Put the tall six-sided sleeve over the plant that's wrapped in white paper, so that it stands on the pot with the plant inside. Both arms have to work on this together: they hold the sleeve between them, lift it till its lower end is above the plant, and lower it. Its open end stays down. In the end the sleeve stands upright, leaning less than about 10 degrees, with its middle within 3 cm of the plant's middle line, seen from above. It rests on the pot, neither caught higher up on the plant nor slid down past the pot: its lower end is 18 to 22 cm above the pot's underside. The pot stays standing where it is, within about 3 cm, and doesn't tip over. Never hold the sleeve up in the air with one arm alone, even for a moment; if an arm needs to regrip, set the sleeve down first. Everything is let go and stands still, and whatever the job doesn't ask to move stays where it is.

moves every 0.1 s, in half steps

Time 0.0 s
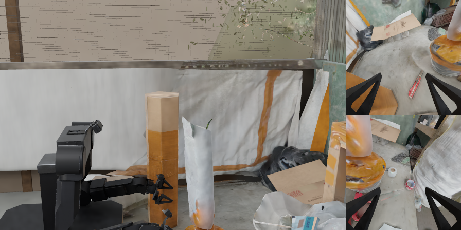C512 R509719620593537509522469407099e394714586 L497719734593535509498529404099e376715743

R494496512496496499500 L481502504494498499500
R489492525493490497500 L461504509490496500500
R480488539489486496500 L437506519484492500500
R474486549487484497500 L429502529481490498500
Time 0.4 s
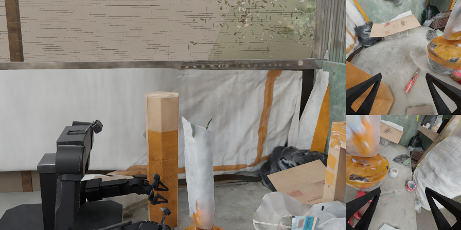C512 R508718625592536513526465410099e394714586 L490721735593536508500520402099e369714742

R477486542489484496500 L437496529485490497500
R480484539487484495500 L439492530485490497500
R478484540484484493500 L437490537481490496500
R474484547485480495500 L430492543481490496500
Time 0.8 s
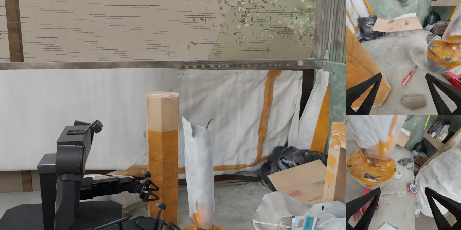C512 R504715634592535519534457416099e394714586 L478720740593535508506505400099e356711741

R480488531489486496500 L450496534492492500500
R483486526488488494500 L455494537492492500500
R479486536484484493500 L452486542485492495500
R475482545484480493500 L435488556485490495500
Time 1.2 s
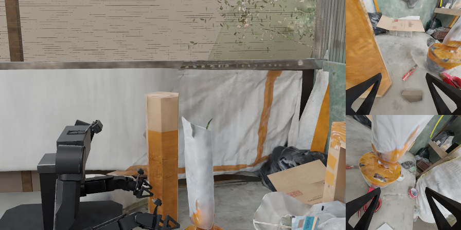C512 R500713641590534526541449424099e394714584 L468719746594534508511493401099e346707742

R484486530490486494500 L450498540490494500500
R488484527488488492500 L461494544490494500500
R483484535486486491500 L462484550482494494500
R480478546486480491500 L448486569487490497500
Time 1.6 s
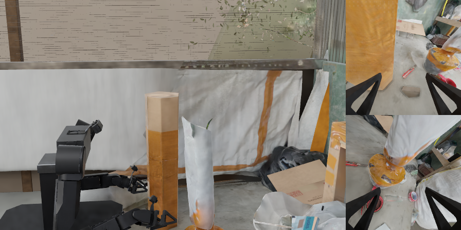C512 R496712648589534531546443432099e396713584 L460718755594533508515480403099e338702744

R488482529490486492500 L456500549492492502500
R495476524490488490500 L466496549489494498500
R491478533485486489500 L466492557483494496500
R487474542485482487500 L455498582486490501500
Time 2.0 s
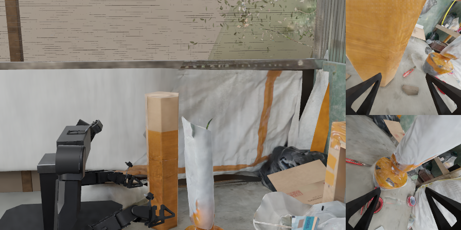C512 R494710654587532537548436441099e398713583 L453716764595530507517468407099e332696746

R492480528492486492500 L464510559491492504500
R493482524491488490500 L475506559490492502500
R493480530487486487500 L476500565483494498500
R488478544487480487500 L469500587484492500500
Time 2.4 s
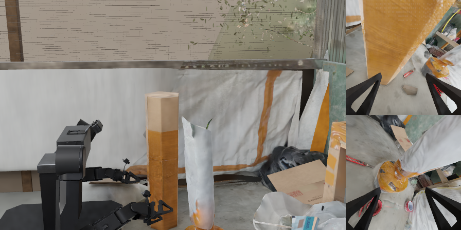C512 R492708661585530542550429450099e401713583 L449714774596528507519456412099e329692750

R494478528491486490500 L474508565488492503500
R497482523490488490500 L480508564490492502500
R493482530487486487500 L485500567481494498500
R491478539486484485500 L484500590481490498500
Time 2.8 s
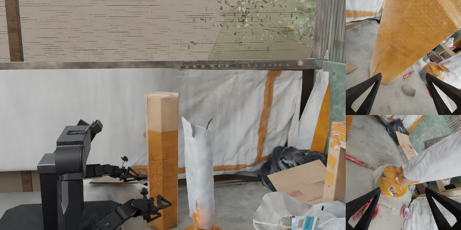C512 R490706667583528548549423459099e406712583 L446714786596528507521445419099e328689755

R494482526491488490500 L487502569490492500500
R496484526493486487500 L494506563488492501500
R497484531488484484500 L504498571481494496500
R494486538486484485500 L506494591480492494500
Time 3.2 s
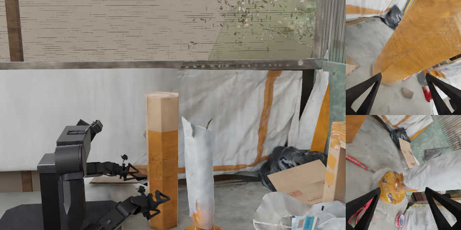C512 R489703673581524554546417468099e410712584 L445714797596527506523434428099e331688760

R499488523491490490500 L501498567489492498500
R500492525491488490500 L506506562487492499500
R500492535488486484500 L515504566479494497500
R501492539488484482500 L521502581478492495500
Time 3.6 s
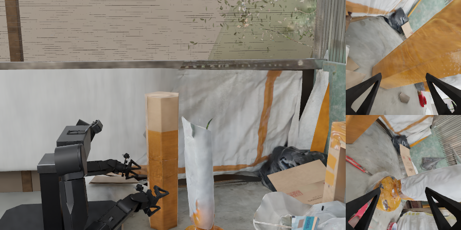C512 R488700680578519560540411476099e416711585 L447714809597525506523425439099e337688765

R502496543488484484500 L529502580478492495500
R502498545488484482500 L530514575474490496500
R505498542490486484500 L530514567477490497500
R506498546490486484500 L540520557475492498500
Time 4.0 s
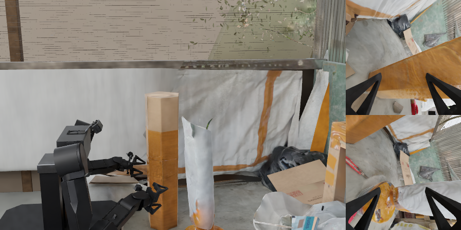C512 R488699687573515566531406487099e422710586 L453714822597521508523414453099e347690772

R506496554491484479500 L548526548470494497500
R508494552494486483500 L545524543475496498500
R508500554494488483500 L545526537475494498500
R510500559493486479500 L553534533471494498500
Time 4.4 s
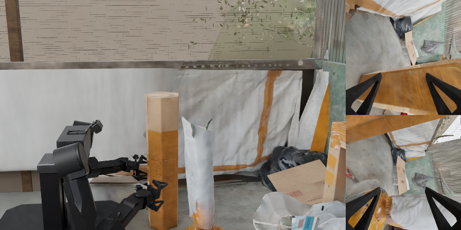C512 R489698697569508572518402493099e429709590 L463719829598520507521407471099e359692775

R509502555494488485500 L552532523475496498500
R512500553494490483500 L553532519475494498500
R511502557495488479500 L556538514473494498500
R511504559496488481500 L557540507473494498500
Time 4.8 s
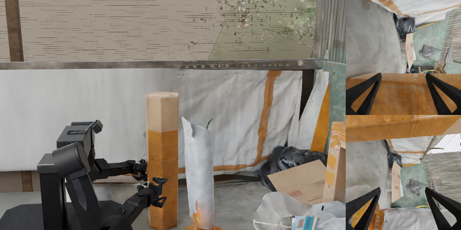C512 R490696707563500578505400496099e435707596 L474723833598519508520403488099e373695777

R513508548495492487500 L551534501477496497500
R511508539495494489500 L537540491480498501500
R508506533498494490500 L532542487482498500500
R507504529498496492500 L527532485485498499500
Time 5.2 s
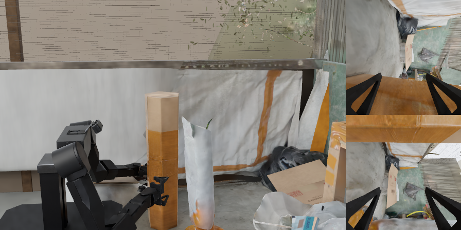C512 R492697713560496580498400496099e439706601 L481728833598519508519402499099e382695777

R508502525496498493500 L524524488487498499500
R502500518497498495500 L514516491492500500500
R502498516499496496500 L512516491492500500500
R502500516499496496500 L514516489492500500500
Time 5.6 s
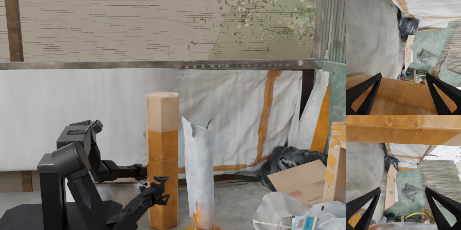C512 R492697715559495581495400497099e440706603 L484730833598519508518402503099e385696777

R504500519499498494500 L518518488492500500500
R503498520499498494500 L519518485492500500500
R503500520499496494500 L517520486492500500500
R502498516499496494500 L511516487494502499500
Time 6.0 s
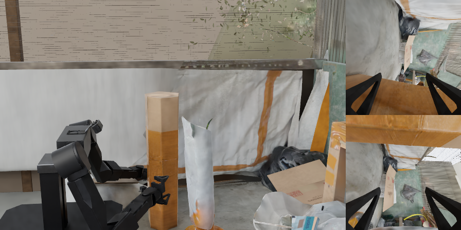C512 R493697717558493581493400496099e441706604 L486731833598518508518402506099e388696777

R504500509 L508512488
R500498508 L504510491
R500498508 L504508491
R500498508 L504508491
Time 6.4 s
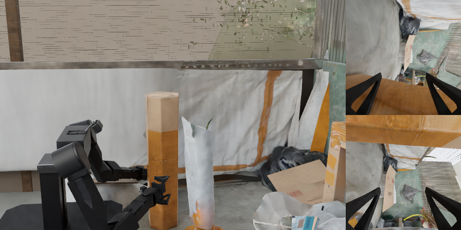C512 R493698717558493581492400497099e441706605 L486732832598519508518402507099e389696777

R500498508 L506506490
R501498506 L505506493
R501498504 L503502495
hold
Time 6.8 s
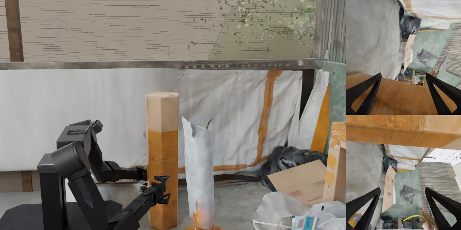C512 R493697718557493582491400497099e442705605 L487733831598519507518402508099e389696776

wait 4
L506500492
L511500485
L520500473
L525496468
L530494460
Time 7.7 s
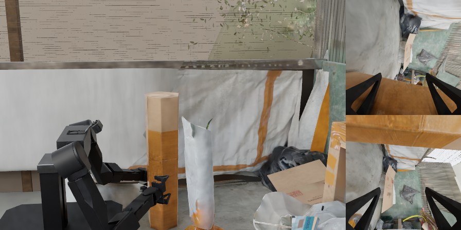C512 R493697718557493582491400497099e442705605 L491733827598518508517402510099e390698774

L533494456
L539494448
L540498444
L539502446
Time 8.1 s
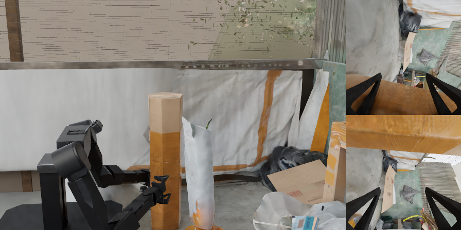C512 R493697718557493582491400497099e442705605 L497733820598518509517402509099e391701770

L538502444
L534500451
L529498456
L521498468
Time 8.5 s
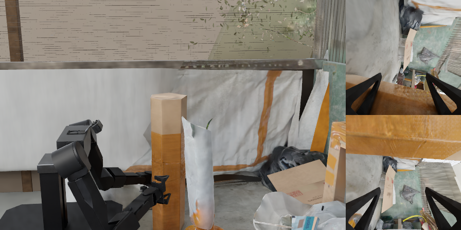C512 R493697718557493582491400497099e442705605 L502733813598518508518402509099e393703766

L519496475
L510496490
L501494504
L492482520
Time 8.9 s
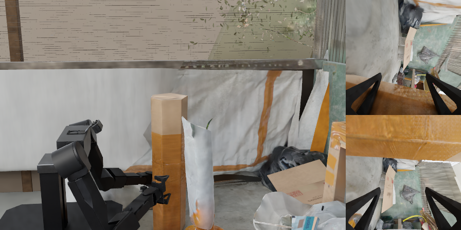C512 R493697718557493582491400497099e442705605 L503733811598518506518402509099e394704766

L488466536
L486444538
L486422538505496497500
L490436529505498497500
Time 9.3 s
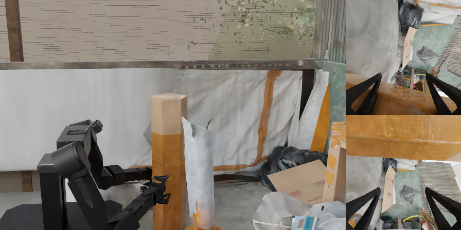C512 R493697718557493582491400497099e442705605 L503726813598519505519402510099e393703768

L490466519505498497500
L491488516
L491494514
L491494514
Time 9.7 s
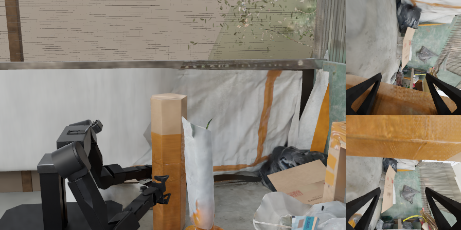C512 R493697718557493582491400497099e442705605 L503724814598519505518402509099e392702768

L491494514
L492494512
L494494508
L497494507
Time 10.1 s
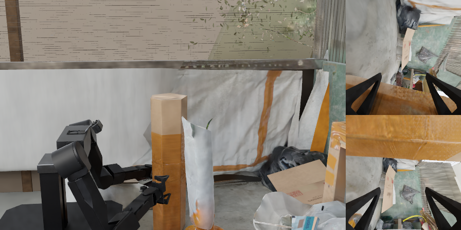C512 R493697718557493582491400497099e442705605 L502723815598519506518402509099e391702768

L499496504
hold
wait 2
R500500508498502498500 L491494498503500495500
R500500516495504497500 L481488498508498492500
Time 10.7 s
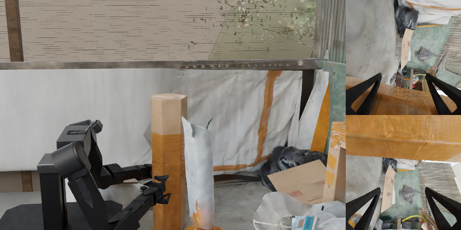C512 R493697719558493581490401498099e443705606 L501721816598516507516401506099e390703768

R499494533493504495500 L467482491513496485500
R502492543490504492500 L460476485516496480500
R505488550493502485500 L458468477515496476500
R508488554494498483500 L459460474516498472500
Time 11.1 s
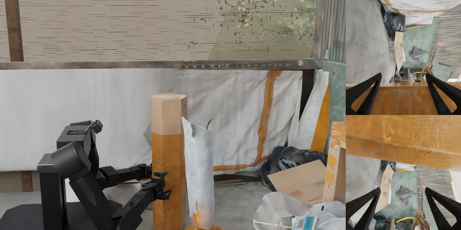C512 R493695728558493581482402505099e446704614 L492714815599499511500400493099e383705764

R516498554496492482500 L466446475516498470500
R521500548500486482500 L474444477512500471500
R521510528497492488500 L487462480505502478500
R523522521501490496500 L494472483502502483500
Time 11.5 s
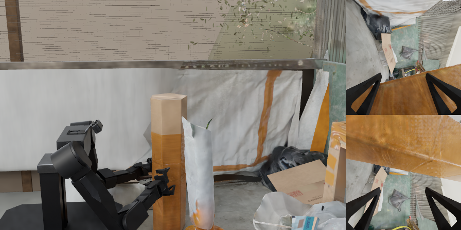C512 R496693736550485585470405501099e452699621 L488703813597480511482403484099e380708760

R516518525505482497500 L496472482502502481500
R527522527502486500500 L498470482502500481500
R524516513502492500500 L501484485499500488500
R519518510501494504500e520482514 L503484485500500490500
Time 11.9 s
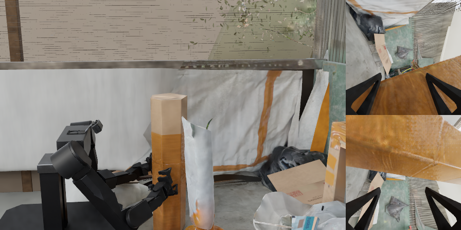C512 R499695741541481589469405494099e455696625 L486699811595472510474405482099e380709758

R512520509502492508500e517482512 L503482487500500490500
R511516514499490504500 L503484487500500490500
R511512512501492506500 L503486487500500490500
R508512508501494504500 L506490488498500492500
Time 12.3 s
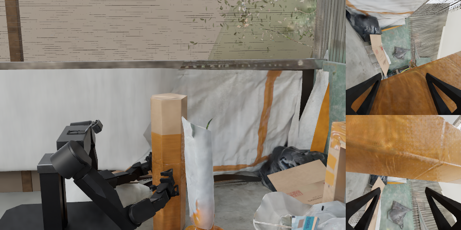C512 R500697743534481592472405491099e457694628 L485697810594467509469407480099e381709757

R512512506499496506500 L506492488498500492500
R513512505500496508500 L504490489500500492500
R512506506501496506500 L504494491499500494500
R509502502e510490506 L505498493
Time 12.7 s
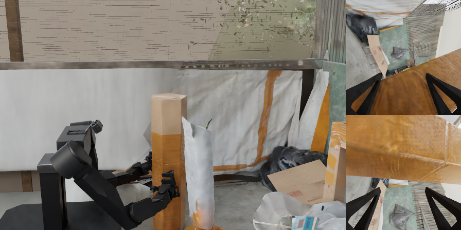C512 R501699745531482593476404490099e458693630 L485695809593464509467408478099e381710757

R510498498e508492498 L505500493
R503500497 L505500493
R505504493 L505500493
R505506493 L505500493
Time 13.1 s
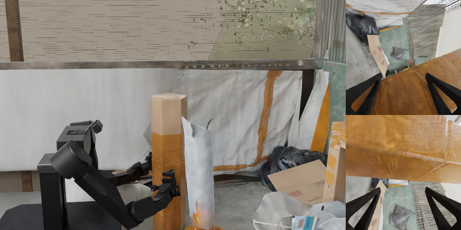C512 R501698746531482593476404489099e459692631 L486695809593464509466408479099e382710756

R505506493 L505498493
R503504495 L503498497
R503504495 L502498498
hold
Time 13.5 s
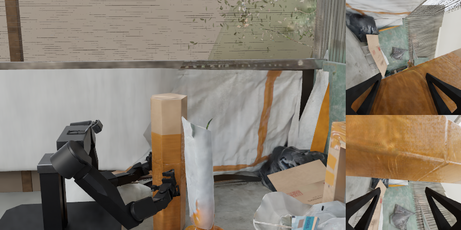C512 R501698745531482593476404489099e459692631 L486695809592463510466408480099e382710755

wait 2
R497500507 L504500489
R493498514 L509500477
R486494522 L512502464
R482492527 L512504464
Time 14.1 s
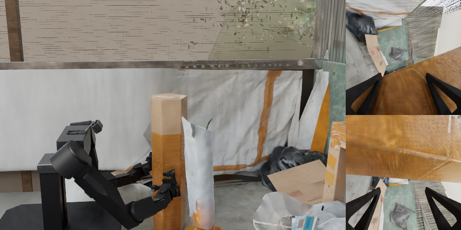C512 R502698746532482593476404490099e459692631 L487694806592462511464409480099e383711753

R478490530 L510504471
R476490530 L511502475
R479494525e508486519 L511504475505504503500
R481494525502496498500e510484518 L512504471505506503500
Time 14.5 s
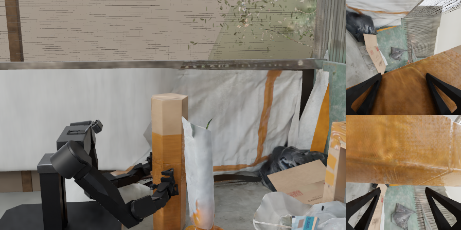C512 R499698749533482593477403489099e459691633 L488693803591461511464409479099e383712752

R482492527499492496500 L512506473503506505500
R492488520 L511508477503504505500
R486486522 L511508475503504503500
R483488524502496498500 L510510473503504503500
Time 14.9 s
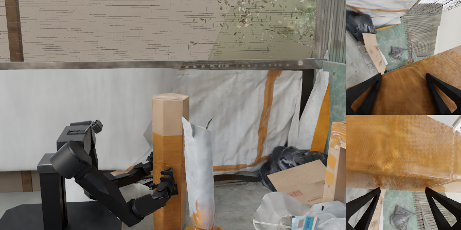C512 R499698750531482593476403489099e459690635 L489692802592461510464409478099e383712751

R485488522 L509510475501504504500
R484490520 L509510475501506504500
R482488521 L509510477501506504500
R482488521 L507510478501506504500
R480488521 L507510478501506504500
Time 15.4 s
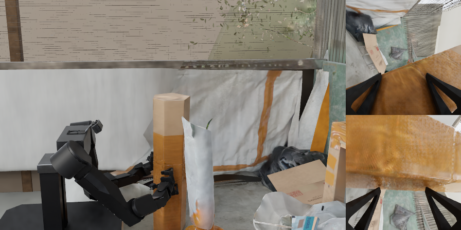C512 R499698750532481593476404489099e460690635 L489692801592462510465409477099e383712751

R480488521 L507510478501506504500
R480488519 L510510479501506504500
R480490519 L510510481
R479490517 L510510481
R479490517 L510510481
R479490517 L510510481
R479490517 L510508481
R479490517 L510508481
R479490517 L510510481
R479490517 L510510481
R479490517 L510510481
R479480517504494499500 L511500483
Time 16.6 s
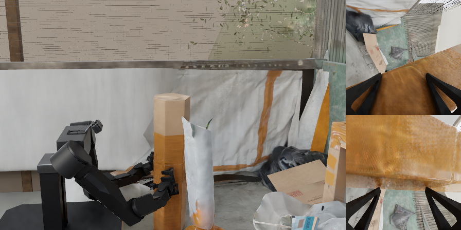C512 R500698750532482593476404489099e460689635 L488692801592462510465409478099e382712751

R479470515504494499500 L509490484
R479450515503494497500 L508466482502504500500
R476428514505494497500 L506442482505504497500
R476398510507492494500 L507412478507506494500
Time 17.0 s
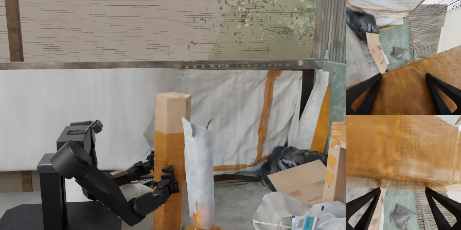C512 R500694750534485593477403492099e462688634 L489690801593466512469407481099e381712751

R474378510509492494500e533464484 L505388478508506492500
R473362508511492493500 L503370477512506491500
R469362507508490492500 L503364477512506491500
R466360506508490492500 L504360474510506491500
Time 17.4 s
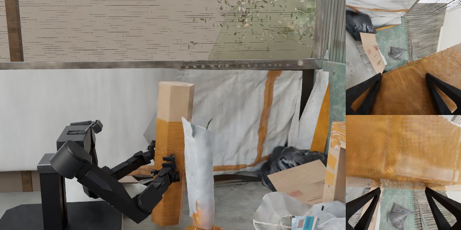C512 R502677750535485593478403492099e468681630 L490673800594467511469407481099e382710755

R470358503508490492500 L505360470510506490500
R471356498508490492500 L505358466512508489500
R472360496508492492500 L506358464510508490500
R472362494508492492500 L506360462510508490500
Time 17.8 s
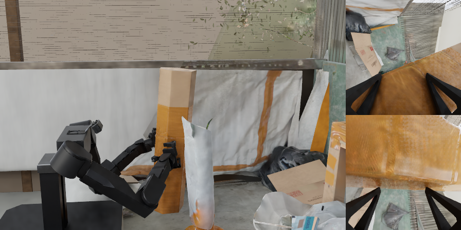C512 R503657748534485593477403493099e473673628 L492653799593466511468407481099e388707761

R474366494507492494500e535434492 L505362460510508490500
R477368491507494494500e535430492 L507364457510508490500
R476370487506494490500 L510366455508510490500
R476376485506494492500 L510368455508508492500
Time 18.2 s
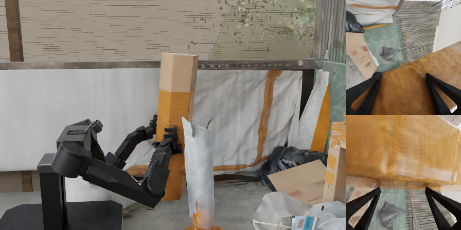C512 R505636745536484592476403493099e479661626 L494632796593465509467407481099e398701769

R476378485505492495500 L510372453508508492500
R476376485505492495500 L508370453510510490500
R474376485505494493500 L506370454508510490500
R476380485505494493500 L508376455508508492500
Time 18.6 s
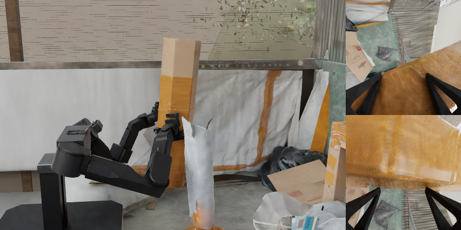C512 R507616741537484592476403493099e483649625 L497612792593464508466408481099e410691776

R476382485505494493500 L508376453508508492500
R478384483505494493500e514420491 L510380453506510492500
R478386483505496493500e510416490 L509382451506510492500
R480386484500496492500 L512388452505510493500
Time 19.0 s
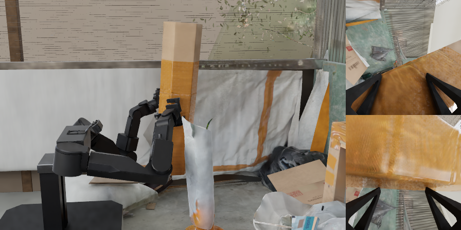C512 R509596737538483591474404493099e486635622 L499591788592462506463409481099e424677781

R482392486501496496500 L514392456505510495500
R484396485 L518394455505510497500
R484396485501496496500 L518394455503510497500
R482396486501498494500 L518396455503510497500
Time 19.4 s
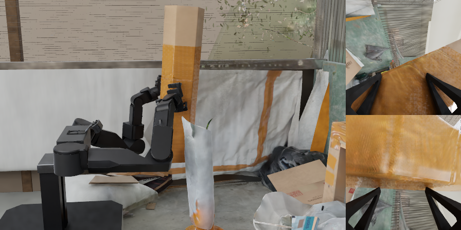C512 R510576732539482590473404493099e486621621 L502572783592461503462409481099e435660784

R480396484501498494500 L516396455503510495500
R483398481 L520400452503510497500
R487400480501498496500 L526404451502510498500
R487398478501500496500 L525402449502512498500
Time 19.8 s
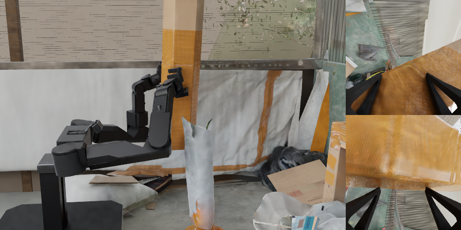C512 R512557727541481589471405494099e483607620 L504553778591459501460410482099e444642783

R485398479e475416489 L523402448502512498500
R484398477501498496500e473416488 L520400446502510498500
R486402476499502494500 L522402444502512500500
R484406475 L524406443502512500500
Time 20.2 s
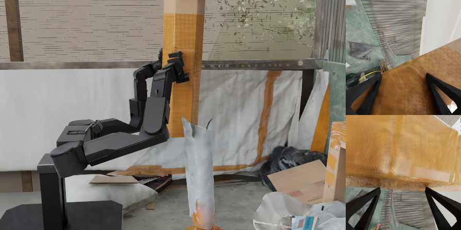C512 R512538721543481588469405495099e478591617 L507534772591458498458411483099e449625779

R484404473502500498500 L522404442502510500500
R485404469502502498500 L520404434502512500500
R482402467501500496500 L515402433502512498500
R481404463501500496500 L514404427502512498500
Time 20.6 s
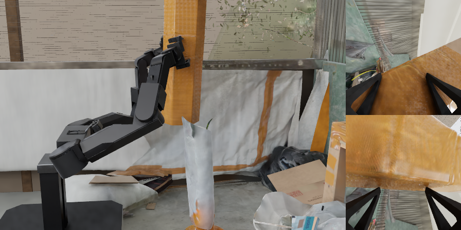C512 R513521713546481587469405496099e471578616 L509516765590457495457411484099e452607773

R482408459501502496500 L515406423502512500500
R483414453501504496500 L516410416502512500500
R484416450 L515414412502512500500
R486424446499502496500 L515422406502510500500
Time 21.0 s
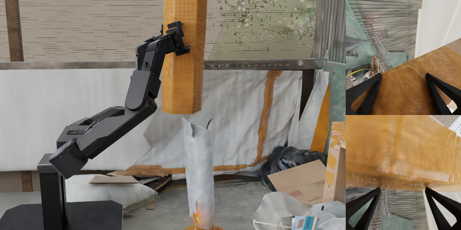C512 R513505702548480585468405496099e462567613 L511500754589456491455412486099e453592763

R488428439499504496500 L516428400502510500500
R488442439 L514442398504510499500
R489454443500502498500 L512452401504510499500
R488466456 L509464416502508500500
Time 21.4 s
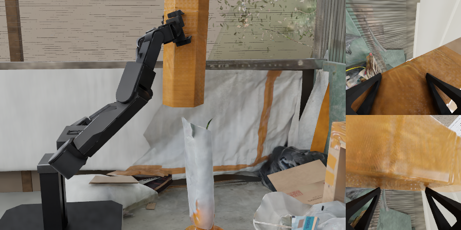C512 R514495688551480584468405498099e454559609 L513490740589455489454412487099e453581753

R489470453499500496500 L510470411502508502500
R488470447 L507470406502508500500
R486472450 L504470409502508498500
R488476447501500496500 L503476405502510498500
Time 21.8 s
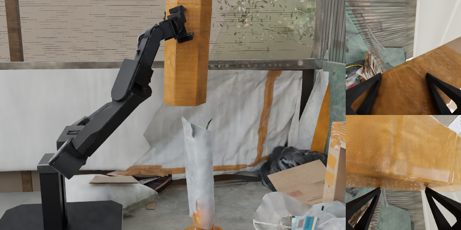C512 R516491676552480583468405498099e451557605 L515486727589456488454412486099e454576744

R486480448 L507482406502508500500
R485482452 L508484410500508500500
R488484447 L507486406500508500500
R488486447499498494500 L505490405500508498500
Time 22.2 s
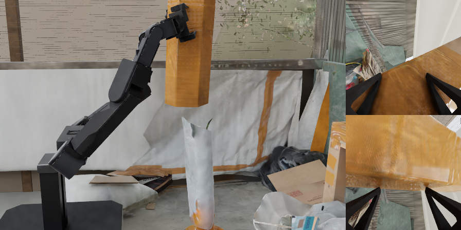C512 R517490663553480583468405498099e449557599 L518484715589456488455412486099e455574736

R489486451499498494500 L506492408502510498500
R490490455 L506496410502510500500
R490492463 L507498423500506500500
R487492468497496495500 L504498427500506500500
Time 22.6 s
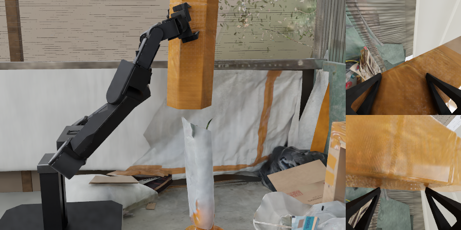C512 R520490651553480582467406498099e448557594 L520484703589456487454412486099e456573728

R484490483 L501496440500508500500
R482490494 L499494451500508498500
R481490496499496494500 L498494455500506498500
R482490494499496494500 L497496451e494490485
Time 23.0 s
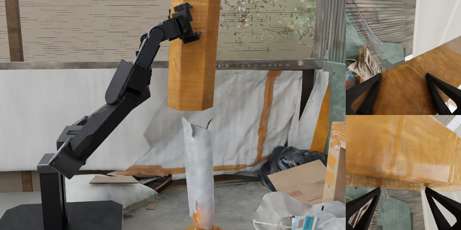C512 R521490646554479582467406498099e447557592 L521484698588455486453412488099e456573725

R483492496497496495500 L497498451500506500500e493490487
R482492502497494497500 L497498462
R478490513497494495500 L496496472
R479488509499496496500 L496496466
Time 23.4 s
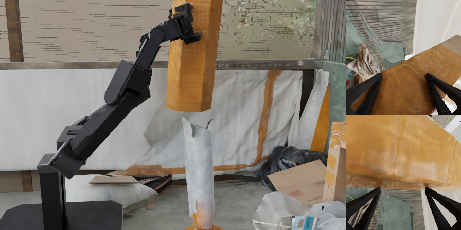C512 R522491644554480582467406498099e447557591 L522485695588455486453412488099e456573724

R481490504499496496500 L498496464
R480488501499496494500 L499498459
R478488503499496494500 L497498460502506500500
R479488509499496496500 L494498466502506500500e492490494
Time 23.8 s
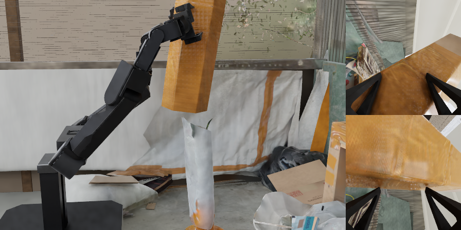C512 R522491641554479581467406498099e447557591 L522485693588455486454412488099e456573723

R477488516497494495500 L494496473e493490497
R474488522497494495500 L494494481
R473486525497494495500 L493492487
R471486527497494495500 L495494487
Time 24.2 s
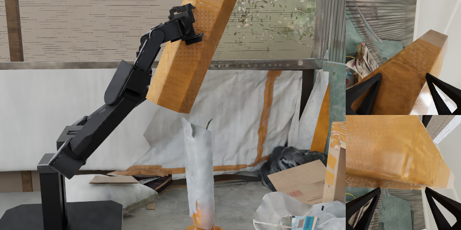C512 R523491640555480581468405498099e447557590 L522485692588455485453412488099e456572723

R471486525497494495500 L497496488
R475488526497494495500 L497498488
R479492525497494495500 L499500488
R485496524497494497500 L499500488
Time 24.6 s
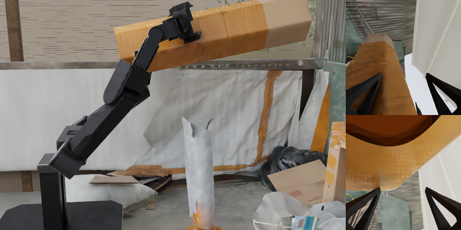C512 R521489641553479582466406498099e446557590 L522485692588455485453412488100e455572723

R488498521498494498500 L497500488
R495500513 L495498487
R503500505 L494496491
R516508498 L492496492
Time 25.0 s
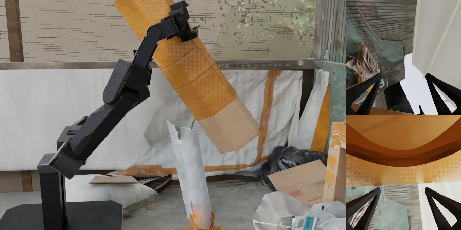C512 R517488644550479584464407498099e445556591 L522485691588455485453412488099e455572723

R516508498 L494498491
R516510498 L494498493
R516510498 L494498493
R516508498 L494498493
R514506497 L494498493
R516508496 L494498493
R516510498 L494498493
R516510498 L496500493
R515508501 L495498489
R513508505 L495498487
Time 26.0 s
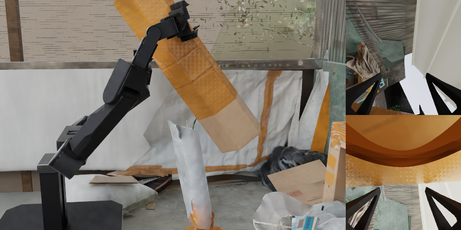C512 R517488644550479584464407498099e445556591 L522485691588455485453412488099e455572723

R514508507 L494498483
R511508512 L495498479
R511508512 L493498479
R509508512 L493498479
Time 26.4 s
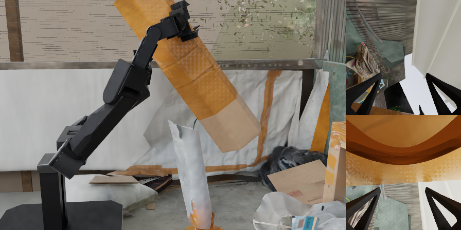C512 R518488644551479583464407498099e445556591 L523485692588455485453412488099e455572723

R509508512 L493500477
R509508512 L493498479
R509508512 L493500479e495494497
R509508512 L493500479
R509508512 L493498479
R509508512 L491496479
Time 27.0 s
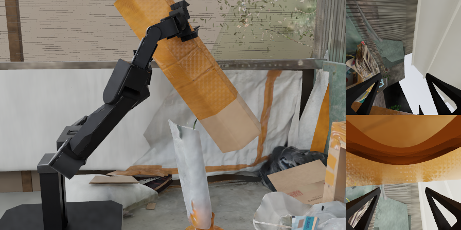C512 R518488644551479583464407498099e445556591 L523485691588455485454412490099e455571724

R509508512 L491496479
R509508512 L491496479
R509508512 L491496479
R509508512 L491496479
R509508512 L491496479
R509508512 L491496479
R509508512 L491496479
R507506515500500498500 L491494478505500495500
R507504515 L489492478505500495500
R506508519497500497500 L489494478505500495500
R509508521497500497500 L489492480505500493500
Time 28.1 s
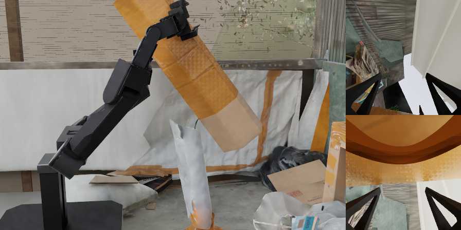C512 R517486644550476583462408497099e446557591 L522484692587453485452413490099e455571724

R509510531497500495500 L487492487506500490500
R511512539 L487494495506498492500e500502518
R510514545497498497500 L484496502504498491500e499502523
R509512549 L481492504506498490500
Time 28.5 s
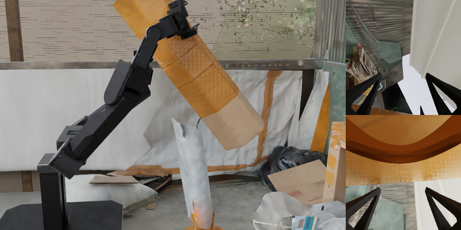C512 R516485646549473583458410496099e447557591 L521483695586450486449415489099e455572728

R509516555495498497500 L483494508506500490500
R509514555 L483496508504500491500
R508516554496498499500 L483498508505500493500
R509516555 L485498507505500495500
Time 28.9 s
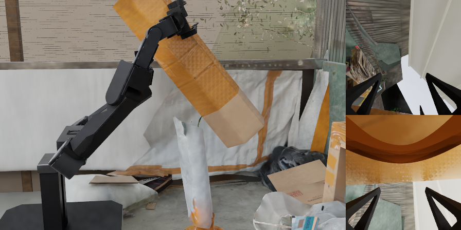C512 R515485652548472583455411497099e448558593 L520482700584448486446417489099e455573732

R511518555498498500500 L486500509505498495500
R511520557 L486502511505498497500
R513524558 L488504511505500497500
R513524558495496503500 L490504510
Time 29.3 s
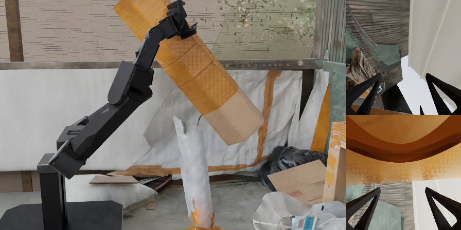C512 R515485658547472583454411496099e450558595 L519482706584447487446417488099e455575736

R514524560495496503500 L490506510
R515524558 L491506512503498497500
R519526557 L491508512
R517528556 L492510508
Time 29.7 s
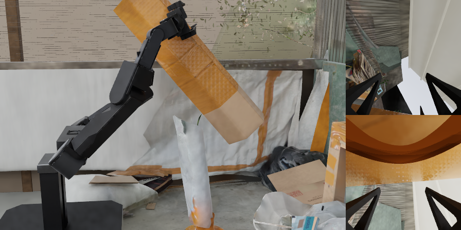C512 R515486664547472584455411496099e451558598 L519484713584447488446417488099e455577740

R515528558 L490510510506500499500
R511528559 L490510510506500499500
R511526557497496503500 L490508509505500497500
R509526557 L492508508505500497500
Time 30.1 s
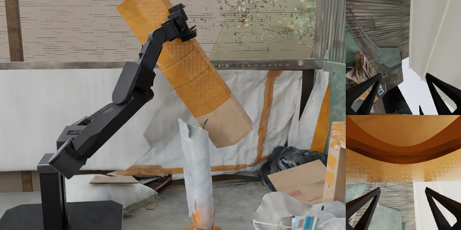C512 R516488671546473585455411496099e453559600 L518485719584447489446417487099e455579744

R511526555 L494512510
R513528555 L496514509
R513530555 L494514508505500497500
R513530555 L495516507
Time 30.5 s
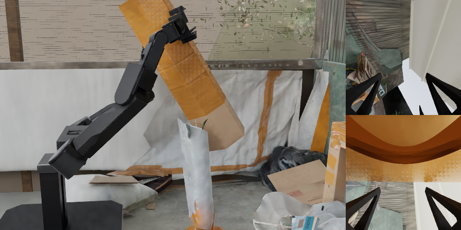C512 R516491677546473585455411495099e455560603 L519488726584447490446417487099e455581749

R513530555 L495516507
R511532555497498503500 L495516507
R512534553 L495518505504502501500
R514534552497498505500 L495518505
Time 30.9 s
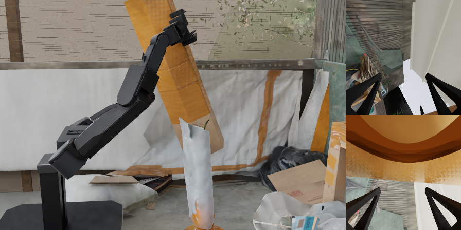C512 R517493684545473585456411494099e457562606 L520491732585449490448416487099e455584752

R516536552497498507500 L495516505504500501500
R500500500500500500500 L500500500500500500500
R500500500 L500500500500500500500
R508500492 L503502493
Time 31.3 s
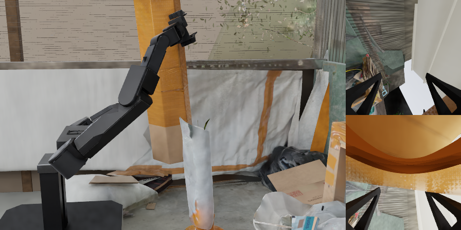C512 R515494687543473586456410493099e457562607 L522493734587451491450414487099e455585754

R511502493 L497498495
R513504493 L495496495
R511504493 L495496495
R512504499 L495496489
R512504506 L496496482
R512504506 L496496481
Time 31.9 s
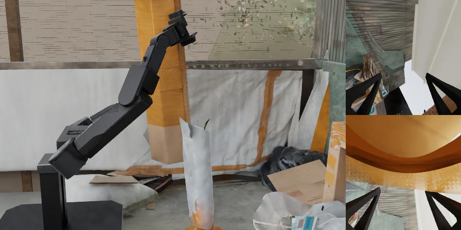C512 R515494687543472586456411493099e457562607 L522493735587451492450414487099e455585754

R510506510 L497498478
R511506512 L497498476
R511506512 L497498476
R509506512 L496496474
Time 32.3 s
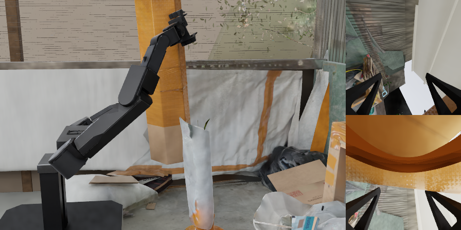C512 R515493687543472586456411493099e457562608 L522493735587451492450414487099e455585754

R509508512 L494496475
R509508512 L496496474
R509508512 L496496474
R509508512 L496496474
R509508512 L496496474
R509508512 L496496474
R509508512 L496496474
R509508512 L496496474
R509508512 L496496474
R509508512 L496496474
R509508512 L496496474
R510510516 L495498479
R510512518 L496502481
R512516524 L497506486
R511520530498502502500 L498508490
R510526537 L497512495
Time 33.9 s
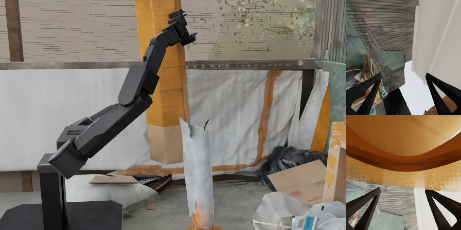C512 R515493687544471585455411493099e458562608 L522494736587451493450414488099e455586754

R509530541 L495514497
R512538544 L496520499
R513540546 L496520501
R511542547 L494520501504504499500
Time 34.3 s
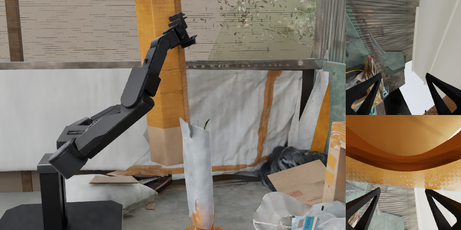C512 R516496691544471585455411492099e460564609 L522497740587451493451414488099e455589757

R509542549497498503500 L495524503504504499500
R508546552495498503500 L493526506503504497500
R508548554495498503500 L494528508505504497500
R508552552 L491530506506504499500
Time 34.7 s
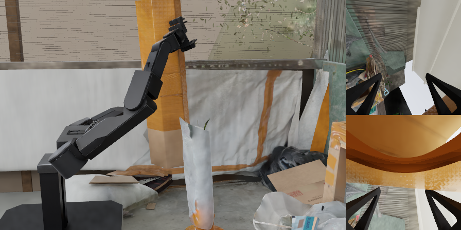C512 R515501697543471585456411492099e463568610 L522503745587452491451414489099e456595761

R510556551 L492534508
R508558552 L490536509
R506562554 L488538511
R504564554 L488542509503504497500
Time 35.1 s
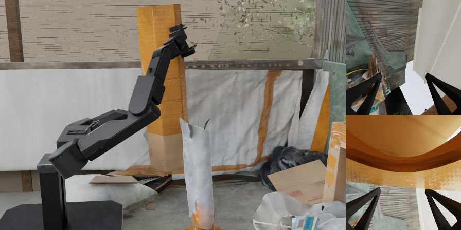C512 R516508703544471585456411492099e467573611 L522510751587452491452413489099e456602766

R504568554497498503500 L488546509503504497500e509554512
R504572554497498505500 L486548509506504499500e507556513
R504574552497498505500 L484548510505502497500
R498578556495498503500 L484554512506502499500
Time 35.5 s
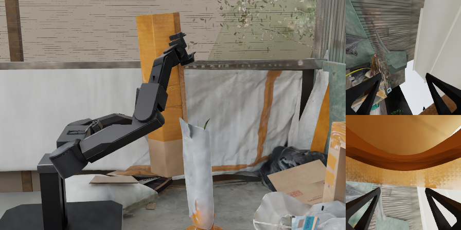C512 R515518709544471585457410492099e472580612 L521520756587453490452413490099e456612769

R498580556495498503500 L484558512506502499500
R496584556495498503500 L484562510506504499500
R496586554 L483564508506504499500
R498592552 L483566508505502497500e496572511
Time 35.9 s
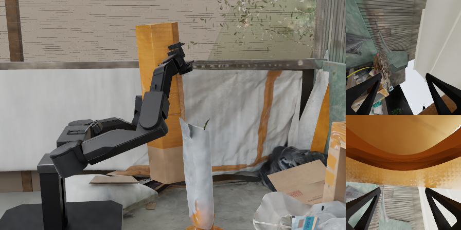C512 R514529715543471586458410491099e477588614 L519532762587453488452413490099e454624774

R499596551 L483568508506502499500e495574507
R501598551494498501500 L485572506
R500602553492498502500 L483570508506502499500
R500578545492500502500 L484544500506502499500
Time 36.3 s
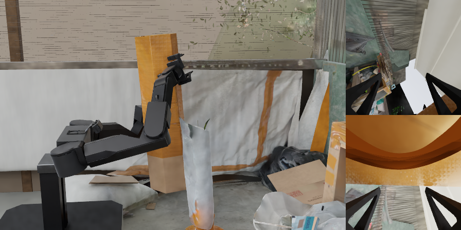C512 R513542720542471586458410490099e481597615 L519546767588454487453412491099e452638776

R500578543492500502500 L484544500
R500586543494502501500 L479548499505502497500
R504586542493500504500 L483544498506502499500
R512596544491500504500 L489554498506502501500e487552499
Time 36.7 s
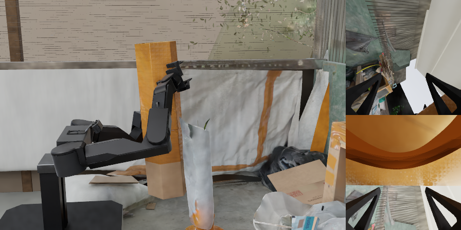C512 R511551723541471586458410489099e483604616 L518555770588455486453412492099e449647777

R504594544492502502500 L483552498507502496500e485556497
R503584540490502502500 L483540496
R509596541491500504500 L490552492504502501500
R502598543492500502500 L485554495506504499500
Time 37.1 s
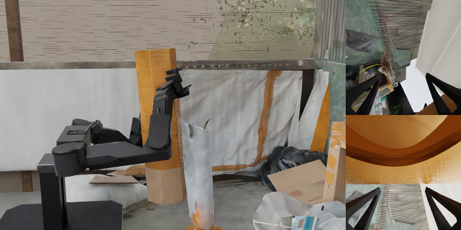C512 R510559726541469586458410488099e484610617 L516565773588454486453412493099e446656777

R502592543491500504500 L482538492508502498500
R508598543489502505500 L485546497506500501500
R502600545490502502500e504536518 L479546497507502496500
R502592543489500505500 L480536494507502496500
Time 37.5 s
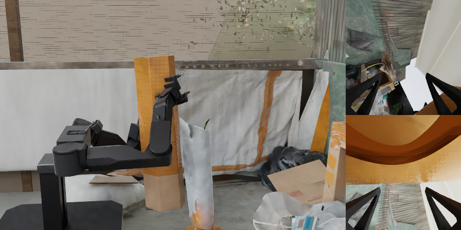C512 R509568729541469586458410488099e485616618 L516576776588454485453412493099e441665777

R510604543487500507500 L486546493506502501500e480540494
R505602542491502504500 L480542494508502498500e479542490
R505618548491502504500 L482558500506502499500
R507630550489500505500 L489566498506502499500
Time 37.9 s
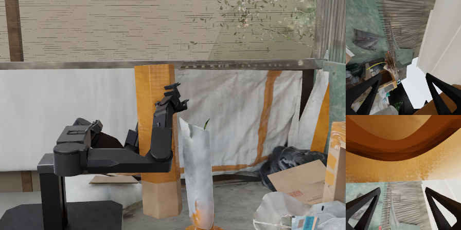C512 R508579733540468586458410487099e486623620 L514588780588455484454412493099e435674776

R507626548487500505500 L489558496506502499500
R505620548487502505500 L489552496506502499500
R501616551489502505500 L487546497506504499500
R501618551487500507500 L491548496504504499500
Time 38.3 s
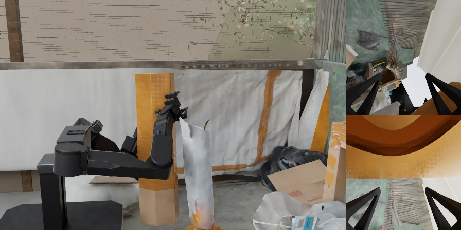C512 R508590736541468586458410486099e486630622 L513599783588455484454412492099e428682774

R501618551487500505500e496534528 L495544495504504499500
R502616553487500505500 L497542495504504501500
R502616553485500506500 L497538495504506501500
R502616553485500506500 L495532495504506499500
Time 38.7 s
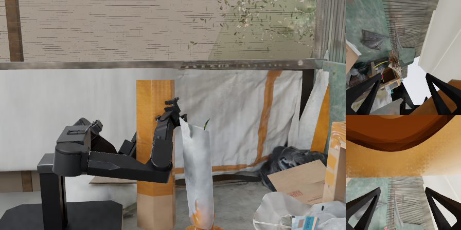C512 R509598740540467585459410485099e486634624 L512609787588456483454411493099e423687773

R502612553485500506500 L495526497504504499500
R501610551485500506500 L495522497
R500500500500500500500 L500500500500500500500
R500500500500500500500 L500500500500500500500
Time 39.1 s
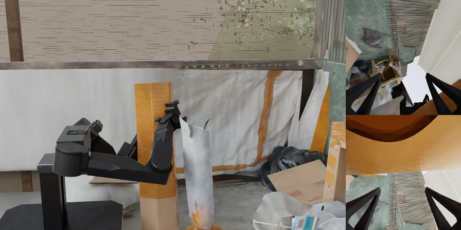C512 R508600742541467585460410484099e485636626 L512613786587455481454411495099e421689772

R492482494503500493500 L497476488503502495500
R503498495 L499484494
R511510495 L497478495
R516516496 L496480499504496499500
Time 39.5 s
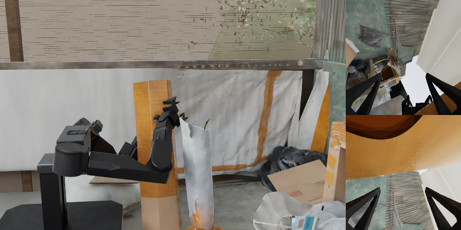C512 R506596741539464585458411481099e485635626 L513612785587454480453412496099e423689771

R515518503 L492480492506498499500
R515522511494502501500 L493486485506498501500
R515522513494502501500 L493486485506498499500
R518526514494504501500 L494488485506498499500
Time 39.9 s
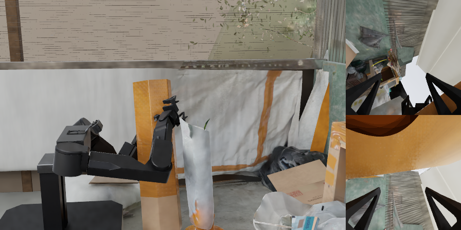C512 R506595741538463585457412480099e485635626 L512611784587454481453412496099e423689771

R517528512494504501500 L497492486
R515528513492504502500 L495490487506500501500
R513530513492504502500 L495490487506500501500
R513528513494504501500 L495490487508500498500
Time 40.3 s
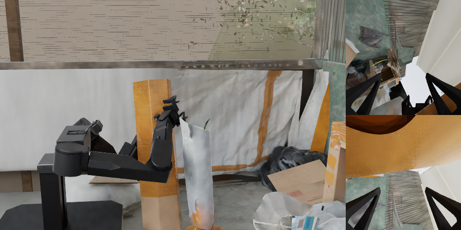C512 R506595741538463585457412481099e485634626 L513611784587454482453412497099e423689771

R515530513494504501500 L495488487508500498500
R515530513492502502500 L495490487506500501500
R515530513492504502500 L495492487506500501500
R515530511494504501500 L495490487508500498500
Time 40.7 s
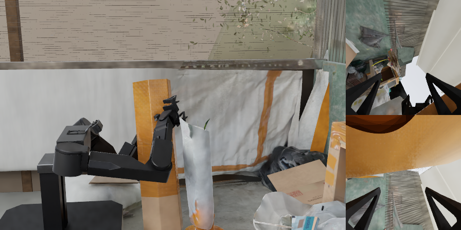C512 R506595741538463585457412480099e485634626 L512611784587454481453412497099e423689771

R513530511494504501500 L495490489506498499500
R513532511492504502500 L495492489506500501500
R513530511492502502500 L497492488506500501500
R513532511492504502500 L498492490
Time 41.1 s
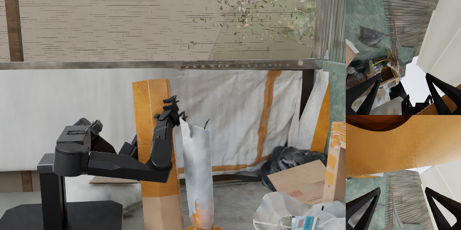C512 R506594741538463585457412480099e485634626 L512611784587454482453412496099e423689771

R515532511492504502500 L496492491506500499500
R513532511492502502500 L496492491506500499500
R513532511492504502500 L498492490
R513532511492504502500 L498494490
R513532511494504501500 L498494490
R513532511494504501500 L498494490
R511532514492502502500e501496504 L498494490
R511530514492502502500e501494504 L498494490
R513534513492504502500 L498494490
R513534511492504500500 L498494492
R513536511492504500500 L498494492
R515536511492504500500 L498494492
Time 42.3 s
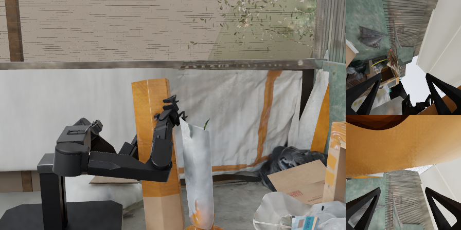C512 R506594741538462585458412479099e485634626 L512610783587454481452412496099e423689771

R515536511492504502500 L498494492
R515536511490504502500 L498494492
R515538511490504502500 L497494495
R515536511492504500500 L498494492
R515536511492504500500 L498496492
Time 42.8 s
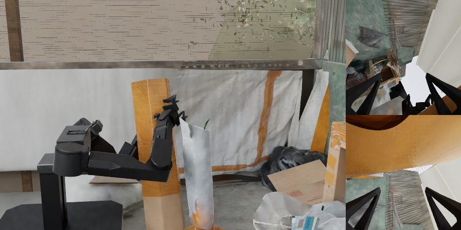C512 R506594741538462585458412479099e485634626 L512610783587454481452412496099e423689771

R515536511492504502500 L497494495
R517538511490504502500 L497494495
R500500500500500500500 L500500500500500500500
hold
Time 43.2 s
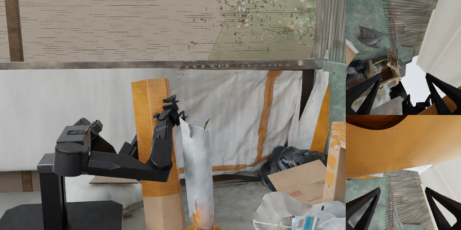C512 R505593741537462585458412479099e485634626 L512610783587454481452412496099e423689771

hold
R509510502 L501502504
R515516501 L500500508
R515516501 L500500508
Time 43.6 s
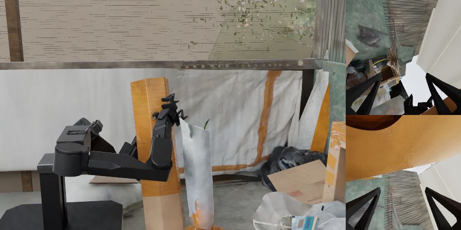C512 R504592741536461585457412477099e486633626 L512610782587454480452412496099e423689771

R515516501 L500500508
R515518505 L498498500
R516520507494504501500 L497494495502500498500
R517524511492504502500 L493496487504502499500
R520528514493504504500 L493498485507504503500
R522530514493506504500 L493502487507502505500
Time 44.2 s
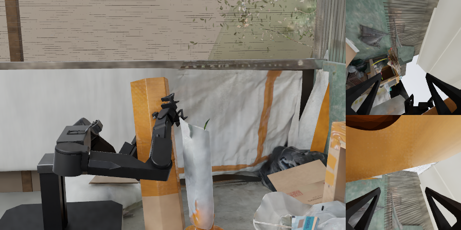C512 R503592742536461585458412477099e485633627 L512611782587455480453412495099e423689771

R524532515493506504500 L492502492508500506500
R526536517490506502500e499488506 L492508494509502510500
R531540518491508504500e499486506 L493514495511502514500
R533546519488508501500 L492518500512500516500e484492518
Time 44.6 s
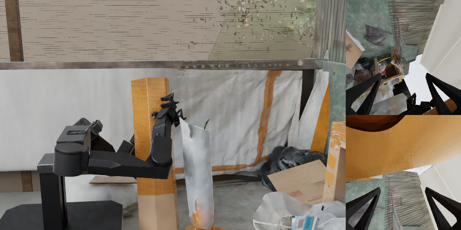C512 R503592743536461585458412477099e485631627 L512613783590462478460409492099e421688774

R537550516488508503500 L494520499510500516500e483492516
R500500500500500500500 L500500500500500500500
R500500500 L500500500500500500500
L503506497
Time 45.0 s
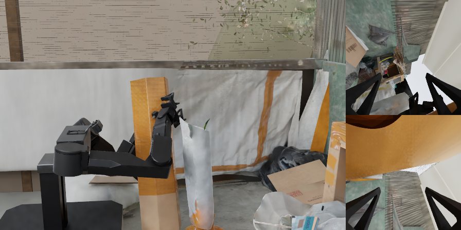C512 R503591744535461585459412476099e485630628 L512614783591466477463407492099e420687775

R513514501 L502508502
R513516501496504501500 L500504502
R513516501496504501500 L500500498
R513514501 L498498492
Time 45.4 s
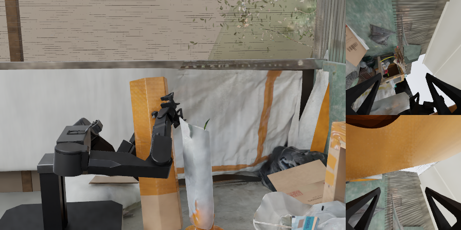C512 R502591744535461585459412476099e485630628 L512615783592467478464407492099e420687775

R513514501 L498496490
R513516501 L497494488
R513518503494504499500 L499496488
R513518503494504499500 L499496488
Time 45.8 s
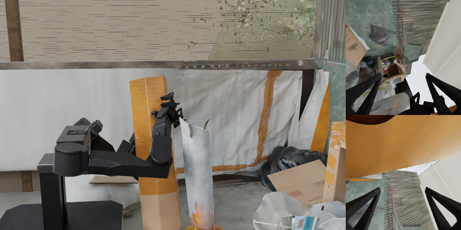C512 R502590744535460585458412476099e485630628 L512615783592467478465407492099e420687775

R513518503 L499496488
R513522503 L499496488
R513522503 L500498490
R513524503 L500496490
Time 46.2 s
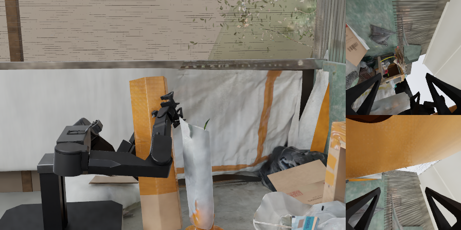C512 R502590743535460585458412476099e485630628 L512615783592467478465407492099e420687775

R513524503 L500498490
R513524503 L500498490
R513524503 L500498492
R515524503494504501500 L500498492
R515524503494504501500 L500498492
R515524503494504501500 L500498492
R513526505494502501500 L500498492
R515526505494502501500 L500498492
R515526505494504501500 L500498492
R517526504494504501500 L501498494
R517526504494504501500 L501498494
R517526504494504501500 L501498494
R517526504494504501500 L501498494
R517526504494504501500 L502506491505502503500
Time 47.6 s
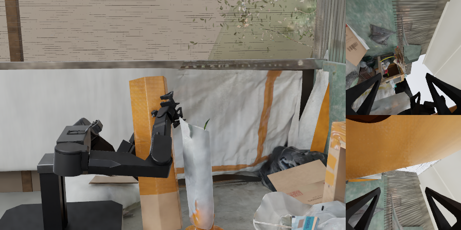C512 R502589743534460585458413475099e485630628 L512614782592467478465407492099e420687775

R517526504494504501500 L504512491510502508500
R517528504494504501500 L506518490513500511500
R518530506494506501500 L503520495515498511500
R518534506492506502500 L503524495513498511500
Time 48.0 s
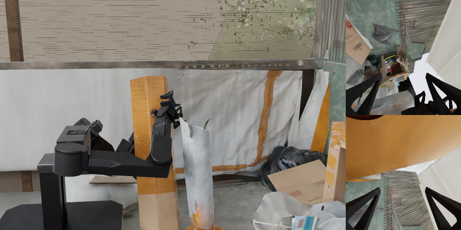C512 R502588743534459584458413475099e485630628 L513617781593473476470406487099e419686777

R516534507492504502500 L501524496513500513500
R516532507492504500500 L500522498515500513500
R514532507492504500500 L498518500515498511500
R516534509492504502500 L498520502515496511500
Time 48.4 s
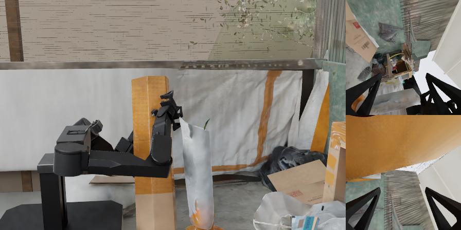C512 R502588743535459584458413474099e485630628 L513621780595482474477405481099e416684781

R516534509492504502500 L498520502515498511500
R516534509492504500500 L498520500515498511500
R514534509492504500500 L498520502515498513500
R516536509492504502500 L498522500515498513500
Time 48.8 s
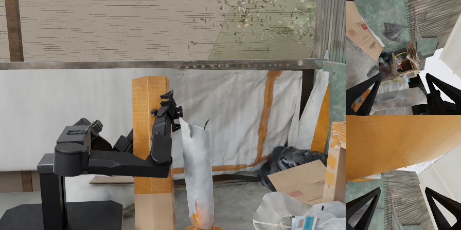C512 R502588743535458584458413474099e485630628 L513624780596491473484405473099e413681784

R516536509490504502500 L497520503515498511500
R516536509490504500500 L496520501513498511500
R514534509492504500500 L494520501515498511500
R514534509492504500500 L494510501512500506500
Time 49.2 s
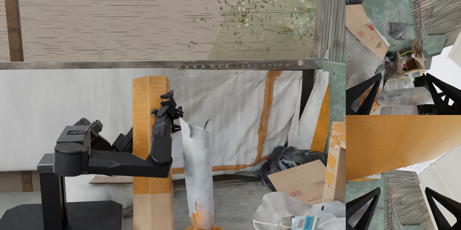C512 R502588743535459584458413475099e485630628 L513627781596499473490406467099e411678787

R514536509492504502500 L494510501510500506500
R514536509492504502500 L495514503512498509500
R514534509492504500500 L493518504515498511500
R514534509492504500500 L493516504515500511500
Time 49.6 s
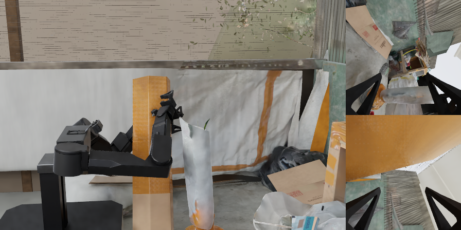C512 R502588743535459584458413474099e485630628 L513630781596507473496408461099e410676789

R514536509492502500500 L492508502512500506500
R514536509490504500500 L495502503507498503500
R518536508490504502500 L495500503
R518536508490504502500 L495500503
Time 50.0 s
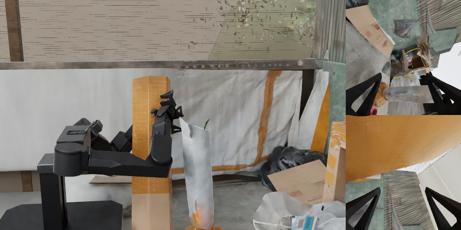C512 R502588743535459584458413474099e485630628 L513631781596509473497409459099e409675790

R518536508492504500500 L495498503
R516536509492504500500 L495498503
R518538508490504502500 L497500503
R518538508490504502500 L498500500
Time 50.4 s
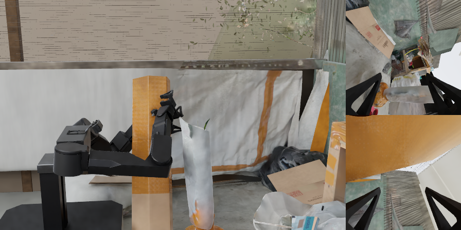C512 R502588743534459584459413474099e485630628 L513631781596510474498409458099e408674790

R518536508492506500500
R518536508492506500500
R516536509492504500500
R516536509492504500500
R518536508492504502500
R518536508490504500500
R518536508490506500500
R520540506492506502500
R519544504492504502500
R519548502494504501500
R524554497497506503500
R526564496495506505500
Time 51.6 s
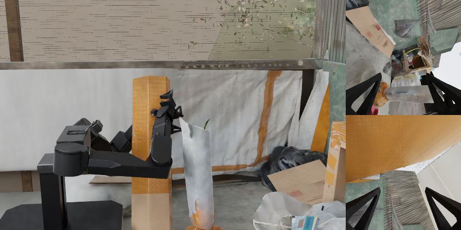C512 R502588742534456583459414471099e485631627 L513631781596510474498409458099e408674790

R528570496493504506500 L499498504
R526564498493504504500 L497498505
R526562498493506504500e501510485 L499498504
R526562498492506502500e501508485 L499498504
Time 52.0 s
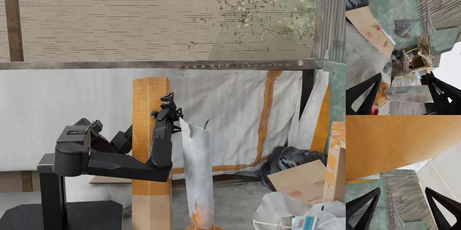C512 R503590740535454581460414468099e485634626 L512631780596510474498410458099e408674790

R525564500488506503500 L499500504
R523560501490504502500 L499500504
R522562499490504502500 L499500504
R524564499490506502500 L499500504
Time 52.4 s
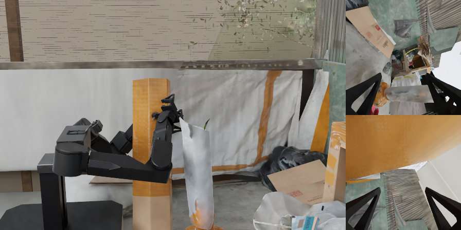C512 R503592739535453581461414467099e485635625 L512631780596510474498410457099e408674790

R522562499490506502500 L499500504
R521556501490504502500 L499500506
R519554504490504502500 L501500504
R519552504490504500500 L501500504
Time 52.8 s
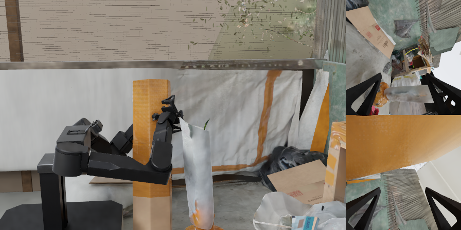C512 R503593739535453581461414467099e485636625 L512631780596510474498410457099e408674790

R519550504488504501500 L501500504
R521552503488506503500
R521550503488506503500
R519548504490504502500
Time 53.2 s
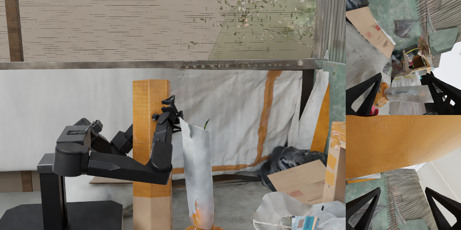C512 R504594739536453581461414468099e485636625 L512631781596510474498409458099e408674790

R519548504490504500500
R519548504490504502500
R519548504490504502500
R519548504490504502500
R519548504490504502500
R519546504490504502500
R519546504490504502500
R519546504490504502500
R519546502490504502500
R519546504490504502500
R500500500500500500500
hold
R502504500
R507510503
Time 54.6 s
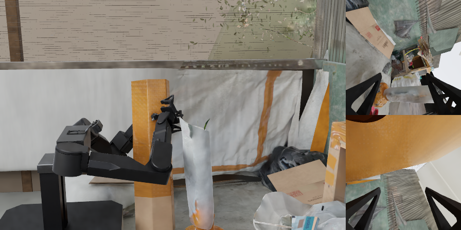C512 R502593739535453581462414466099e485636625 L512630781596509474497409458099e408674791

R511512502
R511512502
R511512502
R513512503 L500502502
R514512507 L501500506502498502500
R517514512 L503500512
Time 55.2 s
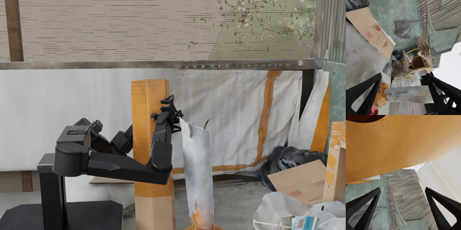C512 R502593739534452581462414466099e485636625 L512630781596510475498409458099e408674791

R520516516494504501500 L503496514505496503500
R526516517494506501500 L504496519507496505500
R526518517494506501500 L504492519507496505500
R529522520493506504500 L503492524507496505500
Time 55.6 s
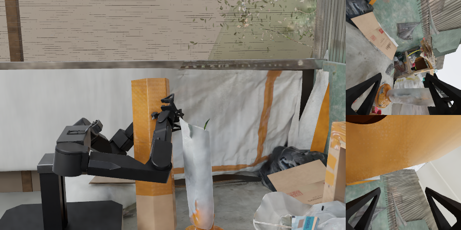C512 R503592741535452581462414466099e485635628 L513630786597513478502411454099e408671793

R531522520492506502500e500482510 L503492522507496505500
R532522521492506502500e500478510 L504492526507494505500
R530524522490506500500 L504494526507496505500
R530528522490506502500 L502496526507496505500
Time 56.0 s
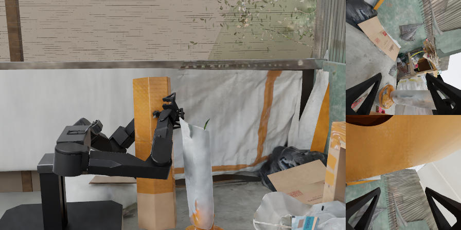C512 R505591744536453581463413466099e485632630 L513629791597517482506413451099e407667795

R532530521490506502500 L502494528507494505500
R528528516492506502500 L502496516505496503500
R526524515492506502500 L501496514503498503500
R525524513492504502500 L501496514503498503500
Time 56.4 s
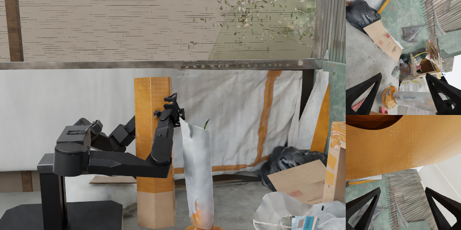C512 R506592746536455581464413468099e485631632 L513628795597520485509415448099e406664797

R525524513492504500500 L502496516
R524522513494506499500e499480506 L501494514504496501500
R525522513494506501500e499478506 L502496516505496503500
R523522511491506498500 L502496510
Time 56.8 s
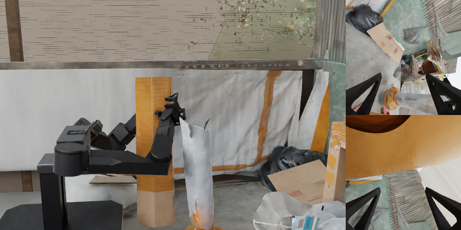C512 R507592748537456582464412468099e485628633 L513627798597521487511416447099e406662797

R523522509494506499500 L502498508502498502500
R523524509494506501500 L502500510503498503500
R522522507494504501500 L501500506
R518520506494504499500
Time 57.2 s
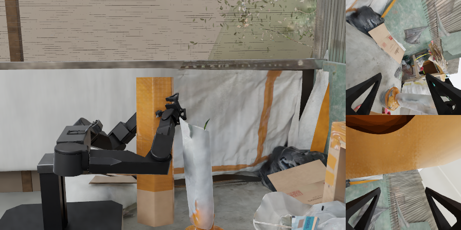C512 R508592749537456582464412469099e485628633 L513627799597522488513417446099e406661798

R515520505494504499500
R517518504494504499500
R517518504494504499500
R517518502496506499500
R517520502496506499500
R515520505494504499500
R515520505494504499500
R515518503496504499500
R515518503496504499500
R517520504494504499500
R517520504494504499500
R515518503496504499500
R517520504494506499500 L500500500
R520522506494506499500 L502500502502500502500
R522524507492504500500 L505502505504498501500
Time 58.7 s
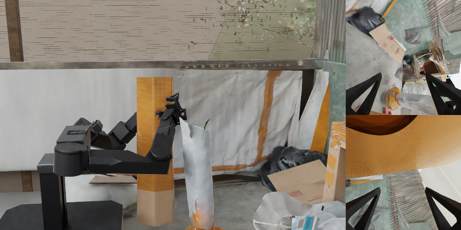C512 R509593749537457582464412470099e485628634 L514627799597524489514418445099e406660798

R523526509492504502500 L506502509505498503500
R523528511492506502500 L507506511505498505500
R523528511492506500500 L506506515505496503500
R524532513490504500500e499484506 L506508515505496503500
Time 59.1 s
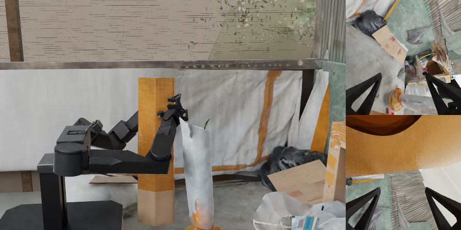C512 R511594750539459582465411471099e484628634 L515628802596526492517420442099e406658799

R524536513490504500500e499484506 L507514515505496505500
R523538511489506498500 L507516515506496507500
R525542511490504500500 L509520512506498507500
R523550511490504500500 L509526514505498505500
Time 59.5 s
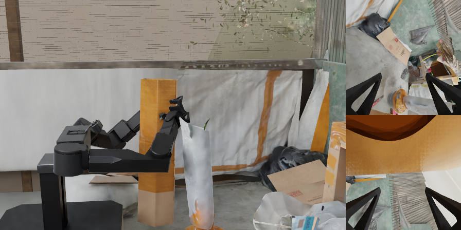C512 R514598751540462583465410475099e484626635 L516631804595530495521424439099e406657799

R527556510490506502500 L510532516505496505500
R525562511490504502500 L508538519506496507500
R527568510490504502500 L508546517504496507500
R527570510490506502500 L506546517504496507500
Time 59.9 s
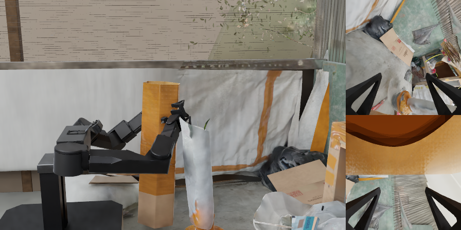C512 R516604752541465584466409478099e484628636 L518635807595532499524427436099e406657799

R525562509492506502500 L504544516504496507500
R522550505494504501500 L502534510501498506500
R518544506494504501500 L502530508501498504500
R517542504494504501500e499500504 L502528508
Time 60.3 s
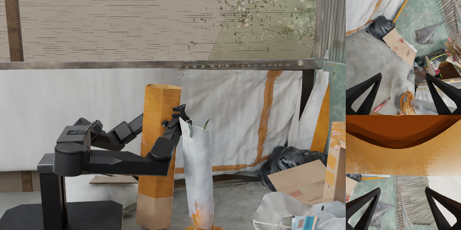C512 R517609753541466584467408479099e484630637 L518640809594534501526429434099e406657799

R519542504494504501500e499500504 L501528506501498504500
R517542504492504500500 L503526505
R518532500494504499500 L503524503501500504500
R516532500494504499500 L503526503
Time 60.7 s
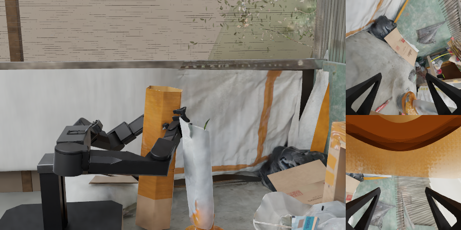C512 R518613754542468585467407481099e484630637 L519642810593535502528431433099e405658799

R518532500496504499500 L503524505
R518528500 L501520504
R520526497496504501500 L500518502
R518524498496504501500 L500516500
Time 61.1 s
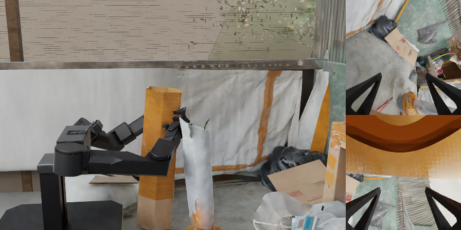C512 R518614754541468585467408481099e484630638 L519643810593536502528431433099e405658799

R518522496496506501500 L500512500
R518524496496506501500 L502512500
R516522496 L502510500
R516520496 L502506500
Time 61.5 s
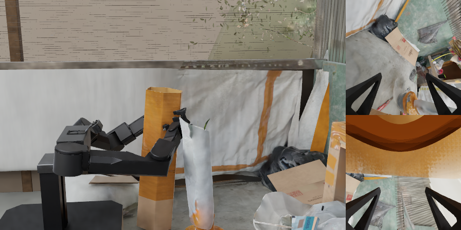C512 R518614755542468585467407482099e484631638 L519645810593537502529431434099e405658799

R514518497
R514516497
R514516497
R514516497
R512516497
R512514497
R512516497
R512514497
R512516497
R512514497
R512516497
R514516497 L502498500
R516516498 L506498499
R522516499496504499500 L510498500
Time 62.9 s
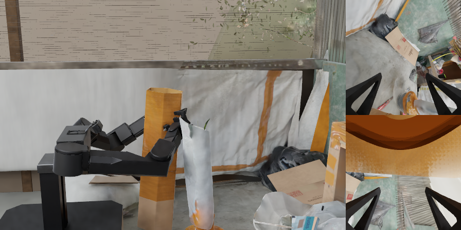C512 R519615754542469585467407482099e484631638 L520646810593537502529431434099e406659799

R524514499496506499500 L513494503
R528512498496508499500 L517490504
R530512497496506499500 L521488503
R534514496496508499500 L523496503
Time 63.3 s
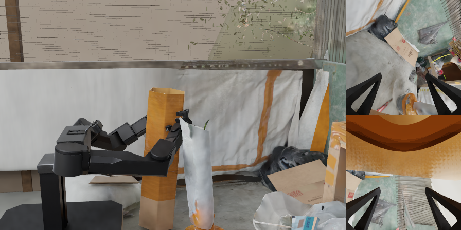C512 R523616754544470584467407484099e483631639 L523645811593536502529430434099e409658798

R536514496496508499500 L523500503
R532516497496506499500 L519502504
R530518497496506499500 L517504502
R526524496496506499500 L513508503
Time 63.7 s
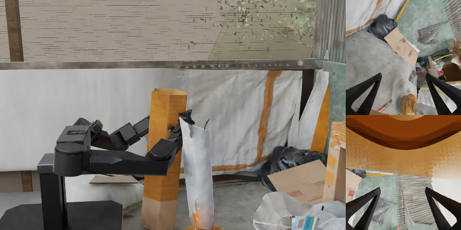C512 R526617754546470584466407485099e483631640 L526646811593536502529430434099e412658797

R523530495496506499500 L511514502
R518534496496506499500e500502502 L506518501
R516538496496504501500e500504502 L502520502
R512538497494504501500 L500520502
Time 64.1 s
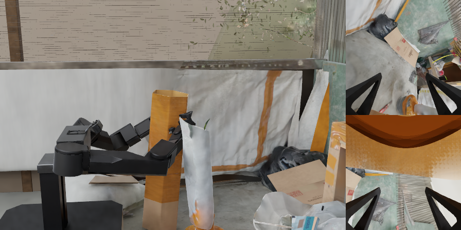C512 R527619754546469583465407485099e483631640 L527648811593536502528430434099e412659797

R513532495496504501500 L500516500
R513534495 L500516500
R513532495 L500512500
R513530495496504501500 L500510500
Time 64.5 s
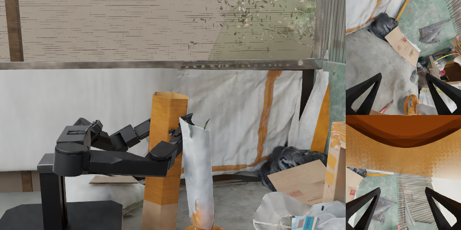C512 R527622754546470584466407485099e483632640 L527651811593537502529431434099e412660797

R513528495496504499500 L500508500
R513524495 L502506500
R513522495
R511520495
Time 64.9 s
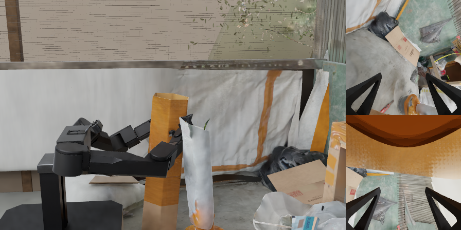C512 R527623754546470584466407486099e483632640 L527653811593537502529431434099e411661796

R511518495
R511518495
R511518495
R511518495
R511518495
R511518495
R509514496
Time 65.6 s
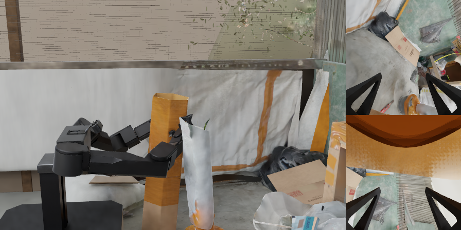C512 R527623754546469583465407485099e483633641 L527653811593537502529431434099e412661796

R509514496
R507514496
R508514498
R508512498
R507506496
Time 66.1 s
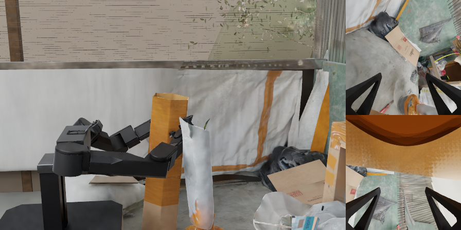C512 R527625754546470583465407486099e483633641 L527653811593537502529431434099e412661796

R503500497
R503498497
R503498497
R503498497
R503498497
R503500497
R503498497
R503498497
R503498497
R503500497
R500500498 L496500501
R496500499 L494500499
R485500499 L487504499
R475498500 L481506496
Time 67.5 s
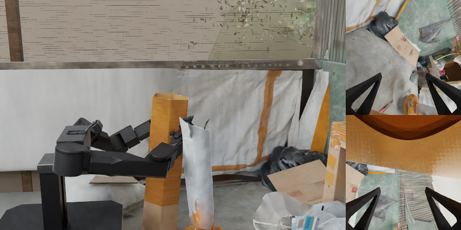C512 R528625754549471582465407488099e483633640 L527653810593537502528430434099e411661796

R461498501 L472506496
R455498502 L468508495
R453498501 L468508493
R453498501 L470508493
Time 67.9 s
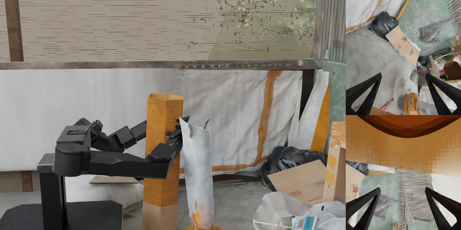C512 R522626754549471582465407488099e483633639 L522654810593536502529430434099e406662797

R455498500 L472510492
R455498500 L474510494
R461498501 L478508493
R467498499 L482508494
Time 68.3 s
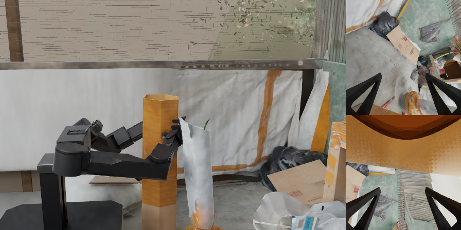C512 R518626754549471583465407488099e484634637 L517654810593536502529430434099e401663798

R475496500 L487504495
R481496498 L489504498
R486496493 L490504502
R491494488 L487504507
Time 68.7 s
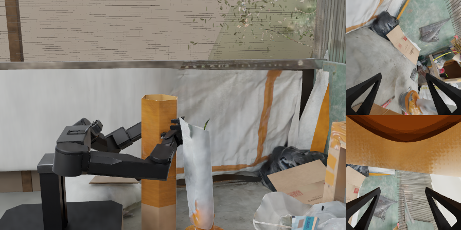C512 R515626754547472583466407488099e484634637 L516655810593536501528430434099e400663798

R494494485 L486506511
R505494478 L486506518
R513494476 L488506517
R515494476 L488506519
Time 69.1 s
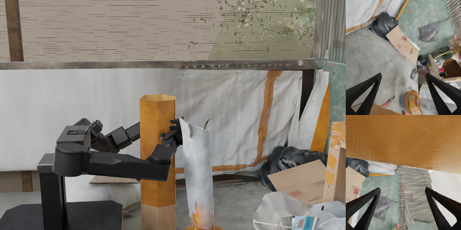C512 R515626753547472584466407488099e484634636 L515654811594535501527430433099e399663799

R512494479 L486508522
R510494481 L488510521
R509494484 L490512521501496504500
R507492486 L491512516
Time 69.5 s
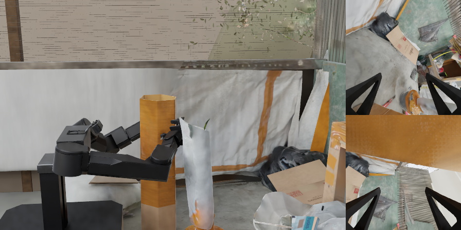C512 R516627752547472584466407488099e484634635 L515654811594535501527430433099e398663799

R507492486 L491512514
R507492486 L491512514
R507492486 L493512514
R506494490 L494506512
R501494496 L497504507
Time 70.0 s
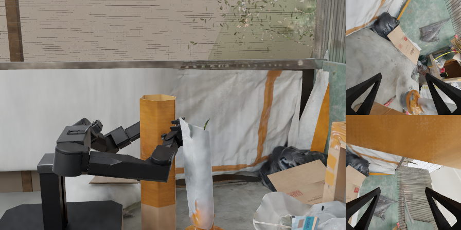C512 R517627750547472584465407488099e484634634 L514655813593536502528431434099e398662799

R500496498 L497502505
R502496498 L498504502
R503496497
R502496498
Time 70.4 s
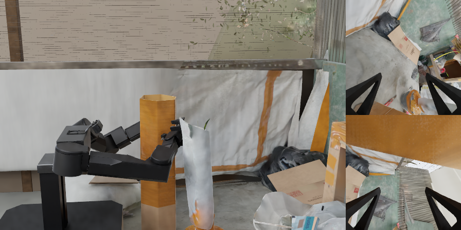C512 R516627750547472584465407488099e484634633 L514655813593537502528431434099e397662799

R502496500
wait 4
R496512491497500495500 L496506499496500501482
R492526481493502489500 L489514498494502501482
R482552467488502484494 L485526495488504503473
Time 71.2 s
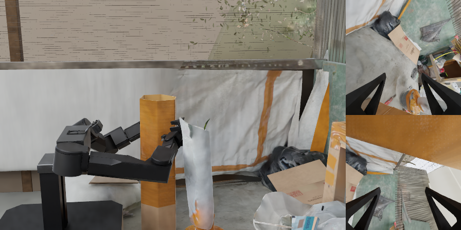C512 R516627747546470583459409490098e485634631 L512657813593537500529429436075e396663799

R474572465483500481494 L480532494486506503483
R476562477487498489500 L487520495490504500492
R475558479489498486500 L485524497488504503483
R469560474487498478500 L482528492484506502483
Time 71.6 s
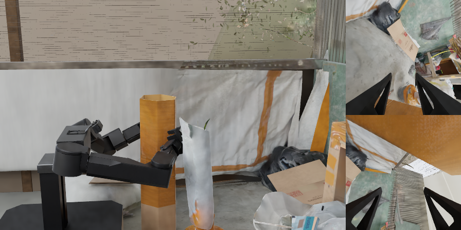C512 R512637742543470585448415497093e485636625 L509661812592538493527424441048e393665799

R473566473486498485500 L483532496486502503491
R475570473486498485493 L482536494487504505483
R468568477486496476493 L481532490482506504482
R471562482488498484500 L484532493486504503491
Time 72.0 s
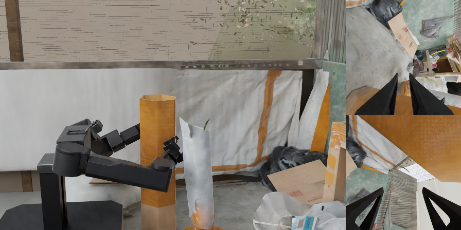C512 R508647736538471588435424502086e485638620 L504667812591540488528420447024e389667798

R473568482486498485500e498524484 L484536493484504504484
R463568482486496476500e496526484 L480540486481506504484
R474562483489498488500 L483538489486504503493
R471568488488498484495 L483540488484504504495
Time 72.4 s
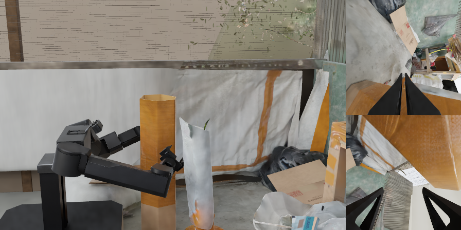C512 R503657733533472590425434506085e485642618 L500673812589541481529416453003e385669797

R465564490488496476495 L478540485481506504494
R472560492489496486500 L483536489487504505500
R470564495488496484500 L483540489485502506500
R465566498488496474500 L478540483481504504500e488530482
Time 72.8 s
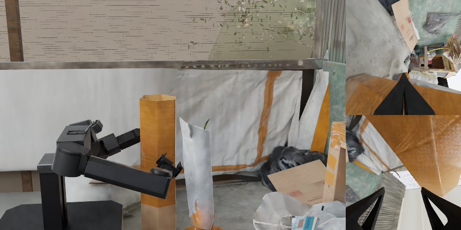C512 R497666732526472593415448508081e485644618 L496678810587542475530413461000e382671796

R473558498491498486500 L480536486484504504500e490528484
R467562508491496486500 L482540486484504504500
R460562513490494476500 L476540485482504504500
R469556515490496484500 L481534488486502503500
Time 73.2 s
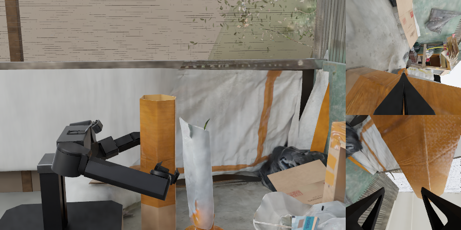C512 R492677731521474594409461510081e484647620 L491685809585542469532411468000e379675794

R463556525492494483500 L480542484485504506500
R456558531492494475500 L475540481481506504500
R465554528492496483500e489532531 L478536486484502504500
R460554530492494483500e487540532 L478542485485502506500
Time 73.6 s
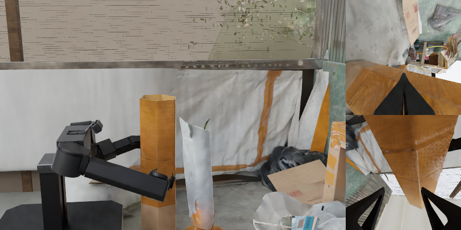C512 R486686734514476596403475508081e483651626 L486691807583541462534409476000e376677792

R468550530493498479500 L477536479484504504500
R469540536496496481500 L476536485486502503500
R465536535496494484500 L480532484486502503500
R473538527495496487500e485534524 L486526485488504503500e497528480
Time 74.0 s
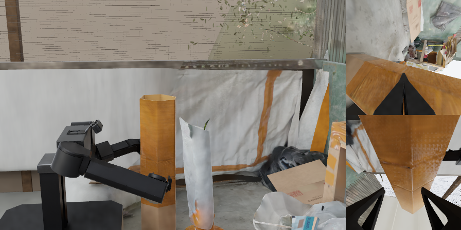C512 R481693739509477597401489507081e481655631 L482696804581541457536409482000e373679791

R477536524495496489500e485536516 L489522486490502502500e499528480
R486524520499502494500 L493520489492498500500
R486512522498500492500 L493512489492502500500
R484502520501496494500 L496508491494502501500
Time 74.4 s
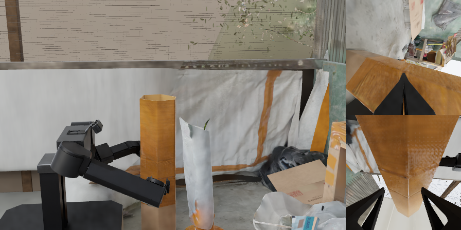C512 R479697741509478597401493508081e479660632 L480699803580540455537409485000e372681789

R486506520501496494500 L498510492
R486512520499498494500e490522509 L496512491496502501500
R482516519496498493500e488526509 L493514487494502501500
R486514518 L493514489494500499500e499518486
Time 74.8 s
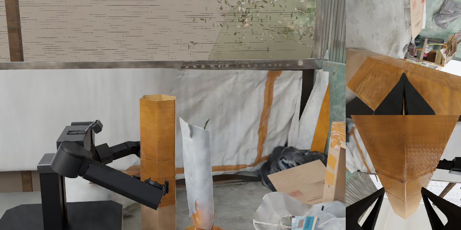C512 R477699742507479598400497507081e478663632 L479700803579540454538409486000e372682789

R489506515501498496500 L495512489494500499500e501520485
R493500516 L500510490
R491500512 L502506491
R491500512 L503504493
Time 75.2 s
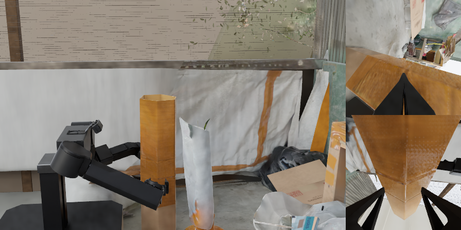C512 R477700743507479598400499507081e477663633 L478701803579539453538408488000e372683787

R490500510 L503504493
R490500510 L503504493
R490500509 L501500496
R495502505
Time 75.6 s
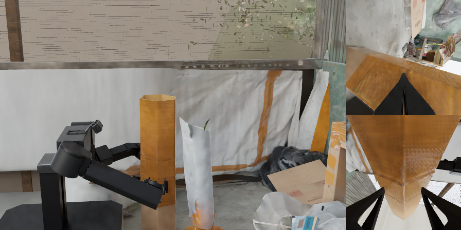C512 R477699744506479597400499506081e477663634 L478702802579539453538408488000e372684787

hold
hold
hold
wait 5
R500500508 L498500490
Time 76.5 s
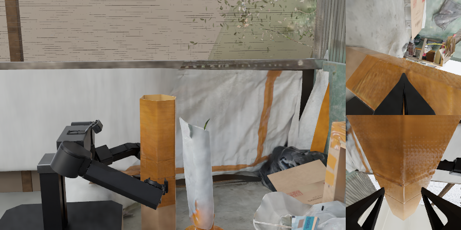C512 R477700744506479598400499506081e477664635 L478701802579539453538408488000e372684787

R499500515 L496500482
R499498521 L493500477
R501500522 L491504478
R504500519 L493502479
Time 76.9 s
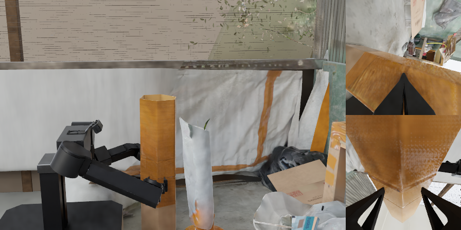C512 R476700748506478597400500506081e476664638 L477701798579539453538408488000e370685785

R506500517e493514506 L494500481
R505496511e494514499 L496500482500502500500
R504490507 L498500482498506498500
R497488507 L501498477498508498500
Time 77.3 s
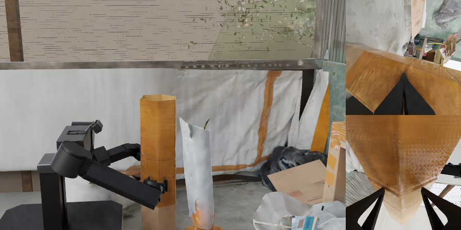C512 R476700750507479598400500507081e475666639 L477701797580539454538408488000e369686785

R492486510503498503500 L500498475498506498500
R488486511 L502498473498506498500e504512489
R485484514 L503496469499508496500e504514489
R485484514 L505496468497508497500
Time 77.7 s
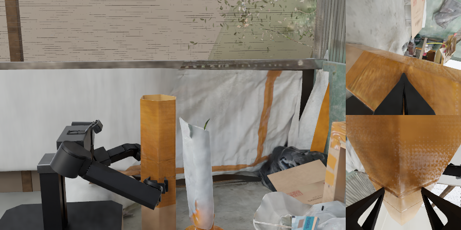C512 R477700750507479598400501507081e475666639 L476701797580539454538408488000e369687784

R482482512503496503500 L504500472498508498500
R482484512503496503500 L504498472498508498500
R482484512503496503500 L504500472498508498500
R482484512503496503500 L504500472498508498500
R482484512503494503500 L504500472498508498500
R482484512503496503500 L504500472498508498500
R482484512 L504500472498508498500
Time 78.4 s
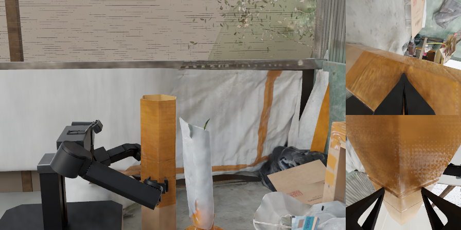C512 R477700750507479598400500507081e475666639 L476701797580539454538408488000e369687784

R482484512503496503500 L504500472498508498500
R480484513503494503500 L504500472498508498500
R480484513503494503500 L504500472498508498500
R480484513502496502500 L504500472498508498500
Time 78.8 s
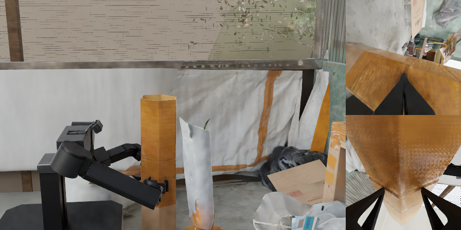C512 R477700750507479598400500507081e475666639 L476701797579539453538408488000e369687784

R480484513 L504500472498508498500
R481476515503496503500 L508492472497508497500
R481468515503496503500 L510484471499508494500
R483456514505496503500 L516468470500510490500
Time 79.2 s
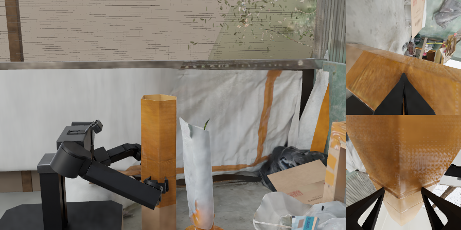C512 R477700750509480598400500509081e475665639 L476701797579539454538408488000e369687784

R485446514505496503500 L520454469499512486500
R488426511505498503500 L525436468500514482500
R490408509506498501500 L529426467501514477500
R488406509509496502500 L525432468501514479500
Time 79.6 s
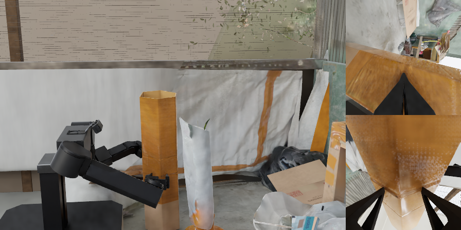C512 R480694750513483598401500513081e477663636 L480693796582532452529405487000e372687784

R486412509507496503500e512478483 L521440468500514484500
R482424510507496503500e509486486 L516452470499512488500
R481430508509494502500 L513458468500512490500
R478446511508492500500 L509474469500512492500
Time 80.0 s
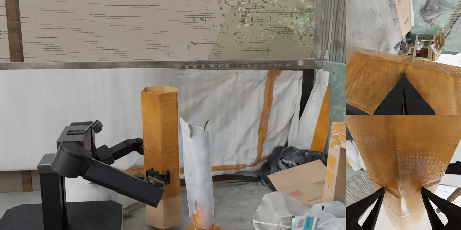C512 R481689750514484598401499514081e478661634 L482687796583527451524404487000e374687785

R478450511508492500500 L505480470501510494500e512506497
R476458512508492500500 L506484472499510496500
R476458512508494500500 L505488470499510496500
R476460512506494501500 L505490470499510496500
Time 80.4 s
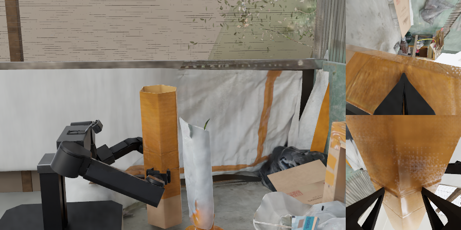C512 R481688750514483598401500515081e479660634 L482685796582527450523404486000e375687785

R476460512506492501500 L506492472499508496500
R476460512509492502500 L506492472499508496500
R478460511508492500500 L505492470499508496500
R478462511506492501500 L505494470499508496500
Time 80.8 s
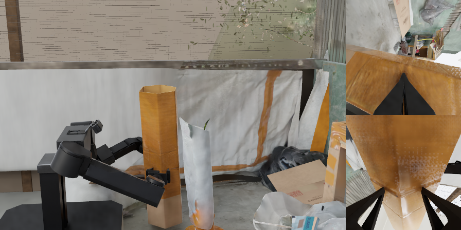C512 R481688750514483598401499514081e479660634 L482685796583527450523404486000e375687785

R478462511506494501500 L505494470499510496500
R480462511506494501500 L505494470499510496500
R478460511506492501500 L505494470500508498500
R478462511506492501500 L506494472500508498500
R478460511508492500500 L505494470499510496500
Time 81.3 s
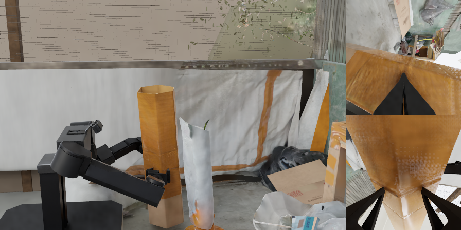C512 R481688750514483598401499514081e479660634 L482685796583527450523404486000e375687785

R500500500500500500500 L500500500500500500500
hold
R498496500
R498490502 L501500494
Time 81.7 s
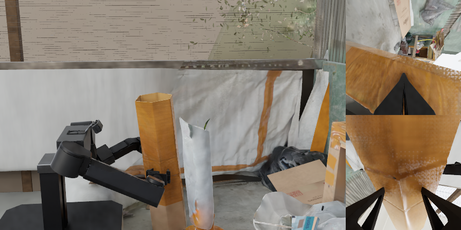C512 R481689750514484598401500514081e478660634 L482685796583527451524404486000e375687785

R498488502 L500498492
R500488502 L501498496
R498488502 L501498496
R498490502
R498490502
R498492502
R498492500
R498492500
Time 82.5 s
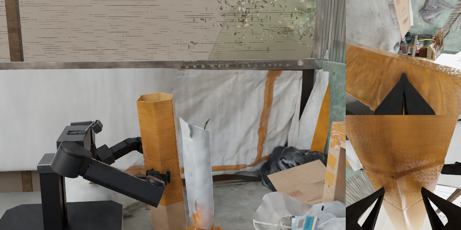C512 R481688750514484598401500515081e478660634 L482685796583527451523404487000e375687785

R498494500
R498494500
R498494500
R498496500
R496496501
R496496501
R498496500
R496496501
R496496501
R496496501
R496496501
R498496500
R496496501
R493494504 L501498494500504498500
R491492506502498502500 L499500488
R485490507502496502500 L499502486
R482490510502494502500 L498504482500506500500
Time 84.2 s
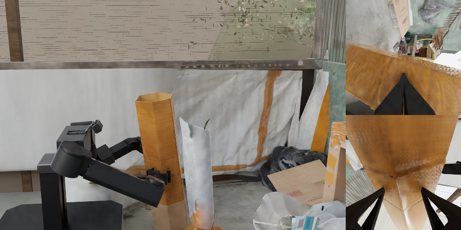C512 R482688750515484598401500515081e479660634 L482685796583526450522403486000e375687785

R482490510502494502500 L500502482500506500500
R480490511502494500500 L499504480498506500500
R476490512 L497502480498506500500
R474486512e495508505 L496500481500506500500
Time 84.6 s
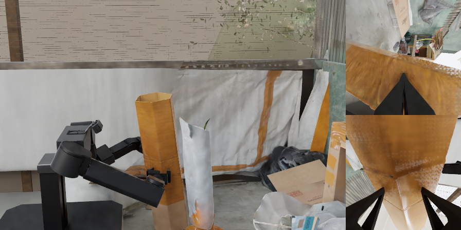C512 R482688750514484598401500515081e478661634 L482684796583526450522403486000e374687785

R469482515502494502500e495510505 L490498482500508500500
R462476515505496505500 L488494482500508500500
R452478515501494506500 L484492485502506500500
R449474518501492506500 L480488486502506500500
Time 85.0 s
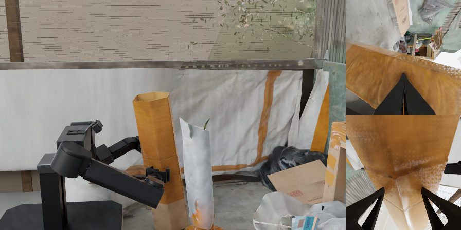C512 R480686750516484597401499516081e478662633 L480683796583526450522403486000e372687785

R447472518502492508500 L477488489502506500500
R445474519502492508500 L477488489502506500500
R443478521501492506500 L475494491502506502500
R442482524499494506500 L474498494502506502500
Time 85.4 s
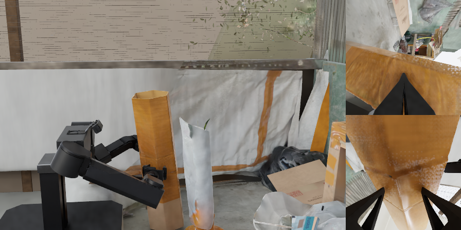C512 R476684751516487598401496516081e478662633 L475682797582526449522404485000e369686785

R442482526500494508500 L474500496502506502500
R444484523502494508500 L474500496
R453484519503494505500 L484498491
R455484520501494504500 L486498491
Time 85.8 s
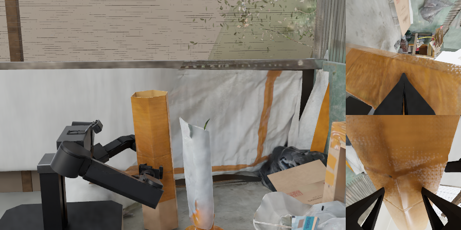C512 R471684753517489598402493516081e477663635 L471683799582527449522404485000e366685785

R457484520501494504500 L486498491
R455484520503492505500e489516515 L484498491
R457486518501494506500e489520513 L486498491502504502500
R457486518501494506500 L485498489502506502500
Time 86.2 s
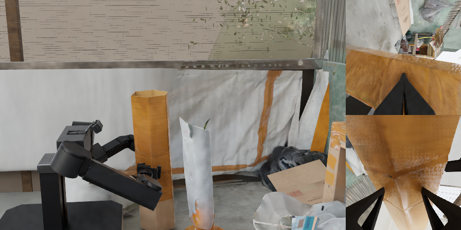C512 R468684754517491598402491516081e476665635 L468683800582528449523404485000e364685784

R461484517503494503500 L490496490502506502500
R465484516502494502500 L493494489
R465486516502494502500 L493496489
R467484516502494502500 L495496489
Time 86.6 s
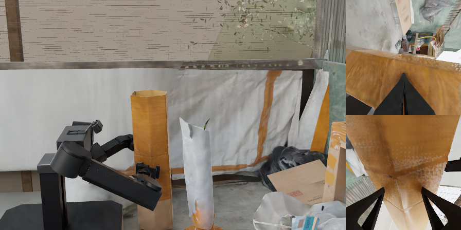C512 R467683754517492598402490517081e476665635 L467683800581528449524404484000e363684784

R469486515502494502500 L497496488
R471486515504494501500 L499496486
R471488515504494501500 L499496486
R471488515502494502500 L499496486
R471488515502494502500 L499496486
R471488515502494502500 L499496488
R473488515502494502500 L499498486
R471486515504494501500 L499498486
R471486515502494502500 L499496486
R473488515502494502500 L499498486
R473486515504494501500 L499498486
R473488515502494502500 L499496486
R473488515502494502500 L499498486
R473488515502494502500 L499498486
R475492516502494502500 L501502487
R477498516502494502500 L502510489
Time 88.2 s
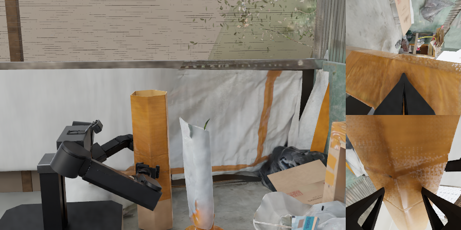C512 R467683754517491598402490517081e476665636 L467683800581528449523404484000e363684784

R479506517501494504500 L504518491
R482514519499494504500 L506530490
R486518518499496504500 L506540490
R486516518499496504500 L508540490
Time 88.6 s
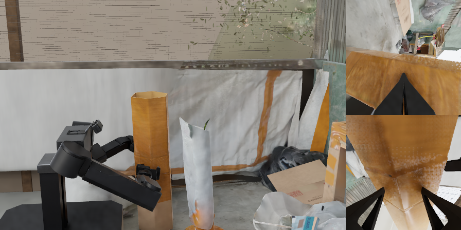C512 R468686755517493598402488516081e475666636 L467686801581528449522404482000e363685784

R488514517499498504500 L510536490e504500501
R488512517 L510532490e505498503
R487508507 L503522497497504503500
R491504496498498502500e496512491 L500512508
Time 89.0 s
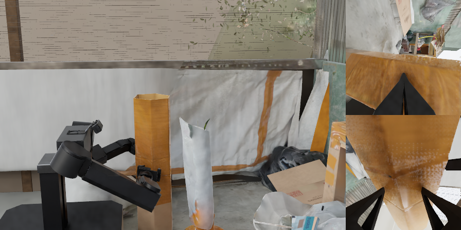C512 R468688755517494598402487516081e475667636 L468689801581527448522404483000e363685784

R494502485e497512480 L500508516
R502502473500502502500 L501508522499498504500
R507514476491498498500 L503514520500494502500
R514528480481496496500 L500520518500492500500
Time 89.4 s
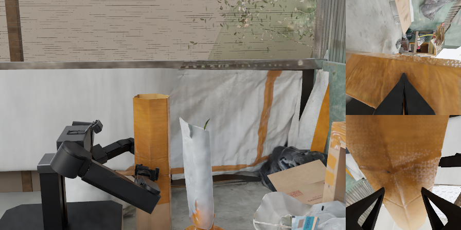C512 R466686754514495599402486513081e475667635 L468689802580526447520404482000e364685784

R523542482468494493500 L498530517500492498500
R523544482463492490500 L497538515497490497500
R521540483473496492500 L496536517496490499500
R518542481478498495500 L495534515496492501500
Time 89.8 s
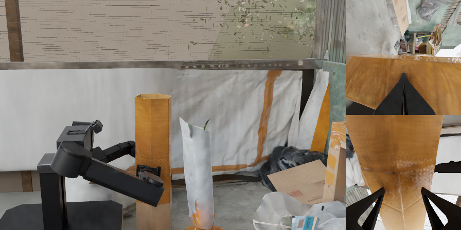C512 R466689754507510599401493508081e478660635 L468691802583522448516403483000e364687782

R518546481474498496500 L496532517498492500500
R521548483472496494500 L495534515498492500500
R521540485478498495500 L495532515498492500500e494504493
R525542484478500495500e505490495 L495530515498492500500
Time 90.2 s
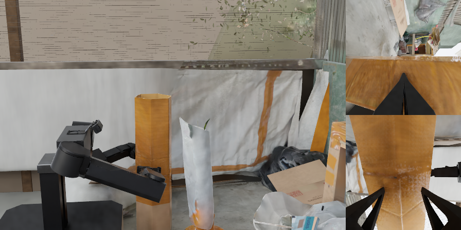C512 R466693753502523597400496503081e480656635 L468693802584519450512402482000e364689781

R523546484476498495500e503490497 L493530516498492500500
R528536487480500494500 L493536514497492503500
R530526489487504495500 L493534514497494505500
R524522490491504496500 L493526514497494507500
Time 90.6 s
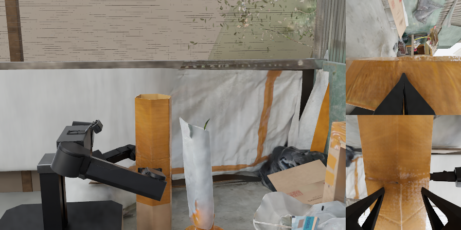C512 R467695752501531595400498501081e480654635 L468695802585517451510402483000e364690779

R517522492494504499500 L495520513497494507500
R517522492494504499500 L495520513499496504500
R517522492493504497500 L497518513499496504500
R517522492493504497500 L497518513497494507500
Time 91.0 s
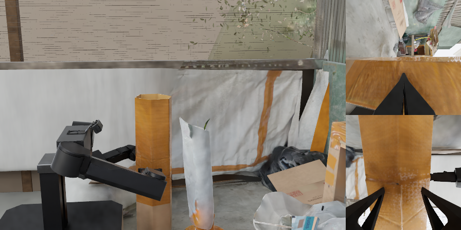C512 R467696752501532595400498502081e480654635 L468696803586518452511402484000e363690779

R513516493 L496514509499496504500
R509508496 L497508505
R507506496 L497508505
R505504497 L498504502
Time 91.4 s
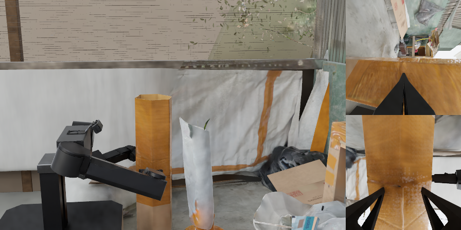C512 R468698752502533594400499502081e480654635 L468697804586519452512402484000e363690779

R503502497
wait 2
R502502502 L504500491
R503500503500504500500 L507500484
R505500505500506500500 L509498475
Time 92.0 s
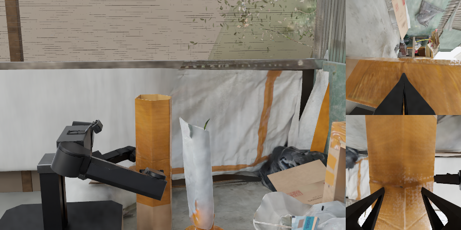C512 R470698751504534594400500504081e480654636 L468698803587519454513402485000e363691779

R495500507500504502500 L510494471
R490498509 L507494478
R486496509 L506496480
R486494511502500502500e495518503 L508496482
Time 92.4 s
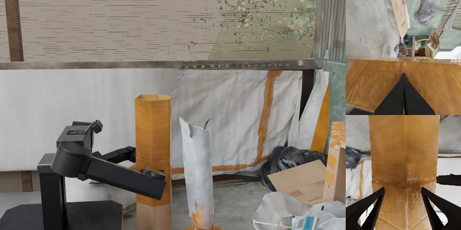C512 R471699751506535593400500506081e480654636 L469698801587519454513402485000e363692778

R484492512e493520504 L507494478
R481488515507500503500 L505494478502506500500
R479486515507498503500 L503494479502506498500
R479484515507496503500 L504494481502506498500
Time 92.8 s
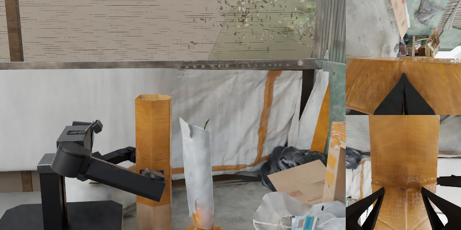C512 R470699752507535593400500507081e480655636 L470698799586519453513402485000e363692777

R480486513507496503500 L503496479502506498500
R482486512505498503500 L503496479500506500500
R482486512505498503500 L503496479500506500500
R482486512505498503500 L505494478502506498500
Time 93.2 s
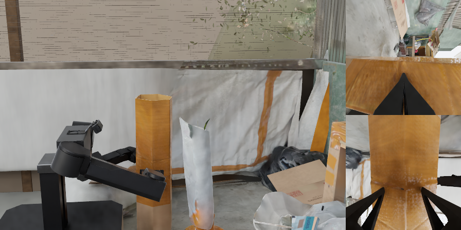C512 R471699752507535593400500508081e480655636 L470698799586519453513402485000e363692777

R480486513507496503500 L503496479502506498500
R480486513507496503500 L503496479500506498500
R482488512505498503500 L503496479500506498500
R482488512505498503500 L505496478500506498500
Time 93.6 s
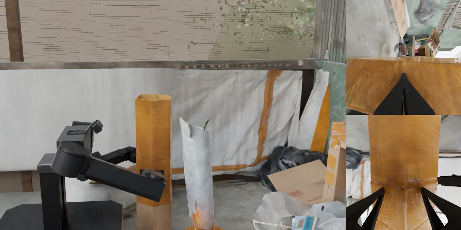C512 R471699752507535593400500508081e480656636 L470698799586519453513402484000e363692777

R480488513504496501500 L503496479500506500500
R482488510 L505496478500506498500
R482488510 L504496481502506498500
R482488510 L503496479500506500500
R482488510 L504496481500506498500
R482488510 L504494481502508498500
R480488511 L504496481502506500500
R482484510504496501500 L506492480502506498500
R482480512504496501500 L508488480501508496500
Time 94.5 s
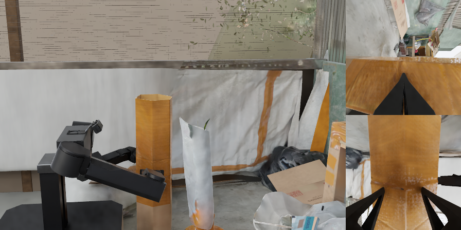C512 R471699752507535593400499508081e480656636 L469698799586519453513402484000e363692777

R484474512506496501500 L510480479501508494500
R485468514507496503500 L510476479502508491500
R489460513507496503500 L511470477501508487500
R491452512509494502500 L514462478501508485500
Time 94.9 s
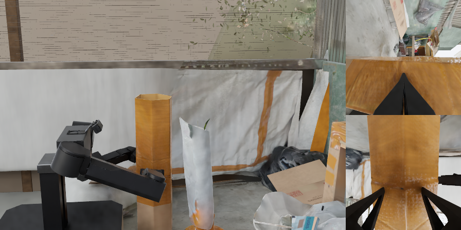C512 R471698752507535593400498508081e480656636 L470697799587517453510402483000e363692777

R491448512509494502500 L517456478500508484500
R494444512508496500500e503492497 L519454477500506484500
R492444512508496500500e503494495 L517454478500506484500
R490446510511496502500 L517456474500508484500
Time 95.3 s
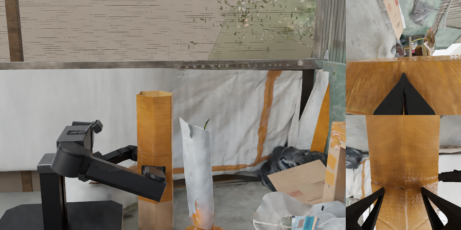C512 R473693753507534594400497508081e480655635 L471692799588512453505401484000e365693777

R490452509509496502500 L517458474501508485500
R489454507508496500500 L514460472501508485500
R487458507508494500500 L512464473501508487500e518514490
R487460507508494500500 L512466473501508487500e518514490
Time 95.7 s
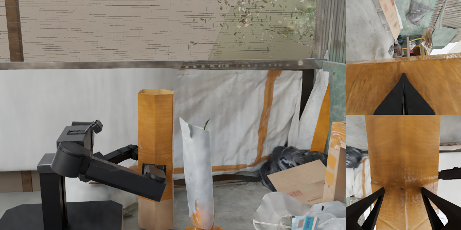C512 R474690753507533594400496509081e481654634 L472690799588508453501401484000e366694776

R486464509506496501500 L511470475502508489500
R482466510506496499500 L509474475505508493500
R482468510506494499500 L507476476503508493500
R482468510506494499500 L507476476503508493500
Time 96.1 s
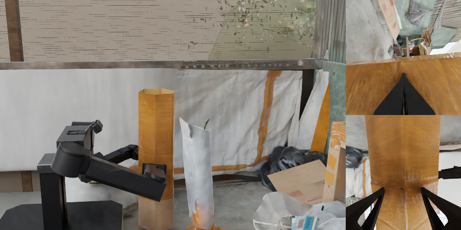C512 R474690753507533594400496509081e481654633 L473689799588508453500401484000e367694776

R484470512506494499500 L507476476505508493500
R482470510508494498500 L507476476503508493500
R484470510508496498500 L507476476503508493500
R484470510506496499500 L509476475503508493500
R482472510506494501500 L507476476503508493500
R482472510506494499500 L507476476503508493500
R484472510506496499500 L509476475503508493500
R482472510506496499500 L507476476503508493500
R482472510506494499500 L507476476503508493500
R482472510506494499500 L507476476503508493500
R484472510506494499500 L507476476503508493500
R484472510506494499500 L507476476503508493500
R484472510506496499500 L507476476503508493500
R482472510506496499500 L507476476503508493500
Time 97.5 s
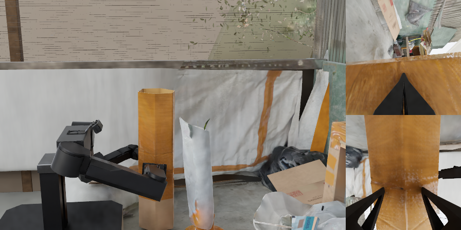C512 R474689753507533594400496509081e481654633 L473689799588507453500401484000e367694776

R482472510506494499500 L507476476503508493500
R482472510506494501500 L507476476503508493500
R484472512506494499500 L507476476503506493500
R484472512506494499500 L507476476503506493500
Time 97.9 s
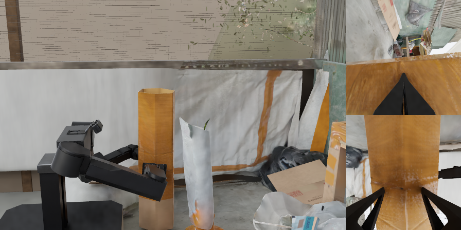C512 R474689753507533594400496509081e481654633 L473689799588507453500401484000e367694776

R482472510506496499500 L507476476503508493500
R482474510506496499500 L507478476503508493500
R482474510506494501500 L507478476503508493500
R482474510506494501500 L507478476503508493500
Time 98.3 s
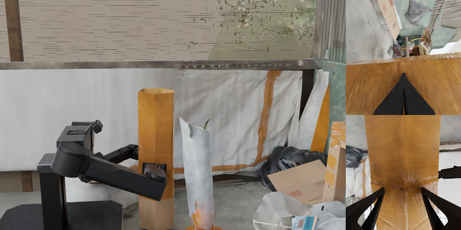C512 R474689753507533594400496509081e481653633 L473689799588507453500401484000e367694776

R484476510506496499500 L507478476503508493500
R482476510506496499500 L507478476503508493500
R482474510506494501500 L507478476503508493500
R482476510506494501500 L507478476503508493500
R482476510506496499500 L507478476503508493500
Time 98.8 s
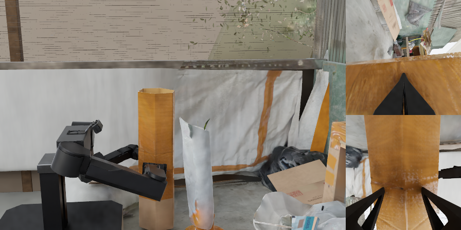C512 R474689753507533594400496509081e481653633 L473689799588507453500401484000e367694776

R482474510506496499500 L507478476503508493500
R480474511506496499500 L507478476503508493500
R482476510506494501500 L507478476503508493500
R482476510506494501500 L507478476503508493500
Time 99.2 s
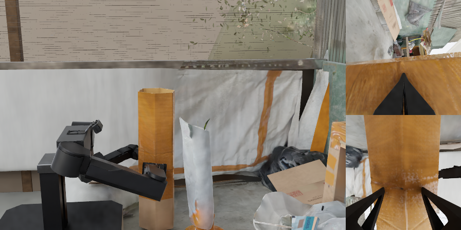C512 R474689753507533594400496509081e481653633 L473689799588507453500401484000e367694776

R484476510506496499500 L507478476503508493500
R482476510506496499500 L507478476503508493500
R480476511506496499500 L507478476503508493500
R483470508506494501500 L509474475504508491500
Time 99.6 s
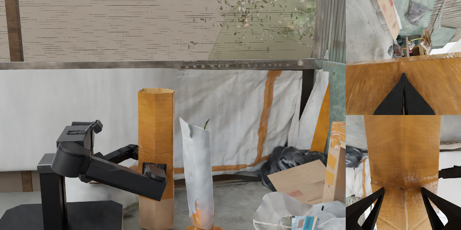C512 R474689753507533594400496509081e481653633 L473689799588507453500401484000e367694776

R487466507506494501500 L512468473504508491500
R493456504506494499500 L515460468505510487500
R498448500506494499500 L519450465505510485500
R501440496508492498500 L520442463506510482500
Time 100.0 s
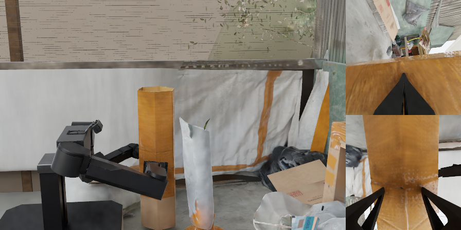C512 R476686752506533594400496508081e482651632 L474685798588505452496402482000e368695776

R503436493508492498500 L521440458506512480500
R504430491508494498500 L523434456507512478500
R506424488507494496500 L524432453507512476500
R509418484508492498500 L526426451509512475500
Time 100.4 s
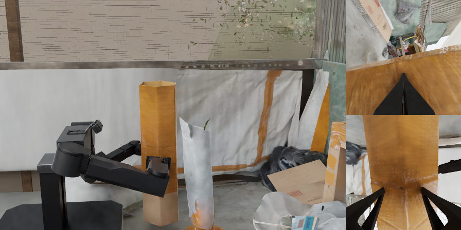C512 R480677749504532595400495506081e484646628 L477676795587497450484403479000e372696776

R511414483508492498500 L525424449508512473500
R511412483509494496500 L523418450510512473500e545512492
R506412482509494496500 L521418450510512473500e548510493
R504412481508494498500 L519416448512510473500
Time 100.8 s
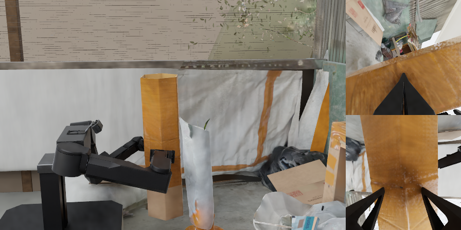C512 R485666744502530595400496504081e485639622 L481664791584486448470408476000e379697775

R500408484507494496500 L517416451513510475500
R500410482507494496500 L517418449513510476500
R499410480505494497500 L515418449515508476500
R496410481505494497500 L511418450517508476500
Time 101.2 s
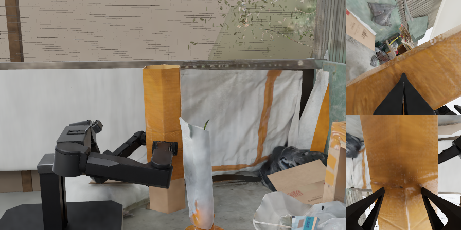C512 R488653740501529596400495503081e486632617 L484651786581478445457415471000e385697775

R496410481507496496500 L509418451517508478500
R494412481507496496500 L510418453517508478500
R491412479505496497500 L505416452519506477500e547488508
R489410480505498495500 L503416452520506479500
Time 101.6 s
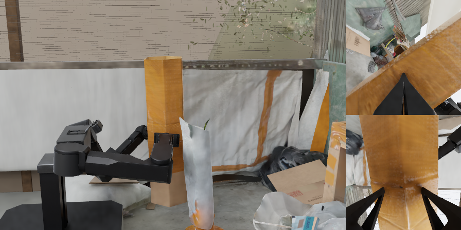C512 R490640736502529596400495503081e486626612 L486639782578473443447423464000e392696776

R487408478505496495500 L501412451517506478500
R487412478505496497500 L501418451518506479500
R487414478505498497500 L499418451522506479500
R483414479505498495500 L497418451522504479500
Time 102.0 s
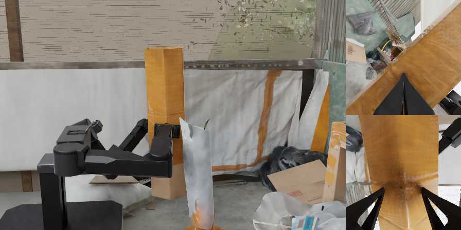C512 R491627731503528596400495504081e485619608 L487626778574468441439432459000e399693778

R482412477505498495500 L495418450522504479500
R482414477503498495500 L492418448522506479500
R482414477505498495500 L495420450522504481500
R482414477505498495500e492468481 L493420450522504481500
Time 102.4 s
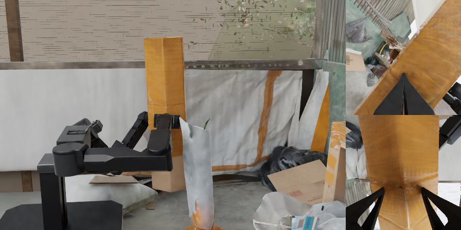C512 R491614727504528596400496505081e484612604 L488613773571466438432444453000e406688781

R482416475505496495500 L490420449522504481500
R482418477505496497500 L492422448522504481500
R484418477503498495500 L492422448522504481500
R487416478505498495500 L495424450520504481500
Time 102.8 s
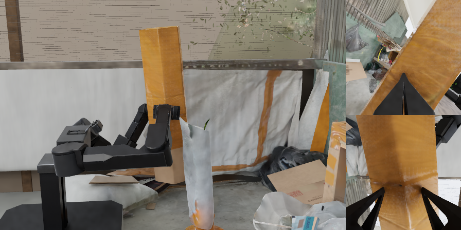C512 R491601722504528596400496506081e482607601 L488599768567465435427457448000e414681784

R489418478505496495500 L494428448521504483500
R493420477505496495500 L498432447521504485500
R491422478505498497500 L501432449521504485500
R491422478505498497500 L500432447521506485500
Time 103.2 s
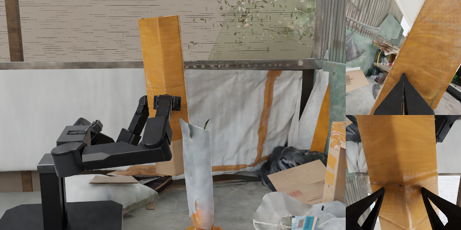C512 R492589717504527596400496505081e480601597 L489586763564465431423469444000e421672786

R493424477505496497500 L500436447521506485500
R495424477506496499500 L504438446521506485500
R497426476508496498500 L507442443520508487500
R499428476508496498500 L509442442518508488500
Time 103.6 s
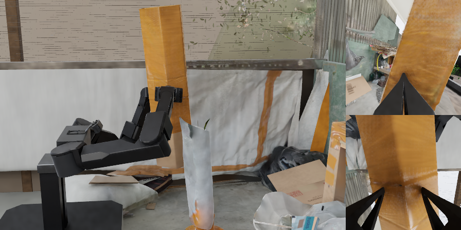C512 R494578711502524597400495504081e478598595 L490574757560467427420482442000e429661787

R499430476508496500500 L509446442518508488500
R501436477508496500500 L511452442516508490500
R501440477509494502500 L511458442514508491500
R500446482509494502500 L510464444513510493500
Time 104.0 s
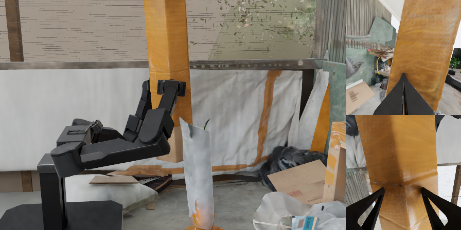C512 R497569706499521598400492501081e477596594 L492564751557469424419492442000e436652786

R498452484506496501500 L511470448511510495500
R495458487506496501500 L510476453511508493500
R493462489506496501500 L506480454511508493500
R490470494504496501500 L507488457509506496500
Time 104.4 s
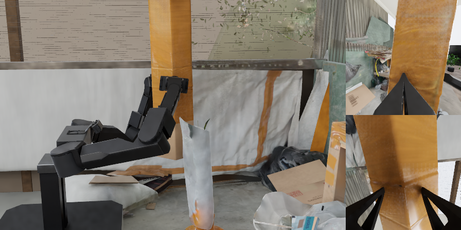C512 R499564703497518598401489499082e477596593 L493559748555470422417497444000e440647785

R489474496 L506490462508506498500
R486478501 L502496465506506499500
R482482502503496497500 L499498467506506499500
R481484504 L497500468505506497500
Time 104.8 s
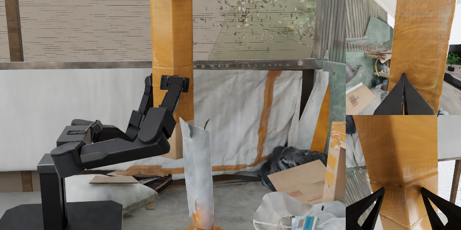C512 R499563702497518598401489499082e477596593 L494558747555471421417497444000e441646785

R481484504 L499500469505506497500
R482484504 L499500469506506499500
R482486504 L499500469504506499500
R481486504 L499500469504504499500
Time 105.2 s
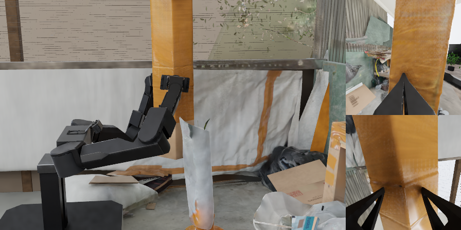C512 R500563702497517598401488499082e477596593 L494558747554471421417497444000e441646785

R481486506 L499500469506504499500
R481486504 L497500470505506497500
R481486504 L497500470505506497500
R481486506 L497500470506506499500
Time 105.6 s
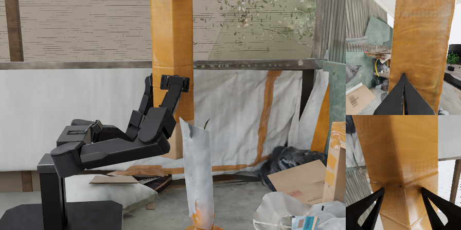C512 R500563702497517598401488499082e477596593 L494559747554471421417498444000e441646785

R481488506 L497500470506504499500
R481486506 L497500470504504499500
R479488507 L497498470504506499500
R479488507 L495498470505506497500
R479488507 L497500470505504497500
R479488507 L498498472505504497500
R479486505 L495494470505506497500
R477482505 L493490469505506497500
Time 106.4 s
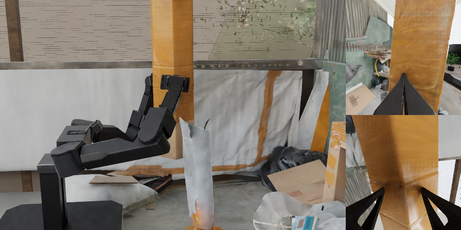C512 R500563702497517598401488499082e477595593 L494558747554471421417497444000e441646785

R476478503502496500500 L490484467507504494500
R476474501 L490480465509504494500
R475466500502498502500 L490472463509504494500
R477460499503498503500 L491470461511506493500
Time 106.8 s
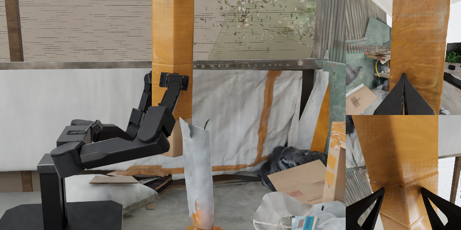C512 R498560701496516599401485499082e476594593 L493554746554472421418501443000e442642785

R478454495505498505500 L492466457513506493500e510456500
R482450492506498507500 L494464454513506493500e510454498
R487452489506496509500 L497466449515504493500
R491452486507496513500 L498466447513506493500
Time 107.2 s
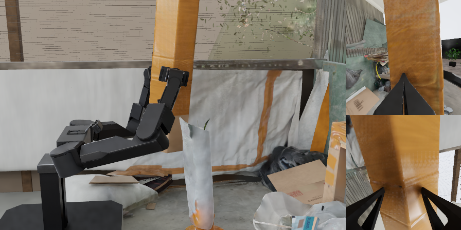C512 R498553698494512599403477497082e475593592 L492547742553474419417507444000e444635784

R501460485507496515500 L506472445511506493500
R503466487505494513500 L512476446509508496500
R506478490504494516500 L512482446507508496500
R505482497506494515500 L511482450507506496500e515470486
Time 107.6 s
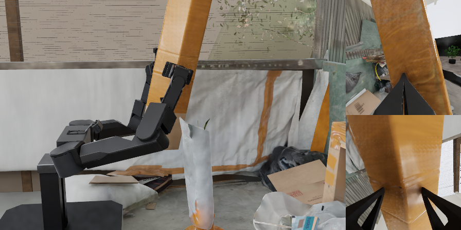C512 R502548693491508599406465495082e475593592 L494543737551475418417511445000e447630782

R504492501504494516500 L510486453507506496500e512474489
R505500503502492516500 L512490454505506497500
R503504505500492516500 L511492457503508497500
R508504506500492518500 L512492456503508497500
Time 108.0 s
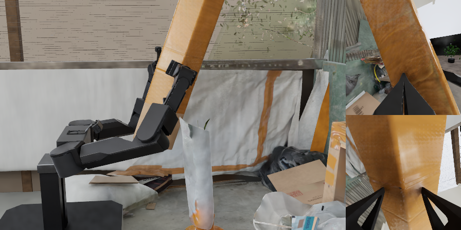C512 R506547690488505599412454492082e476594592 L497542734549476416416512447000e448627780

R504504509500492516500 L511488458503506497500
R502502510500494518500 L509486459503506495500
R499502513500494518500 L508488461501508496500
R496500511500494516500 L508490461502508498500
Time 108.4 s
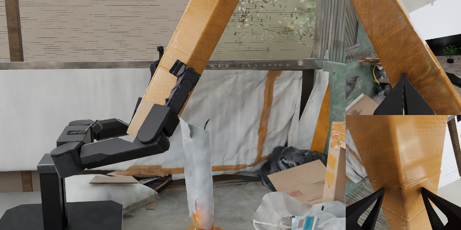C512 R509547687486502599419443490082e476595592 L500541731547474416415513448000e451626778

R496502511498494517500 L508492461502508498500
R494500510498494517500 L505490460501506496500
R492500510498494517500 L505490460501506496500
R492500510498494517500 L503492460503508495500
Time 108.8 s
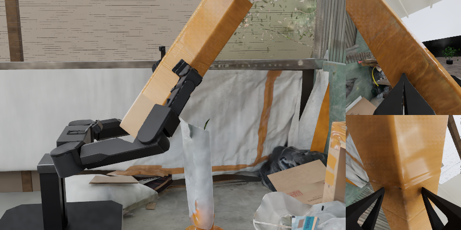C512 R511547686485501599428432489082e476595592 L501540729546472416415513449000e452625776

R492500508498494517500 L503492460501508496500
R492498508498496517500 L506492462501508496500
R490498509497496515500 L504494462501508496500
R489498507497496515500 L504492464500508498500
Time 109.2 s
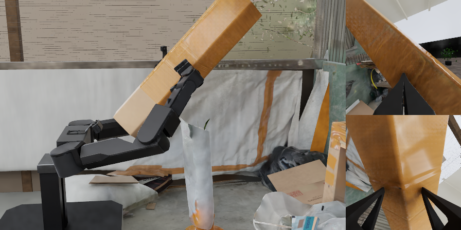C512 R513548685484499599438422489082e476595592 L503539728544469415414513451000e454625775

R487498505497496515500 L502492463501508496500
R487496505497496515500 L502492465501508496500
R485494506497496515500 L502490465499508496500
R483492508497496515500 L500490465499508496500
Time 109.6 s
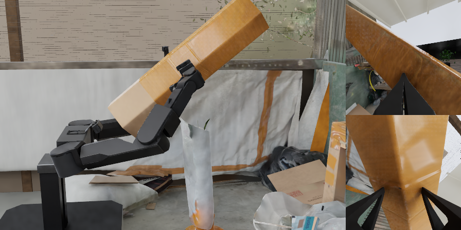C512 R513548684483498599450414490082e476595591 L505538727542467415413512452000e455625773

R481492508499496513500 L498492466499508496500
R481490508499496513500 L499492467499508496500
R479492507497496513500 L499494467499508496500
R479490509497496515500 L501496467499508496500
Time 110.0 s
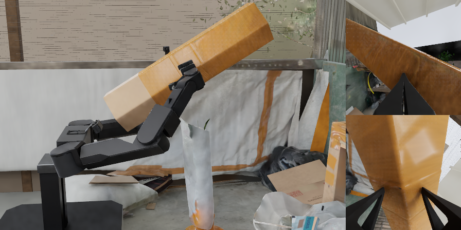C512 R514548683483496598462408490082e476595591 L506537727540464416412512454000e456625772

R479490509497496513500 L501496469499508496500
R479490509498496511500 L501496469500506498500
R479490509498496511500 L502496471500506498500
R478492509498494511500 L499498469500508498500
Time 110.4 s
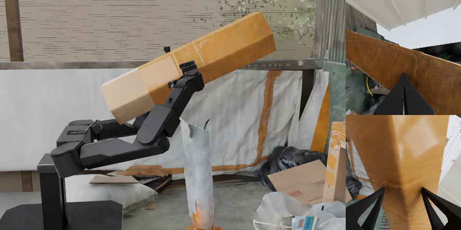C512 R514548683483495598473404490082e476595591 L506537726539462416412511454000e457625771

R479494509498494509500 L500498471500508498500
R480494511497496507500 L500500471500508498500
R480496513499496506500 L502500473500506498500
R480494513499496504500 L500500473500506498500
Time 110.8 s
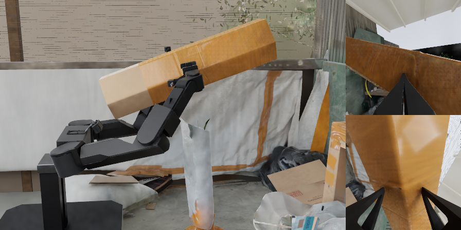C512 R514549682483494598481402491082e476595591 L507536726537460416411511455000e457625770

R478498513 L498500472502506498500
R480498513498494500500 L500502473502506498500
R480498513 L500502473502506498500
R480498513 L500502473502506500500
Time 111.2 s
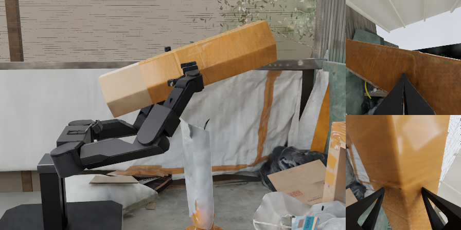C512 R514549682483494598483402491082e476596591 L507536726537460416411511456000e457625770

R481498515 L498502474
R481498515 L498502474
R480498513 L498502474
R481498515 L498502474
R481498515 L498502474
R480498513 L498502474
R481498515 L498502474
R481498515 L498502474
R481498515 L498502474
R481498515 L498502474
R481498515 L498502474
R481498515 L498502474
R481498515 L498502474
R481498515 L498502474
R481498515498496502500 L500502473
R481500515499494504500 L500502473
R480500513499494504500 L500502473500506500500
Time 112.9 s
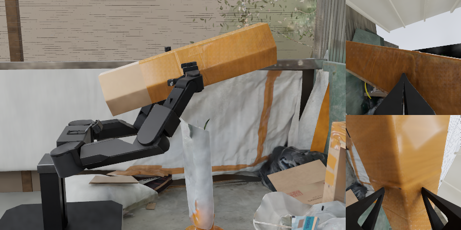C512 R514549682483493598486401491082e476596591 L507536726537460416411511456000e457625770

R479500515499494506500 L500502475500506498500
R479500515498494509500 L502502475500508498500
R477500518498492509500 L502502475500508500500
R475498518498492511500 L502502475498508500500
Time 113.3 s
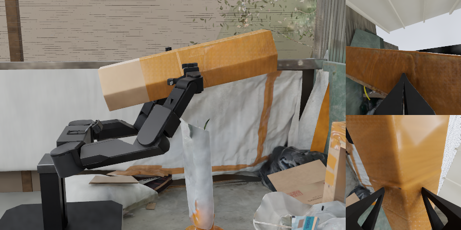C512 R514550682482492598495401491082e477597591 L508536725536458416411511457000e458626769

R476498520499492513500 L500502475498508500500
R476500522501492512500 L503504477498508500500
R474500522501492514500 L503504477498508500500
R470498523501490514500 L503504477498508498500
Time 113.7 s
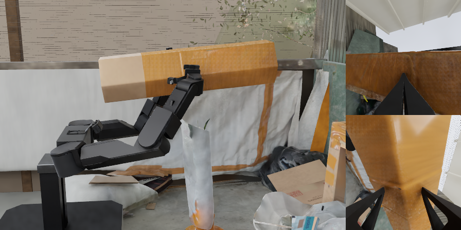C512 R514551682483489598508401491082e477598591 L508536725534456417410510458000e459626768

R467494524501488512500 L501504479498508498500
R465492525501488512500 L502504481498508500500
R465492525501488512500 L504506483498508500500
R468494524503488512500 L506508480500508502500
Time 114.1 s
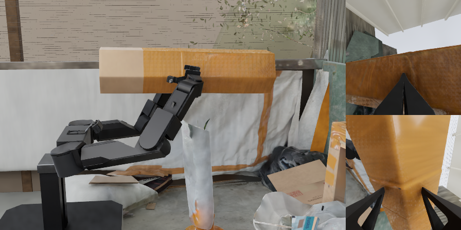C512 R513551682481487597520402491082e478600591 L508536725532454417409510460000e459627768

R468494524503490514500 L508508480498508502500
R468492522503490514500 L506506480500506502500
R466490520503488512500 L503506479500508500500
R464488521505488511500 L501506479500508500500
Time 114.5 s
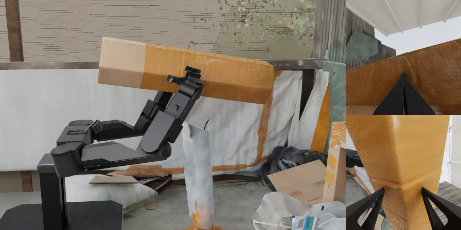C512 R512552683481483597533406490082e479603592 L508536726530452417408509462000e459627767

R466488520505488511500 L504506481498506502500
R466488520505488511500 L502506481500506502500
R465486518505488511500 L499506480500508500500
R466486520507488511500 L497504480500508500500
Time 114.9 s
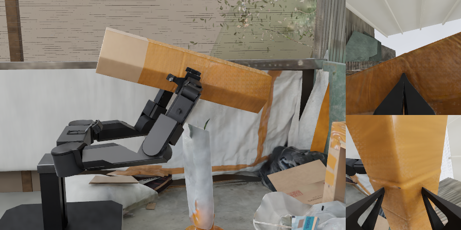C512 R510553684480479596545411490082e481607593 L508535726529451418408508463000e459627767

R467486518507490511500 L499504480500508500500
R467486518507490511500 L499504480500508500500
R467484516507488511500 L499504480502508500500
R467484516507488511500 L497502480502506500500
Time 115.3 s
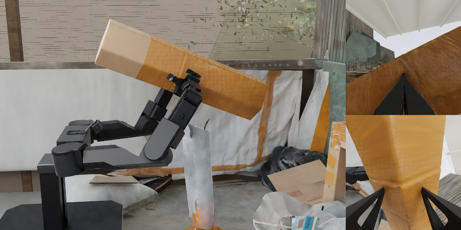C512 R509553685479474594555417489082e482611595 L507535727527449418407507465000e460627767

R467482516507490511500 L497500480502506502500
R467482516509490510500 L493496479502506500500
R467480516509488510500 L491494479502506498500
R467480516509488512500 L489492480502506498500
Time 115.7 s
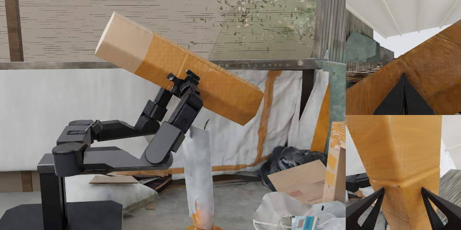C512 R507553686479469592565425489082e483615596 L507534728526448418406506466000e460627767

R469480517507490511500 L487488480502508498500
R469482517507490511500 L487486480503506497500
R471480517507490511500 L487484480503506497500
R471484517507490511500 L483484481503506497500
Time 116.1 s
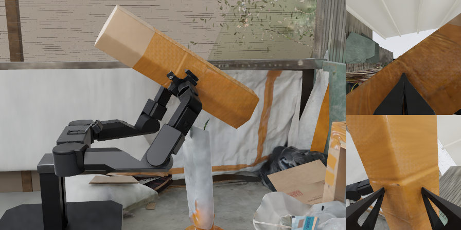C512 R505551687478463590573433490082e484618598 L505532729525448418406506467000e460626767

R473484518507490513500 L486484483502506498500
R476486520507490513500 L486488485502506498500
R478486519505490511500 L488490484
R477484518504492509500 L490490484
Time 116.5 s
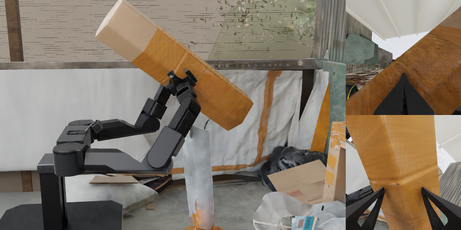C512 R503550688478457588580441491082e484620600 L504530730523446419405506469000e460625767

R479482515504492507500 L490490484
R479484517504492507500 L490492484502504498500
R483486516503494505500e505506521 L492494483
R483490516501496506500 L490494484
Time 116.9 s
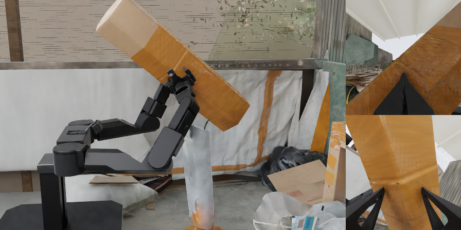C512 R502548689478454586584446493082e485621601 L503528730523445419405506469000e460624767

R485490514503494505500 L492494481503504497500
R484490512 L491496479503504497500
R484490512 L491496479505504497500
R486490511 L491498479505504497500
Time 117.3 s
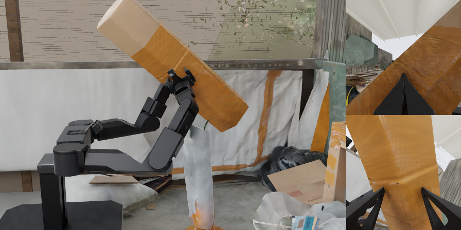C512 R502548689478454586585448493082e485622602 L503528731523445419405506469000e460623767

R486490511 L493498479
R486490511 L493498479
R486490511 L493498479
R486490511 L493498479
R486490511 L493498479
R486490511 L493498479
R486490511 L493498479
R486490511 L493498479
R486490511 L493498479
R486490511 L493498479
R486490511 L493498479
R486490511 L493498479
R486490511 L493498479
R484488512 L494498481506502499500
R482484512502496502500 L492496483506500499500
R478478511505494503500 L491492486510500500500
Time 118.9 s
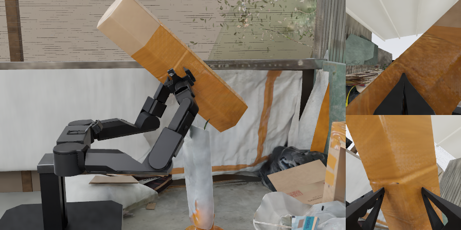C512 R501548689478453585586449493082e485622602 L503527731523446419405506469000e459622767

R476476512505494503500 L489492488512500499500
R474474514506494507500 L487486489512498499500
R476472514506496507500 L489486488512498499500
R475474516506494509500 L489486488514498499500
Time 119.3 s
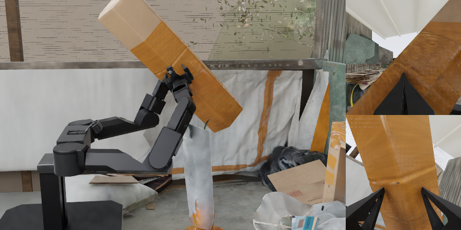C512 R499544690479449583589454494082e485623604 L501525733525450417406507467000e458619768

R475476518507494511500 L489482486512498497500
R474474520509494512500 L489482488510500498500
R474476520509494514500 L487482489508500498500
R472474523507494515500 L488484492503500497500
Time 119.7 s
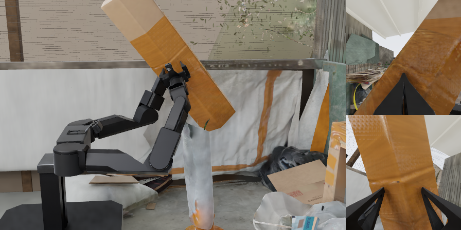C512 R497540692483442580593464493082e486624608 L500521735526451417406508466000e457614769

R474474522507494513500 L488484492502502498500
R476474522507496513500 L488486492500504498500
R479478523507496515500 L486484493495506497500
R479482525506496515500 L482484494495506495500
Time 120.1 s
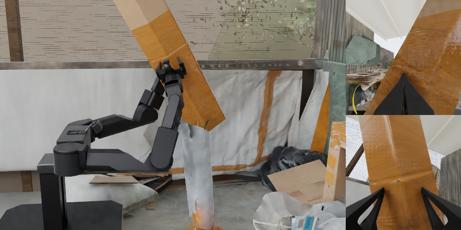C512 R493534694488435575596475493082e486625612 L500519738526447419406505466000e456614769

R482484529504494516500 L482484494495506495500
R484486528504496516500 L484486491493508495500
R488484527504498518500 L484488491493510495500
R482480527502496518500 L481488490495510495500
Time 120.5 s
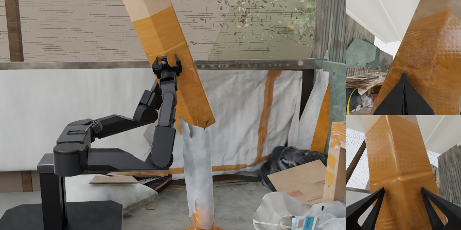C512 R490529697495431572599487494082e486625617 L499517741524442423405502468000e456614769

R481476523500496518500 L482488486495508495500
R478472521500496516500 L480488484495508495500
R470464519499496513500e498460509 L475486481496508493500
R471468515496494511500e496456501 L466484479500506490500
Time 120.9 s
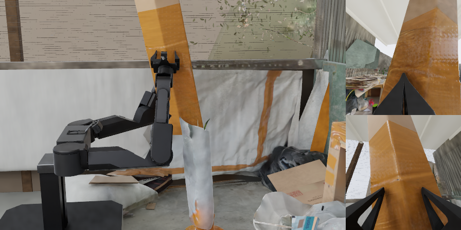C512 R489524698504429571600502497082e486623621 L500516743523437426405500470000e457616769

R469478517494496508500 L466482477500504490500
R475488516492496510500 L468482475502502489500
R477488516492494510500 L468484475504500489500
R478486513493492506500e496466493 L467484471504500489500
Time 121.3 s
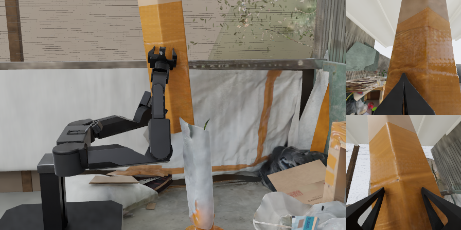C512 R487520698508431572599512500082e486618621 L497515743522435427405502470000e457616769

R478486511493492504500e495466489 L465482471504500489500
R483494514492498500500 L471488472506500490500
R486496511492498500500 L477488470506500492500
R488498509492496500500 L475486471506498492500
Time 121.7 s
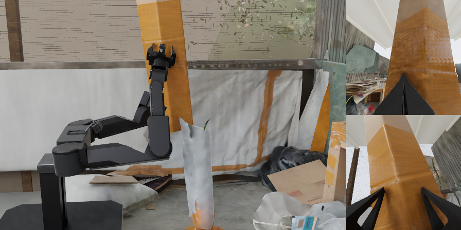C512 R486518697509433573599515502082e485615619 L495513743521434428405504469000e457616769

R487496507493496497500 L472486469506498492500
R489496505495496497500e496478481 L470486468508500490500
R493496504494496499500e497476478 L472488469508500492500
R494498510493502497500 L479488472507500494500
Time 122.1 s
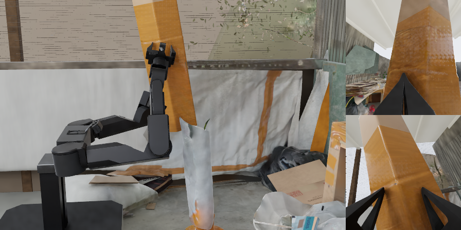C512 R485517696507433574599516505082e485613617 L493513742521435427406506468000e457616769

R494500512 L482490475505500495500
R497504513 L484490475505500495500
R497504513 L482490477505500495500
R497504513 L484492477505502495500
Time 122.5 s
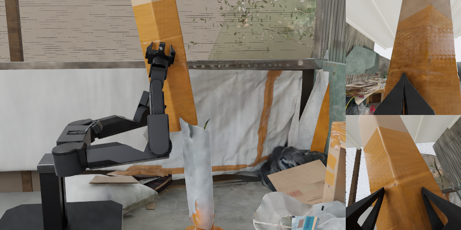C512 R485516695506433574599515505082e485613617 L493512741521435427406507467000e457616769

R497504513495502497500 L484492477505502495500
R497504513495502497500 L484492477505502495500
R497504513495502497500 L484492477505502495500
R497506513 L484492477505502495500
R499506513 L486492476505502495500
R499506513494502499500 L486492476505502495500
R499506513 L487492478505502497500
R497506513 L487494478505502497500
R499506513 L487492478505502497500
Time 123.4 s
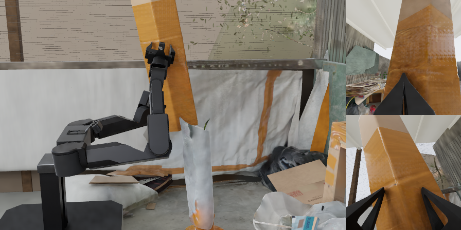C512 R485516695506433574599515505082e485613617 L493512741521435427406507467000e457616769

R497506515 L487492478505502495500
R497506513 L487492478505502495500
R497506515 L487492478505502497500
R499506515 L489492478
R497506513 L487492478505502495500
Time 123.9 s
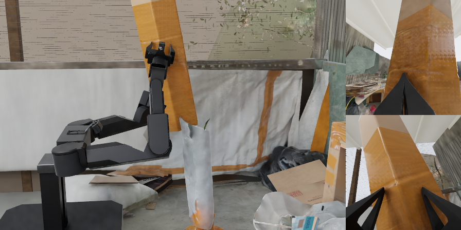C512 R485516695506433574599515505082e485612617 L493512741521435427406507467000e457616769

R495504513 L482490477505502497500
R491502514494500501500 L481490478503504497500
R485498514 L472484476505504495500
R480496511494500501500 L466480475506506492500
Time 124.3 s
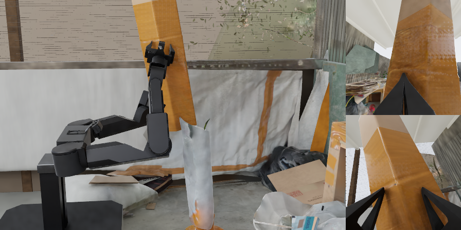C512 R484515695508434574598517505082e485611617 L493512741521435427405505468000e457615769

R477488505495498503500 L459476473510504491500
R476484501495498503500 L460472468510500490500
R481478496494498501500e493468485 L461470466512496489500
R484476493496496501500e492468483 L461470464516494488500
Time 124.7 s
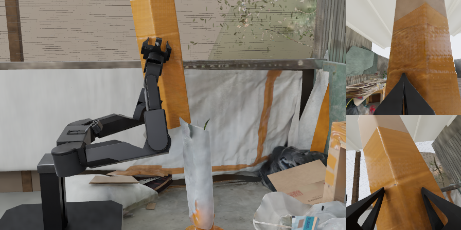C512 R480511693508434575598520507082e484608616 L488508739519438424406511468000e456611769

R489474488496492499500 L460468460517492486500
R491474490497488497500 L464468459517490486500
R501480496499486496500 L470470460516492488500
R500484502499484496500 L473474463514492489500
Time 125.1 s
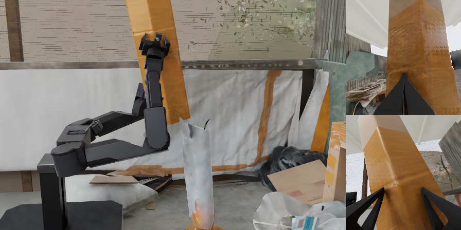C512 R478506688499433574597517517082e483605615 L481502735519443420410522463000e454604769

R500484502501484494500 L477474460510494490500
R497482505504484491500 L478472458506498490500
R495476505506488492500 L482462457498502492500
R493472504506490492500 L486454456492504494500
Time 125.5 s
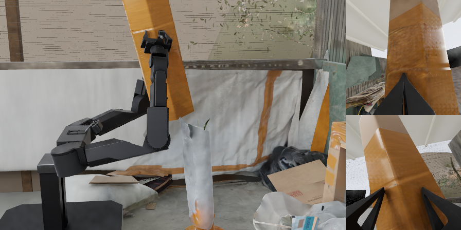C512 R478502684488429569596509526082e483605616 L476496731517441421412527461000e454599767

R489468505505492493500 L488452456491508498500
R487466507505494497500e491466504 L488452458490510500500
R483464508504496499500e488462503 L489452460491510504500
R481468508500496498500 L489454460492512508500
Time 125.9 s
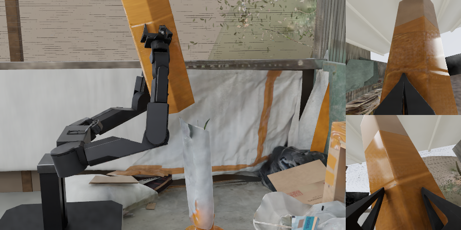C512 R478495681484424564595506531082e482601616 L474486727514434426410522463000e454594763

R479468505 L486456456494514510500
R480466501498496498500 L485458452494516512500
R479466497 L487464454494518512500
R482466492495502497500 L489470453496518509500
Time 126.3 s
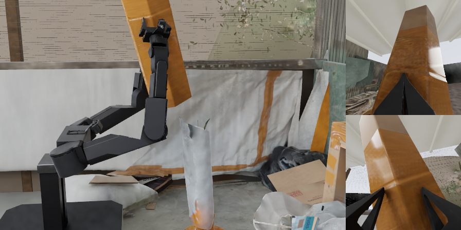C512 R476488677483424562594506533082e480596616 L472478723514430430406512469000e455589758

R486468491495506495500 L498476453496518511500
R488470491493506495500 L501480452495520513500
R491476490491506496500 L507488449497520513500
R491480488490508494500 L510494446498520511500
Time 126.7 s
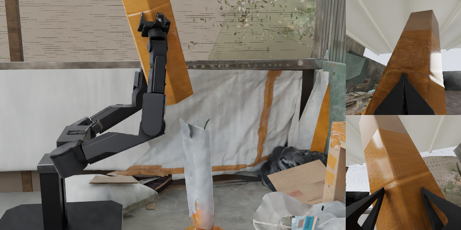C512 R475483672484426565595505530082e478591612 L473475719513427433402502479000e456587754

R493486489490510494500 L520504446497518513500e524504453
R496490493488512494500 L533512445497518515500
R500494490488514492500 L536518442497518513500
R502496489486514493500 L542524441497518515500
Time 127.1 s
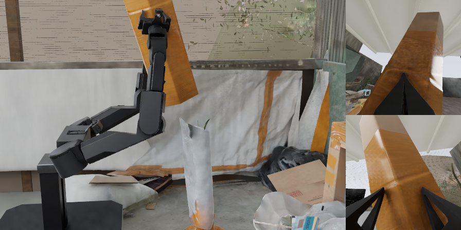C512 R477481667487429569597504523082e476588607 L478475713513425436401492488000e460588748

R504498489486516493500 L541524439497518513500
R503498487486518491500 L539522436499518513500
R504498491484518493500 L537520438498520511500
R505500495487518495500 L533516439498518509500
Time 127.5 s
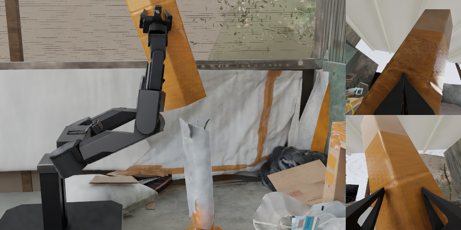C512 R479480660491434574599502513082e474586600 L485478706513423438401486498000e463592742

R506502501487516497500 L537516446498518511500
R512506506487514497500 L536514451500516510500
R507506515489510498500 L526510461500510508500
R506506517492508500500 L520508463499510506500
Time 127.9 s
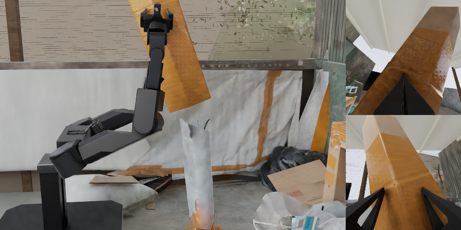C512 R482480656497436577600502506082e472584597 L490481703513422439402481504000e465593738

R502508516489508498500 L516506463501510504500
R501506514489508496500 L516506461501510504500
R500506518491506498500 L512504464501508504500
R503506522492506500500 L511504469501508504500
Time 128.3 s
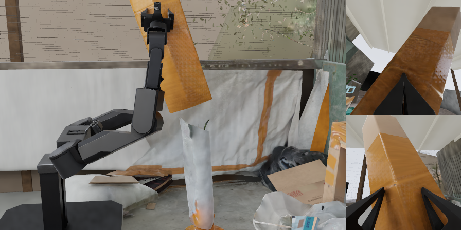C512 R483480655499437578600503504082e472584595 L493481701512421440402479507000e466594736

R501508522491506498500 L511506467501510504500
R501508520491506498500 L511506467501510504500
R502508518491506498500 L510504465503510503500e500494492
R503508520491506498500 L511504467503508503500e499492494
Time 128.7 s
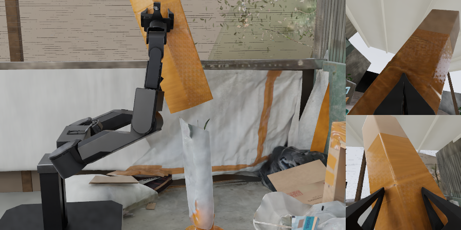C512 R483480654500438578600502502082e471584594 L494481700510420441403478513000e466594735

R503508522491506498500 L511506469505502503500
R500508525492504500500 L504504474
R500508527492504500500 L502502475
R498508527493504497500 L502502475
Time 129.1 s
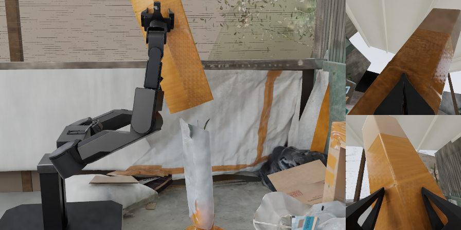C512 R483480653501438578600503501082e471583594 L495482699511420441403478513000e466594735

R498508525493502497500 L500502475
R500510525491502498500 L500502473
R500510525492502500500 L500502473
R500508525494502499500 L498502474
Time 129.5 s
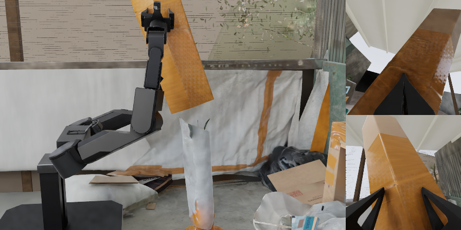C512 R483480653501438579600503501082e471583594 L495482699511420441403477513000e466594735

R498508525493502497500 L500502473
R498508525493502497500 L498502474
R500508525494502499500 L498502474
R500508525494502499500 L498502474
R498508525493502497500 L498502474
R498508525493502497500 L498502474
R500508525494502499500 L498502474
R504512526494502499500 L500502473506502501500
R505514523494502499500 L504504472506502501500
R512518526492502502500 L508506473507502503500
R516522527493502504500 L511508477507502503500
R522526534493502504500 L512510481509500502500
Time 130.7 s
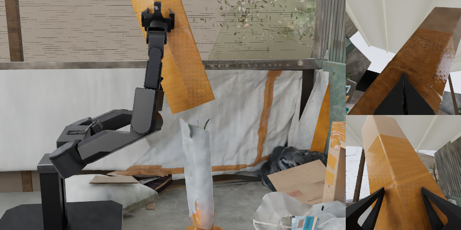C512 R484480653502438578600504500082e471584594 L496482699511421440404477512000e466594736

R525532537491502504500 L515512486509500504500
R522532542491500504500 L512510491507502503500
R519530545491500504500 L509508494507502503500
R518528543491500504500 L508506492507502503500e494492512
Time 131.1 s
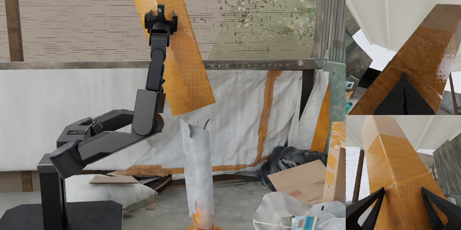C512 R487482654504438579600506500082e472585594 L499485700513423437404474512000e466594737

R516528543491500504500 L508506492
R516528542491500504500 L506504490
R515528538490498502500 L505502487504500501500
R514528534492498502500 L504504483
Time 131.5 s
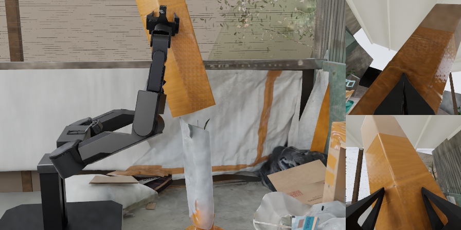C512 R489484655505439579600508500082e473586594 L501486700514424437404473512000e466594738

R515526531492500502500 L504504481
R513524530492500502500 L504504481506502501500
R509520529492500502500 L499502480
R505518530492500502500 L497498480
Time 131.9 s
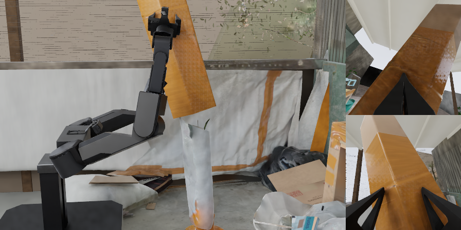C512 R491485655505439579600509500082e473587594 L503487701514424436405472511000e466594738

R503516530492500500500 L493496479
R500516529492500500500 L491496479
R502516528492500500500 L491496479
R500516529493500497500 L489496478
R500516529494500499500 L491496479
R503516530492500500500 L489496480
R500516529491500498500 L491496479
R503516530492500500500 L491496479
R503516530492500500500 L491496479
R502516528492500500500 L491496478
R502516528492500500500 L491496478
R502516528494500499500 L491496478
R502516528494500499500 L491496478
R504518528492500500500 L493498477
R506520525492500502500 L495498477
R511522522494500501500 L500500473
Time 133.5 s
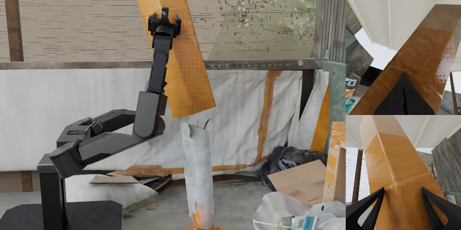C512 R491485655505439579600509500082e473587594 L503487701514424436404473511000e466594738

R513524520 L503504470506502501500
R518528516495500503500 L509506467507502503500
R518528514495500505500 L508506463507502503500
R519528512495500505500 L509506461509502502500
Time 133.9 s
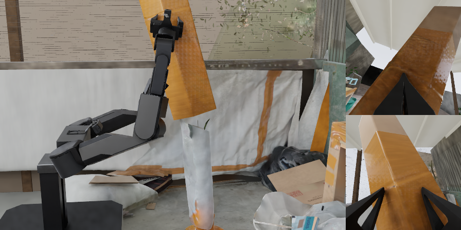C512 R493487655506439579599511501082e474589593 L505488700516425436405471511000e466594738

R519528510 L509506461509504502500
R518528508497500505500 L509506459509504502500
R516526507 L506504455508502500500
R513526505497498503500 L502504454508502500500
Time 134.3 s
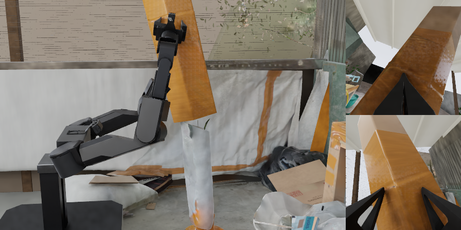C512 R497490653508439578599514501082e475592593 L509490699517427434406469510000e466594738

R513524505 L502504456509504502500
R514526507497500503500 L504506456508504500500
R514528509 L507508457506504501500
R514528507497500503500 L506508455507502503500
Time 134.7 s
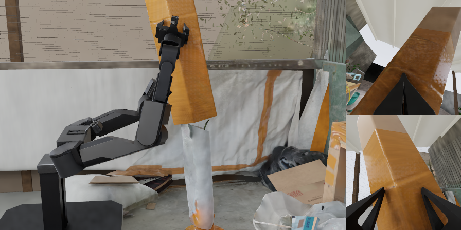C512 R499493652509438578599516501082e476595592 L511492697518428433406467509000e466594737

R514526507 L505510458509502502500
R510522510 L501508461508504500500e499492494
R511522512 L501508461506504501500
R509522514495500503500 L502510463508502500500
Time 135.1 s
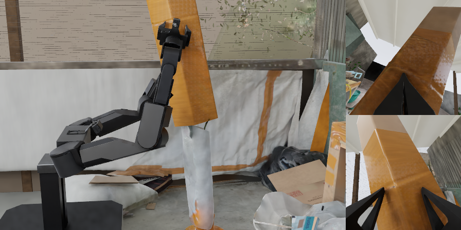C512 R501495650510437577599517501082e477597590 L513493695519430432407465509000e466594737

R510524518495500503500 L501508469506502501500
R508524517 L501508467506502501500
R507526515 L498508466506502501500
R507524515 L496508464506502501500
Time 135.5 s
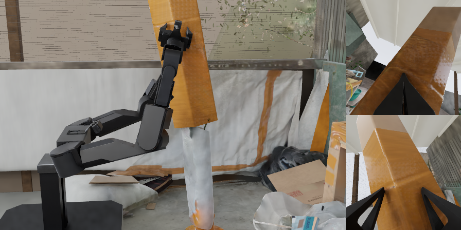C512 R503496649511438577598518501082e477598590 L515495694521431431407464509000e466594737

R505522513 L494506464508502498500
R499516515 L488502466507502496500
R497512515 L486498466505502497500
R498512517 L487498468505502497500
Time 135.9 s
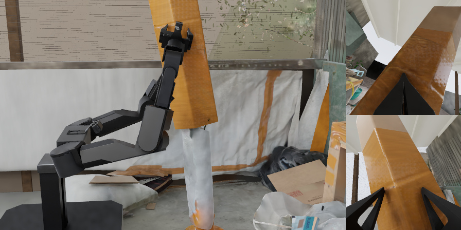C512 R503497649511438577598518501082e477599589 L516495694521431431407464508000e466595737

R498512517 L487498468505504497500
R498512517 L487498468505504497500
R498512517 L487498468505504497500
R500512516 L488498468505504497500
R500512516 L488498468505504497500
R500512516 L488498468
R500512516 L488498468
R500512516 L488498468
R500510516 L488498468
R500512516 L488498468
R500512516 L488498468
R500510516 L488498468
R502514516496500501500 L490500467
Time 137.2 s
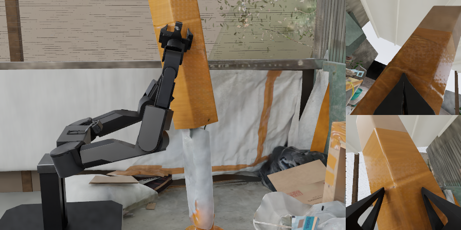C512 R503497649511438577598518501082e477599589 L515496694520431430407464508000e466595737

R503516514 L494502464506504501500
R507520513497500503500 L498506464506504501500
R510522510 L499508461506502501500
R514522507 L503510458506502501500
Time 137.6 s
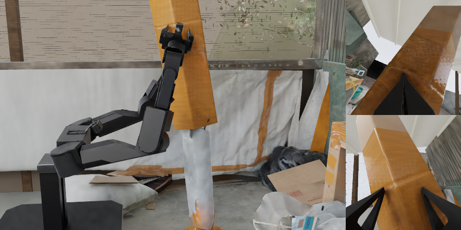C512 R504499648512437577598520501082e477600589 L516497693521432430407463508000e466595737

R515522505497500503500 L504512456506504501500
R517522504 L506512455506504501500
R517522504497500505500 L508514455506504501500
R517524504 L508516455508504500500
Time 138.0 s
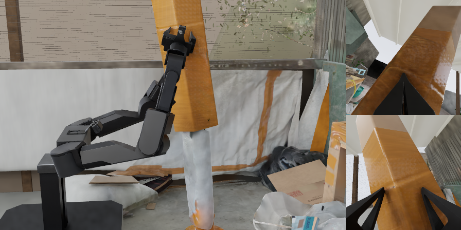C512 R506501647513437577598521501082e478602588 L519498692522433429408462507000e467596737

R516526507497500503500 L507518457509504502500
R514528507497500503500 L505518458509504502500
R510528508498500502500 L503516458508504500500
R508528508 L501516459508504500500
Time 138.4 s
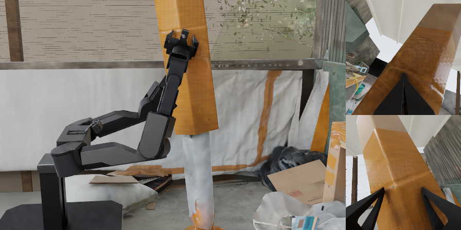C512 R509504645514436576597523502082e478605587 L521501691523435428408460507000e467597736

R508528508497500503500 L501516459508504500500
R510530508497502503500 L503520458509504502500
R510532506498502502500 L503520458509504502500
R510534506 L502522456509504502500e501502496
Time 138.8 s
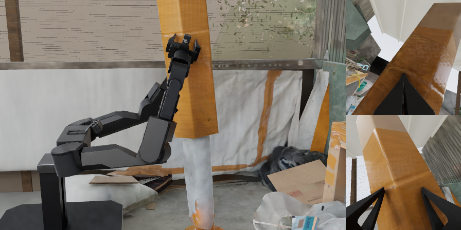C512 R511508644516435575597526501082e479609586 L524505689525437426410458506000e468598736

R510536506498500502500 L503524458509504502500e502504498
R509536510 L500526463510502500500
R506534517 L497520470508502498500
R500524518496500501500 L491510471508502498500
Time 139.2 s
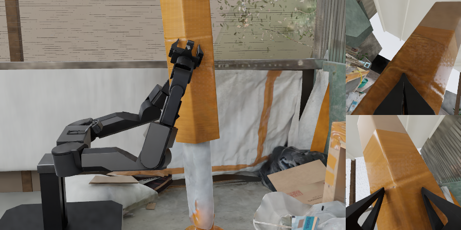C512 R514512642518434573596528501082e479614585 L527510687526439425411455506000e468600737

R498522517 L489506470508502498500
R496522517 L487506468507502496500
R498524517 L489510470507502496500
R500524518 L491512471508504498500
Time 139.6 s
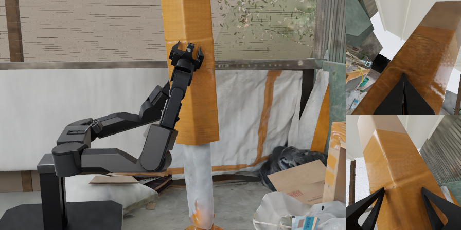C512 R515515642519434573596528501082e480616585 L528512686527440424411454505000e468601737

R500524518496500501500 L489510472508504498500
R498520519e504514507 L487506472508502498500
R496518519 L487504472507502496500
R495514522494498499500 L486500474505502495500
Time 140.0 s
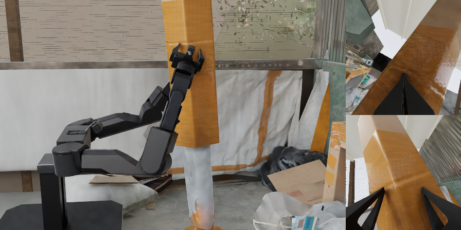C512 R515516641520434572596529500082e480618584 L529514686527442423412453504000e469602737

R496512526494498499500 L485498479
R498512525494498499500 L487498478
R498510525494498499500 L485496479
R496510526494498499500 L485496479
R496510526 L485496479
R496510526496498499500 L487498478
R496510526496498499500 L485496479
R496510526494498499500 L487496478
R496510526494498499500 L485496479
R496510526494498499500 L487496478
R496510526494498499500 L487496478
R496510526494498499500 L487496478
R496510526494498499500 L485496479
R496510526494498499500 L487498478
R499516523 L489502478506504499500
R501522522 L490508476506502499500
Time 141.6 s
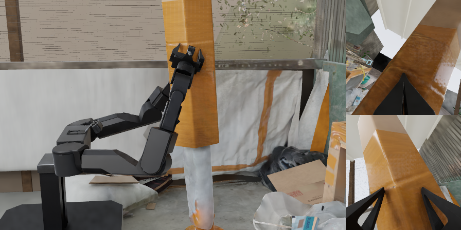C512 R515517641520434572596529500082e480619584 L529514686527442423412453504000e469602737

R505532521496498501500 L494516475506502499500
R506538519 L496522472508502498500
R506546519497500503500 L500530473508502500500
R504548519 L498532472509502502500
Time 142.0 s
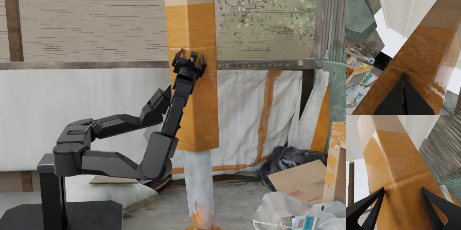C512 R518523640521433571595531501082e480624584 L531519685529444422413450503000e470606738

R500556518 L496538472511502502500
R501560520494502499500 L494544473512502499500
R497568523 L495552477513502501500
R497572523494502499500 L493558479513502501500
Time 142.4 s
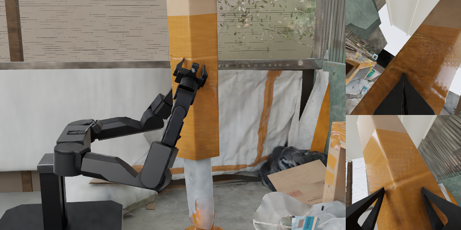C512 R519533641523433571595532499082e479633582 L534529685532449420415447500000e471613740

R495580524496502499500 L491564479513502501500
R493582522494504499500e492570500 L489568478511504504500
R490556521494502499500e494546501 L484542477510504500500
R492552518 L481538478510504498500
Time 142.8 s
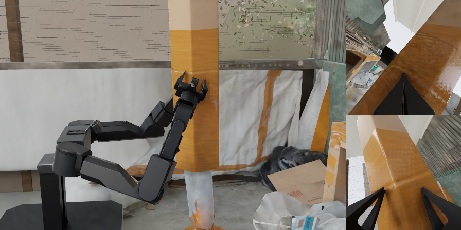C512 R520546641526434570594533496082e477645581 L536542685535455418419442497000e471623743

R491564523495500497500 L479542482510502498500
R493558522 L481538480507502496500
R501568520492502502500 L493554479509502502500
R500570516494504499500 L491562478509504502500
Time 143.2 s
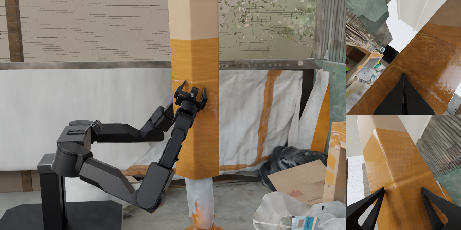C512 R520556642527433569594532495082e475653581 L537552685537458417420440495000e470629745

R492554518494502499500 L481540478508504498500
R496564519494502501500 L485544481508504498500
R494570518494504499500 L487554478508502498500
R494558518494502499500e484542502 L483540479508504498500e499536496
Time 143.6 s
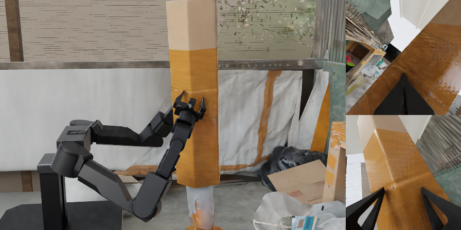C512 R520567642528433569594532493082e471661579 L538563686539462416422438492000e469637747

R498564519494500501500e482544504 L487548480508504500500e497540495
R498568519496500501500 L486548483504504499500
R494552520 L480528484501504496500
R495560524496500501500 L485534487501504496500
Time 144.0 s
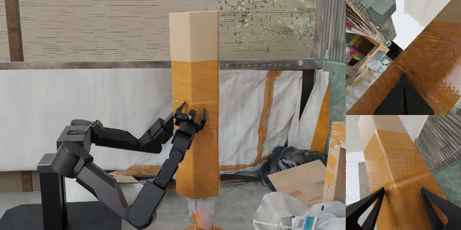C512 R520577642530433568594532490082e467669579 L539574685540466415424436490000e468645747

R496568526 L485546489503504495500
R498558525 L486532491503504497500
R504568526495500505500 L492542492506502499500
R502572526 L491550490505502497500
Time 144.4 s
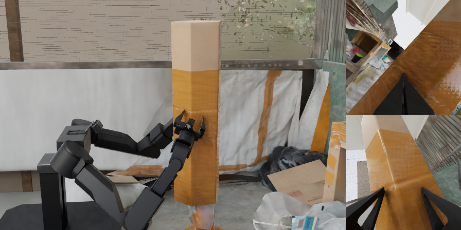C512 R520587643530433567594531488082e463675579 L540584685540467414424435489000e466651748

R500560525 L490536492
R506568525495500505500 L494546493504502499500
R504570526e477540516 L494552491
R503558524495498505500e483532516 L492538492
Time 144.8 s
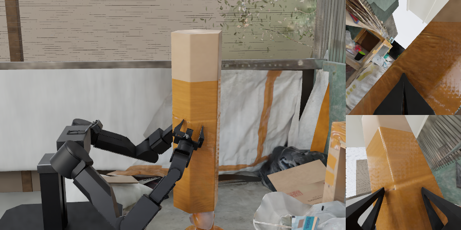C512 R520598644531433568594531487082e459682579 L541594686541469414425435488000e464657749

R509568522497498507500 L496548491504502499500
R506570517 L495558487
R510554516 L495544487e491532488
R515564519495500507500 L502556489e489536486
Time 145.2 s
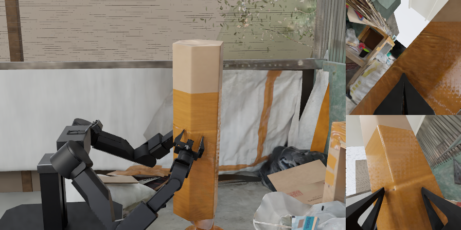C512 R520608645532434568594531486082e454688580 L541604686541471414425436486000e461663749

R511572520 L500556490
R508554517 L497536486
R513560520498500509500 L501542487
R507562521 L499542488500500498500
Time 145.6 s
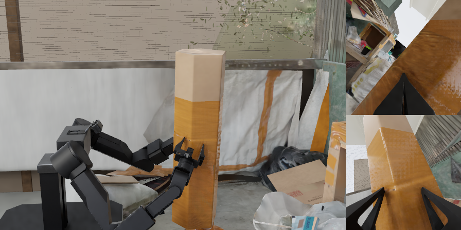C512 R521617645533434567594531485082e451691581 L542614686541470414425436486000e459668748

R507568521 L499548488
R510570518495498505500 L499550488
R515562519494500508500 L504548489
R521568520494500512500 L508558490502502508500
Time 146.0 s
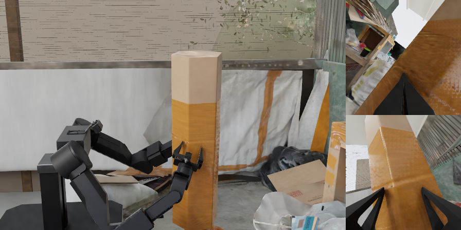C512 R519620645530431566595527486081e449693582 L541616686539467414421440487000e458671748

R523574519493500514500 L510564491504502507500
R525578519491500516500 L512570491504500509500
R524568517491502514500 L512560491502500510500
R522562517492502512500 L510554490502502510500
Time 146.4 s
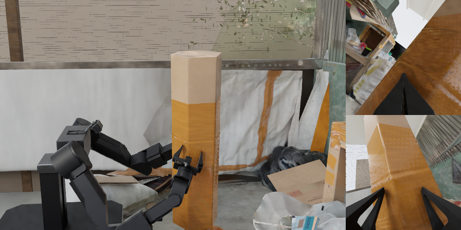C512 R519624646530431566595528485082e447695582 L541620686540467414421440487000e457672747

R522558517492500512500 L508550490504502509500
R524564515493500514500 L508554490504502509500
R524562515493500514500 L508554490502502508500
R524566515493502514500 L510558490502500510500
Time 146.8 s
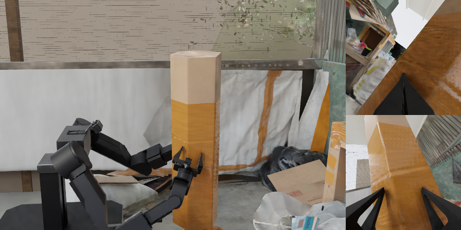C512 R519626646530431566595528486082e446695582 L541622686539467414421440487000e457673747

R524564515493502514500 L510558490504500509500
R522558515493500514500 L506550488504502507500
R524554513491500514500 L508546490504502509500
R524552513492500512500 L508546490504502509500
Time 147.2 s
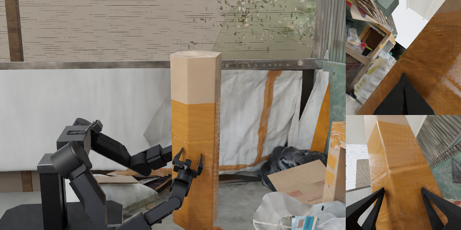C512 R519628646530431566595528486082e446696583 L542623687539467414421440487000e457674747

R524552513492500512500 L506544490504502509500
R524550513493502514500 L506542490502502510500
R522548514493502514500 L506540490502502510500
R520546514492500512500 L506540488502502508500
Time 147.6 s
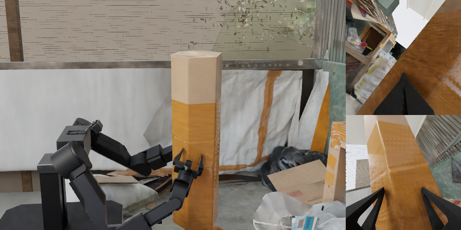C512 R519628646531431566595528486082e446696583 L542624687539467414421440487000e457674747

R518546514492500512500 L504540489504502507500
R520546514492500512500 L506540488504502509500
R520546514492500512500 L506540488502502510500
R520546516492500512500 L504540489502502508500
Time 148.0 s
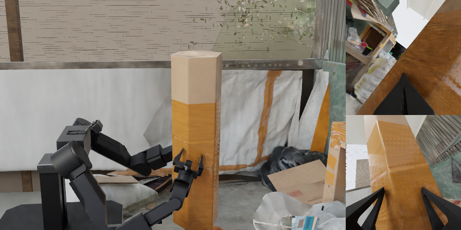C512 R519628646530431566595528486082e446696583 L542624687540467414421440487000e457674747

R520546514492500512500 L504538489504502507500
R520546514492500512500 L504540489504502507500
R520546514492500512500 L504538489502502508500
R520546514492500512500 L504538489502502508500
R500500500500500500500 L500500500500500500500
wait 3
R502504502 L499502496
R503504503 L499502494
R503506505 L496502491502502500500
R504506507 L493500487502504498500
R504504507 L490498484
R504504509 L490494482
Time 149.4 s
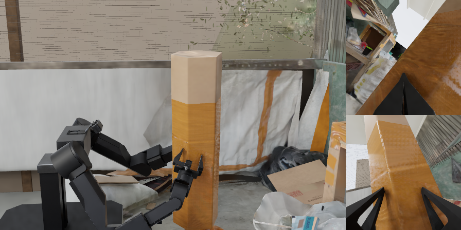C512 R519628646530431566595528486082e446696583 L542624686540467414421440487000e457674747

R502498510 L487490480501506496500
R502494510 L487484480501506494500
R500492510 L487482480501506496500
R498488509 L487480478501506496500
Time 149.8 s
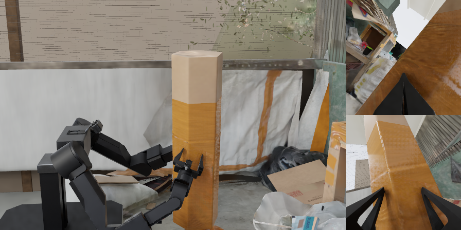C512 R520628646531431566595529485082e446696583 L542624687540468414422439486000e457673747

R500488508 L487478478501506494500
R502488508497498497500 L487476478501506494500
R506488507 L489476480501506494500
R510490506 L493476479501504494500
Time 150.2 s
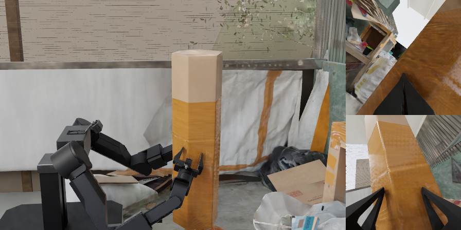C512 R520627646530431566595528485082e447695583 L542623687540468414422440486000e457673747

R512494508497500497500 L495480479499504494500
R514496507 L497484480499506494500
R514496509497500497500 L499484480499506496500
R514496509 L499484480
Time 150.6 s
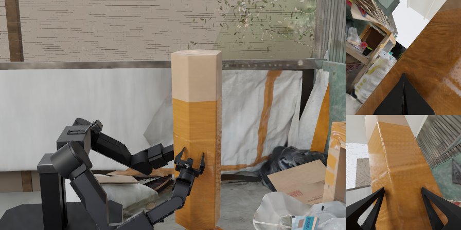C512 R521626646529431567595526485082e448694583 L544623686539468414421440487000e458672746

R512500509497500497500 L497486480499504496500
R513502511 L496490482501504496500
R511508512 L496494482501504496500
R511512512498498498500 L496498482501504496500
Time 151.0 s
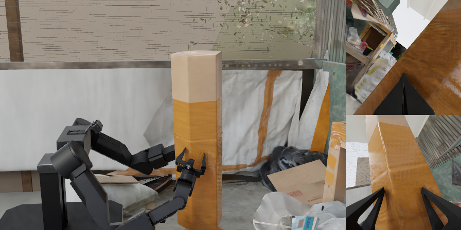C512 R522627646528431567596524485082e449694583 L545624686539468414421440487000e458671746

R509516510 L494502481499504496500
R509518512 L494504483
R505514513 L492502483
R507516513 L492504483
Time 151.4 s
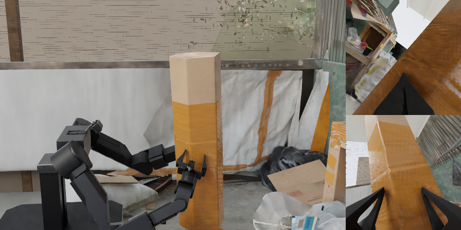C512 R522629646527431567596523485082e449694583 L545625686539467414421440487000e458672745

R505520513 L492506483
R505520513 L492508483
R505518513 L494508483
R505516513 L492504481
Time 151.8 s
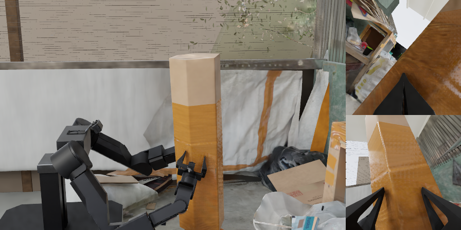C512 R522630646527431567596522485082e449694583 L545626686539467414421440487000e458672745

R505514513 L494502481
R503512514 L492500481
R503510514 L492498481
R503510514 L492498481
R503508514 L492496481
R503508512 L492496481
R503508512 L492496481
R503508512 L492496481
R503508512 L492496481
R503508512 L492496481
R503508512 L492496481
R503508512 L492496481
R503508514 L492496481
R503508512 L492496481
R505514513 L492502481
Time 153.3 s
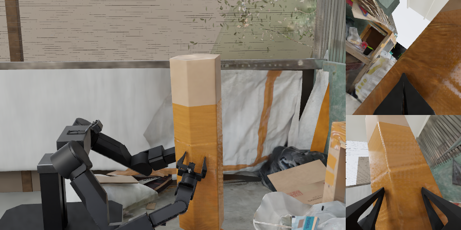C512 R522631646527431567596522485082e449694584 L545627686539467414421440487000e458673745

R505518513 L494506483
R507526515 L496516482
R507530515 L496520482
R509534514 L498526482
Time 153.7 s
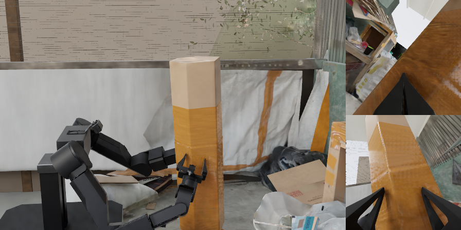C512 R523634646526431567596522485082e448695584 L545630687539467414420441487000e458673745

R509536514 L498526482
R509538512499500504500 L500528482
R509538512 L498530482
R509534512 L497526480
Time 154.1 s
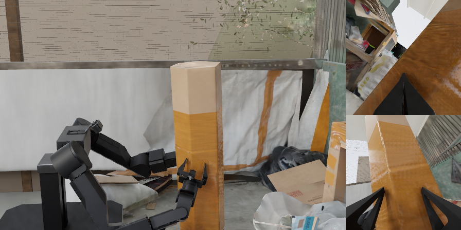C512 R524640647527431567596523485082e447696585 L546636687539467414420441487000e457674745

R510528510 L497522480
R508522508 L497516478
R508520508499500504500 L497514478
R506520509 L495512479
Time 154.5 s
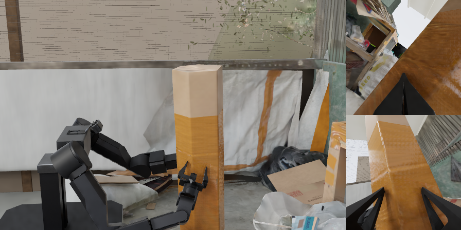C512 R524643647527432568596524485082e447697586 L547639687539467414421441487000e457675744

R504520509 L495512479
R507520511 L496512481
R507518511 L496512481
R506516509 L495510479
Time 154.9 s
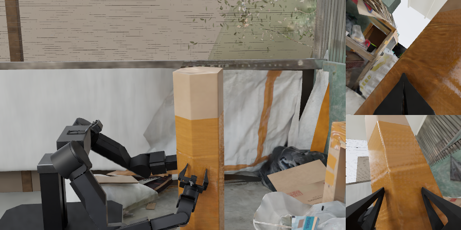C512 R525645647528431567596524485082e447697587 L547642688539466414420441487000e457675744

R506516509 L495508479
R506516509 L495508479
R507514511 L496508481
R507514511 L496508481
R507514511 L496508481
R507514511 L496510481
R507514511 L496508481
R507514511 L496508481
R507514511 L496508481
R507514511 L496508481
R507514511 L496510481
R507514511 L496508481
R507514511 L496508481
R507514511 L496508481
R506516507 L498508484
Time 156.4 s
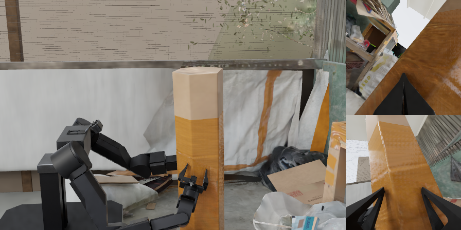C512 R524646647527431567596523485082e447697587 L547641688538466414420442487000e457675743

R505516503 L502510489
R503516493 L504510501
R503516485 L509510510
R500518471 L510512526
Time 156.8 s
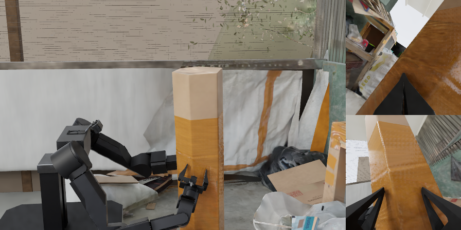C512 R524646647527431567596524486082e446697586 L547642688535466413419443489000e458674743

R497516460 L514512544
R494514446 L510510563501496504516
R492508440 L508504578498494502516
R489506435496502501508 L495498595498492500540
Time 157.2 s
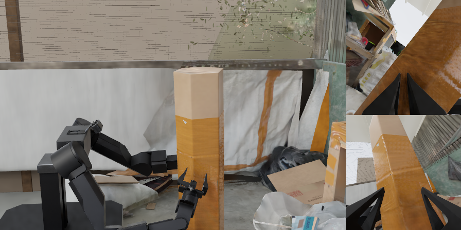C512 R524647638529431567595526486083e444696580 L546644694534468411419442490021e457673746

R486504429496502501508 L487500597498492502529
R482504432496500499511 L469492597498494498540
R479500437495500497507 L459492589498494498530
R489500460 L472492564498494498517
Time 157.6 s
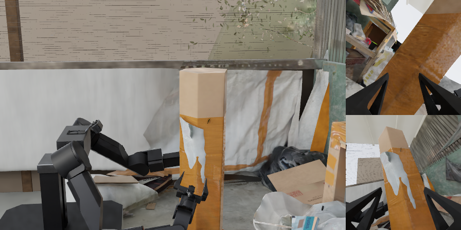C512 R521648626529432567595526485093e440693572 L541644707535469412420441489068e451676755

R488500464496502501506 L471490560497496497526
R485498462498500500505 L467486561498496498524
R485500469 L473490553500494498513
R487496472 L474494555498494498508e467518526
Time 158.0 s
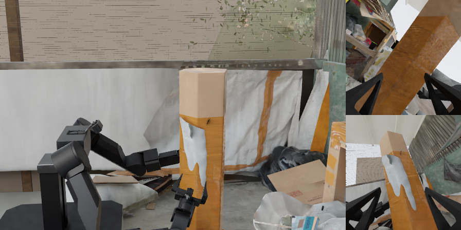C512 R520648621530432567595526485098e438692567 L535644713535469411420441489094e446679759

R488496476 L476490547496496499507e471518519
R488498476 L473488545495494497500
R487498480 L479492544498494498500
R488498484 L481492543
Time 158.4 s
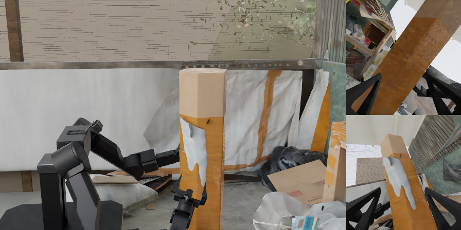C512 R519647617530432567595527484098e437691565 L531643716534468412419442490099e442681761

R487498487 L487490540
R489496486 L486490536
R490496490 L492494535
R490496490 L492494535
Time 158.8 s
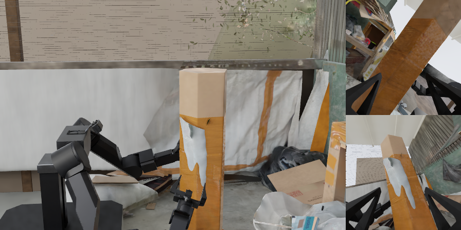C512 R519647616530432567595527484098e436690564 L529643717534468412419442490099e440682763

R488496491 L490494535
R489496488 L488494538
R490498492 L492494535
R490498494 L497492531
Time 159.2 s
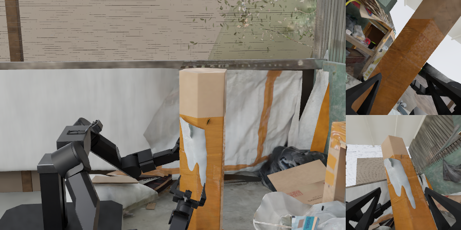C512 R518647615530432567595527484098e436690563 L527643718534468412419442490099e439682764

R491498496 L500492527
R491498496 L500494527
R491496496 L500494529
R493496495 L501498522
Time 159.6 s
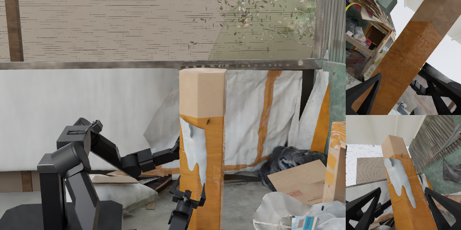C512 R518647614530432567595526484098e436689563 L527642721535467412419442489099e438682765

R495498497 L501500512
hold
hold
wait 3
R501498506 L507498496500500502476
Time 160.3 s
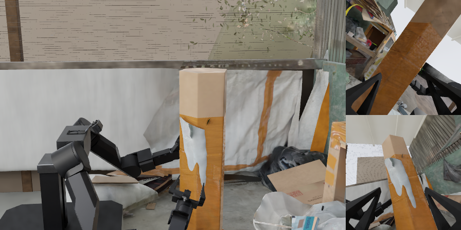C512 R517647614529433568595526485098e435689562 L527642722536467413419442489093e438682765

R505496511 L515498493500500502476
R507492523500498500493 L524496486500498500463
R512490532498498500493 L532494478500498500477
R512486542498496498490 L537490465500500500463
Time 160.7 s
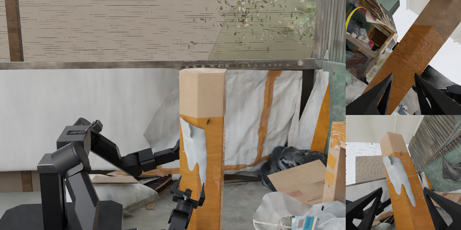C512 R519647617530435569595527484090e436689562 L531642722538467414420441487042e440681764

R513476548500494498495 L540490460498500502477
R518476560498492500493 L543494455497498505464
R517476564496492499495 L546498448497496505477
R518474570496492499500 L548498440497496505490
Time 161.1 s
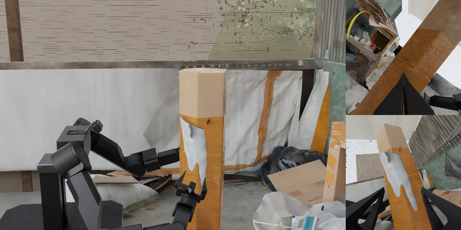C512 R522645626529438573595528486081e441688566 L539640716543464417422439486000e446679759

R519472576496492501500 L547494436499498506500
R518474578498492500500 L541492435499500504500
R515474576498492498500 L535492437500500502500
R514478571 L526498436
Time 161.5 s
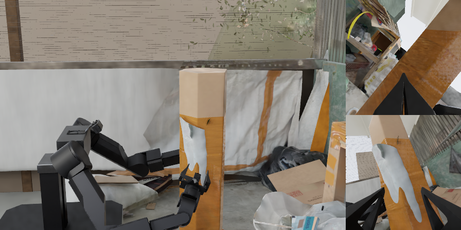C512 R526642638527442577595530488081e448687571 L547639707546464419424437485000e451677753

R515480564 L519500438
R513484557 L512498444
R510486551 L507496449
R510488533 L503496460
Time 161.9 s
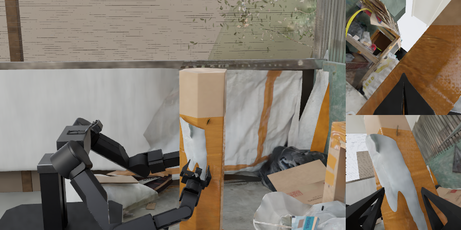C512 R527641647526442577595529489081e451688577 L549639701547464419425436485000e454676749

R509488529 L500496463
R511490530 L497494462
R508490527 L495494462e506506480
R507492523 L491494461e503508479
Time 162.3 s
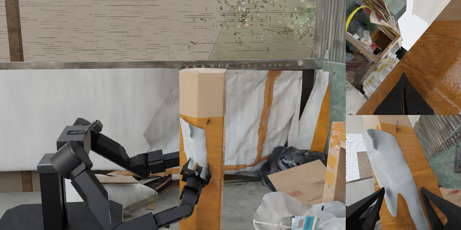C512 R527641651526442577595529489081e452689579 L549639697547466418425436484000e454677747

R509492521 L490490465
R509494522 L490492474
R507494521 L490496476
R508496519 L492494473501504496500
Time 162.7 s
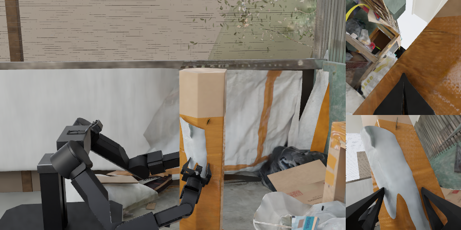C512 R527641652526442577595529489081e453689581 L548639695546465418424436485000e454678746

R508496517 L491492471501506496500
R508496517 L494494473502506498500
R506494519 L491492469502506498500
R506494519 L493494469
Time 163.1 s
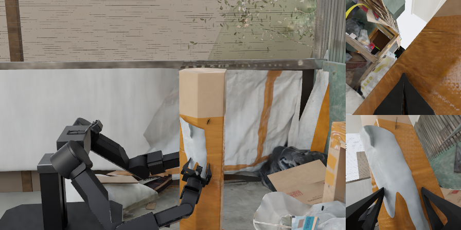C512 R528641652526442577595529489081e453689581 L548638695546465418424437485000e454678746

R506494519 L493492471
R506494517 L493490471
R504494519 L493492471
R506494517 L493492471
R504492519 L492492473
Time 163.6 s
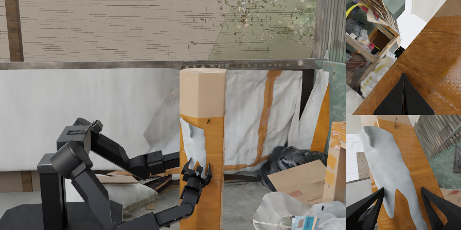C512 R528641652527441576595529489081e453689581 L548638695546465418424437485000e454678746

R502494518 L492494475
R500494518 L492494475
R498494519 L492494473
R498494517 L492494475
R498494517 L492494473
R498494517 L492496473
R498494517 L492496475
R498494517 L492496473
R498494517 L492496473
R496492517 L492492473
R496490517 L492486473501504496500
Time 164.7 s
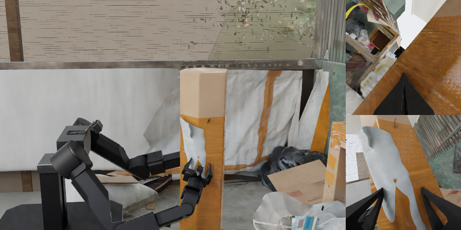C512 R529641652527441576595529489081e453689582 L548638695546465418424436485000e454678746

R496486517 L490480474501504496500
R496482517 L488476474501506494500
R493478514 L485470473500506492500
R491476512 L485466473500506492500
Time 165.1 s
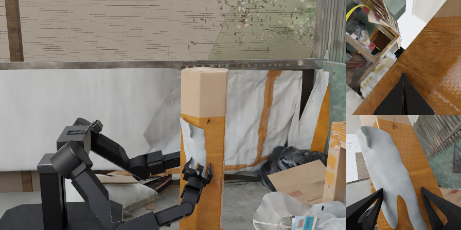C512 R529640653528442576595530488081e453689582 L548638695547465419425436485000e454678746

R490476509 L485464471500506492500
R488476503501496496500 L482466467502506491500
R487480499501496494500 L482470465503506493500
R485482495499498494500 L481474461503506493500
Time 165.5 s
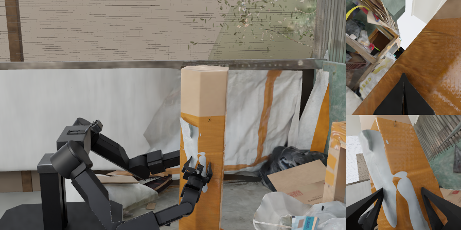C512 R529639652527441576595530489081e453689581 L548635694547464419425436485000e454678745

R488484492 L480480459503506493500
R486486491 L480486457501506494500
R485490489 L480490457501506496500
R485496489 L480492455503506495500
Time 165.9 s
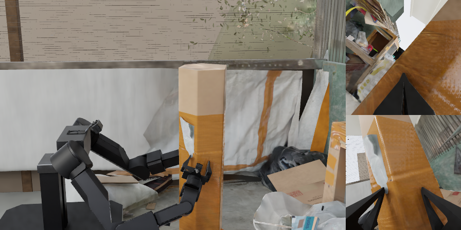C512 R527637650526441576595529489081e453688580 L547633692546463419424437485000e454678745

R485496489 L480496455503506495500
R485496489 L480498457503508497500
R486496491 L480498457503508497500
R488496491 L480498459503506497500
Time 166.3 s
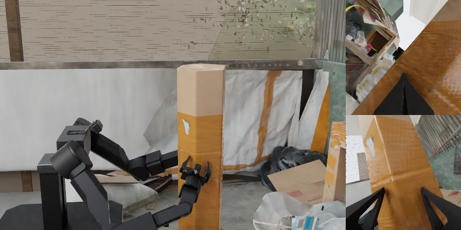C512 R526637648526441576595529489081e451688578 L546633690546462419424437486000e454679744

R488500492 L483504461503506497500
R490506492 L483510461505506497500
R491508496 L486514464505506497500
R493510497 L486514466503506497500
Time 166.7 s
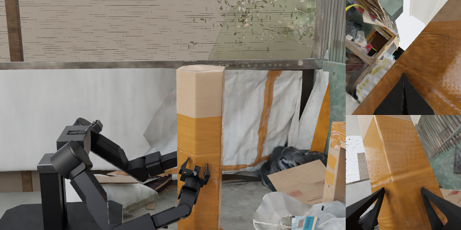C512 R525639647526441576595529490081e450689577 L545634689546462419423438485000e453680743

R497510497 L488514468503506497500
R500512498 L488516468504506499500
R500510500 L493518469504506499500
R500510500 L493520471504506501500
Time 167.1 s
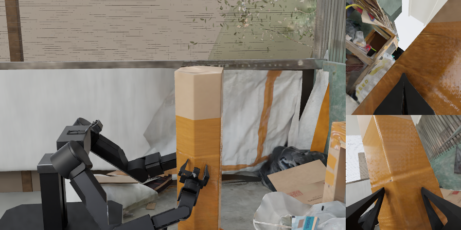C512 R525641647526441576595528490081e450689577 L544635689545461419422439486000e453681743

R500510500 L495522470505506503500
R502512502 L495524470505506503500
R502512502498500502500 L496526472505506503500
R505512503 L498530472505504505500
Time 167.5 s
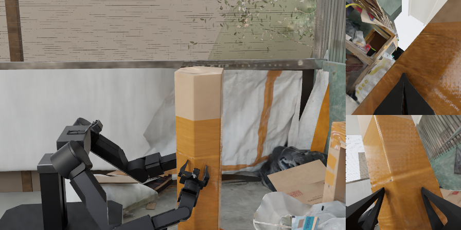C512 R525641647525440576596527490081e450689577 L544635689544461419422439486000e453681743

R503510503 L498528474505504505500
R503510503 L496528474505504505500
R503510503 L496528474505504505500
R503510503 L496528474505504503500
R503510503 L496528474505504503500
R503510503 L496528474507504505500
R503510503 L498528474507506505500
R503510503 L496528474507506505500
R503510503 L498528474505504505500
R503510505 L496528474505504505500
R503510505 L496528474505506505500
R503510503 L496528474505504505500
R503510505 L498528474505504505500
R503504505 L496522474507506505500
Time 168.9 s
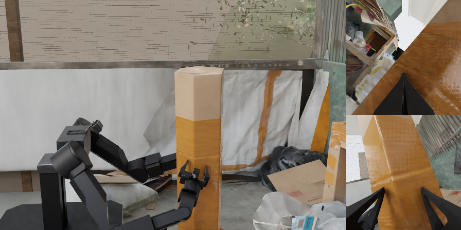C512 R525641647525440576596527490081e450689577 L544635688545461419422439486000e453681743

R501500506 L496518474507504505500
R501492506 L496508474505504503500
R499484506 L494498473507506503500
R499476506 L492488473506506501500
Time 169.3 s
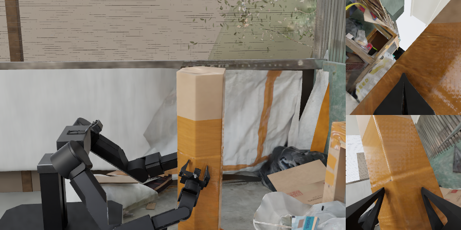C512 R526641647527441576595530489081e450689577 L545635689547463420425436485000e453681743

R495464505 L487476472505506497500
R493456506 L484470473505506495500
R491450506499498494500 L481460471505508493500
R491454506499498494500 L479462472505508493500
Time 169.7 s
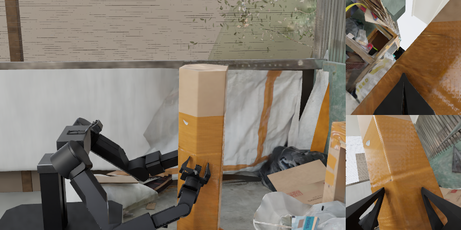C512 R526637646528442576594531489081e451688576 L546632688547464420425435485000e454680743

R490462509499498494500 L482470473505506493500
R490472509 L482478473505506495500
R492474508 L482482475505506495500
R490478509 L482482473505508493500
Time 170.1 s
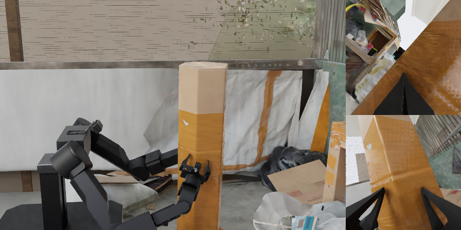C512 R526635646528442576594531489081e451688576 L546630688548464420426435485000e455679743

R492482508 L482486473505508493500
R492490508 L484494475505506493500
R494496508 L484500475505506495500
R494502510 L486508474503506497500
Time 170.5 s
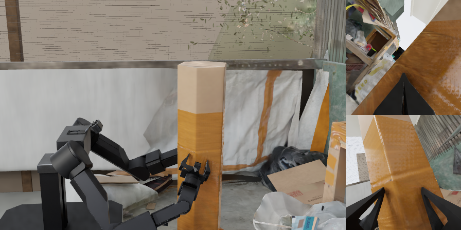C512 R526634646527441576595530489081e451687576 L545630688547463419424436485000e455679743

R496508509 L486514474503506497500
R496510509 L488512474503506497500
R498514509 L490516476504506499500
R498516509 L490520476504506499500
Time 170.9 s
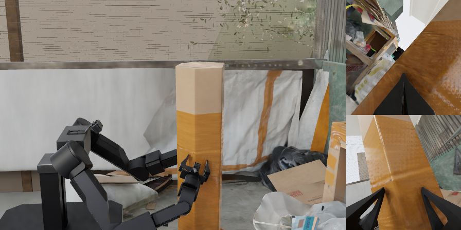C512 R525635646526441576595528489081e451688576 L545630688546463419423437486000e454679743

R498516509 L492520475504506499500
R498514511 L492520475504506501500
R498508511 L494516475504506501500
R498504511 L492510475504504499500
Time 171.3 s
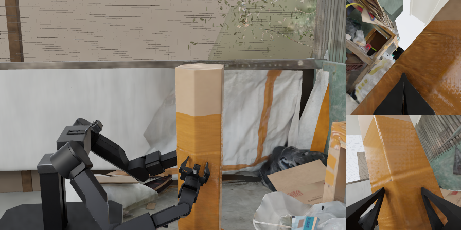C512 R525637646526441577595528489081e451688576 L545632688545463419423437486000e454680743

R498504511 L492508475504504499500
R498504511 L492508475504506499500
R498504511 L492506475504506499500
R498504511 L492506475504506499500
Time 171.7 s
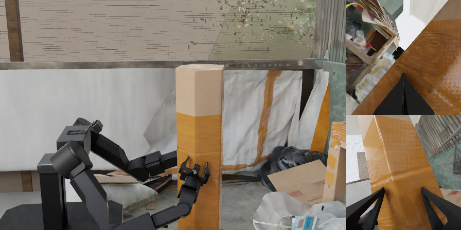C512 R525637646527442577595529489081e450688576 L545633688546463419424437486000e454680743

R498502511 L492506475504504499500
R498502511 L492506475504504499500
R498502511 L492504473504506499500
R496502511 L492504475504506499500
R498502511 L492504475504504499500
R498502511 L492506475504504499500
R496502511 L490504476504506499500
R496502511 L490506476504506499500
R498502511 L492508475504504499500
R498502511 L492512475504504499500
R498502511 L492514475504506499500
R498504511 L492514475504506499500
R498506511 L492516475504506499500
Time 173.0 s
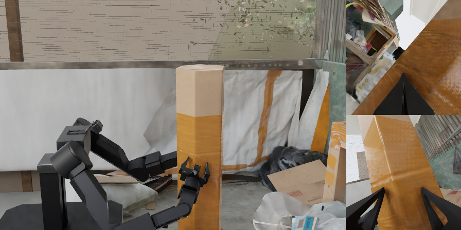C512 R525638646526442577595529489081e450688576 L545634688545463419423438486000e454680743

R498506511 L492516475
R498510511 L494520475
R498512511 L494522475
R498514511 L494522475
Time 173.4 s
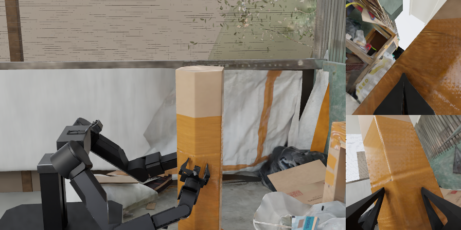C512 R525639646526442577595528489081e450688576 L545635688545463419423438486000e454681743

R498512511 L494522475
R498512511 L494520473
R498510511 L494520473
R498510509 L494520473
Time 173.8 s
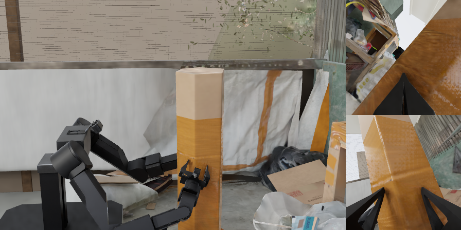C512 R525641646526442577595528489081e450689576 L545637688545463419423438486000e453681743

R498508509 L494518473
R498508511 L494520473504504501500
R498508511 L494520473505504503500
R498508511 L494520473505504503500
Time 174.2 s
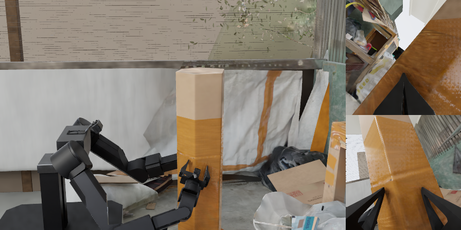C512 R525641646526441576595528489081e450689577 L545637688545462419423438486000e453681743

R500508508 L492518473504504501500
R500508508 L492518473504506501500
R500508510 L492518473504506501500
R500506510 L494518473505506503500
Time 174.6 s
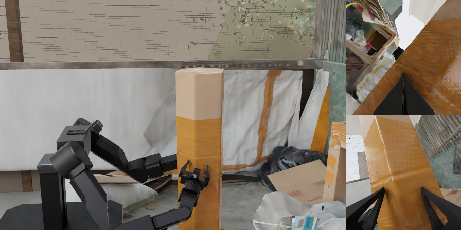C512 R525641646526441576595528489081e450689577 L545637688545462419422438486000e453681743

R498506511 L494518475505504503500
R498506511 L494518475505504503500
R498506511 L494518475505506503500
R498506511 L492518473504506501500
R498506511 L492518473504506501500
R498506511 L494518473504506501500
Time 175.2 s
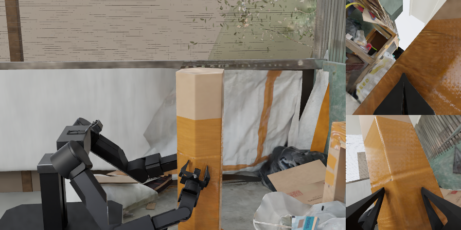C512 R525641646526441576595528489081e450689577 L545637688545462419423438486000e453681743

R498506511 L494518475505506503500
R497506507 L495518479505506503500
R497506503 L496516484505504503500
R497506495 L501516494505504503500
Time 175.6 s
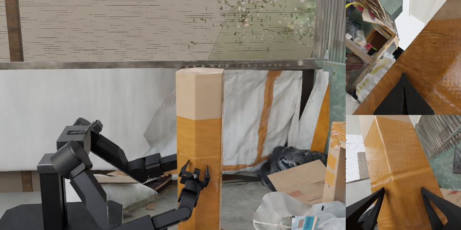C512 R525641646526441576595528489081e450689577 L544637688545462419423438486000e453681743

R495506487 L503514503505504503500
R496508474 L507512521504504501500
R495508462 L509512537
R496508446 L511516559505496505514
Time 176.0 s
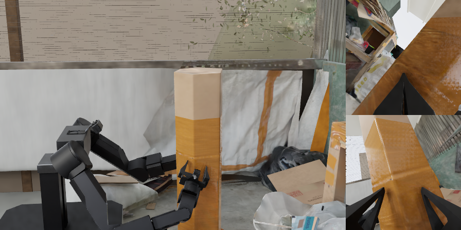C512 R524642644525441577595529492081e449689575 L544638689540463416422439489001e453680744

R496504431 L507508576503494505510
R496502421498504500507 L496504591503494503535
R493500417498504500507 L487502593502494502526
R497504415497506503510 L472496593500494498540
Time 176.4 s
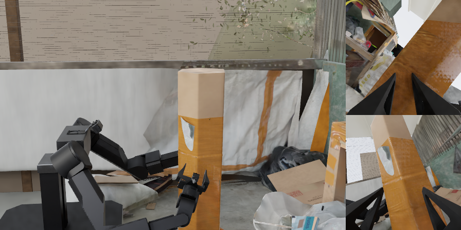C512 R522642633524441577595529492087e446686568 L541638700540464416422438489041e451680750

R495502415498506502507 L465504590500494500530
R499502441498506500500 L476508567500494502517
R498500445498506500506 L473502560500494500526
R495496442500504500506 L464496558500496500524
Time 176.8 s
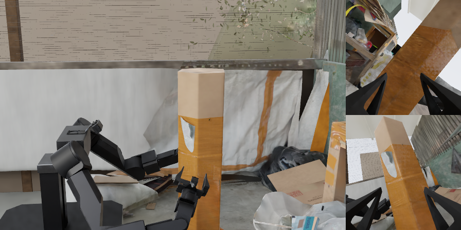C512 R521642625524441577595529492095e443684563 L535638709541464416422438489080e445683756

R496498446498506500500 L471500554502494500513
R499500453498506500500 L476502555502494500514
R495498458 L475500545500496500513
R498496455 L475500545500494500508e471512519
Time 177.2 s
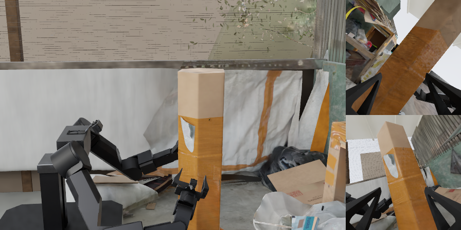C512 R520642620524441577595529492097e441682560 L530638714541464416422438489098e440685760

R498496457498506500500 L479502544500494502500
R500496463 L484500537
R498496466 L485498534
R498496466 L488500536
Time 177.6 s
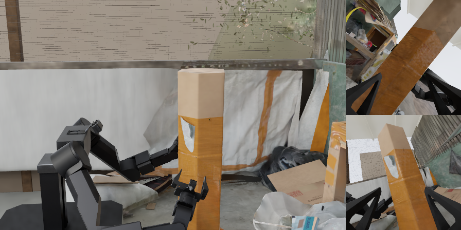C512 R519642618525441577595529492097e440681558 L527638717541464416422438489099e437687761

R499498469 L491500533
R499498469 L491502531
R499496467 L489500533
R499496467 L488502536
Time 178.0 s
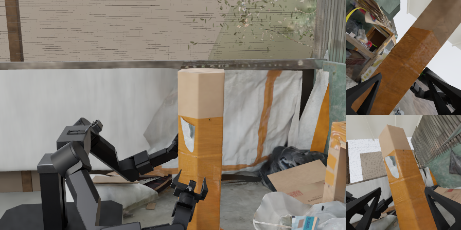C512 R519642616525441577595529492097e440681557 L525638718541464416422438489099e435687762

R502496471 L493502532
R500496473 L498500525
R500496475 L501500522
R500496475 L501500522
R500496475 L501500524
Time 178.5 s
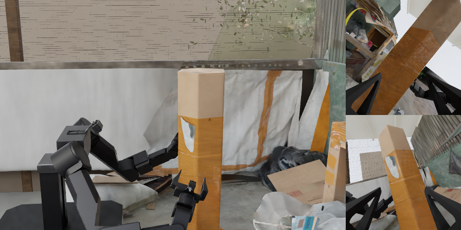C512 R518642616525441577595529491097e439681556 L524639719541464416423438488099e435688763

R500496475 L501500524
R502498483 L501500520
R502496489 L501502512
R501496494 L501504504
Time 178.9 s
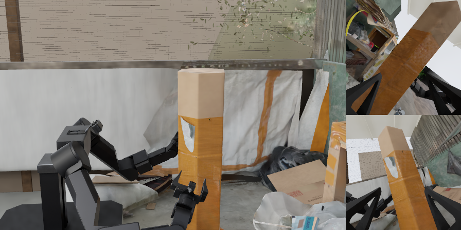C512 R519642614526442577595529490097e439680555 L524638721543465417423438487099e434687764

R499496494
R499498496
hold
hold
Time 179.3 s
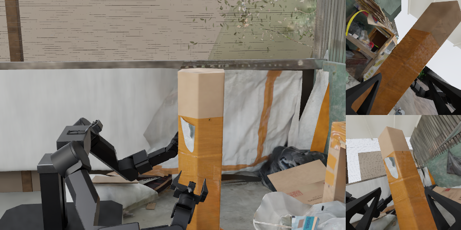C512 R519642613526442577595529490097e438680555 L524638722543465417423438487099e434687764

hold
hold
hold
hold
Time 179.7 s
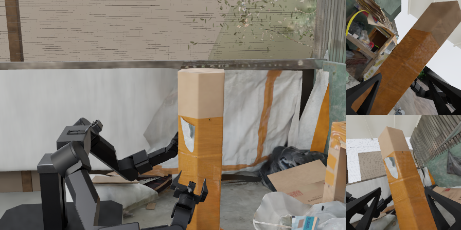C512 R519642613526442577595529490097e438680555 L524639722543465417423438487099e434687764

hold
hold
hold
hold
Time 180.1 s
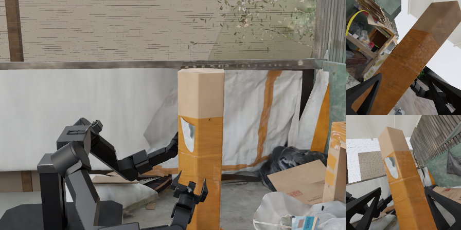C512 R519642613526442577595529490097e438680555 L524639722543465417423438487099e434687764

hold
hold
hold
hold
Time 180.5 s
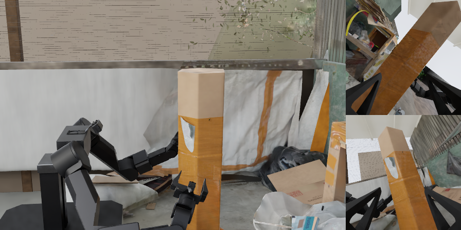C512 R519642613526442577595529490097e438680555 L524639722543465417423438487099e434687764

done
